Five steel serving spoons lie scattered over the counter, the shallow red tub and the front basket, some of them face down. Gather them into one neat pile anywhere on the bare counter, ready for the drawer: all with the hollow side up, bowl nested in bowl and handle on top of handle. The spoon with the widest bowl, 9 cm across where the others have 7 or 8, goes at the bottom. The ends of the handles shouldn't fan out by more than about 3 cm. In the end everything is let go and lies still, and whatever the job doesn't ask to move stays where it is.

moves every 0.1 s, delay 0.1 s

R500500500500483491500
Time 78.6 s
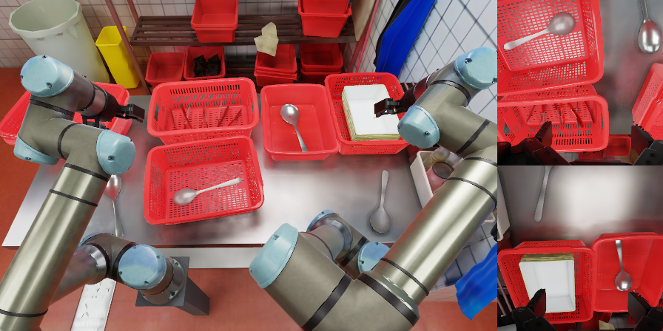C557 R601655389498588547400497501088 L408654388502588547400500503087

R500500500500467482500
R500500500500455476500
R500500500500455476500
R500500500500455477500
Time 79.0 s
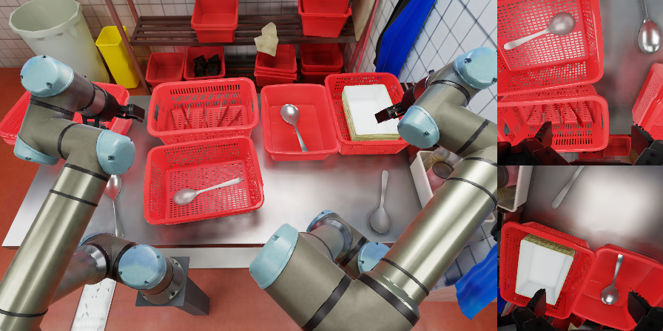C557 R601655389499589546409519462088 L408654388502588547400500503087

R500500500501454477500
R500500500501455477500
R500500500501455476500
R500500500500455476500
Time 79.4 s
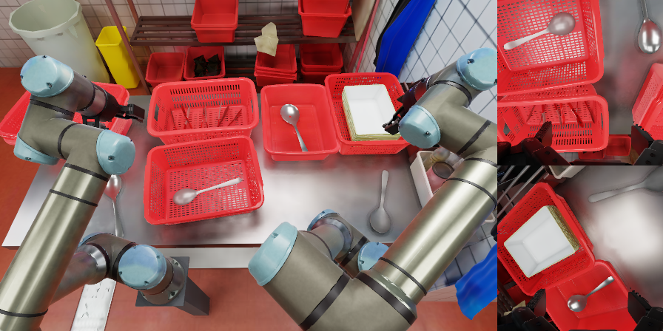C557 R601655389498588547454541421088 L408654388502588547400500503087

R500500500500455476500
R500500500500471485500
R500500500500488494500
hold
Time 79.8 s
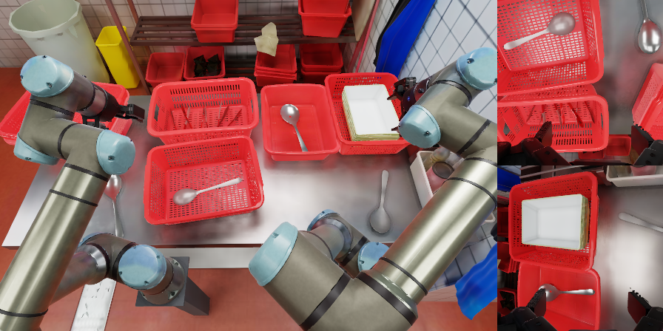C557 R601655389498588547505547412088 L408654388502588547400500503087

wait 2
R500501503500499499500
R502504510499494498500
R504510522497487496500
R505517534495480494500
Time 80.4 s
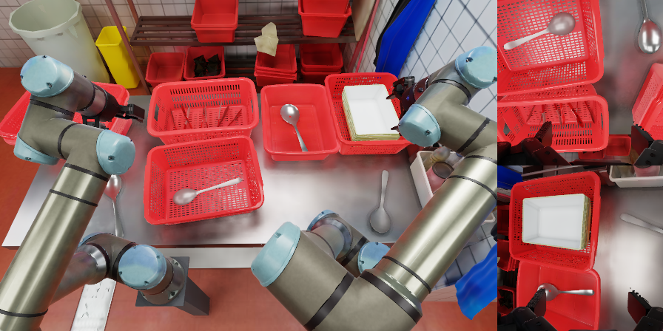C557 R602656391498589546510546412088 L408654388502588547400500503087

R503524546493474492500
R499533556493468490500
R491543566492464489500
R481555572492460489500
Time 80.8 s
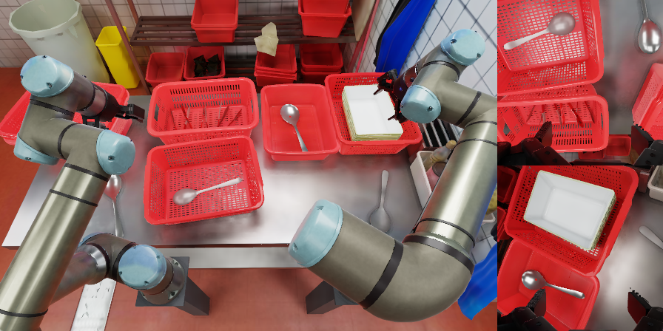C557 R602666408493593537544536418088 L408654388502588547400500503087

R470566576492458489500
R459576574492457489500
R448584570493457488500
R440589563493457489500
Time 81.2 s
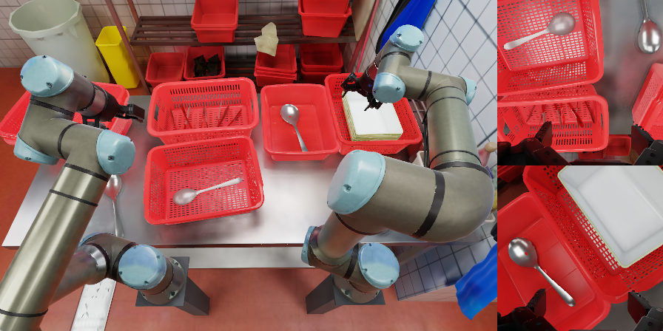C557 R590690435491597523585520451088 L408654388502588547400500503087

R434592553494459490500
R433589541494462491500
R437582529495467492500
R446570519496472493500
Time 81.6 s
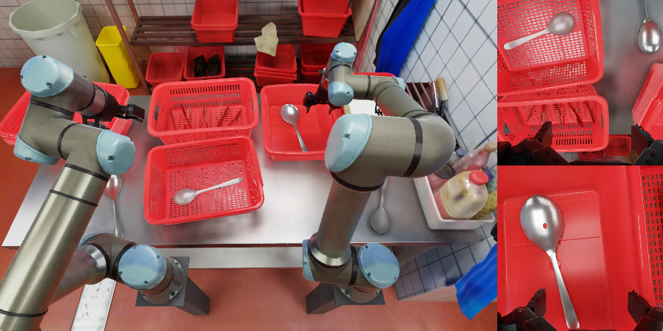C557 R563727455496599510600504504088 L408654388502588547400500503087

R458554511497480495500
R473534506498487497500
R488514503499495499500
R497503501
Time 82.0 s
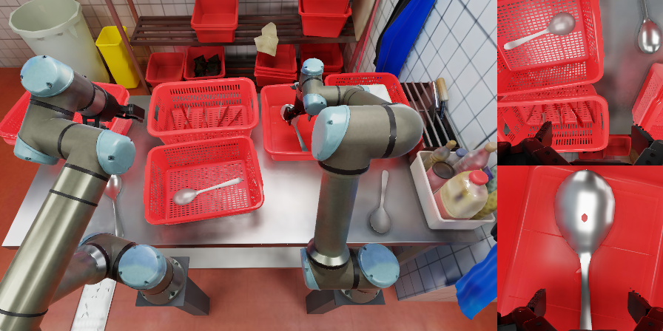C557 R551742457498600507597500523088 L408654388502588547400500503087

hold
hold
hold
R501505501500499500460
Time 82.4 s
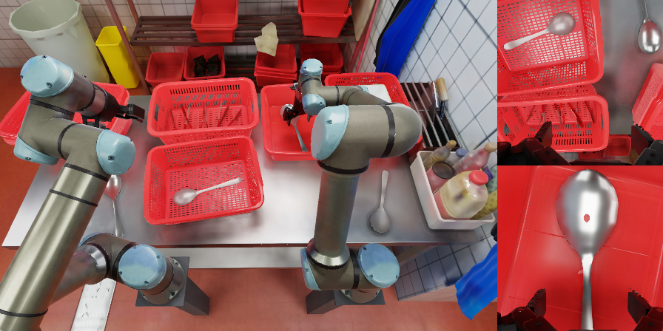C557 R551742457498600507597500522088 L408654388502588547400500503087

R501510501500499500460
R501514501500499500460
R501514501500500500460
R501514501500500500476
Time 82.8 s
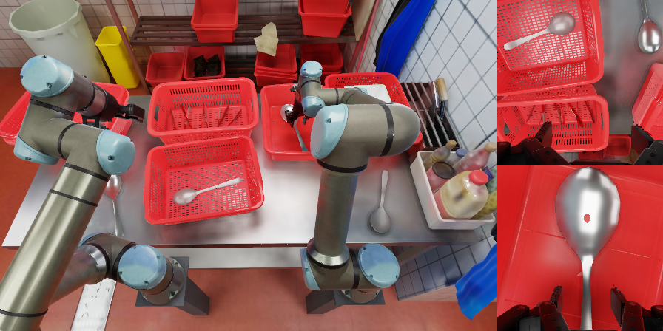C557 R551744458498600507597500523051 L408654388502588547400500503087

R502515500500500500484
R501515499
R501515500
R501514500
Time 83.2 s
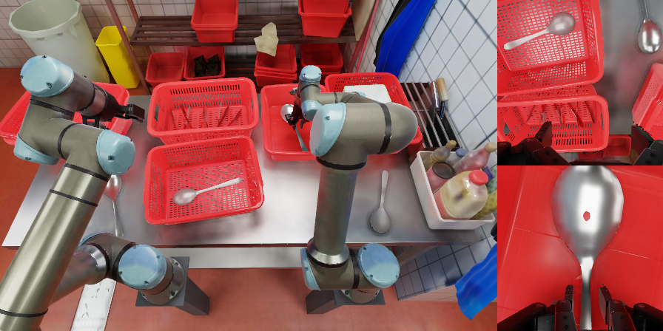C557 R552749458498600508597500524031 L408654388502588547400500503087

R501514500
R501512499
R500511499
R500509499
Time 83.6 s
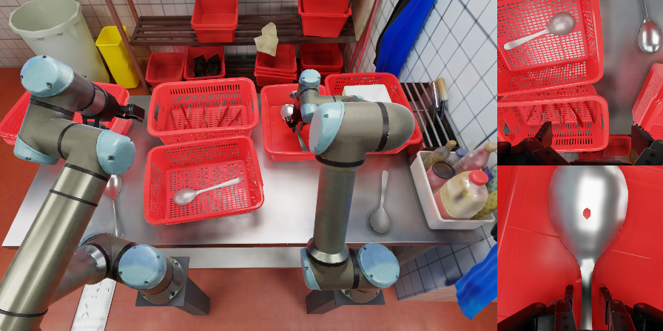C557 R552754459498600508597500524031 L408654388502588547400500503087

R500507499
R500505499
R500504499
R500502499499500500470
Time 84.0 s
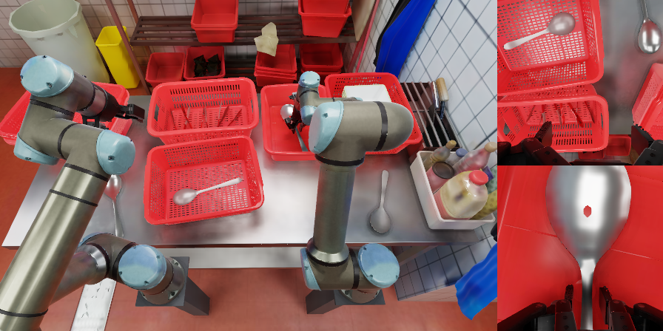C557 R552756459498600508597500524031 L408654388502588547400500503087

R500501499499500500470
R500501499500500500470
R500501500500500500486
R500501499500500500488
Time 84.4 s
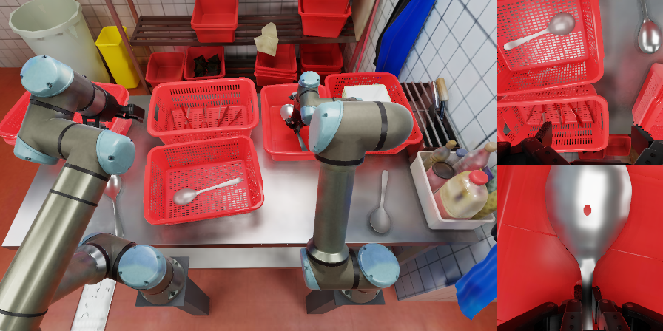C557 R552756459498600508597500524013 L408654388502588547400500503087

R500501498499500500488
R500492499500500500488
R500482499
R500461500
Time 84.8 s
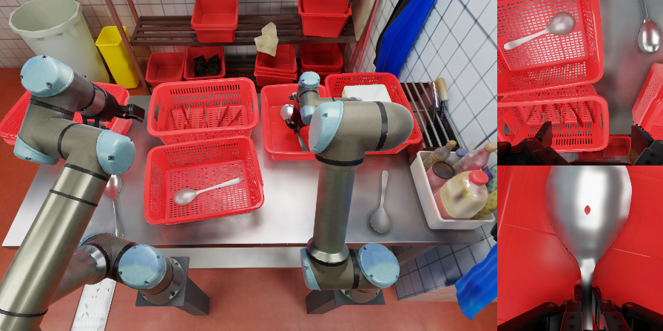C557 R552755458498600507597500524013 L408654388502588547400500503087

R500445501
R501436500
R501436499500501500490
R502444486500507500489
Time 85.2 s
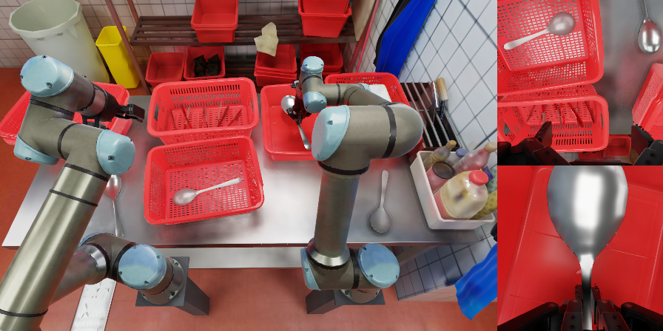C557 R552737458498600507597500524007 L408654388502588547400500503087

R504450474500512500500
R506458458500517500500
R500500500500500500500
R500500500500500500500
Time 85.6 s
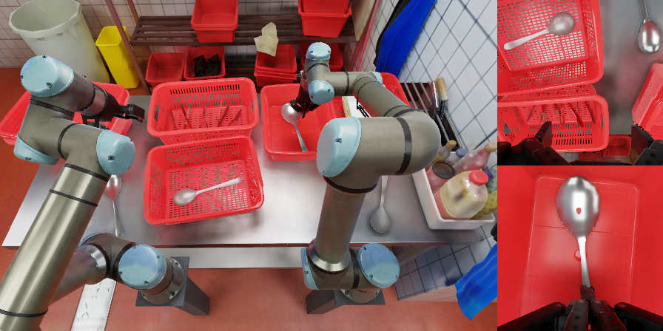C557 R553720448499600507600500509001 L408654388502588547400500503087

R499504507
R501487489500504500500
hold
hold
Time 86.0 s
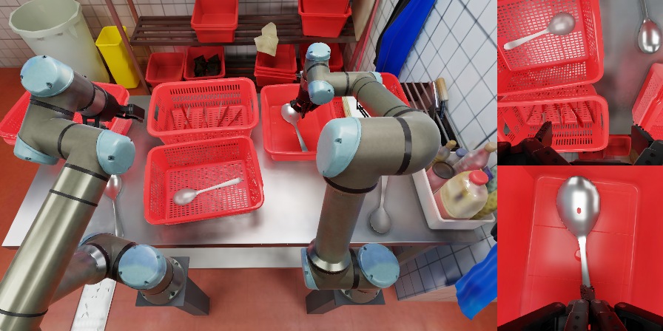C557 R553721450499600507599500512001 L408654388502588547400500503087

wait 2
R500517508500498500500
R499557522500494500500
R498593530501490500500
R497589524500491500500
R498548510500495500500
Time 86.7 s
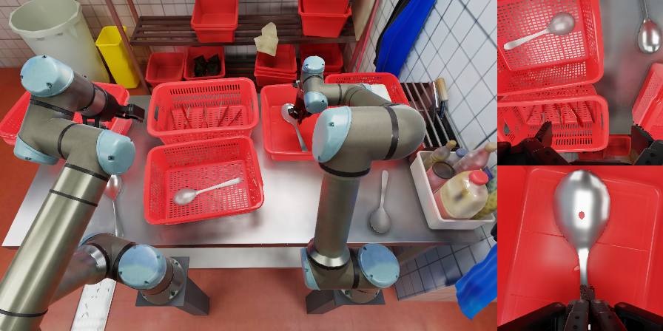C557 R553742457499600507598500520001 L408654388502588547400500503087

R499513502
hold
hold
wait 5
R500503500500500500523
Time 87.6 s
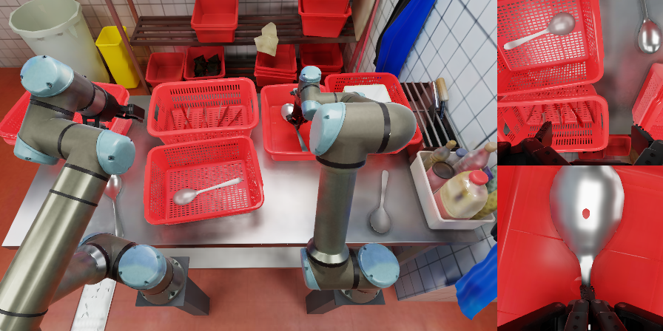C557 R552750459499600507597500522001 L408654388502588547400500503087

R500505501500500500523
R500506501500500500522
R500507500500500500510
R500506500
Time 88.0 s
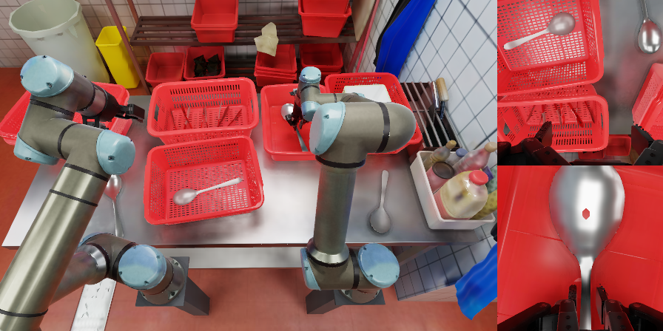C557 R552751459499600508597499522024 L408654388502588547400500503087

R500506500
R500506500
R500505500
R500505500
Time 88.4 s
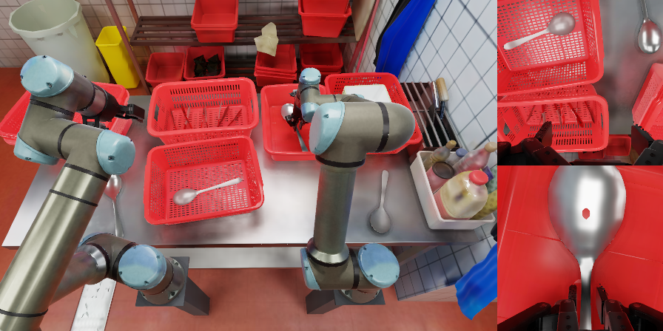C557 R552752459499600508597499522024 L408654388502588547400500503087

R500505499
R500506499
R500505499
R500505500
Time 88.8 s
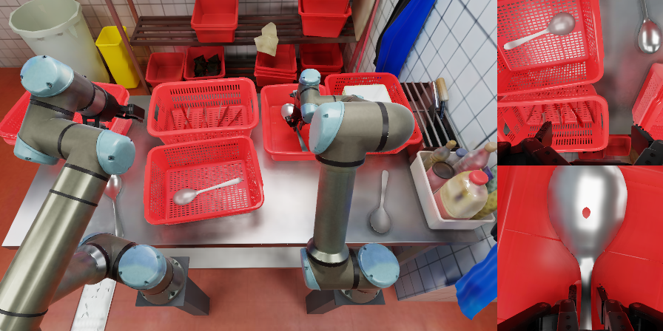C557 R552753459499600508597499522024 L408654388502588547400500503087

R500505500
R500506500
R500504500
R500504499
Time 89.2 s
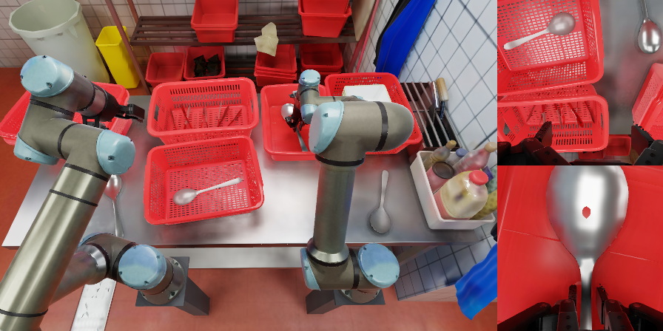C557 R552754459499600508597499522024 L408654388502588547400500503087

R500504499
R500505499
R500505500
R500504499
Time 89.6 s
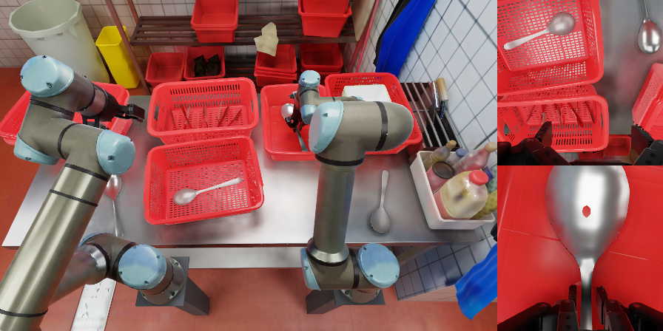C557 R552755459499600508597499522024 L408654388502588547400500503087

R500503500
R500502500
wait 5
R500501500
R500502500
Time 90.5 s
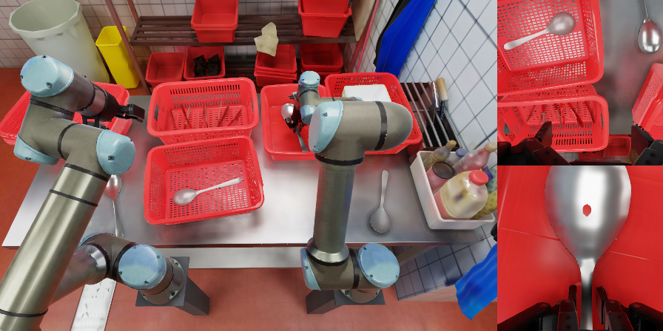C557 R552756459499600508597500522024 L408654388502588547400500503087

R500502500
R500502500
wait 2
R500501499
R500502499
R500500500
hold
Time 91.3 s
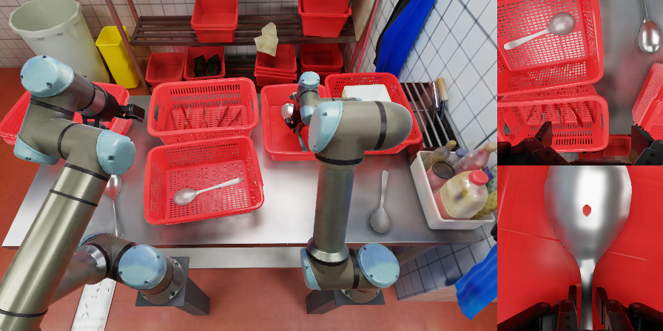C557 R552756460499600508597499522024 L408654388502588547400500503087

R500499500
hold
R500498500
R500496500
R500496500500500500476
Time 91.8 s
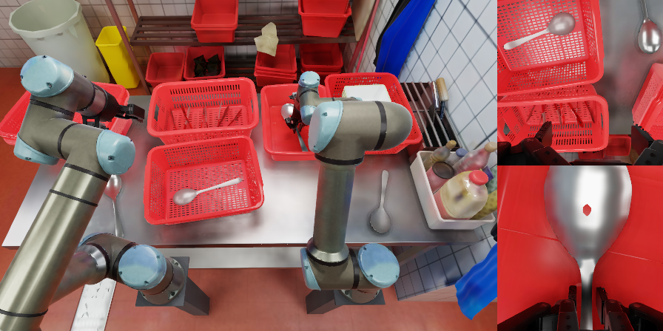C557 R552756459499600507597500522024 L408654388502588547400500503087

R500496501501501500476
R500497501501501500477
R500497501501501500488
R500498500500500500488
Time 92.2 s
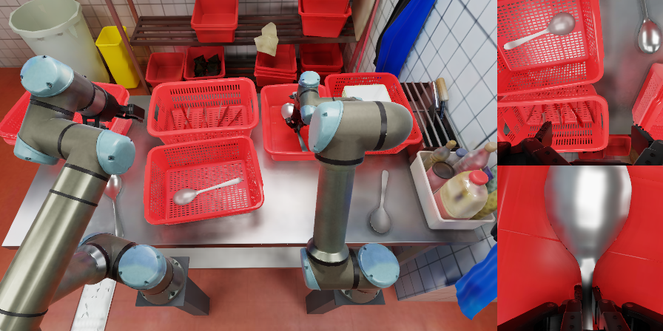C557 R552756459499600508598500521013 L408654388502588547400500503087

R500498500500500500488
R500487500
R500475501
R502455497
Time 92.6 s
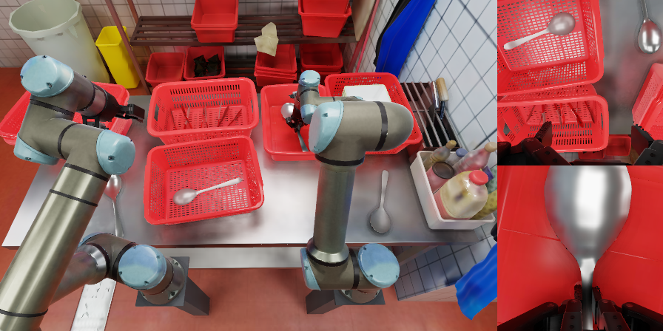C557 R552753459499600508598500521013 L408654388502588547400500503087

R503445494
R507439483
R511443476
R511455474
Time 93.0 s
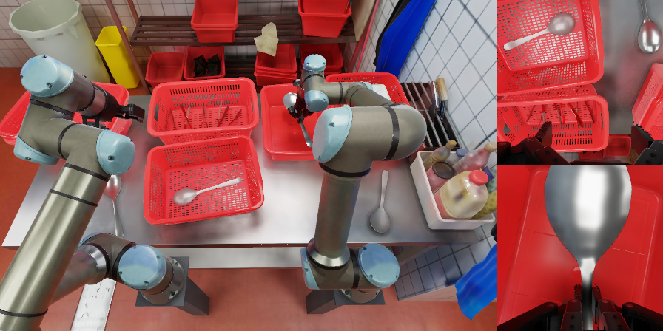C557 R554734456499600508598499522013 L408654388502588547400500503087

R509466480
R504484489
R502493495
hold
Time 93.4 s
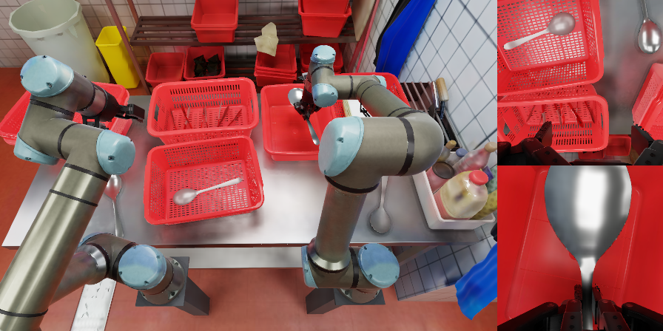C557 R557722449499600508598499521013 L408654388502588547400500503087

hold
R500500498
R501498494500503500490
R502495487500508500490
R504491479499514500490
R505488472499518500490
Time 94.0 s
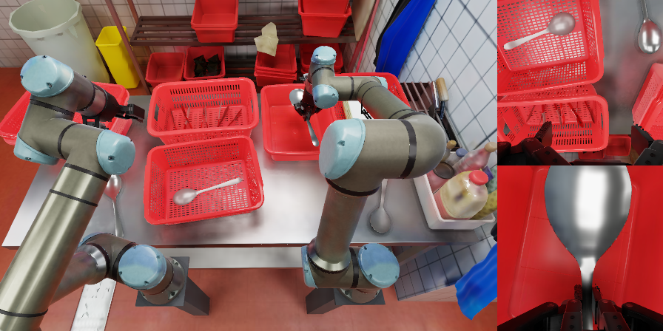C557 R557721446499600508599500515013 L408654388502588547400500503087

R505487466499521500490
R505487462499524500490
R506487458499527501490
R506488454499529501490
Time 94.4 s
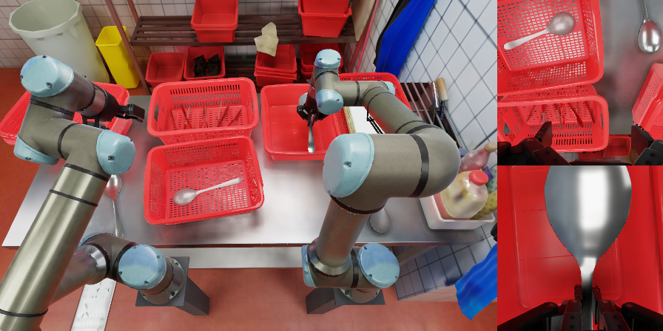C557 R559716432501600506599500484013 L408654388502588547400500503087

R506489451500530500490
R505491450499530500490
R506493449499531500490
R505496450499531500490
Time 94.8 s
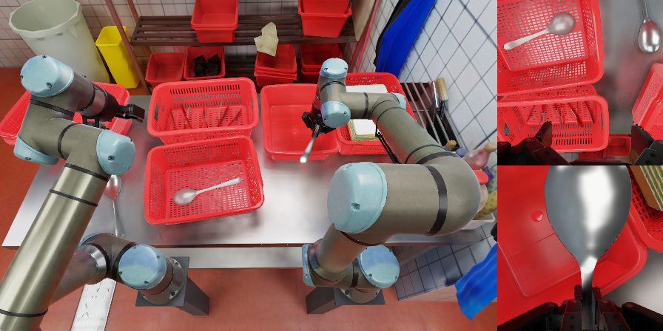C557 R561713416503600505588500452013 L408654388502588547400500503087

R504499451500530499490
R504501454500528499490
R504502457500526499490
R503503462500524500490
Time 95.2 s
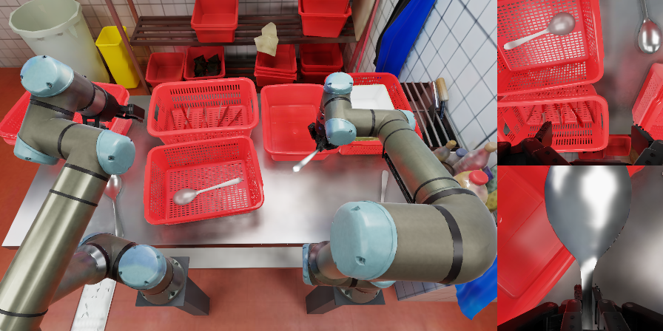C557 R563712398505600503564500423013 L408654388502588547400500503087

R502503467500520500490
R502504473500516500490
R501503480500512499490
R501503488500508499490
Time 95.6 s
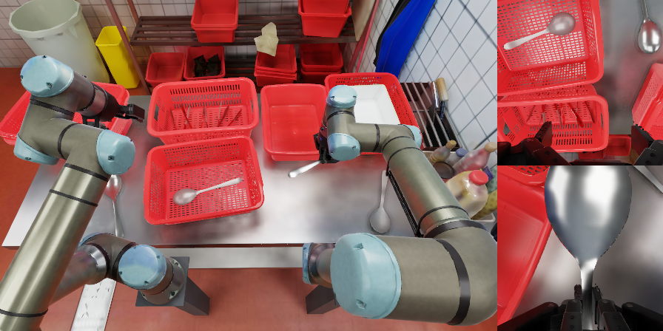C557 R564713387506600502543500410013 L408654388502588547400500503087

R500501495500504500490
R500501498
hold
hold
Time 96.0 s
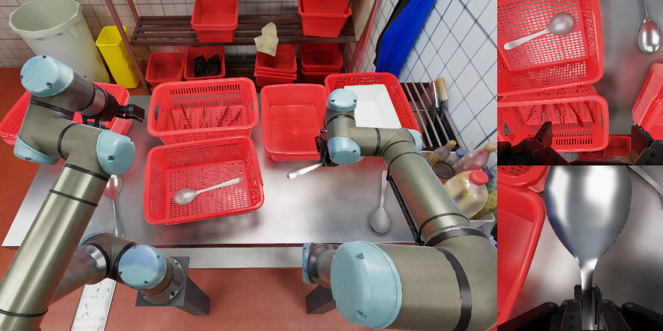C557 R564714385506600502538500408013 L408654388502588547400500503087

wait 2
R501509499500501500490
R501532495500506500490
R502559488500511499490
R502577478500516499490
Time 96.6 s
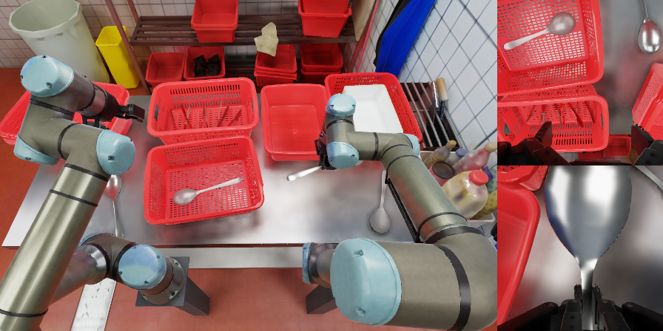C557 R564721384506600502534500406013 L408654388502588547400500503087

R501578469500516499490
R500566467500515500490
R500543474500510500490
R500519488500505500490
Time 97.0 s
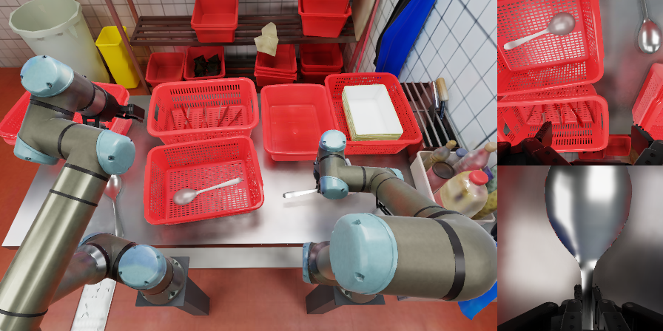C557 R565747373507600501516500401013 L408654388502588547400500503087

R500504497
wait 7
R500503500
R500507500
R500511499
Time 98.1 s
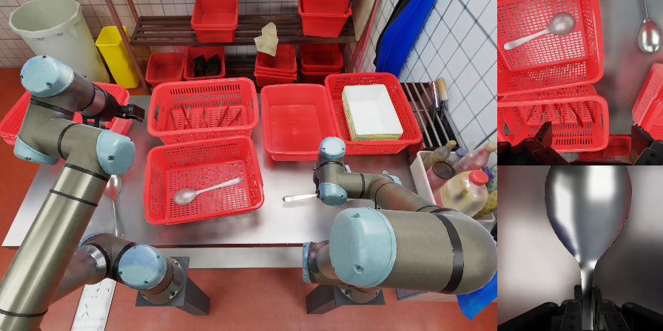C557 R565750371507600501513500401013 L408654388502588547400500503087

R501513498
R501511498
R500508499
R499506499
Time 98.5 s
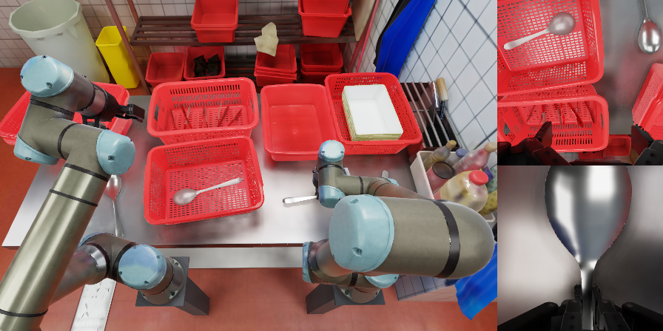C557 R565754371507600501513500401013 L408654388502588547400500503087

R499505499
R500504498
R500503499
R500502499500499500518
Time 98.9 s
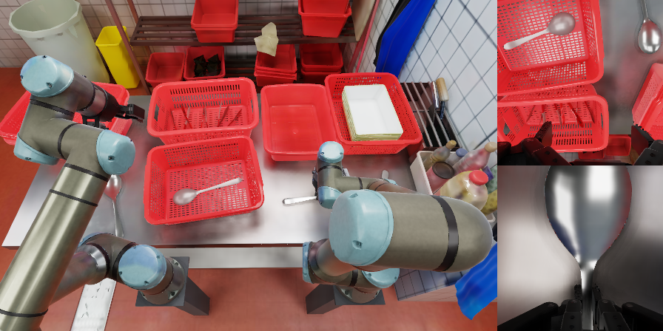C557 R565755371507600501513500401013 L408654388502588547400500503087

R500501499500499500518
R500500499500500500518
R500500499500500500509
R500492499
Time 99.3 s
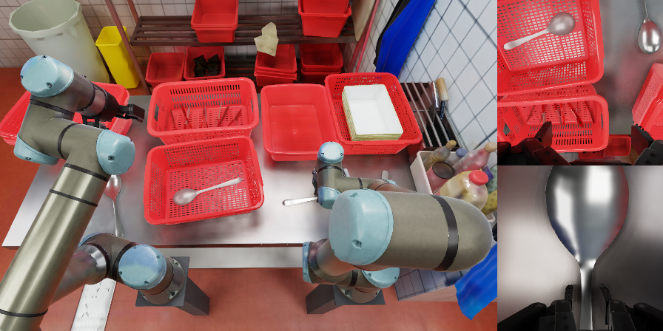C557 R565755371507600501513500401031 L408654388502588547400500503087

R500483499
R500464501
R500451501500500501500
R500440501500500503500
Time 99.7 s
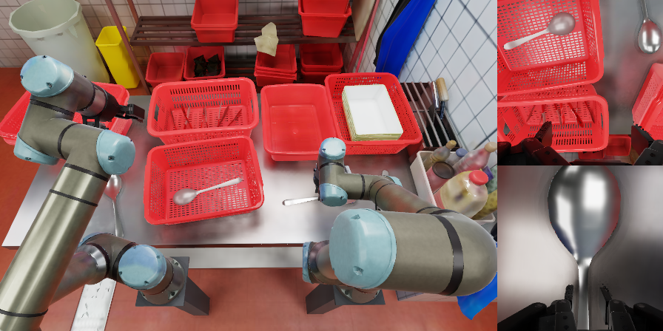C557 R565747371507600501514500401031 L408654388502588547400500503087

R499439501500500504500
R499440501500500504500
R499441501500500504500
R500455500500500503500
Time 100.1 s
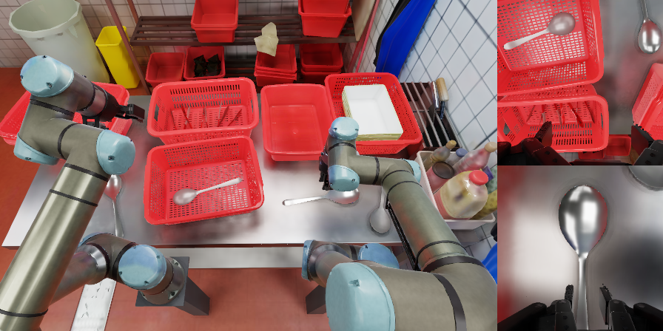C557 R565725371503600500514500401031 L408654388502588547400500503087

R500467501
R500485500
R500493501
hold
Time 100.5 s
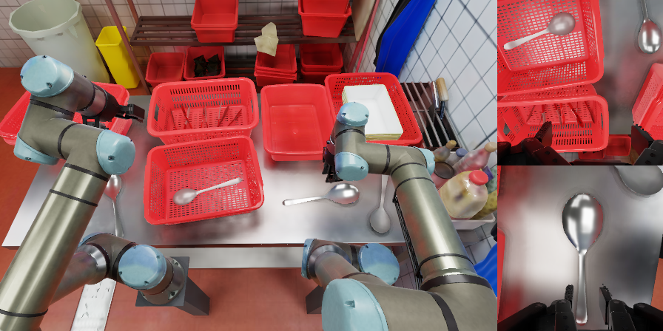C557 R565714371501600500514500401031 L408654388502588547400500503087

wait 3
L500500500501520511500
L500500500501540522500
L500500500502555530500
L500500500502555529500
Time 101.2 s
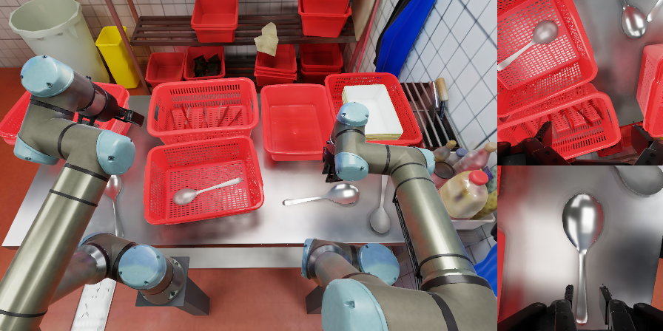C557 R565714371501600500514500401031 L408654387502588547407484534087

L500500500502555529500
L500500500501554529500
L500500500502554530500
L500500500502554529500
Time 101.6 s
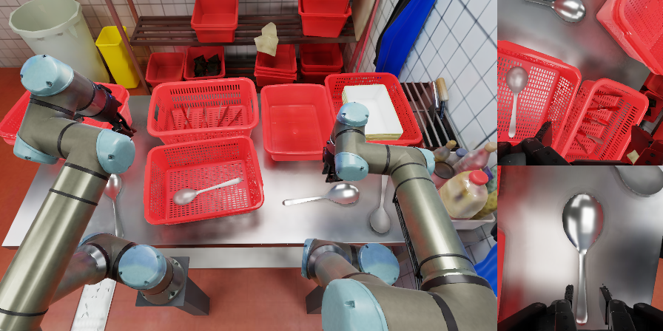C557 R565714371501600500514500401031 L408654387502588547462457582087

L500500500502555529500
L500500500501554529500
L500500500502554529500
L500500500502555530500
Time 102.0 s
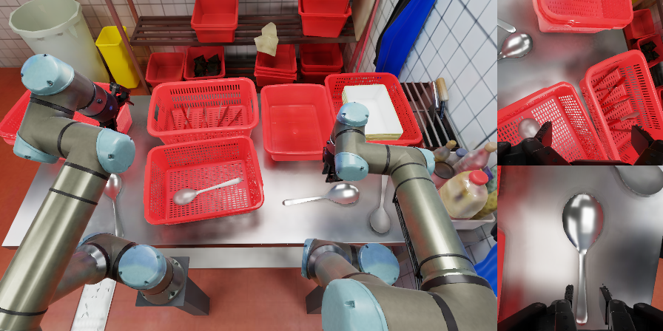C557 R565714371501600500514500401031 L408654387502588547540456580087

L501500501502555530500
L501500500502555530500
L500500500501534518500
L500500500500514507500
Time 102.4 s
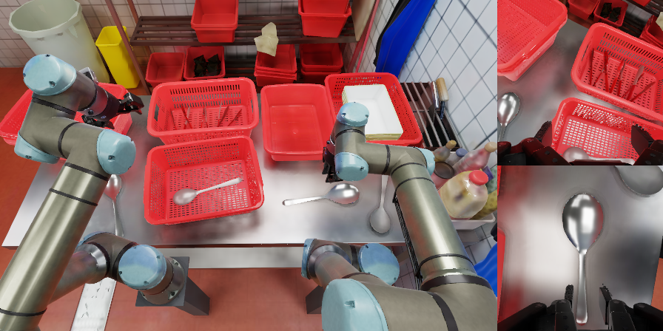C557 R565714371501600500514500401031 L408654387502588548593481532087

hold
hold
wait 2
L497507503499500501500
L489528512497499503500
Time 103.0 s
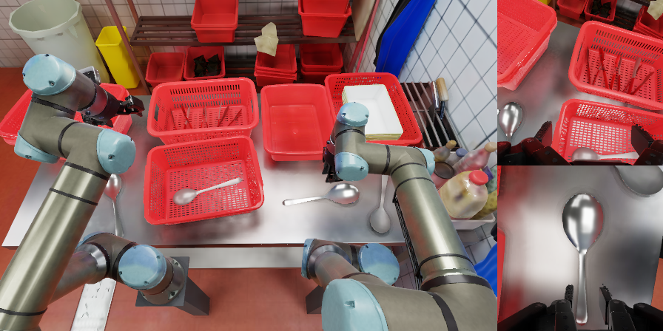C557 R565714371501600500514500401031 L408654388502588547595484527087

L475558523493499505500
L458589527489498506500
L441612519486498505500
L428629502484497504500
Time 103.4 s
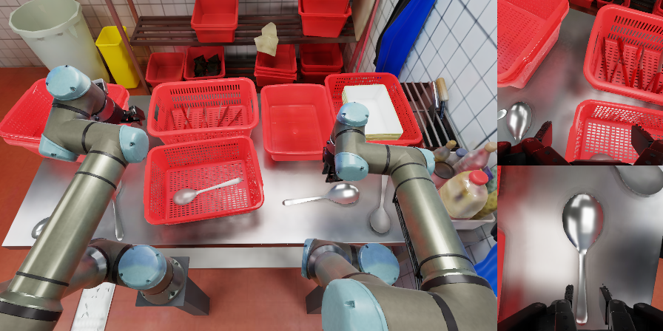C557 R565714371501600500514500401031 L398677395496592538595492530087

L422635479483497502500
L451586479489498501500
L455581465490499499500
L457583453490499498500
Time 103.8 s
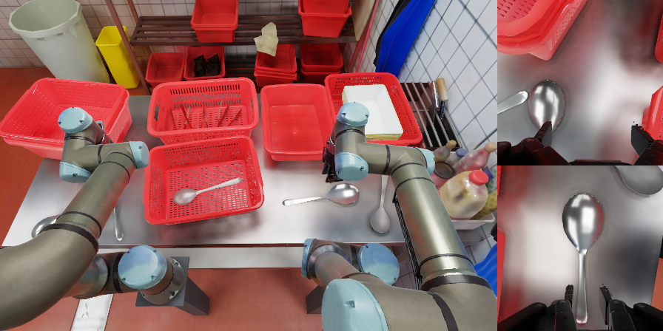C557 R565714371501600500514500401031 L374718390493597521594500533087

L450602433487498497500
L468574441491498497500
L483545459494499497500
L494520481498500498500
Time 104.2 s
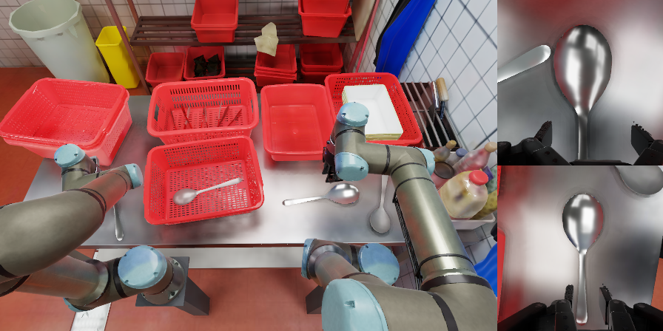C557 R565714371501600500514500401031 L360748369496600508594501535087

L499505495
hold
hold
hold
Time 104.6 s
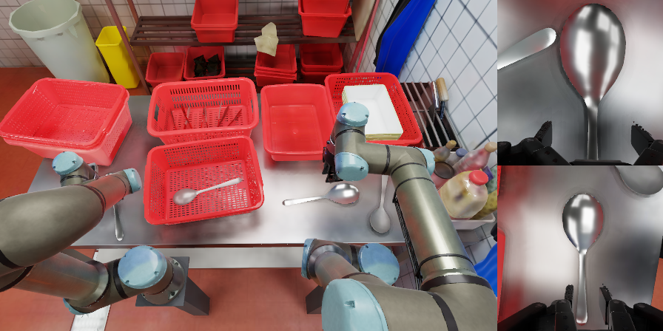C557 R565714371501600500514500401031 L359751366498600507594500535087

hold
L501502501500500500460
L501503502500499500460
L502505502499499500460
L502505502499499500460
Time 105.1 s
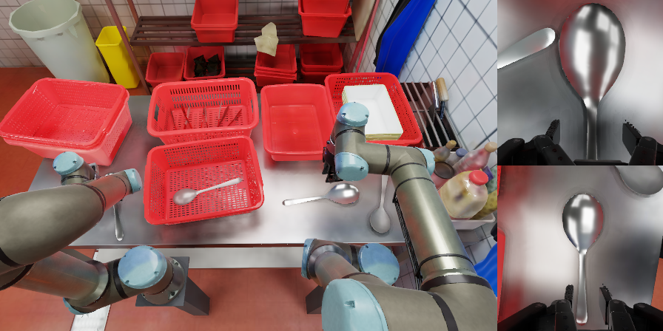C557 R565714371501600500514500401031 L360752366498600507593500536064

L501505502500500500474
L500505502500500500484
L500505501500500500494
L501505500
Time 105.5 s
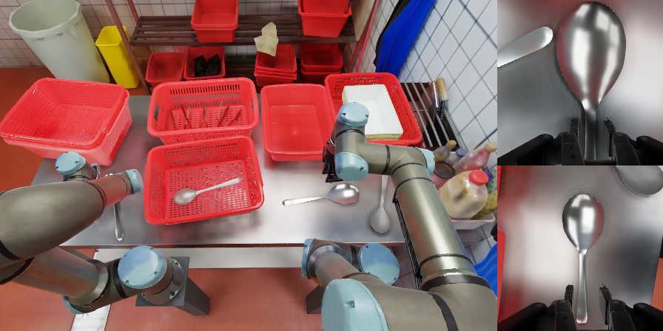C557 R565714371501600500514500401031 L360753367498600507593500536030

L500506501
L500508500
L500507500
L500506500
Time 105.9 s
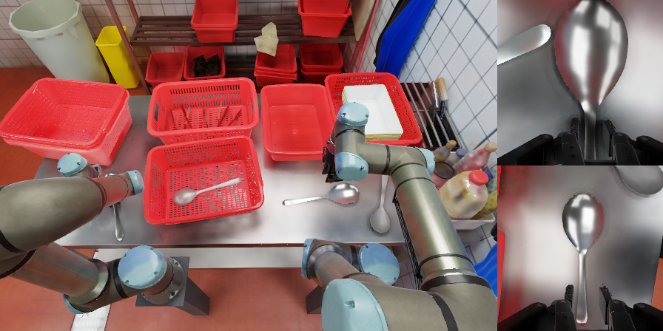C557 R565714371501600500514500401031 L360756367498600507593500536030

L500504500
L500503500
L500501499500500500469
L500500500500500500469
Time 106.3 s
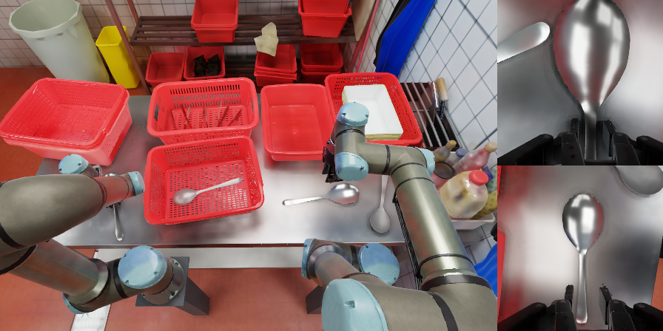C557 R565714371501600500514500401031 L360757367498600507593500536030

L500500500500500500470
L500500500500500500485
L500500500500500500485
L500500500500500500485
L503494497
L505489494
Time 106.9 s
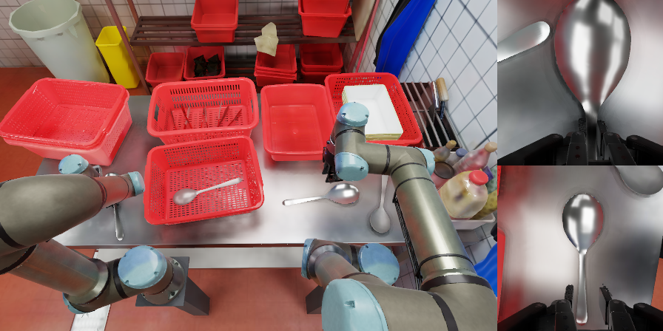C557 R565714371501600500514500401031 L360757367498600507593500536015

L512478484
L517473477
L517474477
L512482484
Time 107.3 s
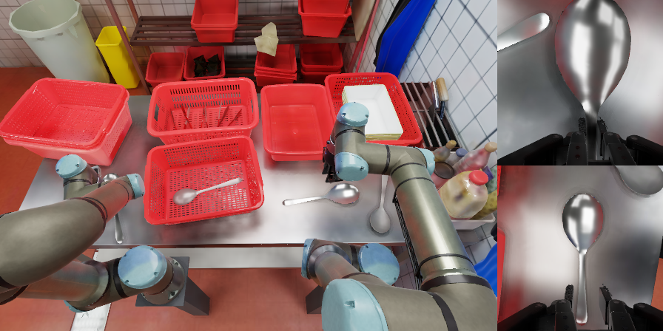C557 R565714371501600500514500401031 L365749361498600507593500536015

L506492492
L503497496
hold
hold
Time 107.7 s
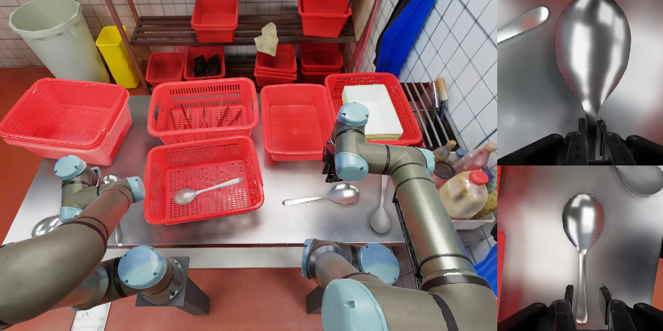C557 R565714371501600500514500401031 L367746358498600507593500536015

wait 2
R492495500501501503500 L503494501499499498490
R484490500502502506500 L507488502498497495490
R467478501504503511500 L515473504496494489490
R456471502505504514500 L520465505495492486490
R447465503505505516500 L524457506494491483490
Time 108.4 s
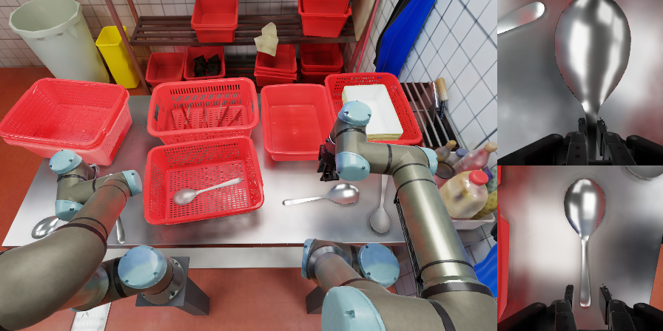C557 R557710371491600503511504401031 L371740359506600503591493541015

R447465503505505517500 L524457506493491483490
R446465502505505517500 L525456506492490483490
R446465502505505517500 L524456506491490484490
R446465502504505517500 L525457506490491484490
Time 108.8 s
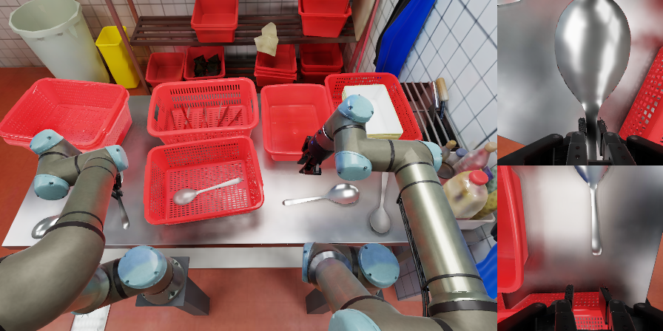C557 R538697371471595510503511401031 L380724361528596497582478552015

R446464502504505517500 L524456506490491483490
R446464502504505518500 L525457506490491483490
R446464502504504518500 L524456506489491484490
R447464502504504518505 L524457506488492485490
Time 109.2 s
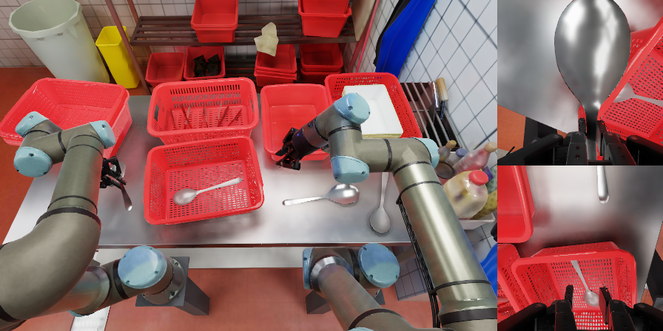C557 R518685372451586516493515401031 L389708363548587489570469565015

R446464502504504517505 L524456506488493485490
R446465501503504518505 L524456506488493484490
R446466501502503518500 L524456506487493484490
R447466501502503518500 L524457506487493485490
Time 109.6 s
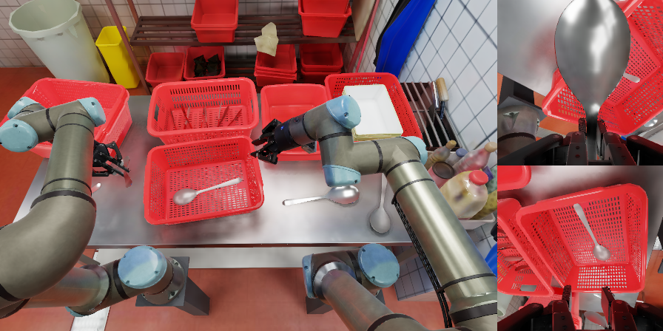C557 R498671372434571523485517403035 L398692365566573482557467575015

R446465501502503518500 L524456506486494486490
R447465501502503518500 L524456506486495486490
R447466501501503518500 L524456506485495485490
R447466501501503518500 L524457506486495485490
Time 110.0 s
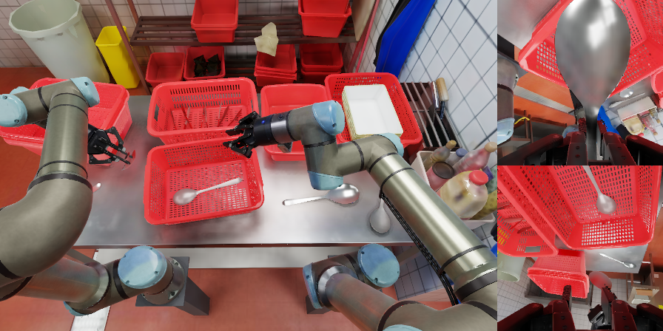C557 R479658372420554527477514404035 L407676367580555476545472585015

R446465501502502519500 L524456507485496486490
R447465501502502519500 L524456507485497486490
R447465501501502518500 L524456507485498486490
R447464501501501518500 L524456506485498486490
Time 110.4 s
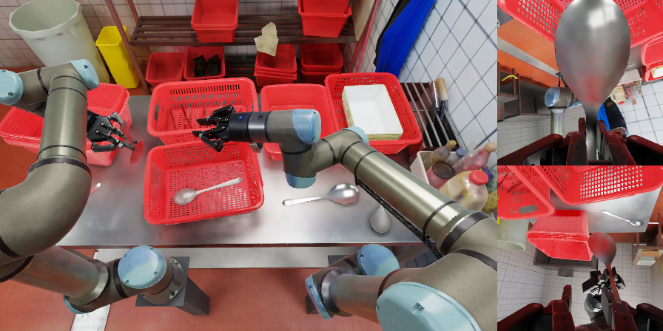C557 R459646372411533530471509405035 L416659369590534472536481591015

R447464501501501518500 L524456507485498486490
R448465501501501518500 L524457506484499486490
R449466501501501518500 L523458507485499487490
R460474501501500514500 L517467505488500490490
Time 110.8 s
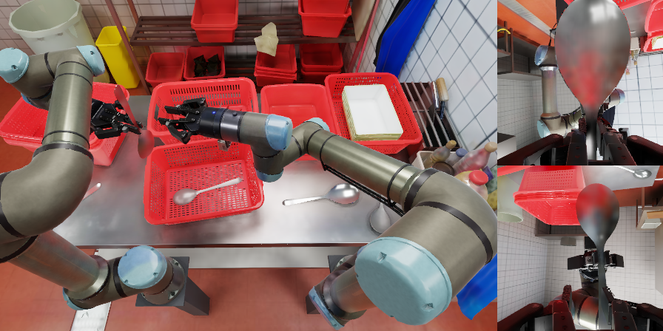C557 R440633372406511532468503405035 L425643372594511469532494595015

R471481501501500510500 L512476504492500493490
R487491500500500504500 L506490502496501497490
R495496500 L503496502
hold
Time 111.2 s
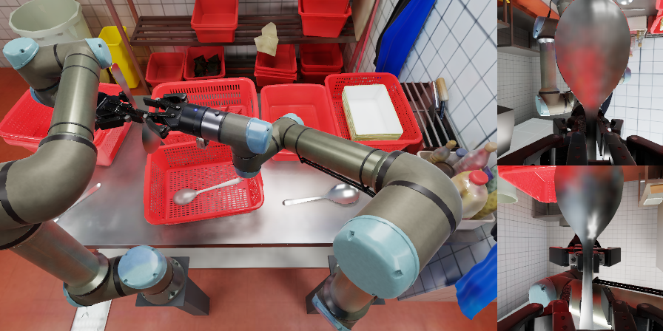C557 R430626373405500532468500405035 L429635373595500468532500595015

hold
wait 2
R498499500500500501496
R496499500
R495500501
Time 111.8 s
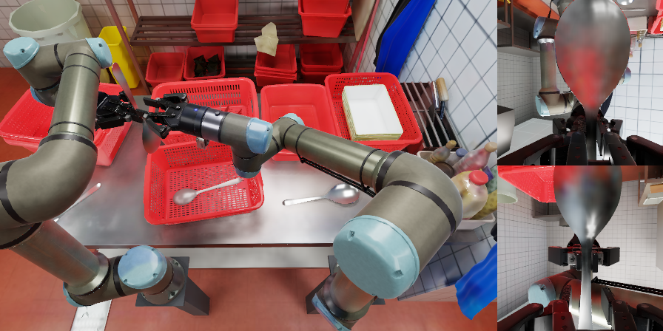C557 R430626373405500532468500405034 L429635373595500468532500595015

R496500502
R496500502
R496500502
R496500501
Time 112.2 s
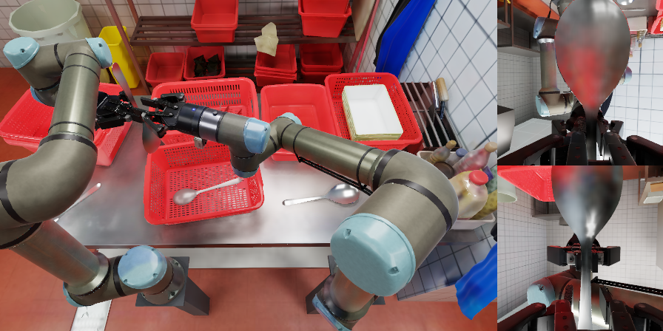C557 R429626373405500532468500405031 L429635373595500468532500595015

R496501502
R496500501
R497501502
R497500501
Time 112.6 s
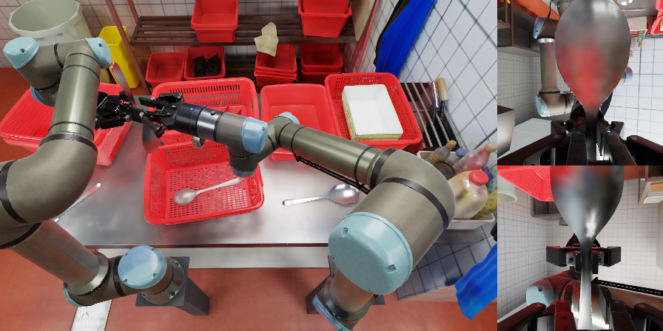C557 R428626373405500532468500405031 L429635373595500468532500595015

R497501502
R497500501
R497500501
R496500501
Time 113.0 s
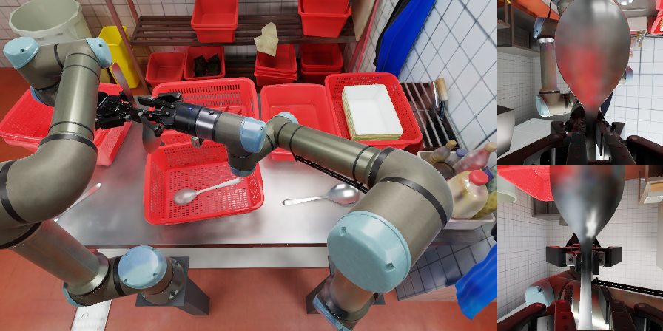C557 R427626374405500532468500405031 L429635373595500468532500595015

R496500502
R497501502500500501500
R498500501500500501469
R499500500500500501469
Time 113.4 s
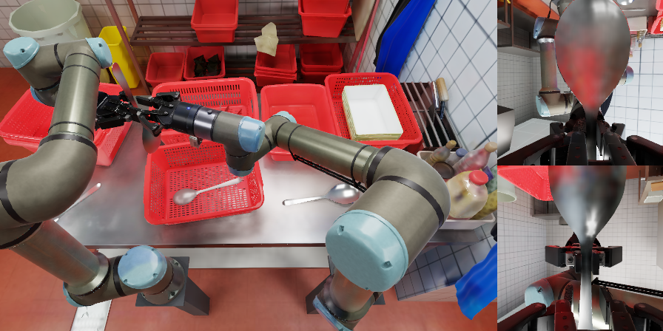C557 R426626374405499532468500405031 L429635373595500468532500595015

R499500500500500500470
R499501500500500500485
R499501500500500500486
R499500500500500500486
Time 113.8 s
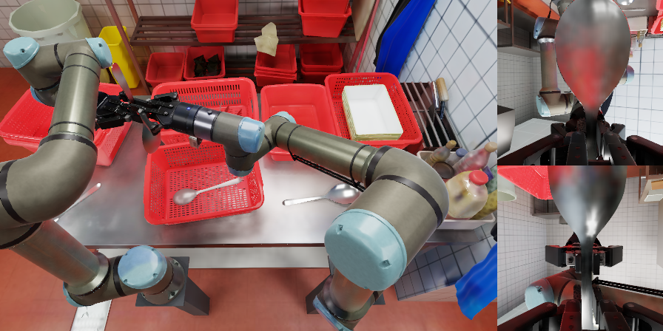C557 R426626374405499532468499405014 L429635373595500468532500595015

R500500500500500500486
hold
L500500500500499500529
L500499500500499500529
L500499500500499500529
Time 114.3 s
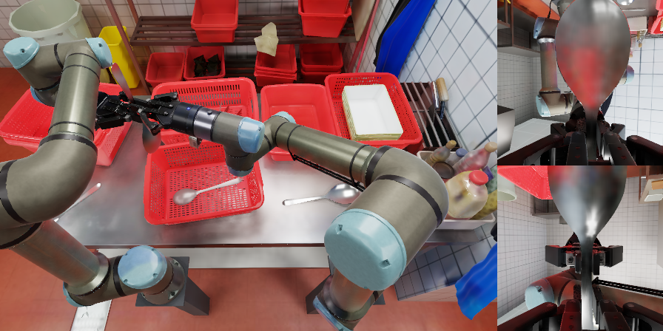C557 R426626374405499532468499405014 L429635373595500468532500595019

L500500499500501500521
R501502500 L498500499500501500508
R502503500 L497500501
R504506500500500499490 L493500503502499500500
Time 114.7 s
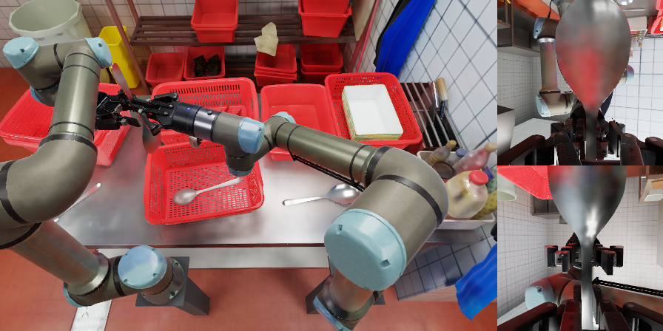C557 R426626374405499532468499405014 L429635373595500468532500595043

R507508501499500498490 L490499505503499500500
R509509501499500497490 L487498506508500502500
R510510501499500496490 L486498507512501503500
R507507500499500496490 L490498505510500503500
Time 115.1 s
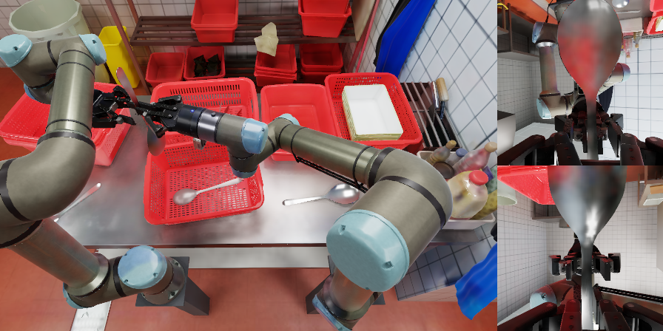C557 R428629374405502532468499405014 L425635374595504468532495595043

R508507500498499495490 L492498506512500502500
R509508500498499494490 L492497506515501503500
R512512501498499493490 L492495506520502505500
R512512501498500493490 L495494504520503505500
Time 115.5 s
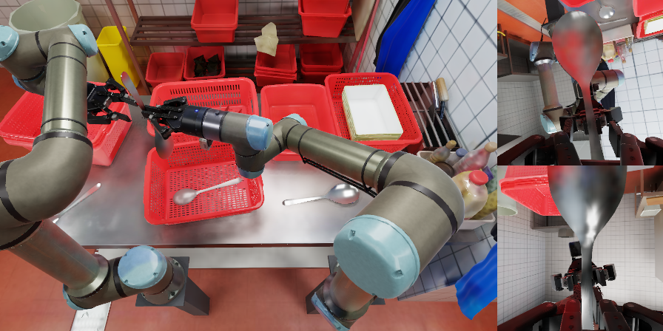C557 R431633374405509531469499405014 L422634377594513469534479592043

R512512501498500493490 L499494504519503505500
R511511500498500492490 L501495503519504505500
R511512500498500492490 L502495503519504505500
R511511500497500492490 L502495503519505505500
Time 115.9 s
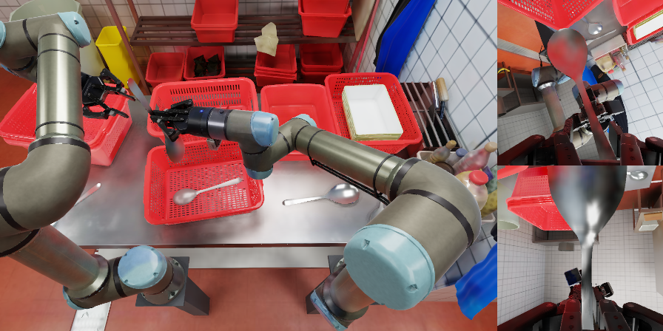C557 R435638374407519530469500405014 L421632378591528470539460583043

R512512501497500493490 L502495503519506505500
R512511501497499493490 L502495502519506505500
R512512500498499493490 L502494502519506505500
R511512500498499492490 L502494503518507505500
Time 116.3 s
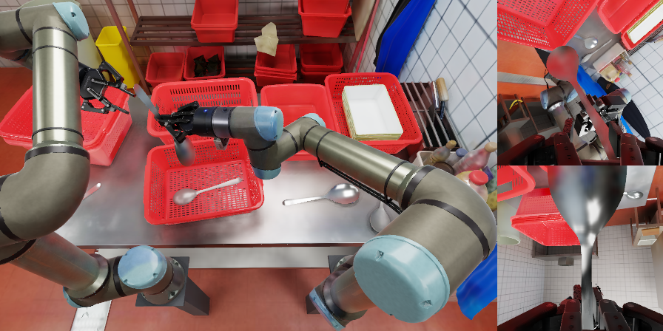C557 R439642375409529529470499405014 L422630379587541472548445568043

R511512500498500492490 L502495503518508506500
R511512501498500492490 L502495503517508506500
R512511501498500493490 L501495502517509506500
R512512501497500493490 L501494503517509505500
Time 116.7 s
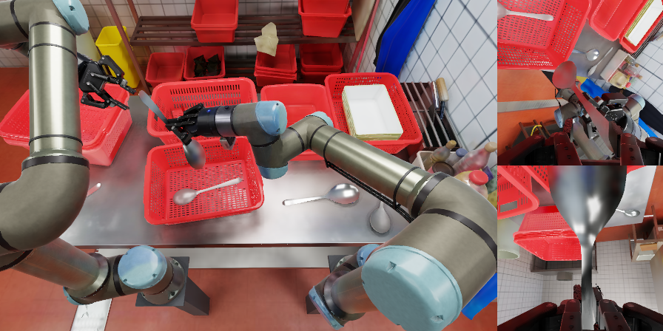C557 R443647375412539527471500404014 L422629380580554474559436550043

R512512501497500493490 L503495502517510505500
R511512500497499492490 L504494502517510506500
R511510501498499493490 L507495501516511506500
R510508501499500494490 L509494501516511506500
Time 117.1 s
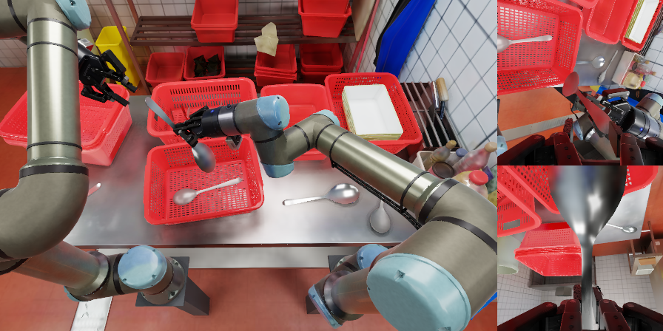C557 R447652375416548525471499404014 L423627381573565477569433527043

R507505501499500496490 L512495499515512506500
R504504500499500497490 L513495498515512507500
R502501500 L513496498514512507500
L513496498514512507500
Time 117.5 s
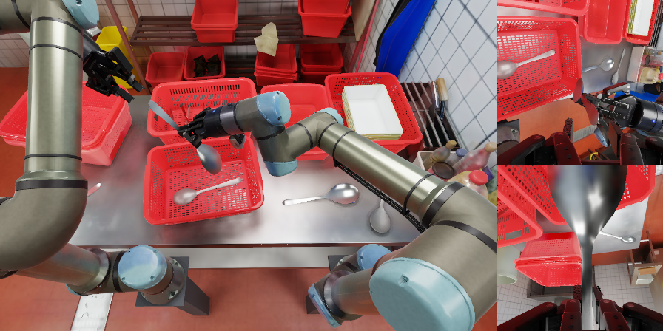C557 R449655375418553524472499404014 L427625381563575480577436504043

L513499498513513507500
L513502497513513507500
L511507496508509505500
L508509496505505503500
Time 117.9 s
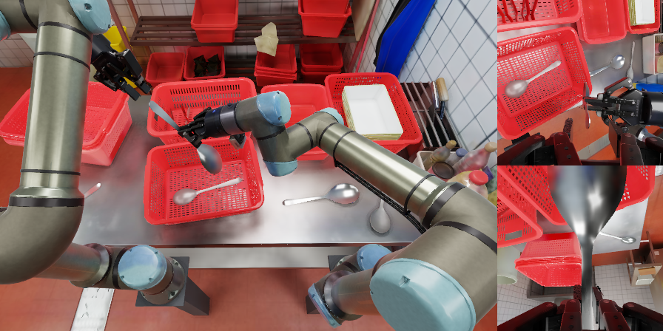C557 R449654375418553524472499404014 L432625381553583484581445481043

L506509497502503501500
L505507498502502501500
L505506499
L504507499
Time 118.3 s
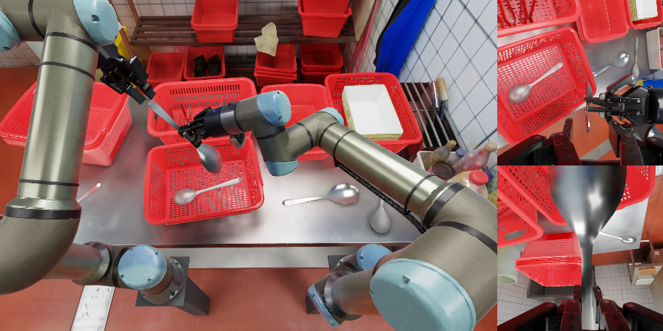C557 R449654375418553524472499404014 L434628380551585485581447476043

L504507499
L504506498
L504505498
L503504499
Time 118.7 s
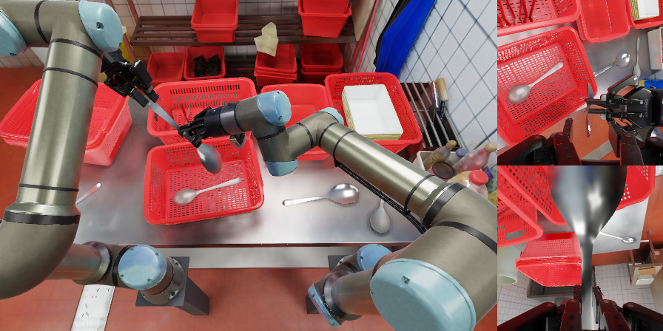C557 R449654375418553524472499404014 L436630379551585485582447476043

L502504499
L502504499
L503504499
L503504499
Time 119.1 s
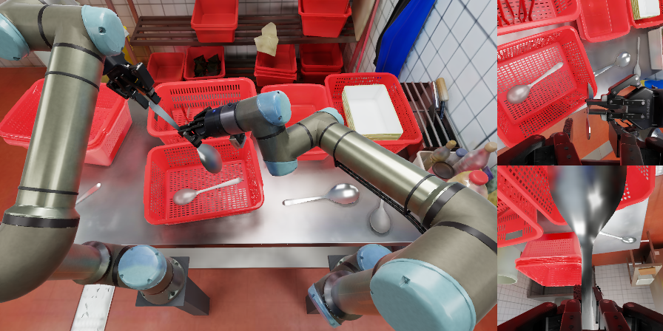C557 R449654375418553524472499404014 L436631379551585485582447476043

L502503499
L502503499
L502502500
L502503500
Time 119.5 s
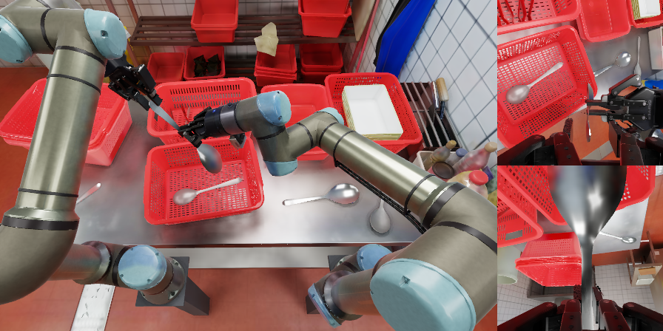C557 R449654375418553524472499404014 L437632379551585485582447476043

L501503499
L502503499
L502502499
L502502500
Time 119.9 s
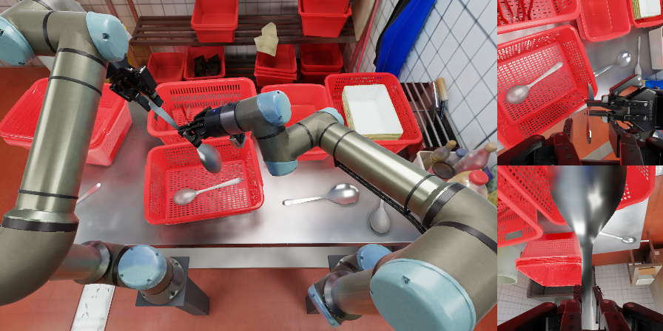C557 R449654375418553524472499404014 L438633379551585485582447476043

L501502499
L502503499
L502503499
L502503499
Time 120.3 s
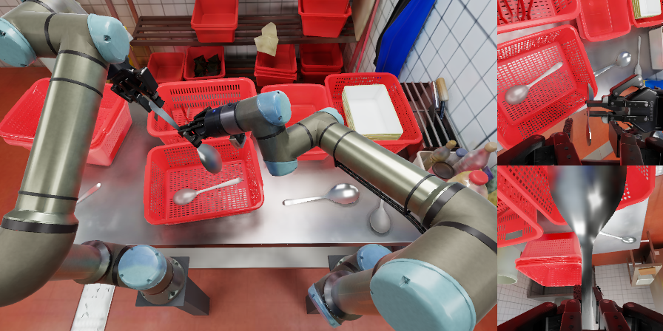C557 R449654375418553524472499404014 L438634379551585485582447476043

hold
hold
hold
hold
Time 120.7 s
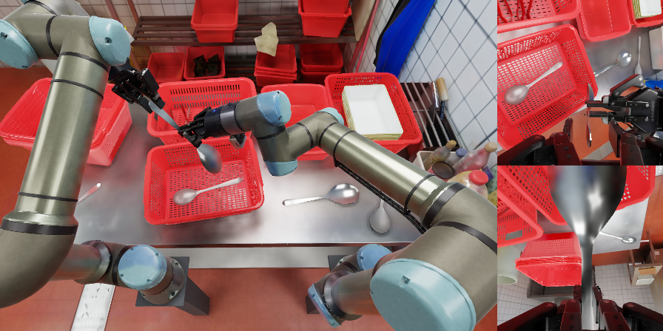C557 R449654375418553524472499404014 L438635378551585485582447476043

L500500500500500500482
L499501501500500500482
L498501501500500500483
L498501501500500500471
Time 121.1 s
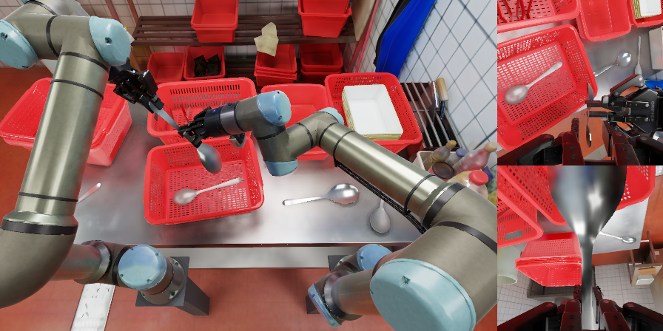C557 R449654375418553524472499404014 L438635379551585485582447476027

L499501500500500500474
L499501500500500500474
L499501500500500500485
L499500500500500500495
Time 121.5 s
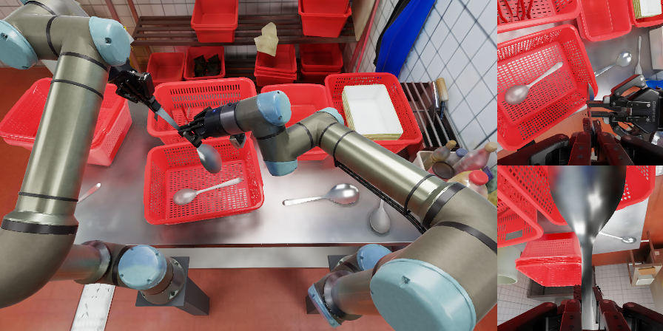C557 R449654375419553524472499404014 L438635379551585485581447476005

L500500500500500500495
L500500500500500500495
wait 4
R500500500500500500534 L500500500498498500495
R500500500500500500534 L500500500497495501495
R500500500500500500534 L500500500486477504495
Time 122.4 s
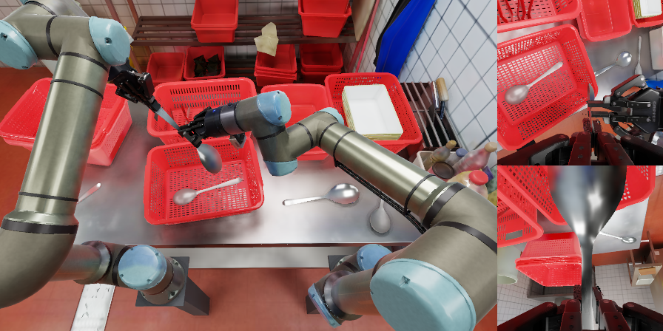C557 R449654375419553524472499404024 L438635379551585485582447479005

R500500500500500500524 L500499500477460508495
R500500500500500500512 L500500500470449510495
L500500500470449510495
L501500500470450509495
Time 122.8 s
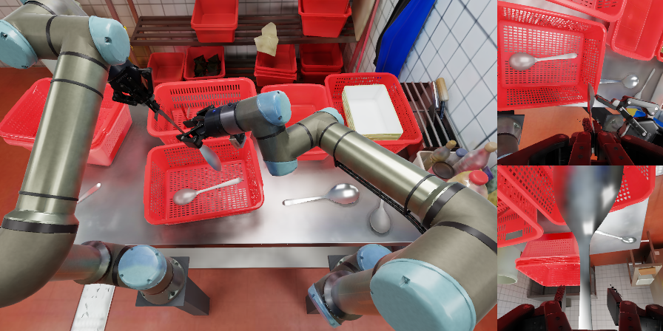C557 R449654375419553524472499404048 L438635379550585485583456534005

L501500500470449509495
L500500500470449509495
L500500500470449510495
L500500500469449510495
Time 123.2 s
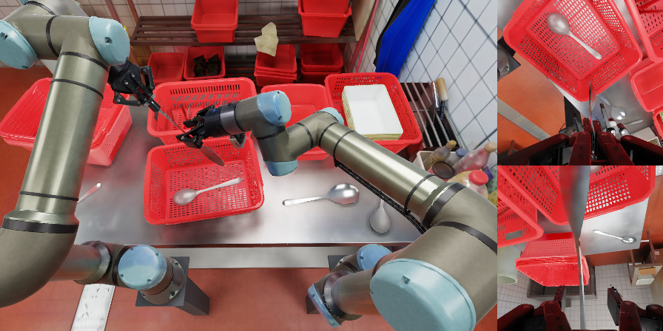C557 R449654375419553524472499404049 L438635379551585485544489589005

L500500500469450510495
L500499500470450509495
L500499500471449509495
L501500500470449510495
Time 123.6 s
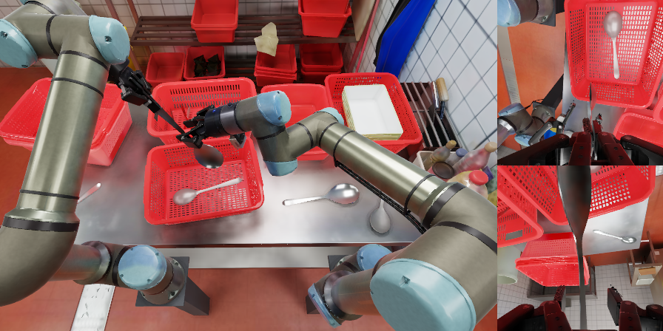C557 R449654375419553524472499404049 L438635379551585485481529594005

L500500500470449510495
R499501501 L500500500476461508495
R498501501501500501500 L500499500484472505495
R498502501501500502500 L500500500488480504495
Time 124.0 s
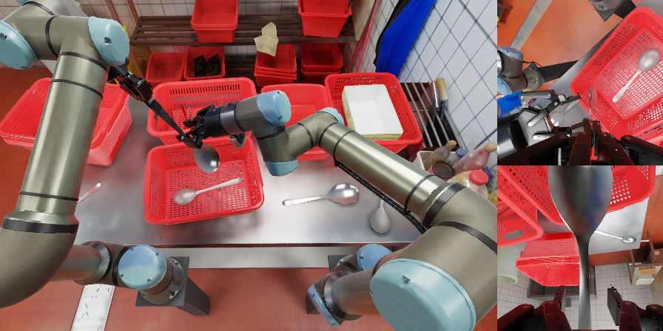C557 R449654375418553524472500404049 L438635379551585485432550553005

R497502500 L500500500488479504495
R497503500500500502500 L500500500488480504495
R498502501 L501500500493487502495
R499502500 L501500500497495501495
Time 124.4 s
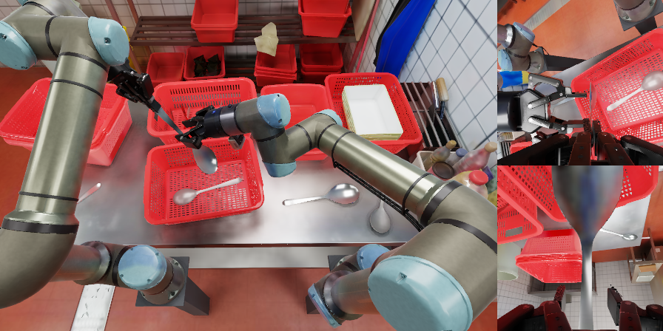C557 R448654375417550525472500404049 L438635379551585485419553524005

hold
hold
hold
hold
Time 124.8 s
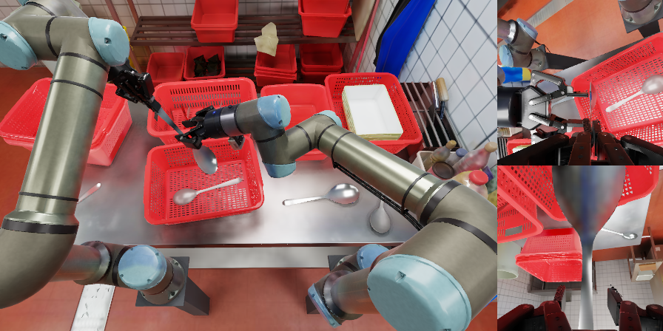C557 R448655375417550525471500404049 L438635379551585485418553524005

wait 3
R500501500500500500482
R499501501500500501482
R499502501500500501483
R498502501
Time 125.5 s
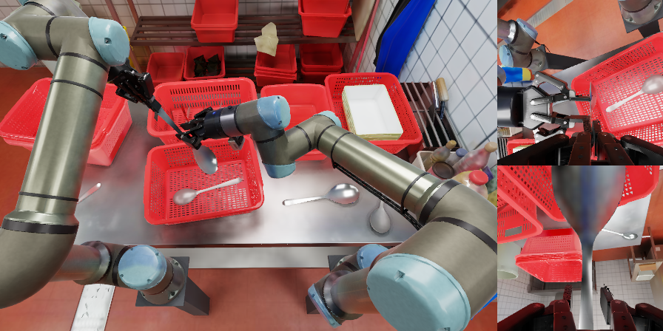C557 R448655376417550525471500404032 L438635379550585485418553524005

R498502500
R498502501500500501500
hold
R500501500500500501470
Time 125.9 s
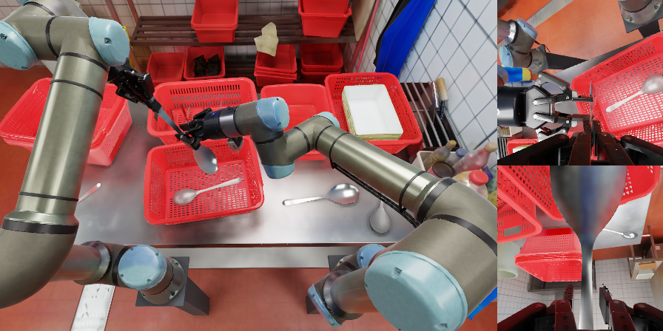C557 R447656376416549525471499404031 L438635379550585485418553524005

R500500500500500500470
R500499500500500500470
R500499500500500500486
R500499500500500500486
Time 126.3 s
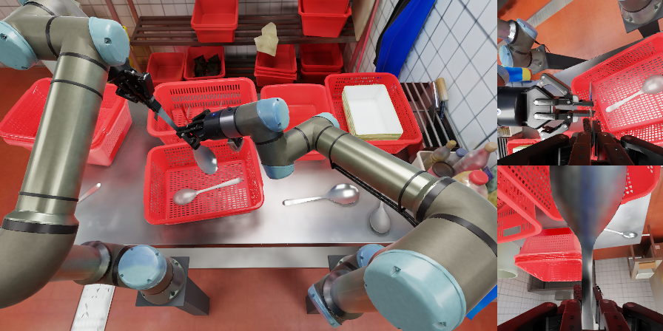C557 R447656376416549524471499404014 L438635379550585485418553524005

R500499500500500500486
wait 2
L500500500500500500539
L500500500500500500539
L500500500500500500539
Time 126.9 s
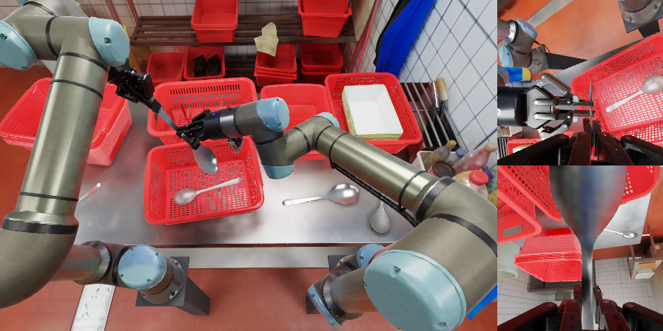C557 R447656376416549524471499404014 L438635379550585485418553524010

L500500500500500500528
L496494501500500500515
L493488502
L485476505
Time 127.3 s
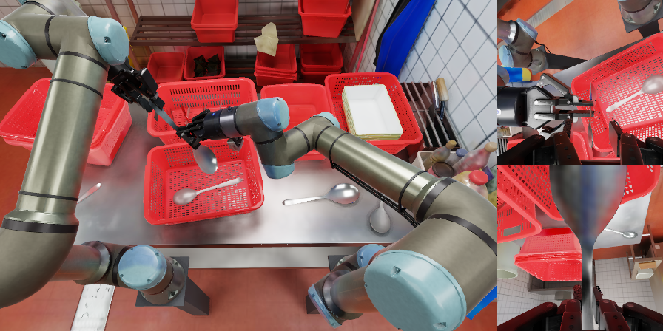C557 R447656376416549524471499404014 L437633379551585485419553524044

L481469506
L482471506
L487479504
L493490502
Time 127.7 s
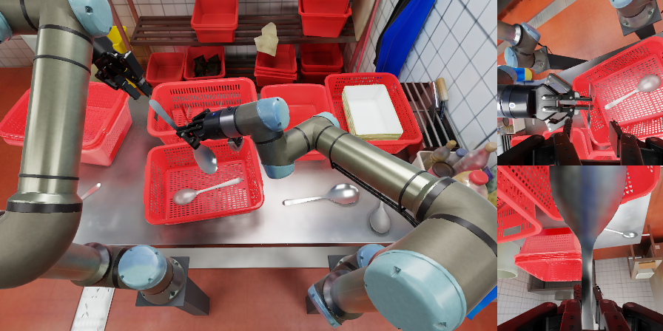C557 R447656376416549524471499404014 L432624381551585485419553524044

L496496501
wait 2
R503502502501501499490
R511509507502502497490
R523520515503503493490
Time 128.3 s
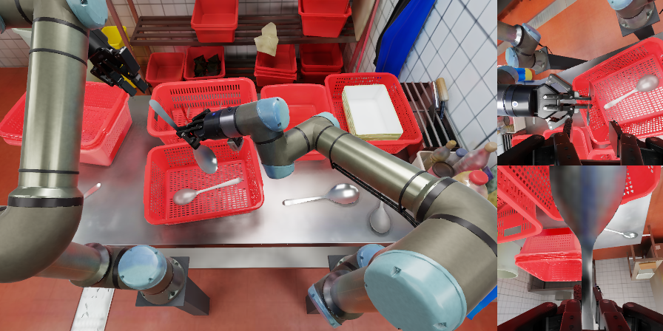C557 R448656376417549525471500404014 L430622381551585485419553524044

R536531522504504488490
R549540526505505484490
R561548526506505481490
R572555524505504477490
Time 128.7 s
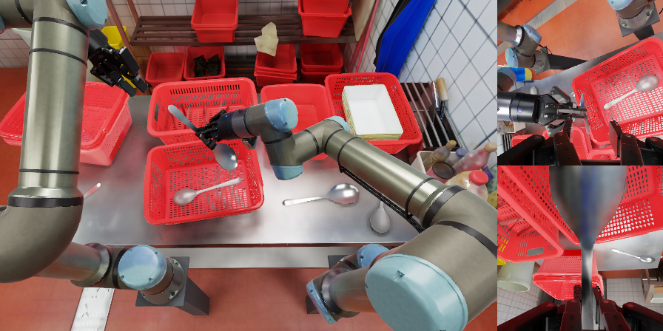C557 R462668384427560532467510406014 L430622381550585485418553524044

R580560519504502474490
R588563511502500472490
R593566502500498472490
R595565492497497471490
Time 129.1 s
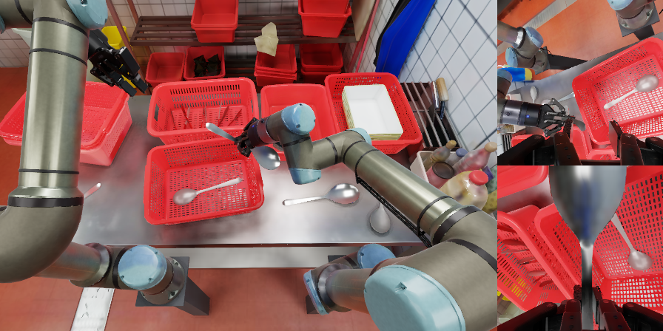C557 R491690391450579537471526408014 L430622381550585485418553524044

R595564482494495472490
R592560472491493473490
R586556464489491475490
R578550459488490478490
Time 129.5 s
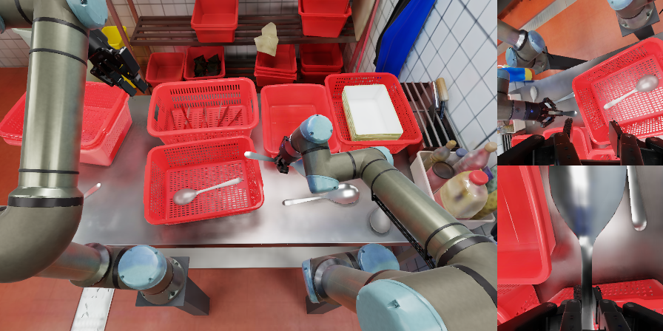C557 R526713385479594528487526404014 L430622381550585485418553524044

R569544456487489481490
R559537456486490485490
R548531458487490487490
R538524464489492491490
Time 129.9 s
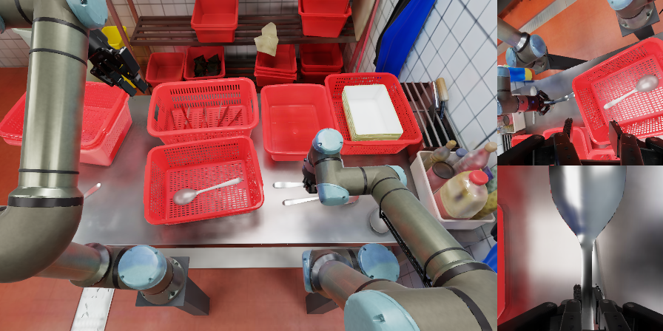C557 R551729369500599511505511401014 L430622381550585485418553524044

R527517472491494493490
R516510483494497496490
R507504492497498498490
R502501498
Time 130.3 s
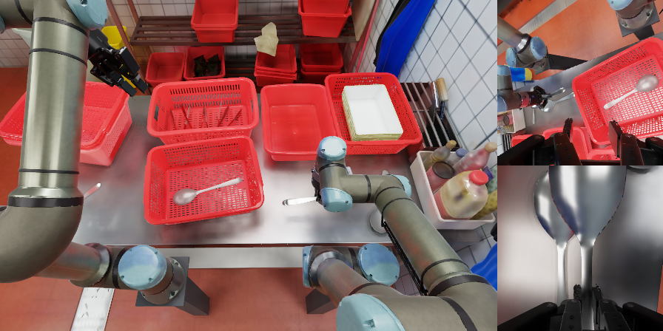C557 R560735360508600501513500401014 L430622381550585485418553524044

hold
hold
hold
R500503502
R500506503
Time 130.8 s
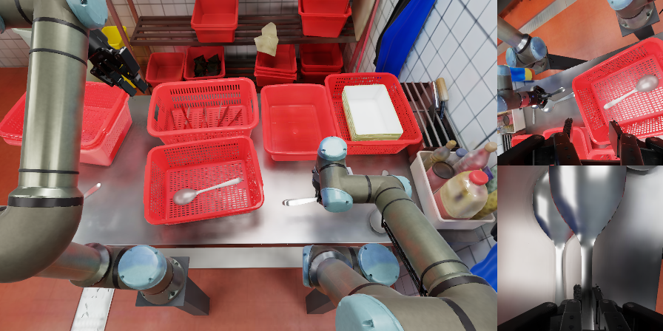C557 R560735360508600501513500401014 L430622381550585485418553524044

R499510505500501501490
R499513505
R499514507
R499514507
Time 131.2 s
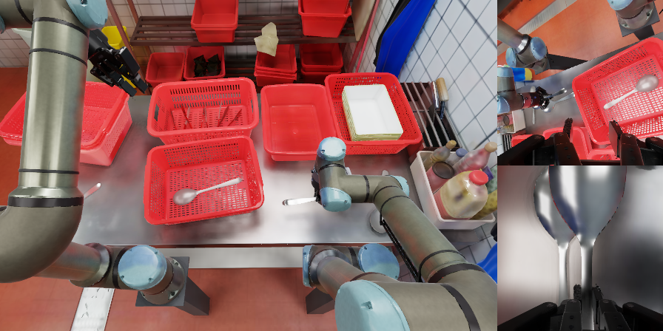C557 R560739362507600501513500401014 L430622381550585485418553524044

R499514506500500501490
R499514506
R500514506
R499513506500500501490
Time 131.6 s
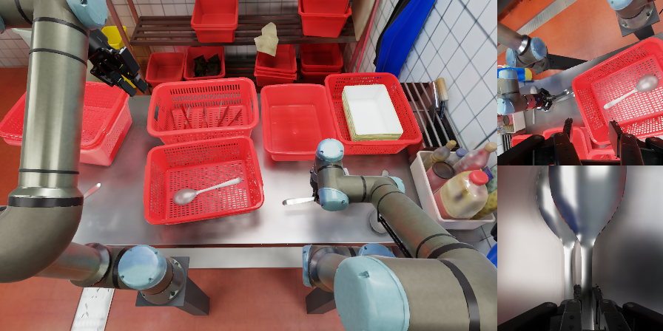C557 R560743365506600501513500401014 L430622381550585485418553524044

R499513506
R499513507
R499513508
R499512509
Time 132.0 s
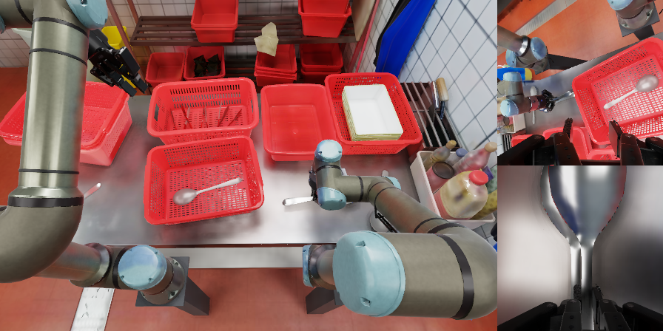C557 R560748367505600501513501401014 L430622381550585485418553524044

R499511508
R500510508
R499508504
R500506501
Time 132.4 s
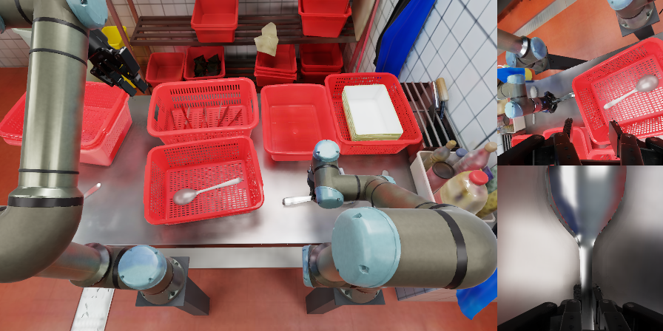C557 R559752370505600501513500401014 L430622381550585485418553524044

R500504500
R500504499
R500504500
R500503499
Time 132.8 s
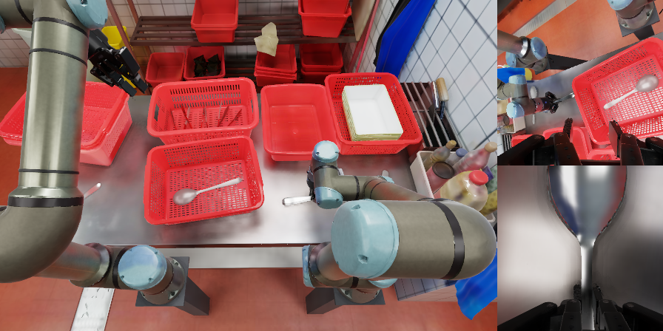C557 R559753371505600501513501401014 L430622381550585485418553524044

R500502499499501501517
R500501499499501500517
R500500499500500500517
R500500500500500500509
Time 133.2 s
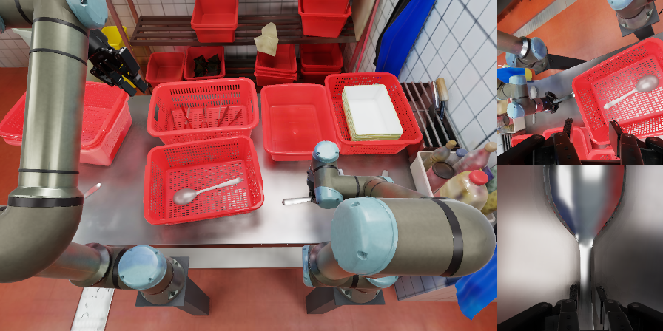C557 R559754370505600500512500401026 L430622381550585485418553524044

R500491500
R500482500
R500461501
R500448500
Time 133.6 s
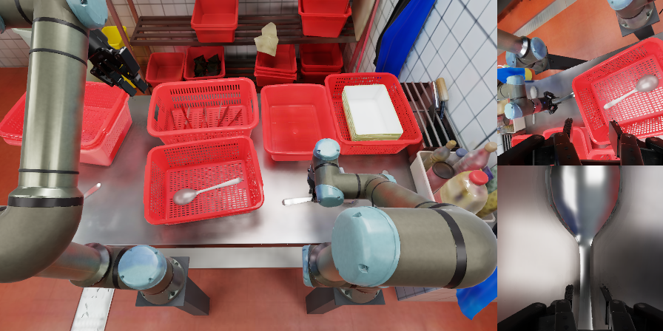C557 R559749370505600500512499401031 L430622381550585485418553524044

R500437501501500502500
R500437500
R500437501500500503500
R499438500
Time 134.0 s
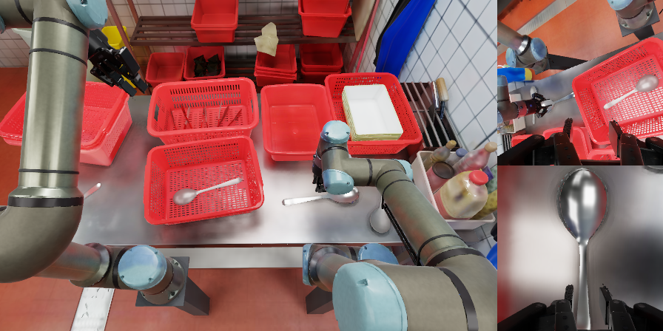C557 R559728370502600500512500401031 L430622381550585485418553524044

R500452501500499502500
R500465500
R500484500
R500492500
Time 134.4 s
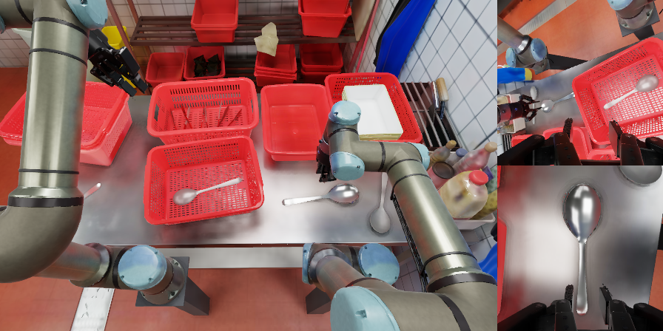C557 R559711370500600500513500401031 L430622381550585485418553524044

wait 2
L497503503
L488513512503501501500
L473528524506502502500
L457544535509503504500
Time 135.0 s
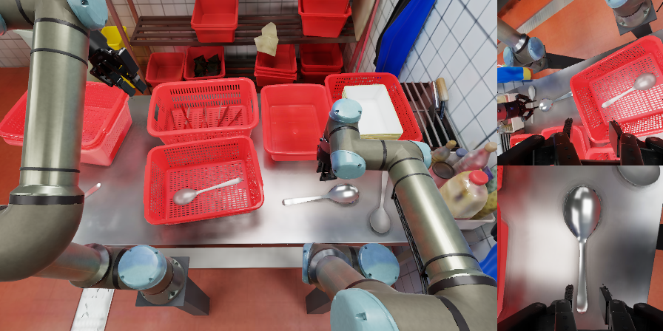C557 R559710370500600500513500401031 L427625384550586486418552526044

L440557541510504506500
L425569541512506508500
L410579536512507510500
L398587526512508512500
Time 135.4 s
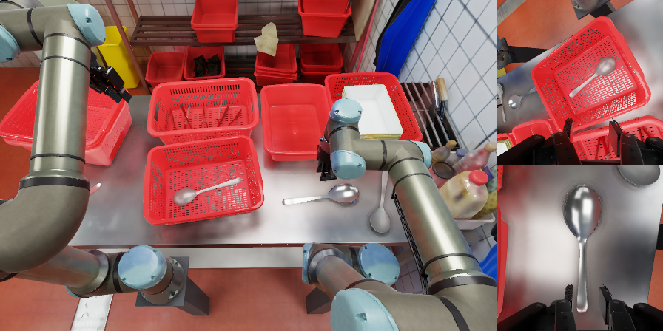C557 R559710370501600500513500401031 L404647397542591496416540537044

L389593513510508513500
L383596497508509514500
L383596480506509514500
L388593463504509514500
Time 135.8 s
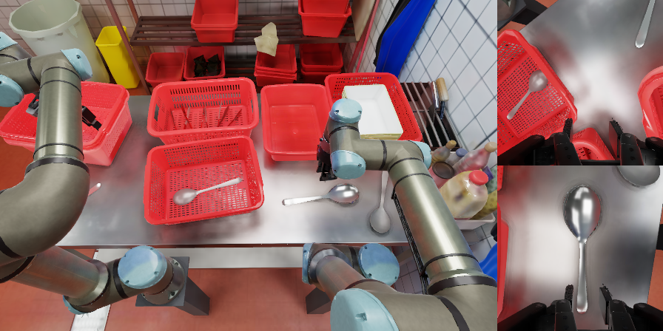C557 R559710370501600500513500401031 L358685399523597504416518551044

L398589450502509513500
L410581441500509512500
L425571436499508511500
L440560437498507510500
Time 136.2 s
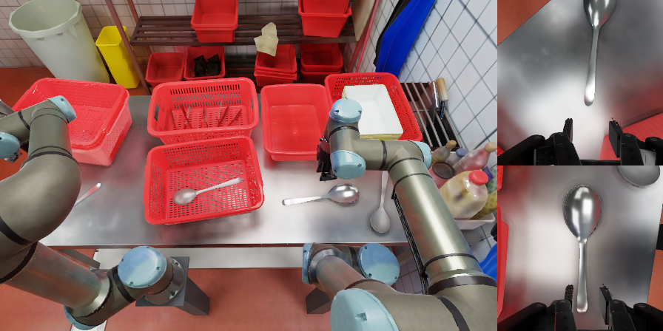C557 R559710370501600500513500401031 L327713381510599503420506559044

L455548444498506508500
L468535456498504505500
L482521472498502503500
L493509487
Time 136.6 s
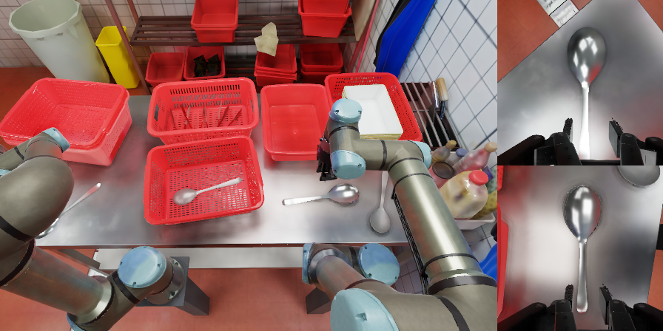C557 R559710370501600500513500401031 L311729362501600501424500565044

L499503497
hold
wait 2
L499513501
L498540502
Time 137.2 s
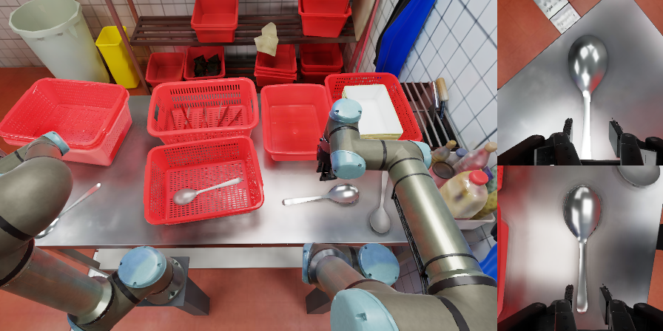C557 R559710370501600500513500401031 L310731360500600500424500565044

L499564500
L501559498
L502532498
L501508500
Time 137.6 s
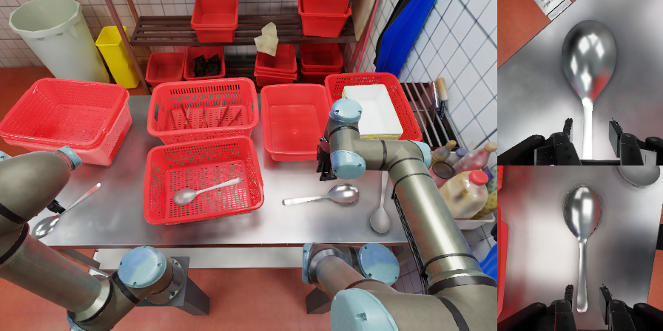C557 R559710370501600500513500401031 L310750360500600500424500565044

hold
hold
hold
L501501501500500500480
L501501501500501500480
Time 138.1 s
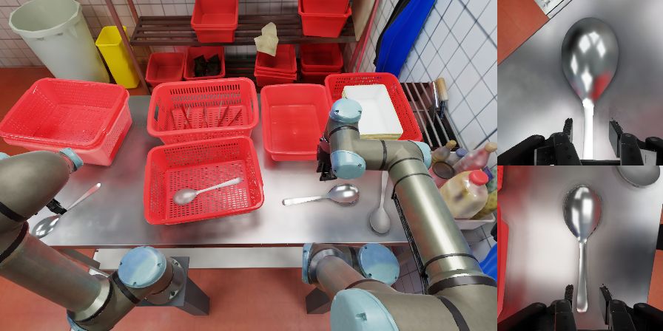C557 R559710370501600500513500401031 L310751360500600500424500565044

L501502501500501500480
L501502500500501500495
L502503500
L502503500
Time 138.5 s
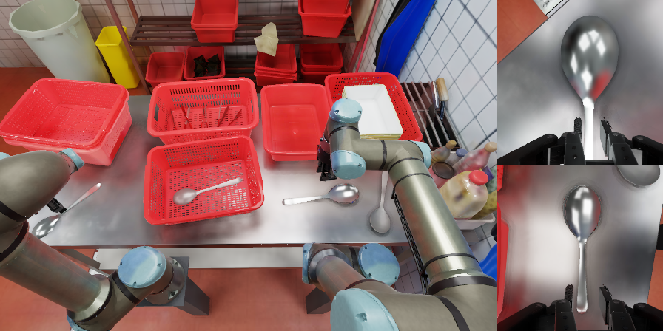C557 R559710370501600500513500401031 L311751360500600500424500565024

L501503501
L501503501
L501502501
L501502500
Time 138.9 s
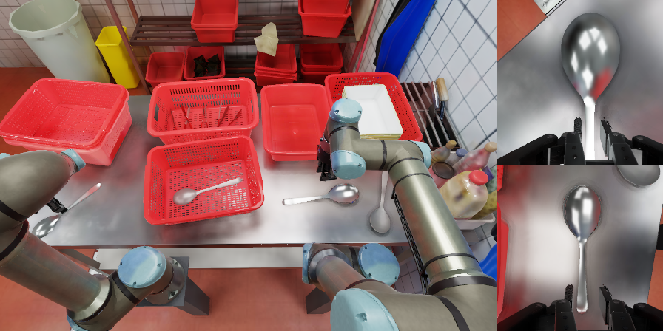C557 R559710370501600500513500401031 L311752360500600500425500566024

L500502500
L500503500
L500503500
L500503500
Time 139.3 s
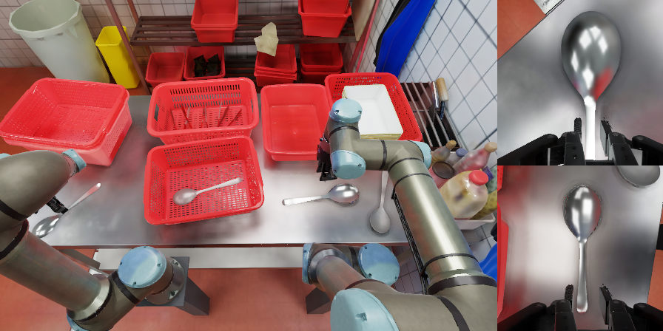C557 R559710370501600500513500401031 L311753360500600500425500566024

L501503500
L501504501
L501504501
L500503500
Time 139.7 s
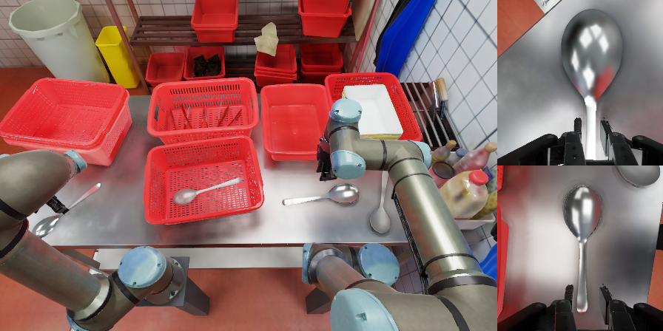C557 R559710370501600500513500401031 L312754360500600500425500566024

L500503500
L500503500
L500503500
L500502500
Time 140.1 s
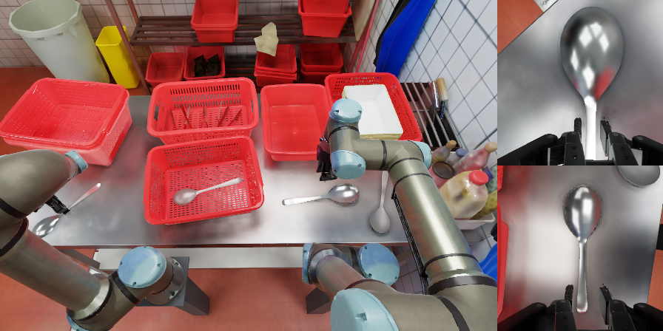C557 R559710370501600500513500401031 L312755360500600500425500566024

L500503500
L500503500
L500503500
hold
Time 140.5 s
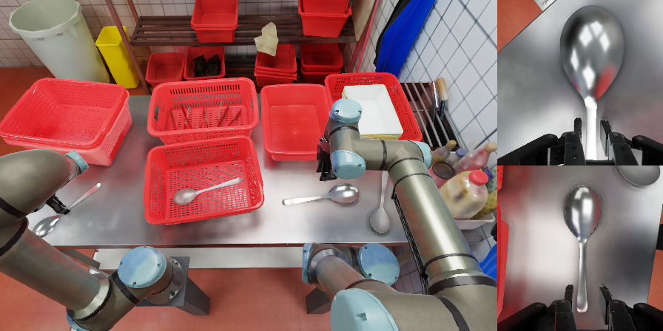C557 R559710370501600500513500401031 L312756360500600500425500566024

L500502500
hold
L500502500
hold
L500502500
hold
hold
L500501500
L500502500
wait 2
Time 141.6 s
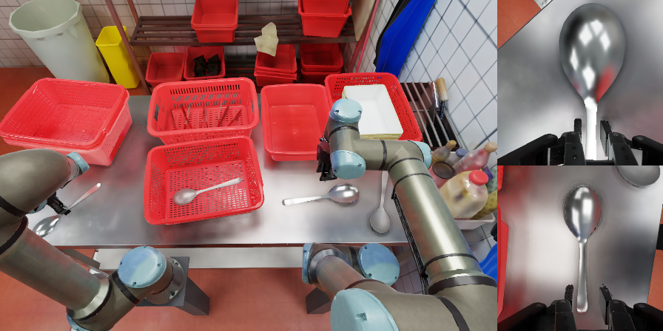C557 R559710370501600500513500401031 L312757360500600500425500566024

hold
L500501500
hold
L500502500
hold
L500500500
L500500500
hold
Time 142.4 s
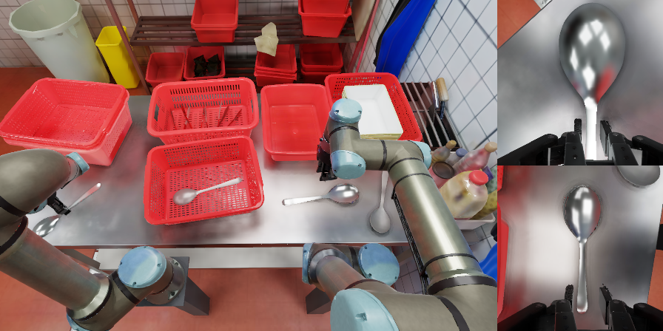C557 R559710370501600500513500401031 L312757360500600500425500566023

L499499501
hold
L500499500500500500476
L500499500500501500476
L500499500500501500477
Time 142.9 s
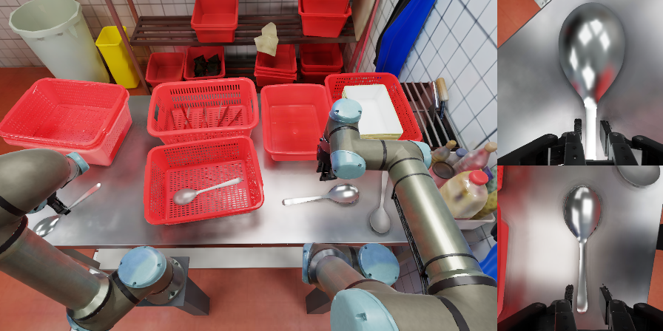C557 R559710370501600500513500401031 L312757360500600499425500566018

L500499500500501500487
L503494501501499501487
L506488501501499501487
L517478502
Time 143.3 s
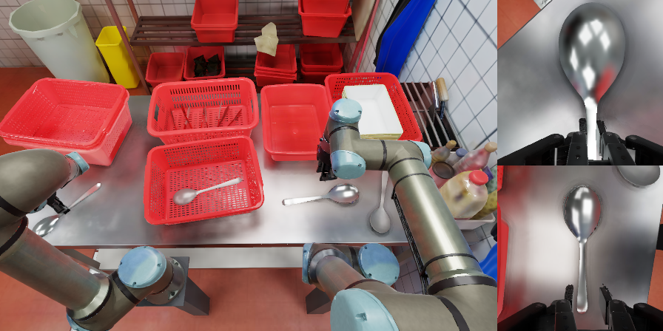C557 R559710370501600500513500401031 L312756361499600500425500566013

L526472502
L526474502
L519482501
L509492500
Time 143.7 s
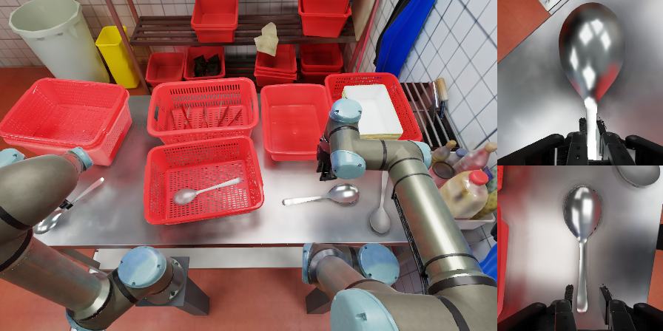C557 R559710370501600500513500401031 L320747362499600500424499565013

L504497500
hold
hold
R492496500501501503500 L506494500499502497490
R485491501502502505500 L512488501498504495490
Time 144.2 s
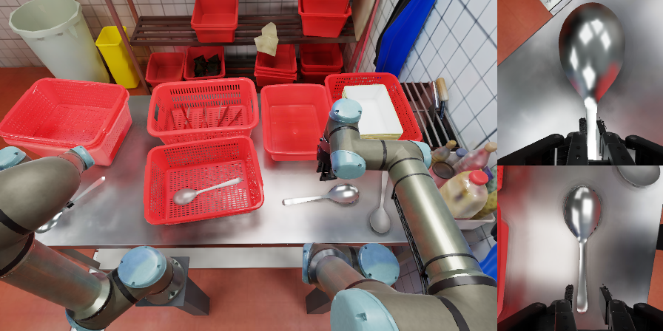C557 R559710370500600500512500401031 L322745362500600500425500566013

R469480501503503511500 L525474503497508490490
R459473502504504514500 L535465504496511486490
R450468502505505517500 L542457504496513483490
R449468502505505517500 L542456504496513483490
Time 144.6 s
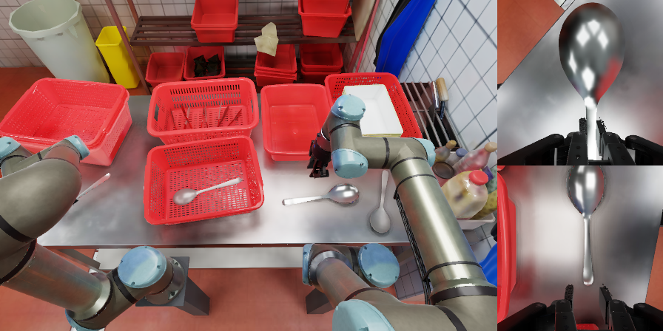C557 R545702371484599505507506400031 L334734363516599494435515574013

R449467502505505517500 L542456504498513482490
R449467502505505517500 L542456505498513482490
R449466502505505517500 L543456504499513481490
R449466502504505517500 L543456504499513482490
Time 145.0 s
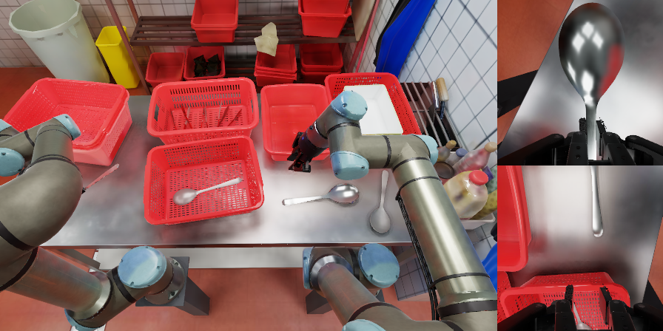C557 R528691371466593512499512401031 L347720364534593488451529582013

R449466502504504518500 L543456504500512481490
R449467502503504518500 L543456505501511481490
R450467502503504518500 L542456505502511481490
R449467501503504518500 L542457504502511481490
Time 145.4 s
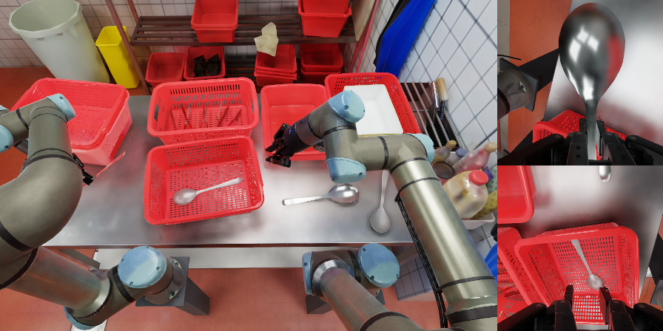C557 R510679371446582518491516402031 L363704366554582482472538588013

R449467502503504518505 L542456504502510481490
R449468501502504518505 L542456504503510480490
R450468502502503518506 L543456505504509480490
R450468501502503518500 L542457504504509479490
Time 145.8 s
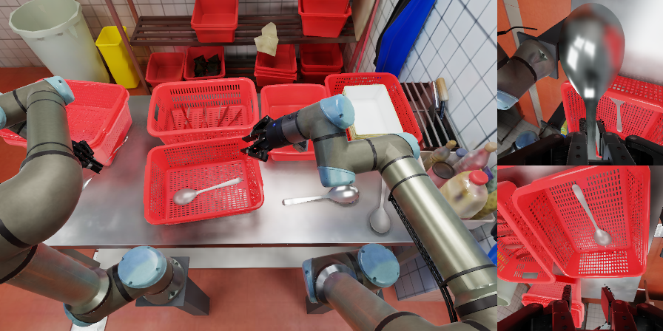C557 R491666372430567524482516403036 L379688367570568476493539592013

R450469501502503518500 L542457504504508479490
R449469501501503518500 L542457504504507479490
R450468501501502518500 L542456505505506480490
R449467502501502518500 L542456505505506479490
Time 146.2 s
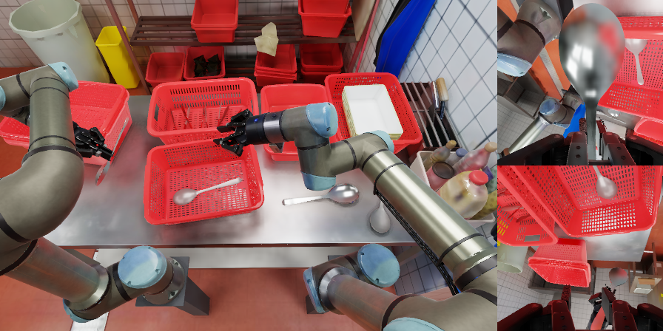C557 R472654372417548528475513404037 L395672369583549472512533594013

R450467502501502518500 L542456505506506479490
R450467502501502518500 L542457504506505479490
R450467502501501518500 L542456504507503479490
R450467502501501518500 L541456505507503479490
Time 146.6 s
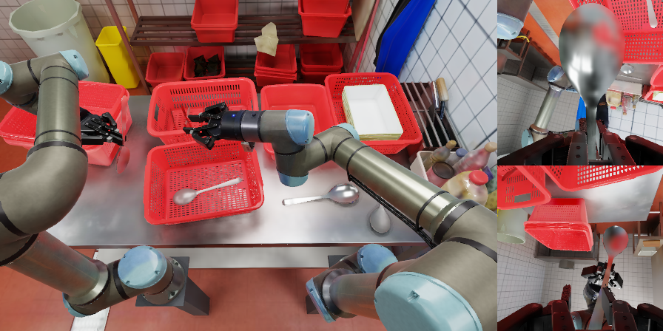C557 R454641372409528531470508405037 L410655370591528469526520594013

R451468502501501518500 L541457505507502479490
R452469502501501518500 L540458505506502480490
R463477502501500514500 L531468503505501484490
R473484501500500510500 L522477503504500489490
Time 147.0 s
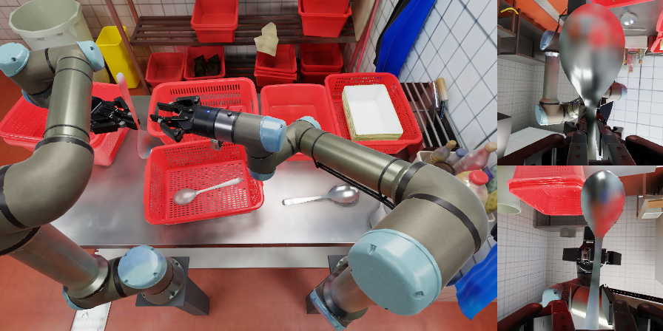C557 R436629372405506532468502405037 L425640372594506468532505595013

R488493501500500504500 L510490502502500495490
R494497500 L504496501
hold
hold
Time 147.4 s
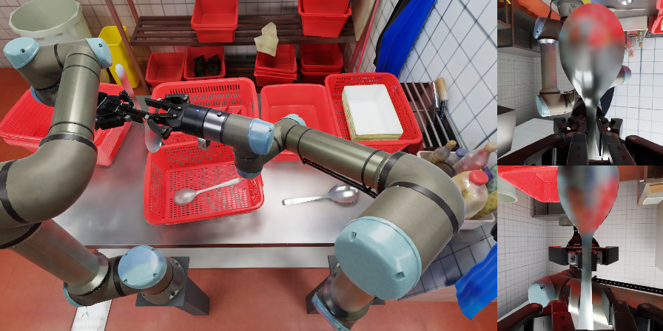C557 R431626372405500532468500405037 L429635373595500467533500595013

hold
R498500501500500500494
R496500502500500500494
R495501502500500500494
R496501502
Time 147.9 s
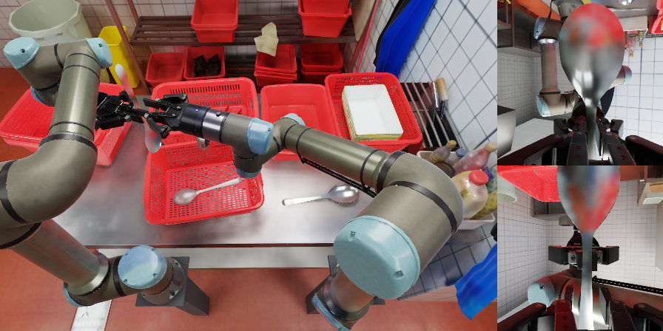C557 R430626372405500532468500405031 L429635373595500467533500595013

R497501501
R497500501
R496501501
R497501502
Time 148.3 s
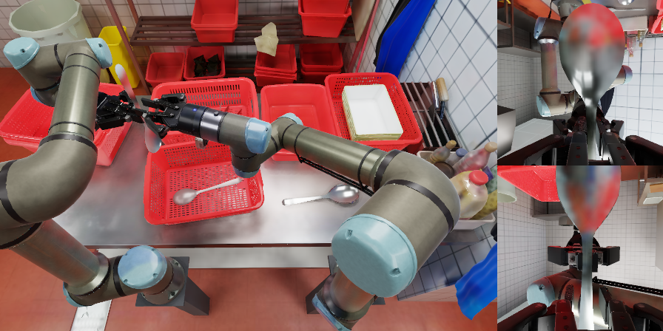C557 R429626373405500532468500405031 L429635373595500467533500595013

R497501502
R498501501
R497501501
R497501501
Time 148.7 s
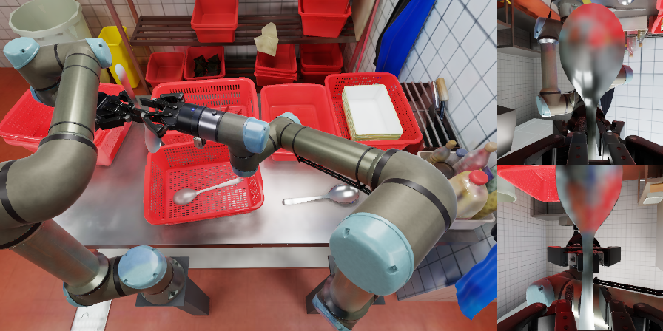C557 R428626373405500532468500405031 L429635373595500467533500595013

R497501502
R497501501
R497501501
R497500501
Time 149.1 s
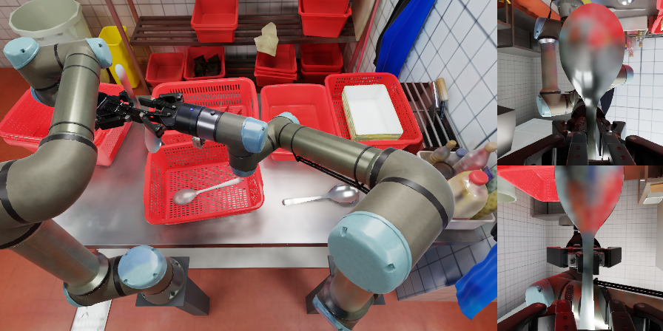C557 R427626373405500532468500405031 L429635373595500467533500595013

R498501502
R498501501500500500470
R499501500500500500470
R500500500500500500470
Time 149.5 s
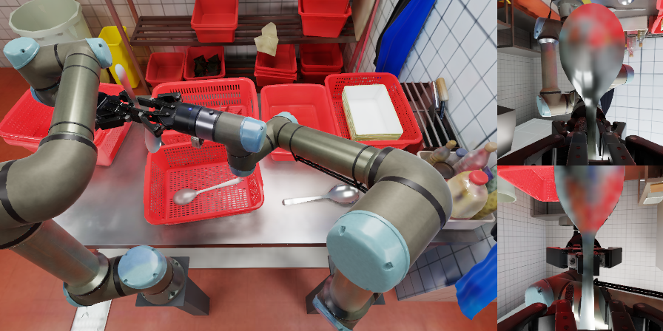C557 R427627374405500532468500405023 L429635373595500467533500595013

R500500500500500500485
R500500500500500500486
R500500500500500500486
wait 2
L500500500500500500526
L500499500500500500526
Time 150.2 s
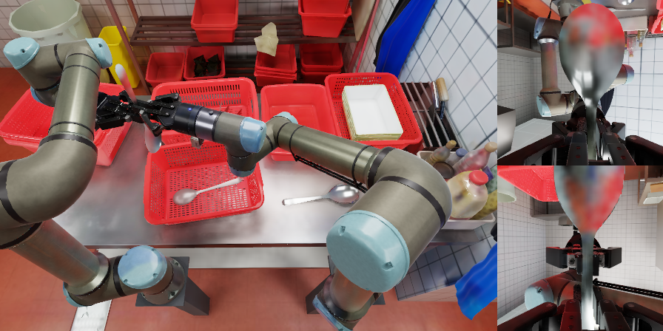C557 R427627373405500532468500405015 L429636373595500467533500595013

L500499500500500500526
L500499501500500500518
L494495503500500500505
L487491505
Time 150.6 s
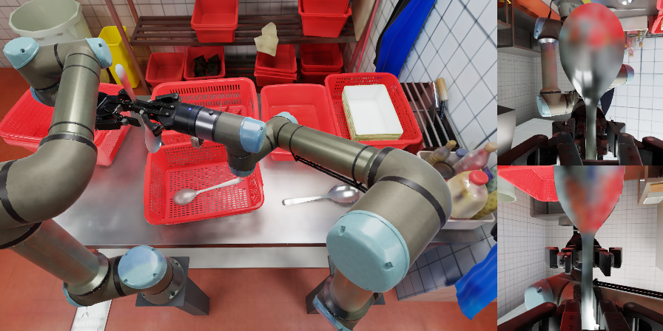C557 R427627373405500532468500405015 L429635373595500467533500595039

L474482509
L465476513
L468478512
L476484509
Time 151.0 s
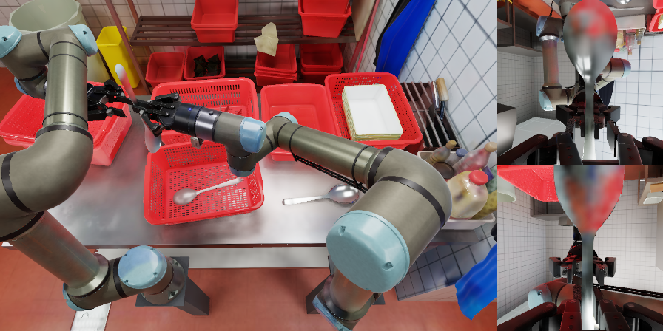C557 R427627373405500532468500405015 L419629376595500467533500595039

L489492504
L495496502
hold
hold
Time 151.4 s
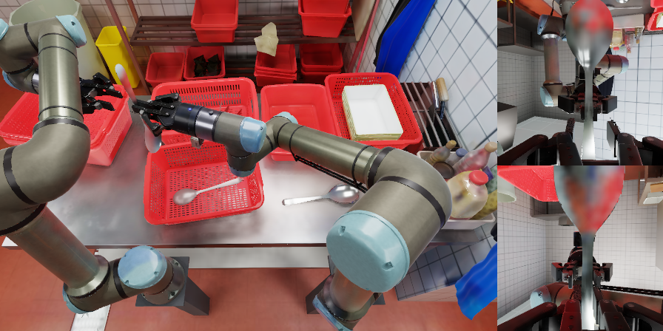C557 R427627374405500532468500405015 L415626378595500467533500595039

R502502503500501499490
R506506509501503497490
R513513518501505494490
R522520527502508490490
R531528535503510487490
R539535540504511483490
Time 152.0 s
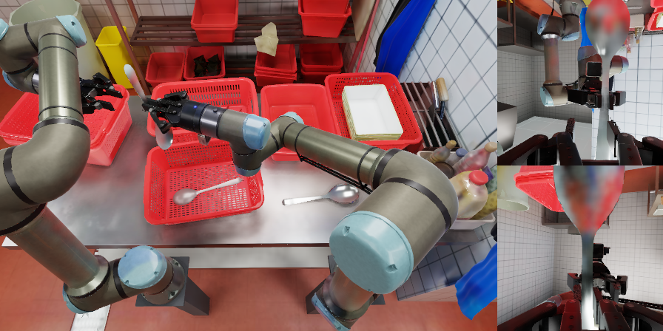C557 R432632381408508538462505408015 L415626378595500467533500595039

R548543543504512480490
R557549542503512476490
R566557540502512474490
R574562536501511471490
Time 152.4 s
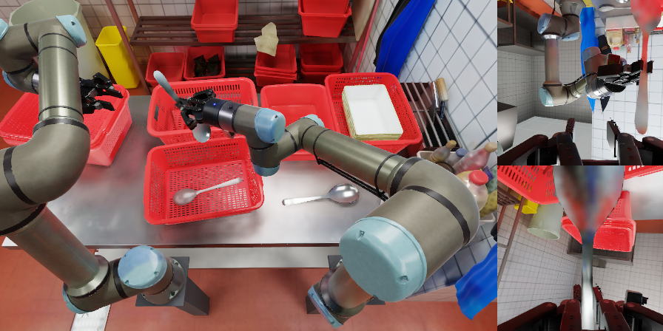C557 R450649397420529552452521415015 L415626378595500467533500595039

R582568529499509469490
R588572520497507467490
R593574509495504467490
R595575497493502467490
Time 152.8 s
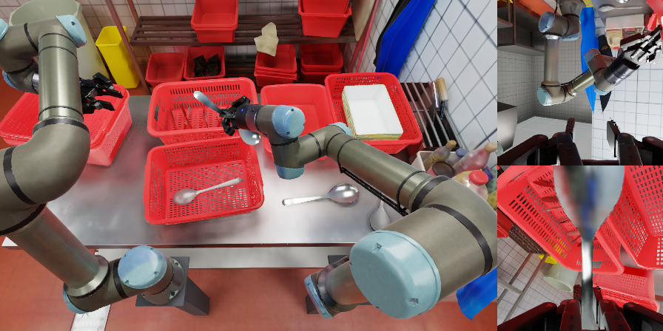C557 R480674407443557559455540420015 L415626378595500467533500595039

R595574485490499468490
R593573474487497469490
R589570465485495471490
R583565456483493474490
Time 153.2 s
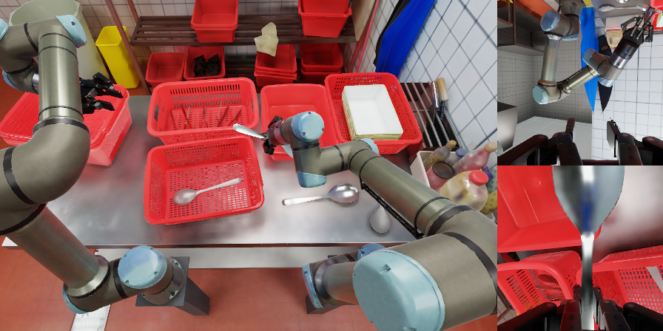C557 R515701402472582550474544414015 L415626378595500467533500595039

R575560449482492477490
R567553445481490480490
R559548443481490483490
R550540445482490487490
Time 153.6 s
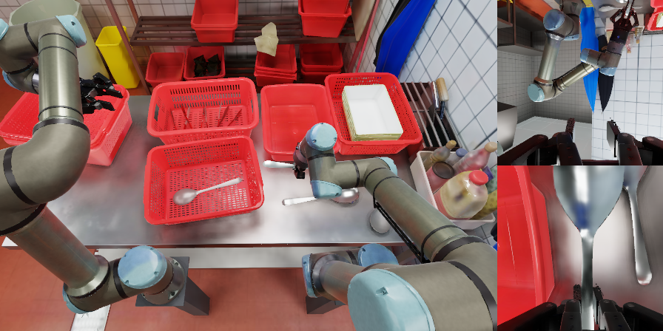C557 R542723384494596528496527404015 L415626378595500467533500595039

R541534448483491490490
R533527454485492492490
R525521462488493494490
R517515471491495497490
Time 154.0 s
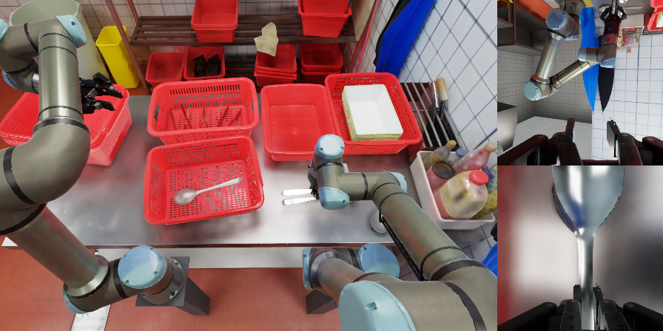C557 R557735366505600507509507401015 L415626378595500467533500595039

R509509482495497499490
R504504492
R501501498
hold
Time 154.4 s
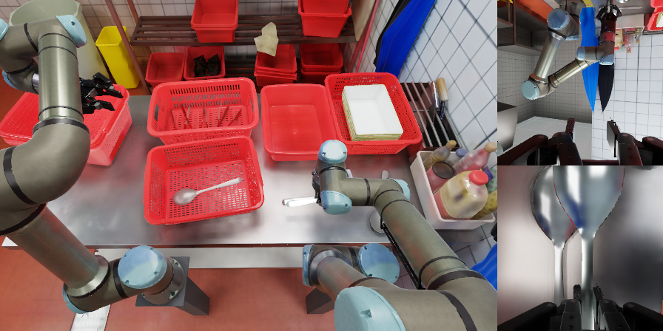C557 R561738360507600501513501401015 L415626378595500467533500595039

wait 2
R500502501
R499505503
R499509506
R498511508499500501490
R499512509
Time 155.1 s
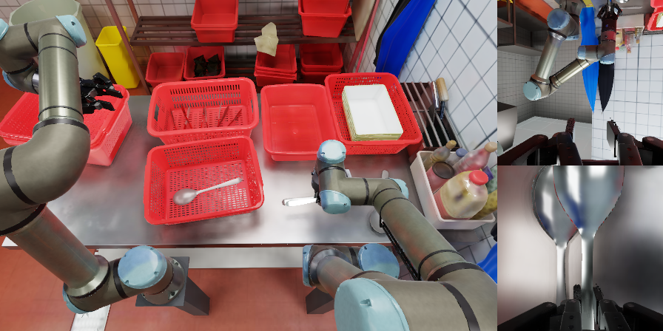C557 R561740362507600501513500401015 L415626378595500467533500595039

R498512509
R498511509500500502490
R498512508
R498511509
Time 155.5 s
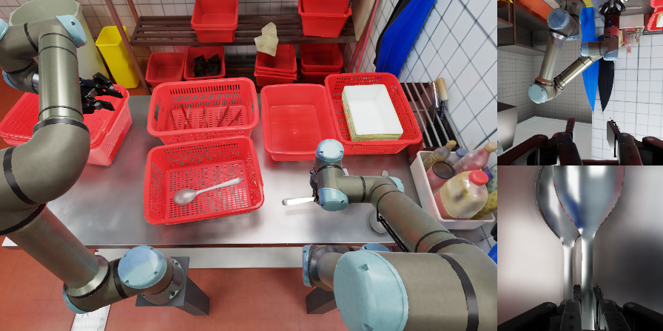C557 R560744365505600501513500401015 L415626378595500467533500595039

R498512509
R498511510
R498510510
R498509509
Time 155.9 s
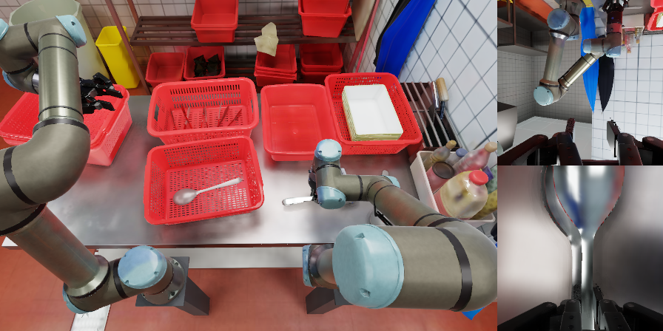C557 R559749368505600500513500401015 L415626378595500467533500595039

R498510508
R499508505
R500506502
R500504500
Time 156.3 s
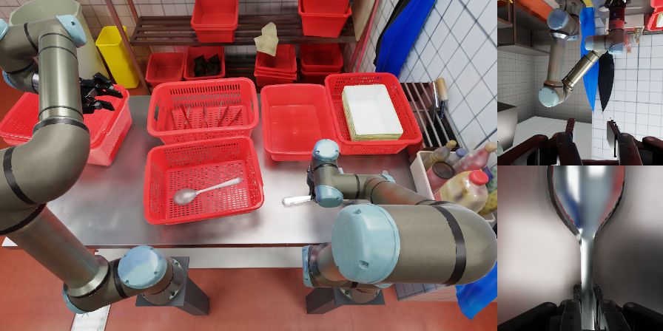C557 R559752370505600500513500401015 L415626378595500467533500595039

R500504500
R500503500
R500502500
R500501500500500501516
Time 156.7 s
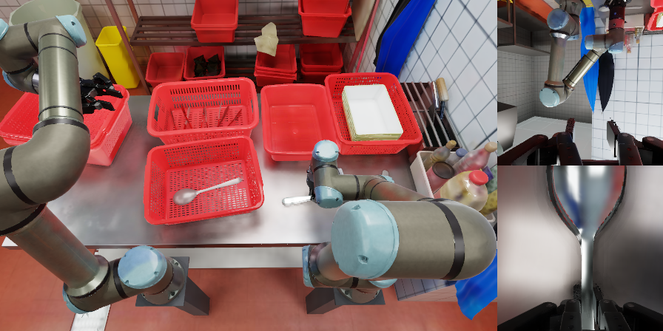C557 R559753370505600500513500401015 L415626378595500467533500595039

R500501500500500501516
R500500500500500501516
R500500500500500500509
R501493500
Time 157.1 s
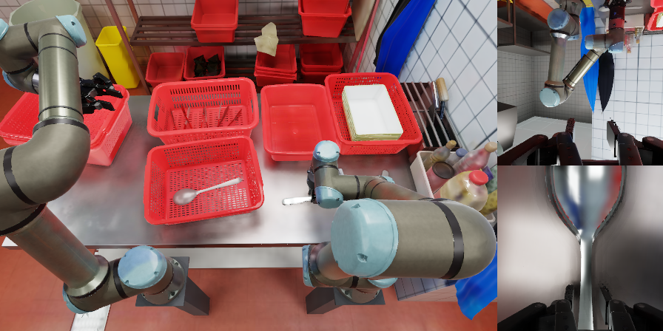C557 R559753370504600500513500401031 L415626378595500467533500595039

R502487500500501500500
R510476501500505500500
R518471501500508500500
R521475501501509500500
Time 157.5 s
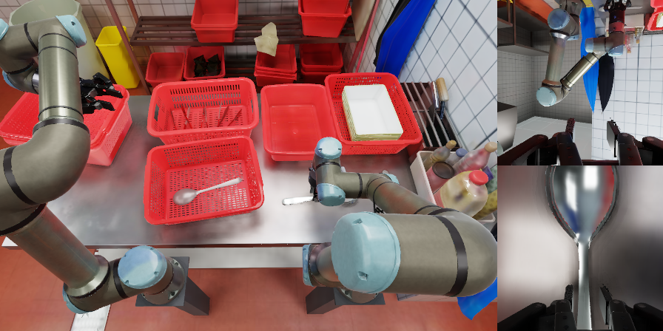C557 R561748370504600500509499400031 L415626378595500467533500595039

R518483501501507500500
R510493501501523500500
R504497500501540501500
R501500500502552501500
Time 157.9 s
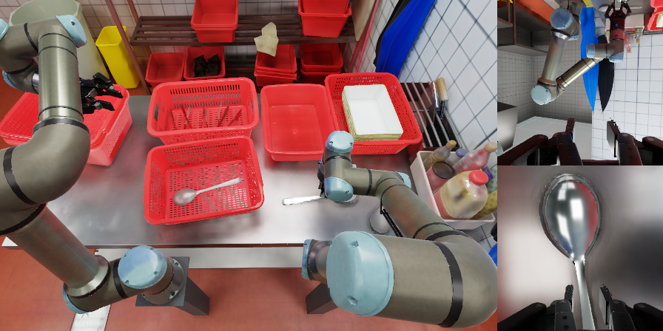C557 R566742370504600500489501401031 L415626378595500467533500595039

R500500500502552500500
R500500500501533500500
R500500500500514500500
hold
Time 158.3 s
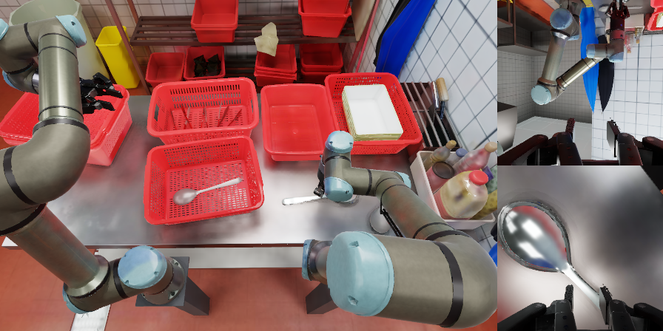C557 R566742370504600500439502421031 L415626378595500467533500595039

hold
hold
R505500502500503500500
R517502507500511500500
R535504512499522500500
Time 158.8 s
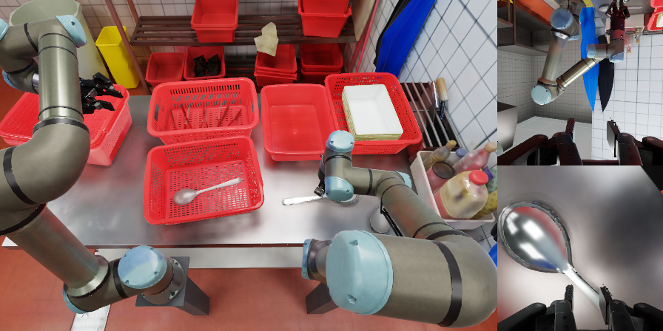C557 R568742371504600500437502422031 L415626378595500467533500595039

R553506516499533500500
R568508514499541500500
R579510510498546500500
R584511503498548501500
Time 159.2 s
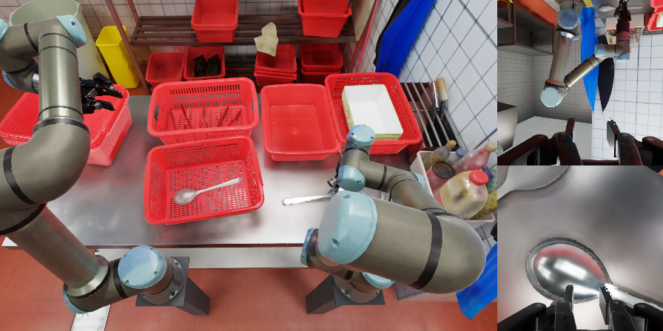C557 R587745376503600497411501455031 L415626378595500467533500595039

R584511496498548501500
R579511488498545500500
R568510484498539500500
R553508484499531500500
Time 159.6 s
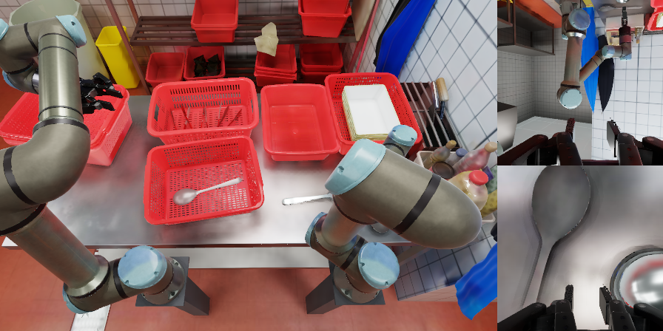C557 R617748375499600493401500513031 L415626378595500467533500595039

R533505489499520500500
R515502495500508500500
R504501499
hold
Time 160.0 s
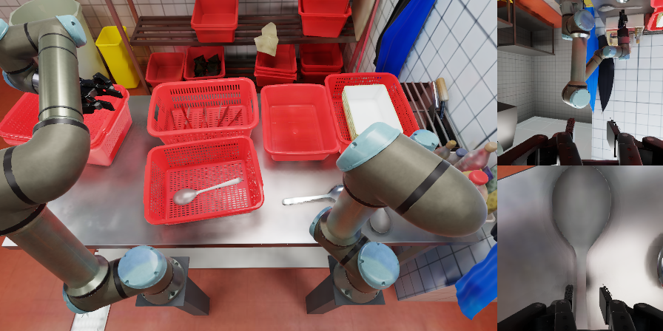C557 R629750372498600493406500535031 L415626378595500467533500595039

hold
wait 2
R500504498
R502508496
R502510496
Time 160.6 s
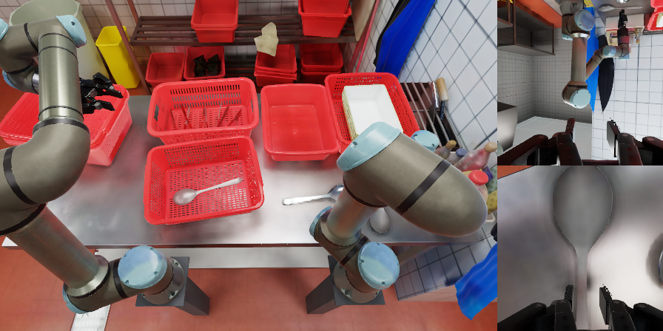C557 R629751371498600493406500535031 L415626378595500467533500595039

R502510497
R501509499
R501509499
R500507500
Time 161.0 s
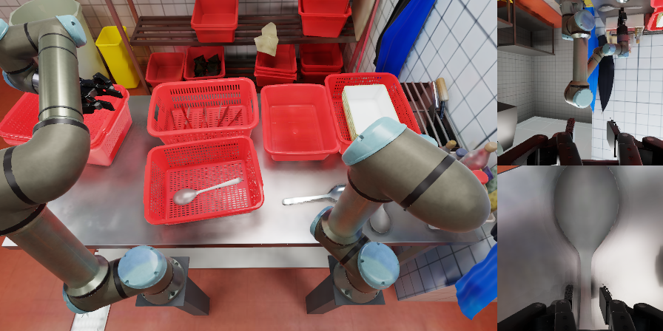C557 R629754370498600493406500535031 L415626378595500467533500595039

R500505499
R500503500
R500503500
R500501500500499500469
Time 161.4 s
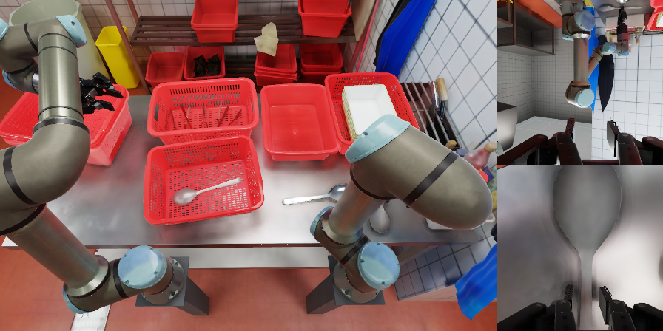C557 R629756370498600493406500535031 L415626378595500467533500595039

R500500499500499500469
R500499499500499500470
R500500500500500500486
R500500500500500500488
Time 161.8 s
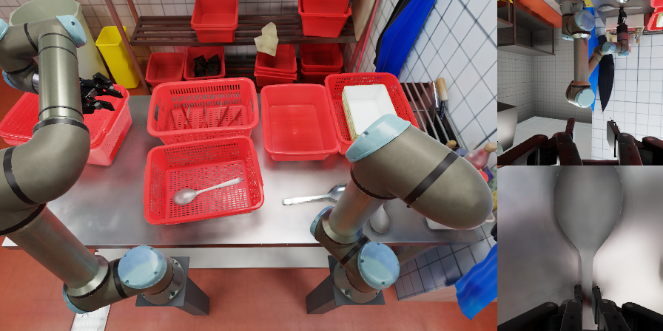C557 R629756370498600493406500534013 L415626378595500467533500595039

R500500500500500500488
R499492500500499500488
R497484500
R484470498500493500490
R471464497501488500490
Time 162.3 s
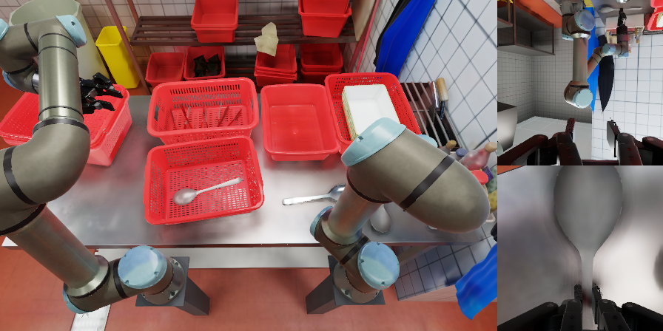C557 R628753370497600493406500533013 L415626378595500467533500595039

R458462495501482500490
R453466494501480500490
R461474495501483500490
R472481496501488500490
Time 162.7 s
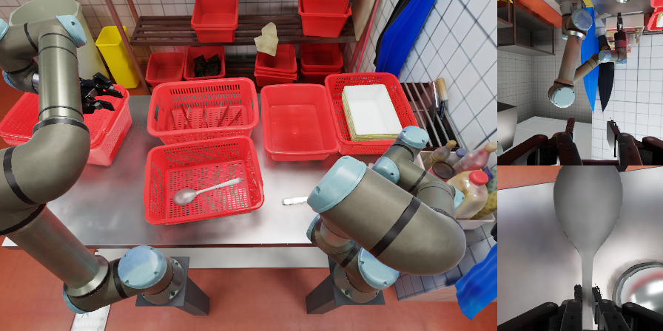C557 R614740368499600494401499512013 L415626378595500467533500595039

R487492498501475502490
R494497499501458503490
R500500500501445503490
R500500500501446503490
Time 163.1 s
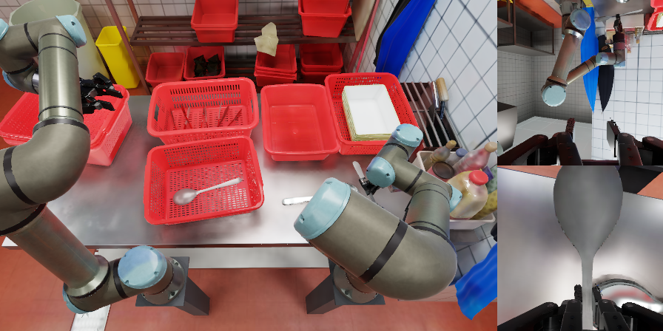C557 R609737367499600494404497474013 L415626378595500467533500595039

R500500501500466502490
R500500501500486501490
hold
hold
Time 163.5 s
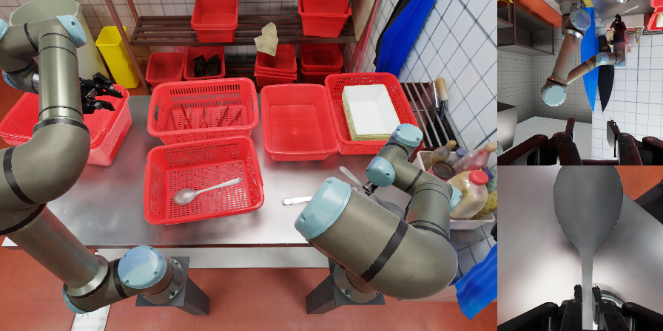C557 R608737367499600494421495439013 L415626378595500467533500595039

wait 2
R494501501500496499490
R477504503500485499490
R455508504501470498490
R436512501501457498490
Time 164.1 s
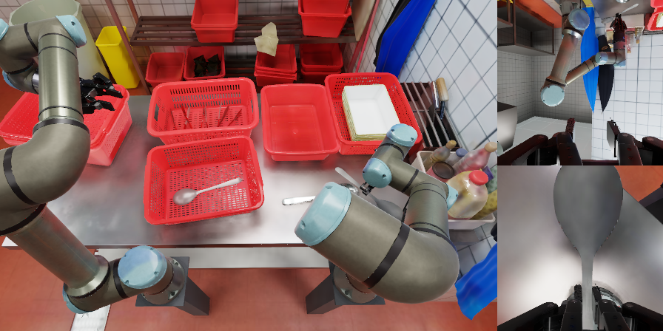C557 R601738368501600494432496427013 L415626378595500467533500595039

R427514496501450497490
R426514489501448497490
R432513484501451498490
R446510482501460498490
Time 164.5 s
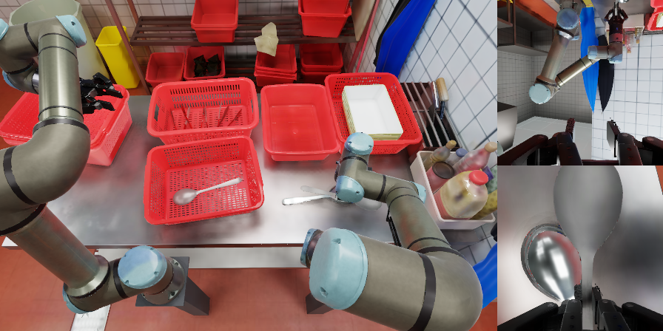C557 R578742365506600498482499402013 L415626378595500467533500595039

R465507486501474499490
R485503493501488499490
R497501498500497500490
hold
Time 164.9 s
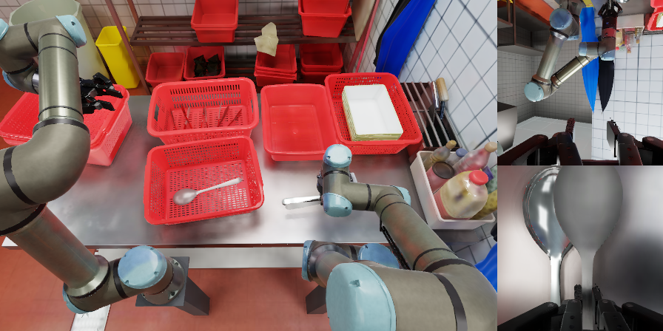C557 R566744361507600501512500401013 L415626378595500467533500595039

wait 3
R499501503
R499501507
R498502512500500502490
R498503514
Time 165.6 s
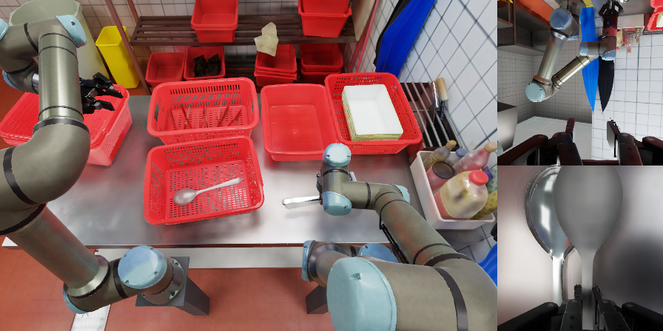C557 R566745362507600501512500401013 L415626378595500467533500595039

R498504515500500503490
R499505515
R499507514
R499509512
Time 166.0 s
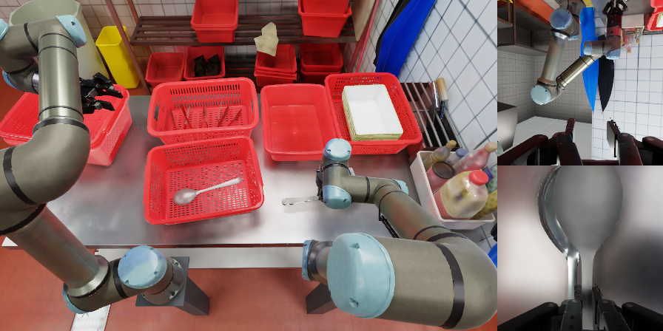C557 R565746368504600501512500401013 L415626378595500467533500595039

R499510509
R499510508
R499509505
R499507502
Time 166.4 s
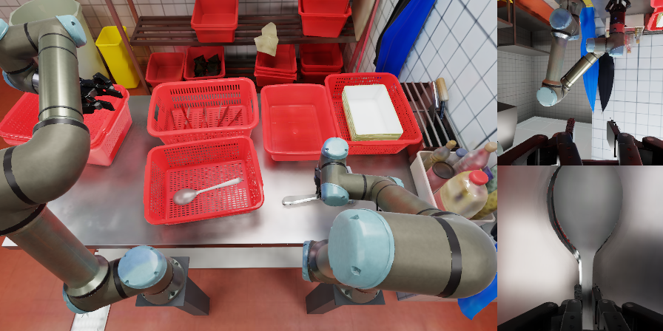C557 R565750371504600501512500401013 L415626378595500467533500595039

R500504500
R500504499
R500503499
R500503499
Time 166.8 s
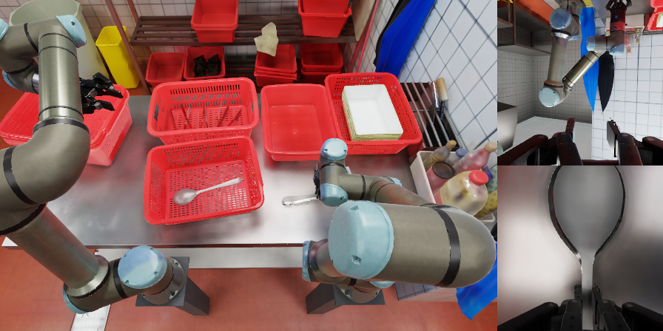C557 R565752371504600501512500401013 L415626378595500467533500595039

R500501499500500500518
R500501499500500500518
R500500499500500500518
R500500499500500500509
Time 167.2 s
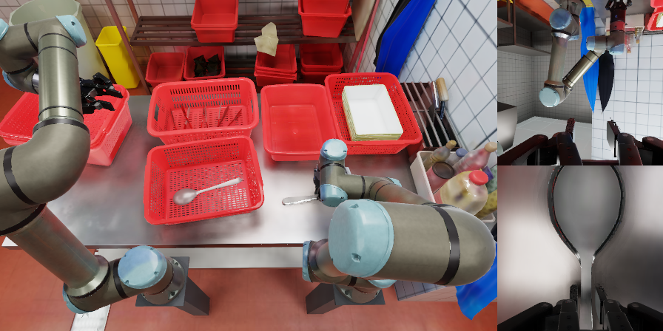C557 R565752371504600501513500401026 L415626378595500467533500595039

R500492500
R500485500
R500466501
R500455501500500501500
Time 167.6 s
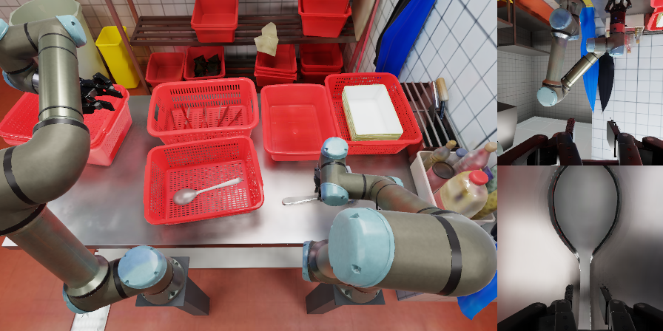C557 R565748371504600501513500401031 L415626378595500467533500595039

R500444501
R500444501500500502500
R500443501500500503500
R500445501500500503500
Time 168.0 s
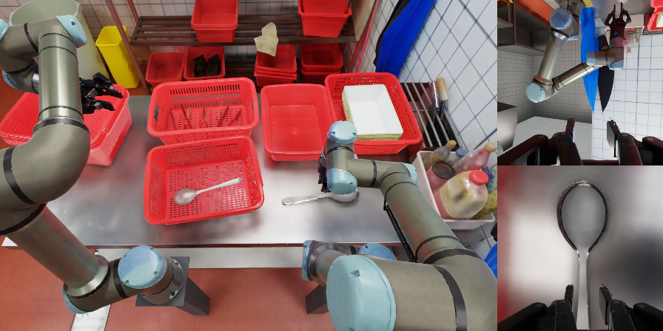C557 R565729371503600500513500401031 L415626378595500467533500595039

R500457500
R499470500
R500486500
R500494501
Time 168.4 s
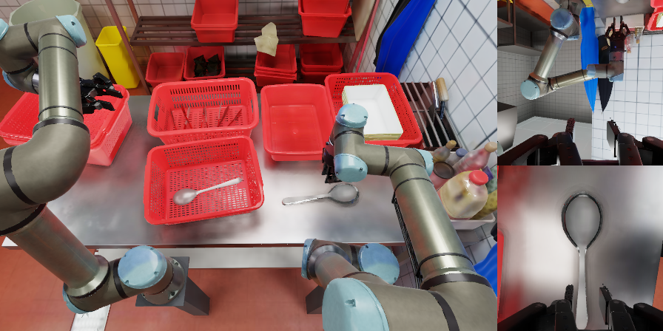C557 R565715371501600500513500401031 L415626378595500467533500595039

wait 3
L501502499
L503507498499502502500
L505515496497505504500
L508523494496508506500
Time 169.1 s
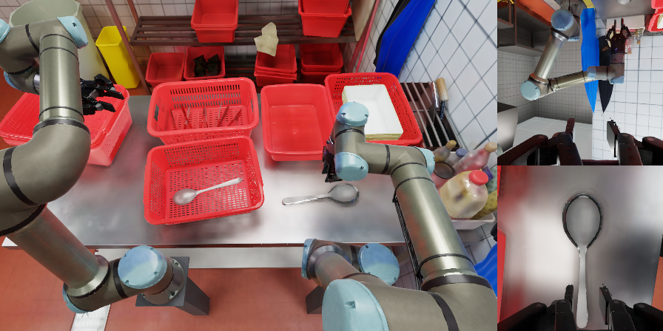C557 R565714371501600500513500401031 L415627377594501466534501594039

L510531493495510508500
L513537491495512511500
L513544490494514514500
L514549489494515517500
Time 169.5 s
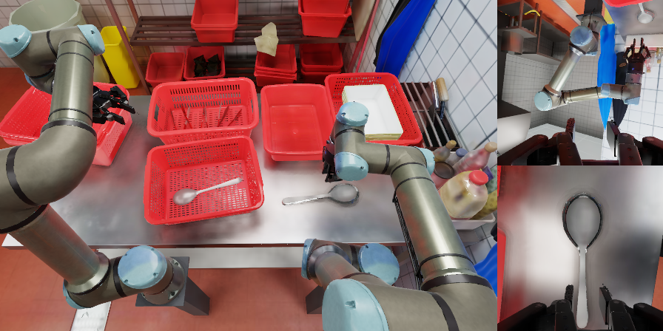C557 R565714371501600500513500401031 L419639375588509454545511588039

L514554489494515519500
L514558489495514521500
L513562490496513523500
L512564492497512525500
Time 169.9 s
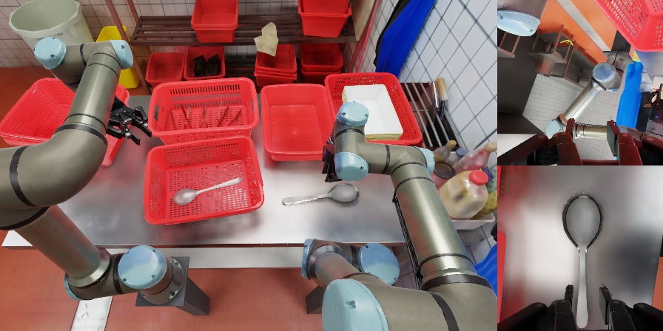C557 R565714371501600500513500401031 L424659371574525437556530577039

L511564494499511526500
L510564495501509526500
L509562497503507526500
L509560499504505526500
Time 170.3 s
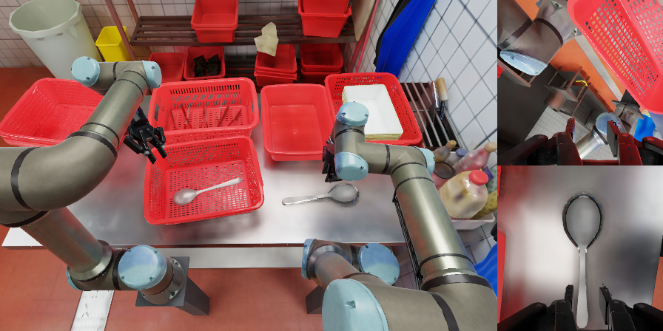C557 R565714371501600500513500401031 L429683369553545428552550569039

L509557501505504525500
L509553502507502523500
L508548503508501520500
L507542504508500518500
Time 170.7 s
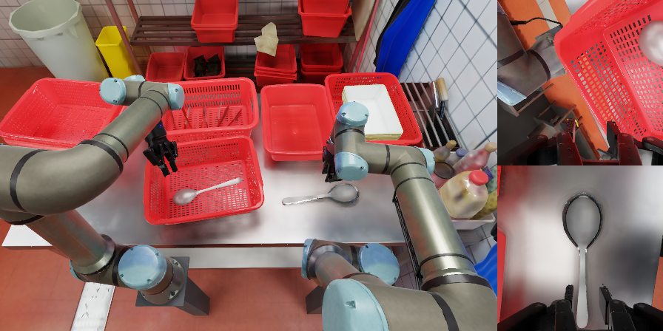C557 R565714371501600500513500401031 L432704369533563430538559571039

L507537504508499516500
L506530504507498513500
L505524503507498510500
L504517503505498507500
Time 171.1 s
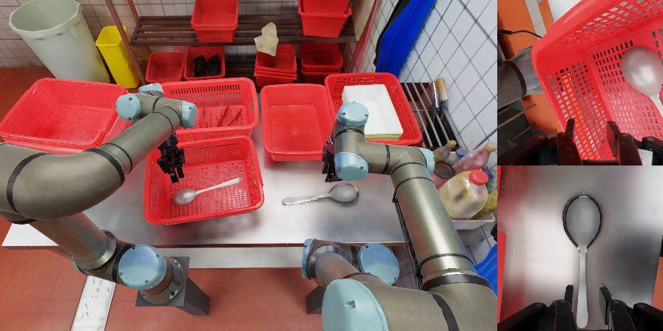C557 R565714371501600500513500401031 L434717371520575437525558577039

L503510502503499505500
L501504501
hold
hold
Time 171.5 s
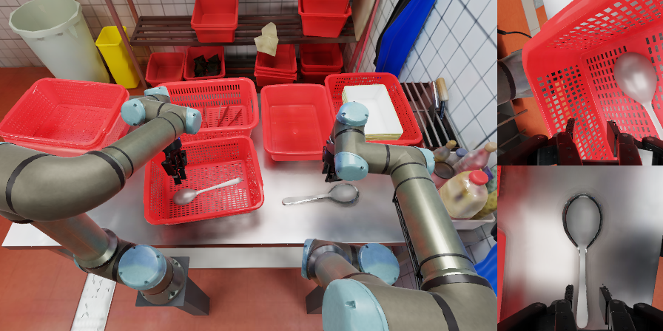C557 R565714371501600500513500401031 L435720372516578440521557579039

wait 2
L500503500501500501500
L502510502503499504500
L505518504506497507500
L508526506510496511500
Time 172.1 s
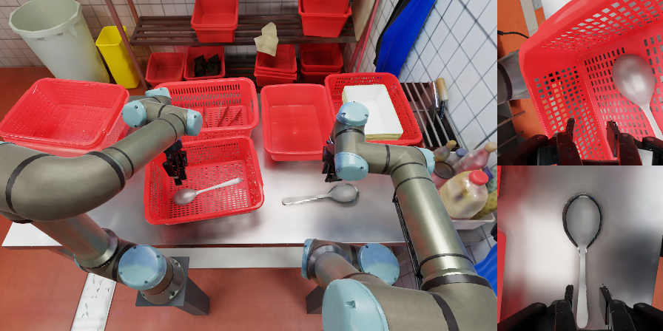C557 R565714371501600500513500401031 L435723372514580442519556581039

L510531508513494513500
L513535510516492514500
L515535511518489513500
L517534511520488511500
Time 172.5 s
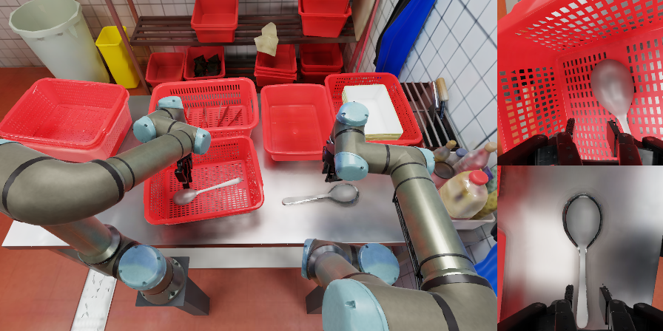C557 R565714371501600500513500401031 L439734375505590457503543590039

L518530511520486509500
L518526511520486507500
L518520510519485504500
L516515508518486502500
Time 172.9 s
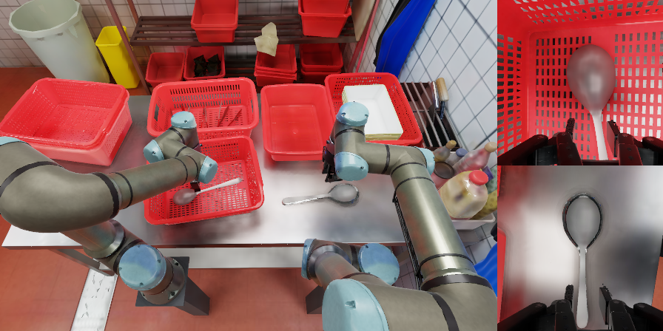C557 R565714371501600500513500401031 L446745380499598481483519597039

L514510506515488500500
L511506504511491500500
L507503502507494499500
L503501501503497499500
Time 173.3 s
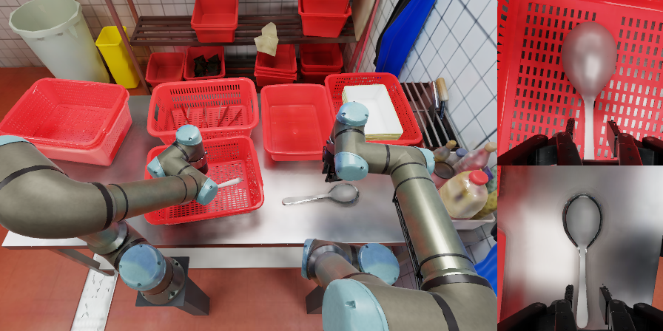C557 R565714371501600500513500401031 L450749382499600498469501595039

hold
hold
hold
hold
L501501500500500500485
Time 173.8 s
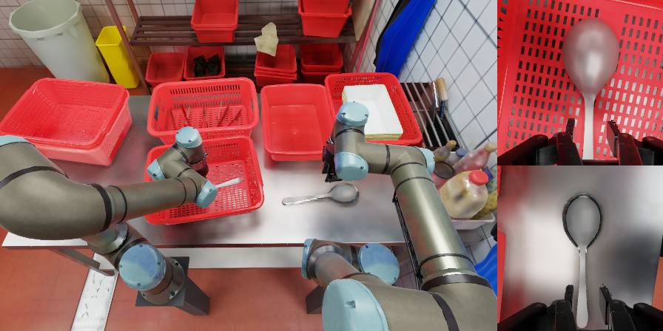C557 R565714371501600500513500401031 L451749382500600500467500595039

L501502500500500500485
L501503500500500500485
L500503499
L500503499
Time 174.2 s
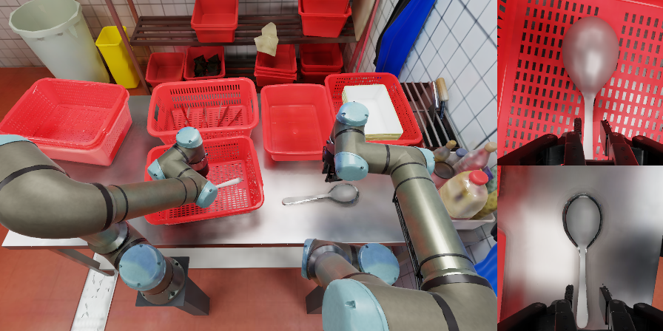C557 R565714371501600500513500401031 L451750382500600500467500595024

L501503499
L501503500
L501503499500501500500
L500503499
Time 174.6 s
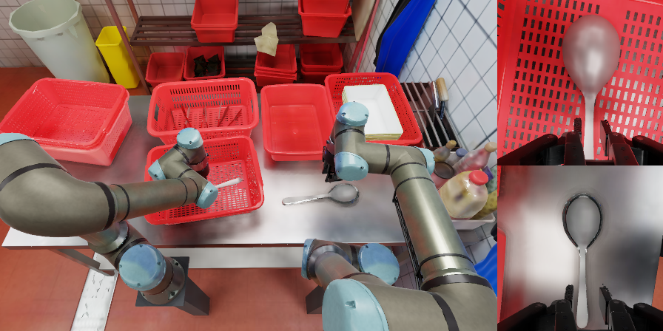C557 R565714371501600500513500401031 L451751382500600500467500595024

L500503499
L500503500
L500503500
L500503499
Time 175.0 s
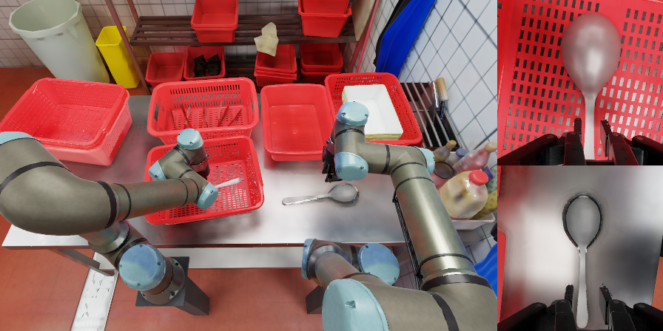C557 R565714371501600500513500401031 L451752382500600500468500595024

L500503499
L500504499
L500504500
L500504499
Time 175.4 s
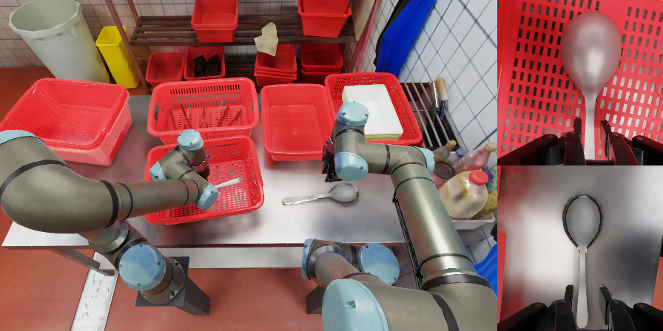C557 R565714371501600500513500401031 L451753382500600500468500595024

L500503499
L500503499
L500502500
L500502500
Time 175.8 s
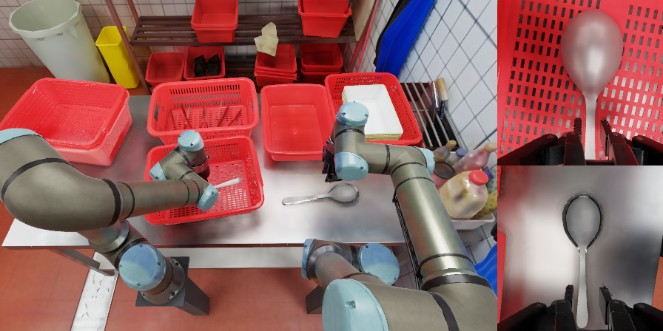C557 R565714371501600500513500401031 L452754382500600500468500595024

L500503500
L500503500
L499503499
L499502499
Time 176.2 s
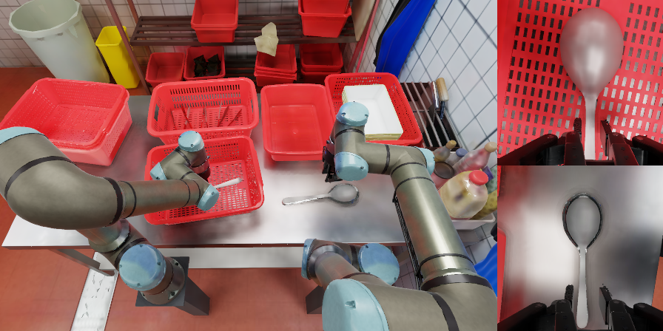C557 R565714371501600500513500401031 L452755382500600500468500595024

L499502499
L500502500
L500502500
L500502500
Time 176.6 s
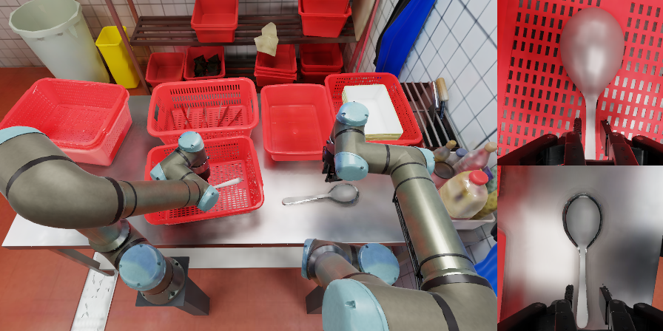C557 R565714371501600500513500401031 L452755382500600500468500595024

hold
L499501499
L499502499
hold
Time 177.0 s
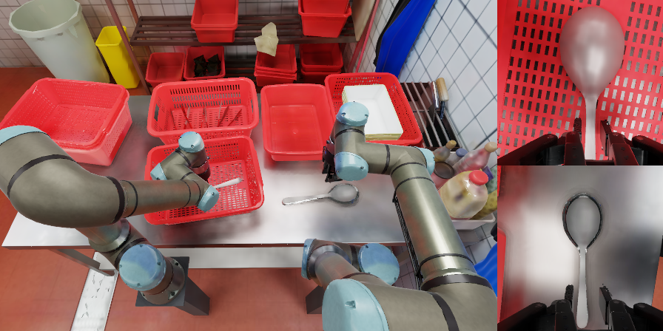C557 R565714371501600500513500401031 L451755382500600500468500595024

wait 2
L500501500
hold
L500501500
L500501500
hold
L500501500
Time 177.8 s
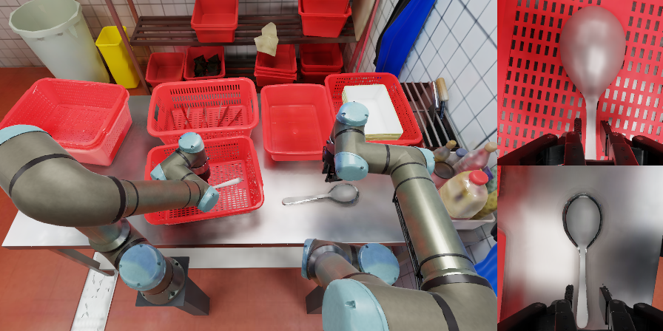C557 R565714371501600500513500401031 L451756382500600500468500595024

L500501500
hold
L500501500
L500501500
hold
L500501500
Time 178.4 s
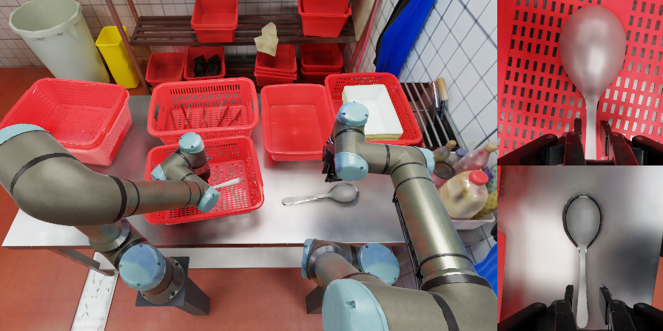C557 R565714371501600500513500401031 L451757382500600500468500595024

L500501500
L500502500
hold
hold
L500500500
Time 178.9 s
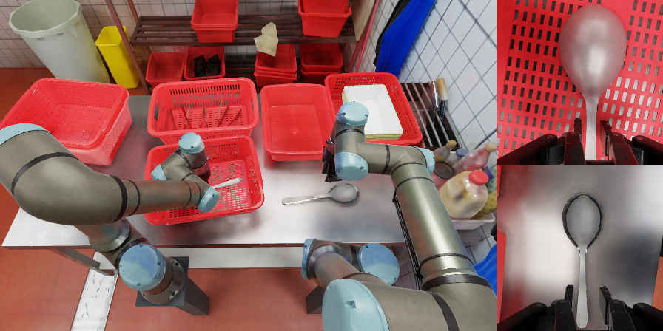C557 R565714371501600500513500401031 L451757382500600500468500595024

L500500500
hold
hold
L500499500500500500476
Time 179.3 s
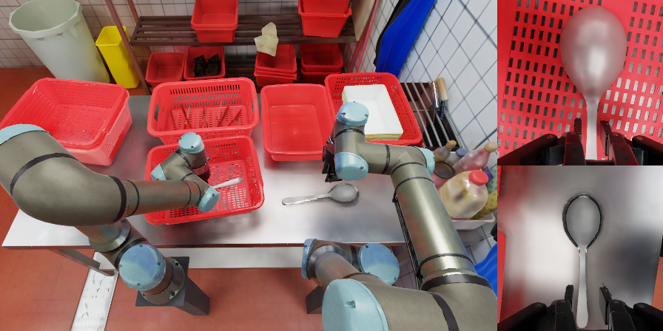C557 R565714371501600500513500401031 L451756382500600500468500595024

L500500500500501500476
L500500500500501500477
L501500501500501500487
L500495500500499500487
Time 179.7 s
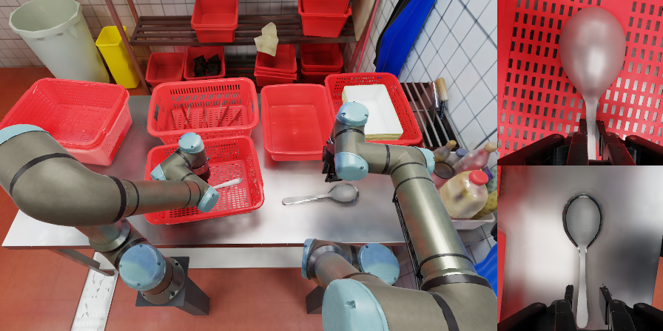C557 R565714371501600500513500401031 L451756382500600500469500595013

L500489500500499500487
L500478500
L501472501
L501474501
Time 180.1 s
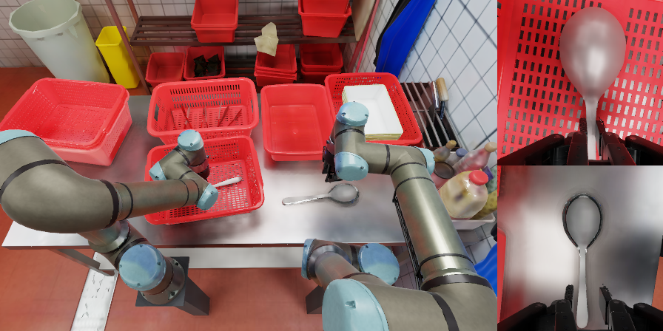C557 R565714371501600500513500401031 L451751382500600500468500595013

L500481500
L500490500
L500495500
hold
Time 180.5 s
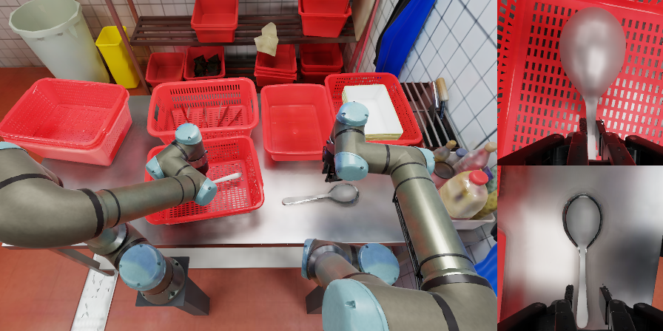C557 R565714371501600500513500401031 L451745382500600500468500595013

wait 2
R492495500501501503500 L499494500499501497490
R484490500501502506500 L498488499499502495490
R467479501503503511500 L495474498497505490490
R457471502505504514500 L493465497496506486490
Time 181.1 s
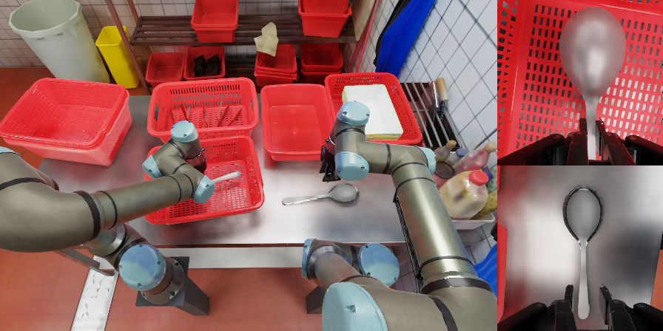C557 R561712371496600501511501401031 L451742381504600499470502595012

R448466503506505516500 L492458497495507483490
R448465503506505517500 L492458497495507483490
R447465502505505517500 L492457497496507483490
R447464501505505517500 L491457497496507483490
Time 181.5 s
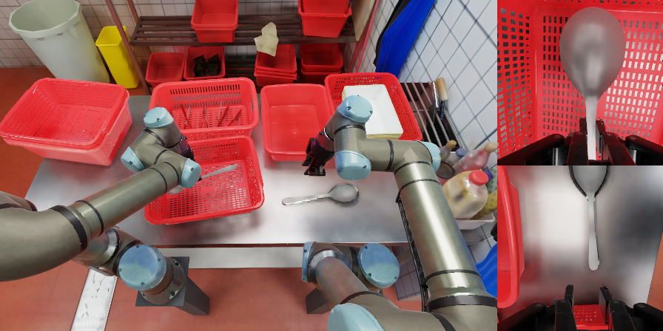C557 R543700371476597508504509401031 L448728380524597492480513597012

R447465501504505517500 L492457497497507482490
R447465502504504517500 L492457497497507482490
R447464503504504518500 L492457497498507482490
R447464502504504518500 L491456497498506482490
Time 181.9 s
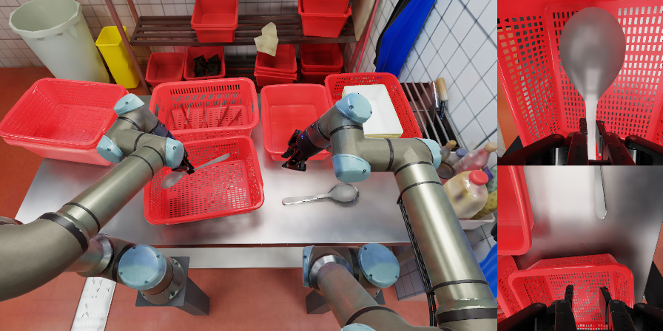C557 R523687371456588514495514401031 L445712379545588485492520598012

R447464502504505518505 L491456497498506482490
R447464501504504517505 L491457497498506482490
R447465501503504518505 L492458497499506482490
R448466501502503518500 L492457497499505481490
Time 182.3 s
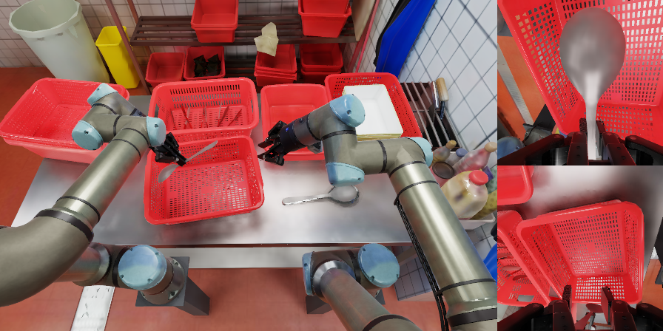C557 R503674372438575521486516402035 L442696377562575479505523597012

R447466502502503518500 L491457497499505481490
R447466501502503518500 L491456498499505481490
R447466501502503518500 L491457498500504482490
R448466501501503518500 L491456498500504481490
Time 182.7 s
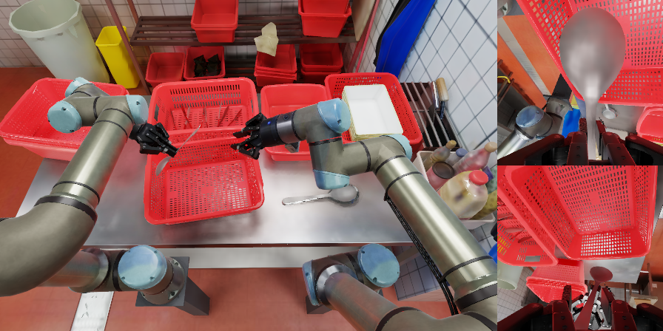C557 R484661372423558526479515403035 L438679376577558474517521596012

R448466501501503518500 L491457497500503481490
R448464501502502519500 L491457498500503481490
R447464501502502519500 L491457497501503481490
R447465502501502518500 L490457498501503481490
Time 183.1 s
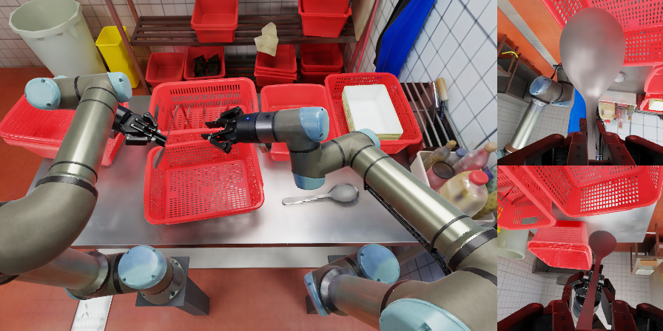C557 R465648372412538529473511404035 L435663375588538471525515596012

R448465502501502518500 L490457498501502481490
R448465502501501518500 L490457498501501481490
R449466501501501518500 L491457498501501481490
R449466501501500518500 L491458498501501481490
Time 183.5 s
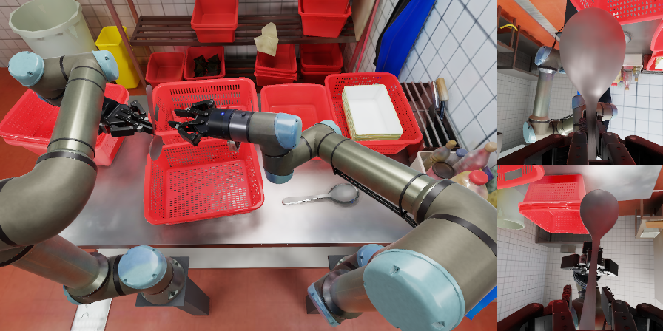C557 R445635372407517531469505405035 L432647374594517469530507595012

R462474501501500514500 L493468499500501486490
R473481501501500510500 L494478499500500490490
R488491500500500504500 L497490500500500495490
R494496500 L499496500
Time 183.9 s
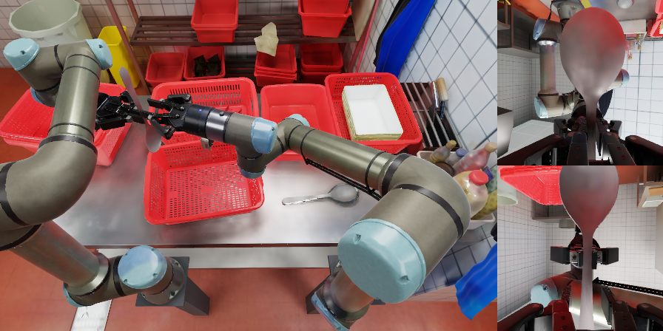C557 R432626372405501532468500405035 L429636373595501469531501595012

hold
hold
hold
R499499501501501500496
R497499502
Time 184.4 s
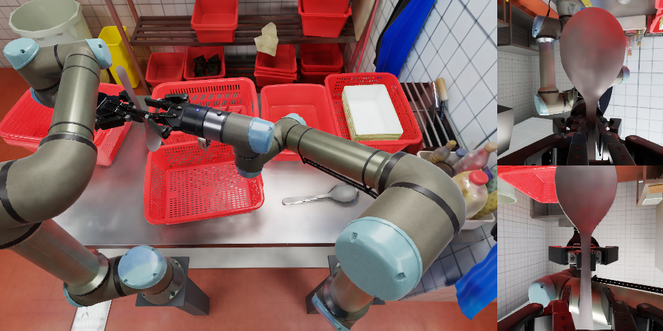C557 R431626372405500531469500405035 L429635373595499469531500595012

R496499502
R496500502
R496501501
R496501501
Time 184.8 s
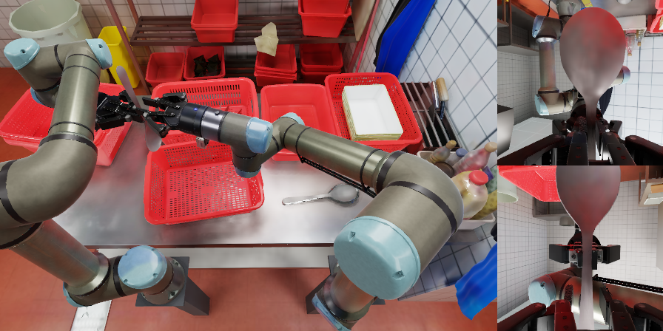C557 R430626373405500532468501405031 L429635373595499468532500595012

R497501501
R498501501
R498501501
R497501501
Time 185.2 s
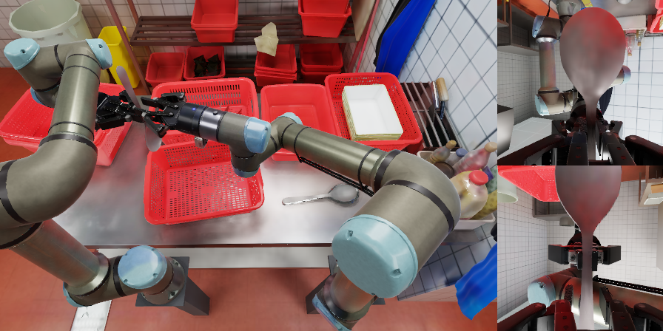C557 R429626373405500532468501405031 L429635373595499468532500595012

R497501501
R497501501
R497500501
R497501502
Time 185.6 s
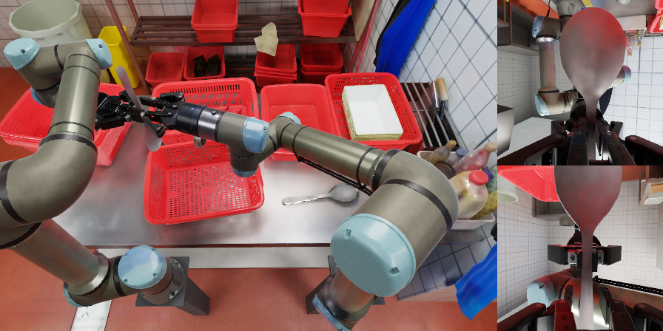C557 R428626373405500532468501405031 L429635373595499468532500595012

R497501502501500500500
R497501501
R498500501501500500469
R499500500500500500469
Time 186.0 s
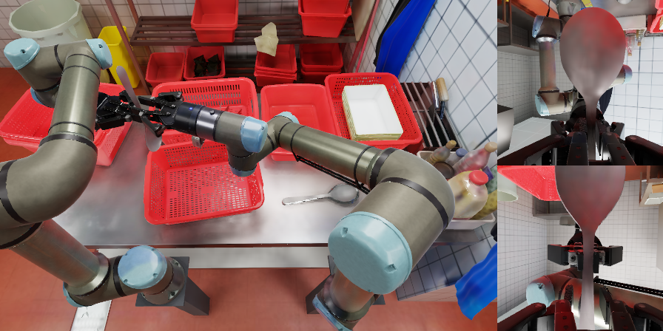C557 R427626374405500532468501405031 L429635373595499468532500595012

R500500501500500500470
R500501500500500500485
R500501500500500500485
R500501500500500500485
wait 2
L500500500500500500527
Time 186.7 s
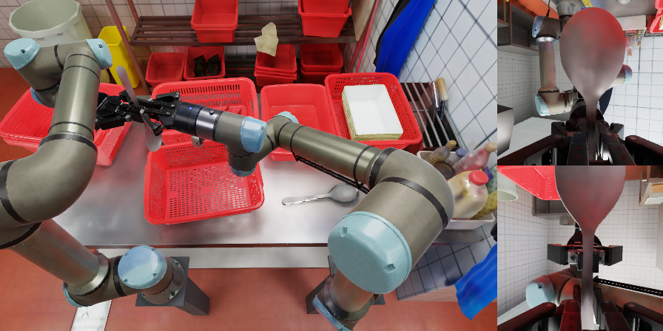C557 R427626374405500532468502405015 L429635373595499469531500595012

L500500500500500500527
L500500500500500500527
L500500500500500500518
L493495503500500500506
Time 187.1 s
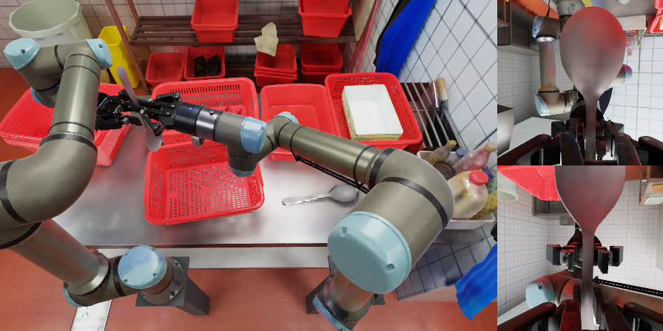C557 R427626374405500532468502405015 L429635373595499468532500595036

L486491505
L473481510
L465476512
L468478512
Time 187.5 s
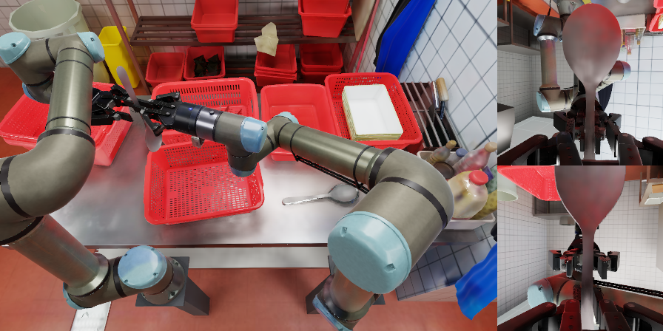C557 R427626374405500532468502405015 L423631375595499468532500595039

L476484508
L489492504
L495496502
hold
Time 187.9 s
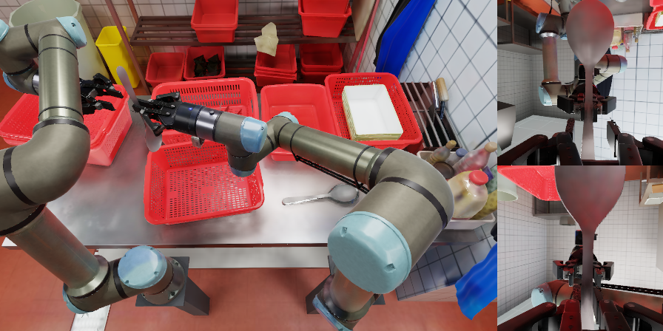C557 R427626374405500532468502405015 L415626378595499468532500595039

hold
R501501502
R506506509500502497490
R513513518501505494490
R522521527502508490490
R530528534503510487490
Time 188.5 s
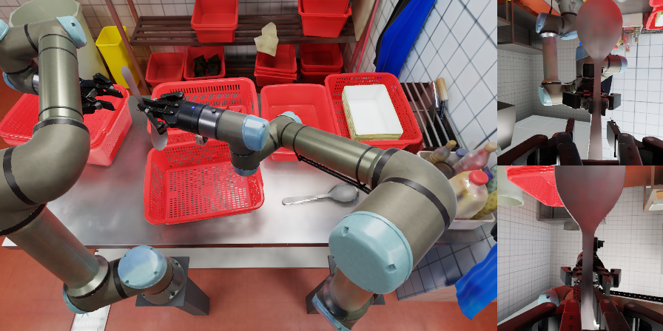C557 R430629378407504536464504407015 L415626378595499468532500595039

R539536540504511483490
R547543543504512480490
R557551543503512476490
R566558540502512474490
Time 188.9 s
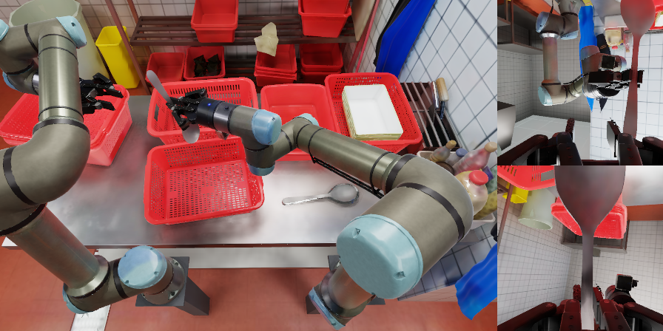C557 R444644393416522549454517413015 L415626378595499468532500595039

R574564535501511471490
R581568529499509470490
R587572520497507468490
R592575509495504467490
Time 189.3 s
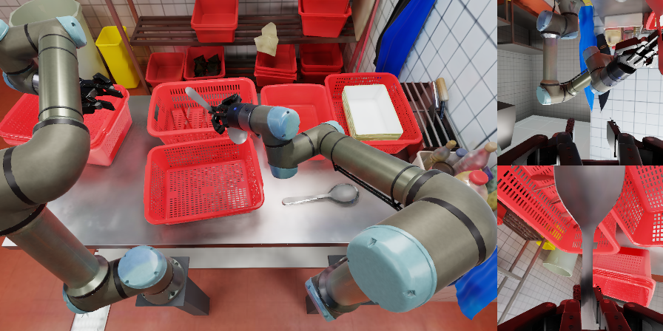C557 R471668406437550559453536419015 L415626378595499468532500595039

R594577497493502466490
R595576486490499467490
R593573475487497469490
R589570465485495472490
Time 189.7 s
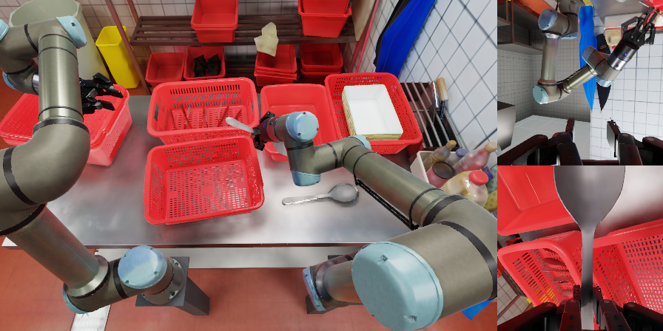C557 R506697405465577554469545416015 L415626378595499468532500595039

R582565456484494474490
R575560450482492477490
R567553445481491480490
R559547444481490484490
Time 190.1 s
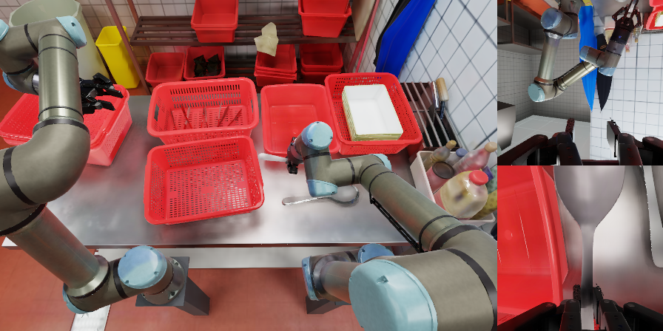C557 R536721389490594533490532406015 L415626378595499468532500595039

R550540445483490487490
R541534449484490490490
R533527454485492492490
R525521462488493495490
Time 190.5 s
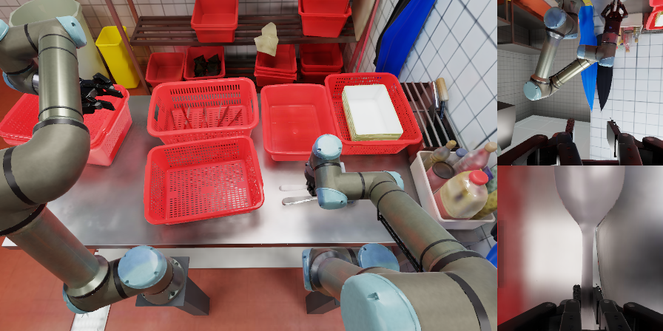C557 R554735370503599512506511401015 L415626378595499468532500595039

R517514471491495497490
R510508483495497498490
R504503493498499499490
R501501498
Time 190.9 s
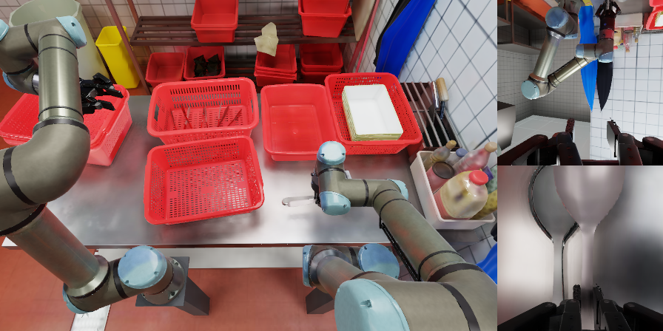C557 R561740360507600501512500401015 L415626378595499468532500595039

hold
hold
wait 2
R500502503
R499503505
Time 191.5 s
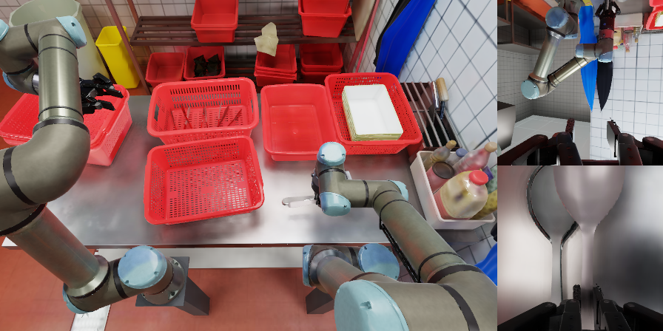C557 R561741360507600501512501401015 L415626378595499468532500595039

R498506508499500501490
R497507511
R498509513500500502490
R498509513500500502490
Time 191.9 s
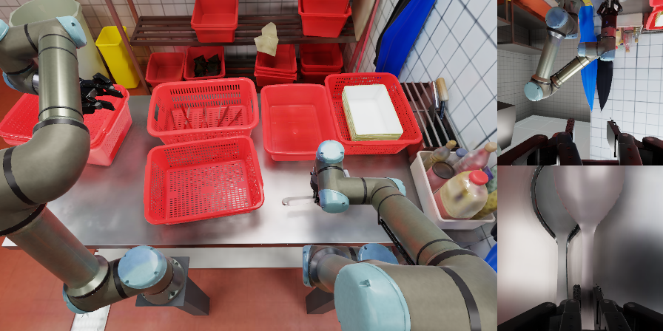C557 R560743364506600501512500401015 L415626378595499468532500595039

R498509512
R497509511499500502490
R498509511
R498509511
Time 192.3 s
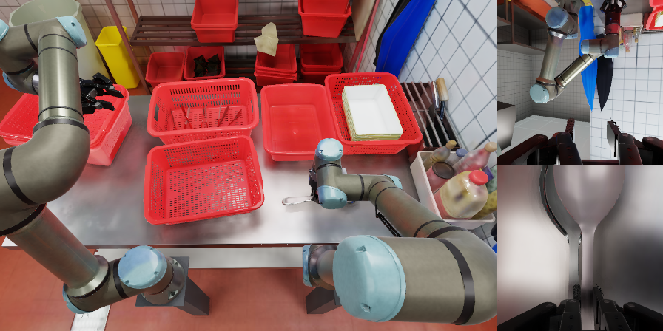C557 R559746367504600500512500401015 L415626378595499468532500595039

R499510510
R498510508
R499508504
R499506502
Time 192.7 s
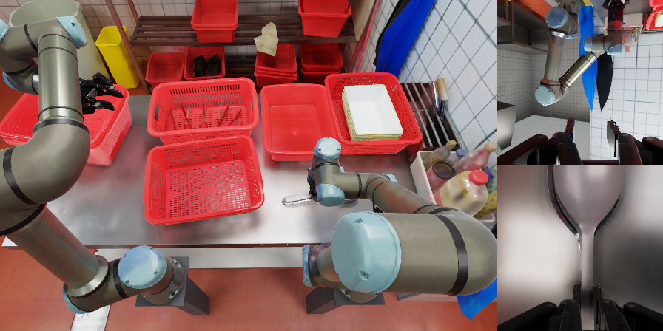C557 R558750370503600500512500401015 L415626378595499468532500595039

R500504500
R500504500
R500503500
R500502500
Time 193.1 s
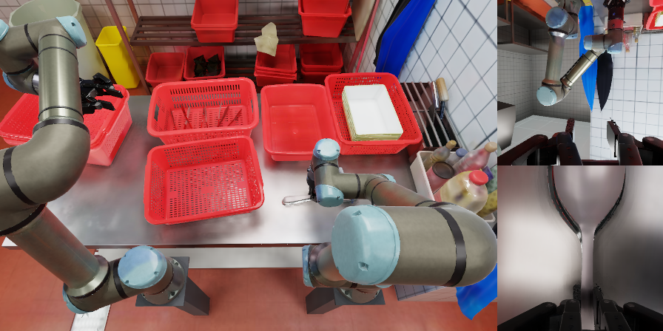C557 R558751371503600500512500401015 L415626378595499468532500595039

R500501500500500500516
R500500499500500500516
R500500500500500500516
R500500500500500500508
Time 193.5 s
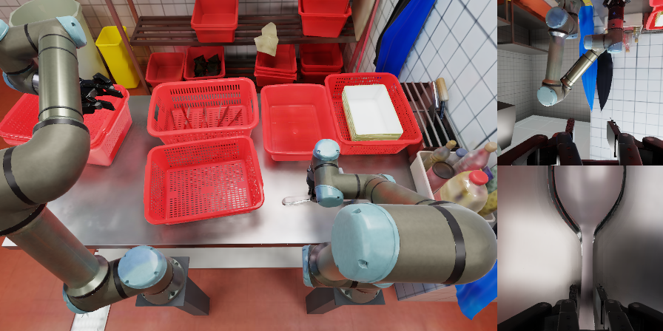C557 R558752371503600500512500401027 L415626378595499468532500595039

R500491500
R500481500
R500460501500500500511
R500447501500500501511
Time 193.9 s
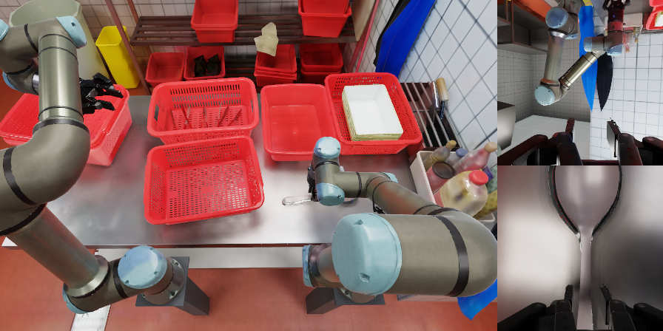C557 R558747370503600500512499401031 L415626378595499468532500595039

R500436501501500502531
R500437500501500503521
R500451501500500502528
R500464501500500501515
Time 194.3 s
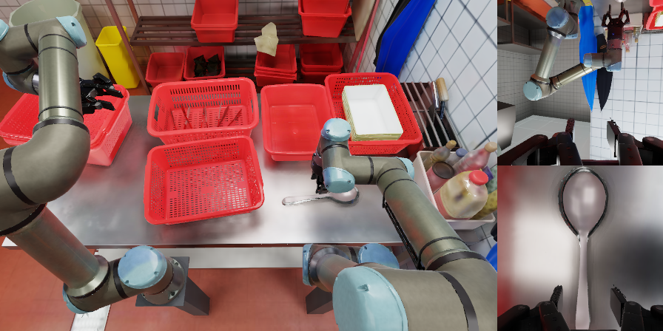C557 R558726370501600500512500401059 L415626378595499468532500595039

R500484501500500501508
R500492500
hold
hold
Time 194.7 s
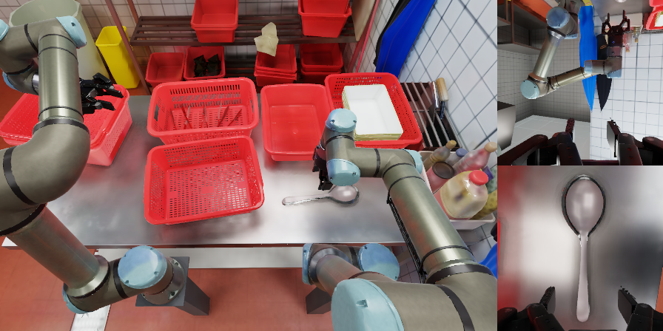C557 R558719371500600500512500401070 L415626378595499468532500595039

hold
hold
hold
hold
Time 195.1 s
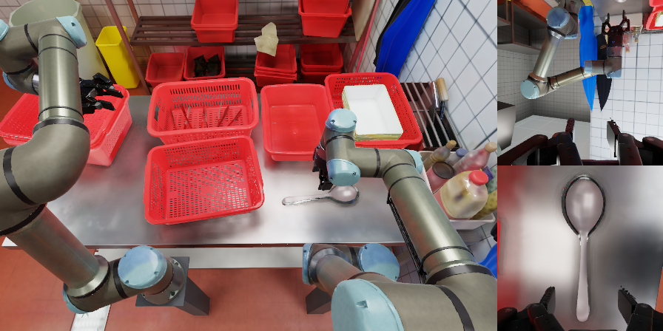C557 R558719370500600500512500401070 L415626378595499468532500595039

hold
hold
hold
hold
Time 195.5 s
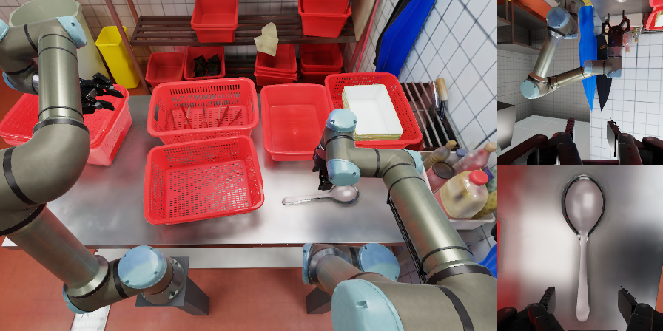C557 R558719370500600500512500401070 L415626378595499468532500595039

hold
hold
hold
hold
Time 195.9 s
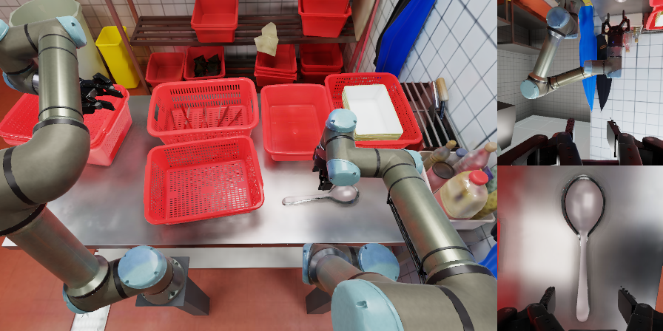C557 R558719370500600500512500401070 L415626378595499468532500595039

done
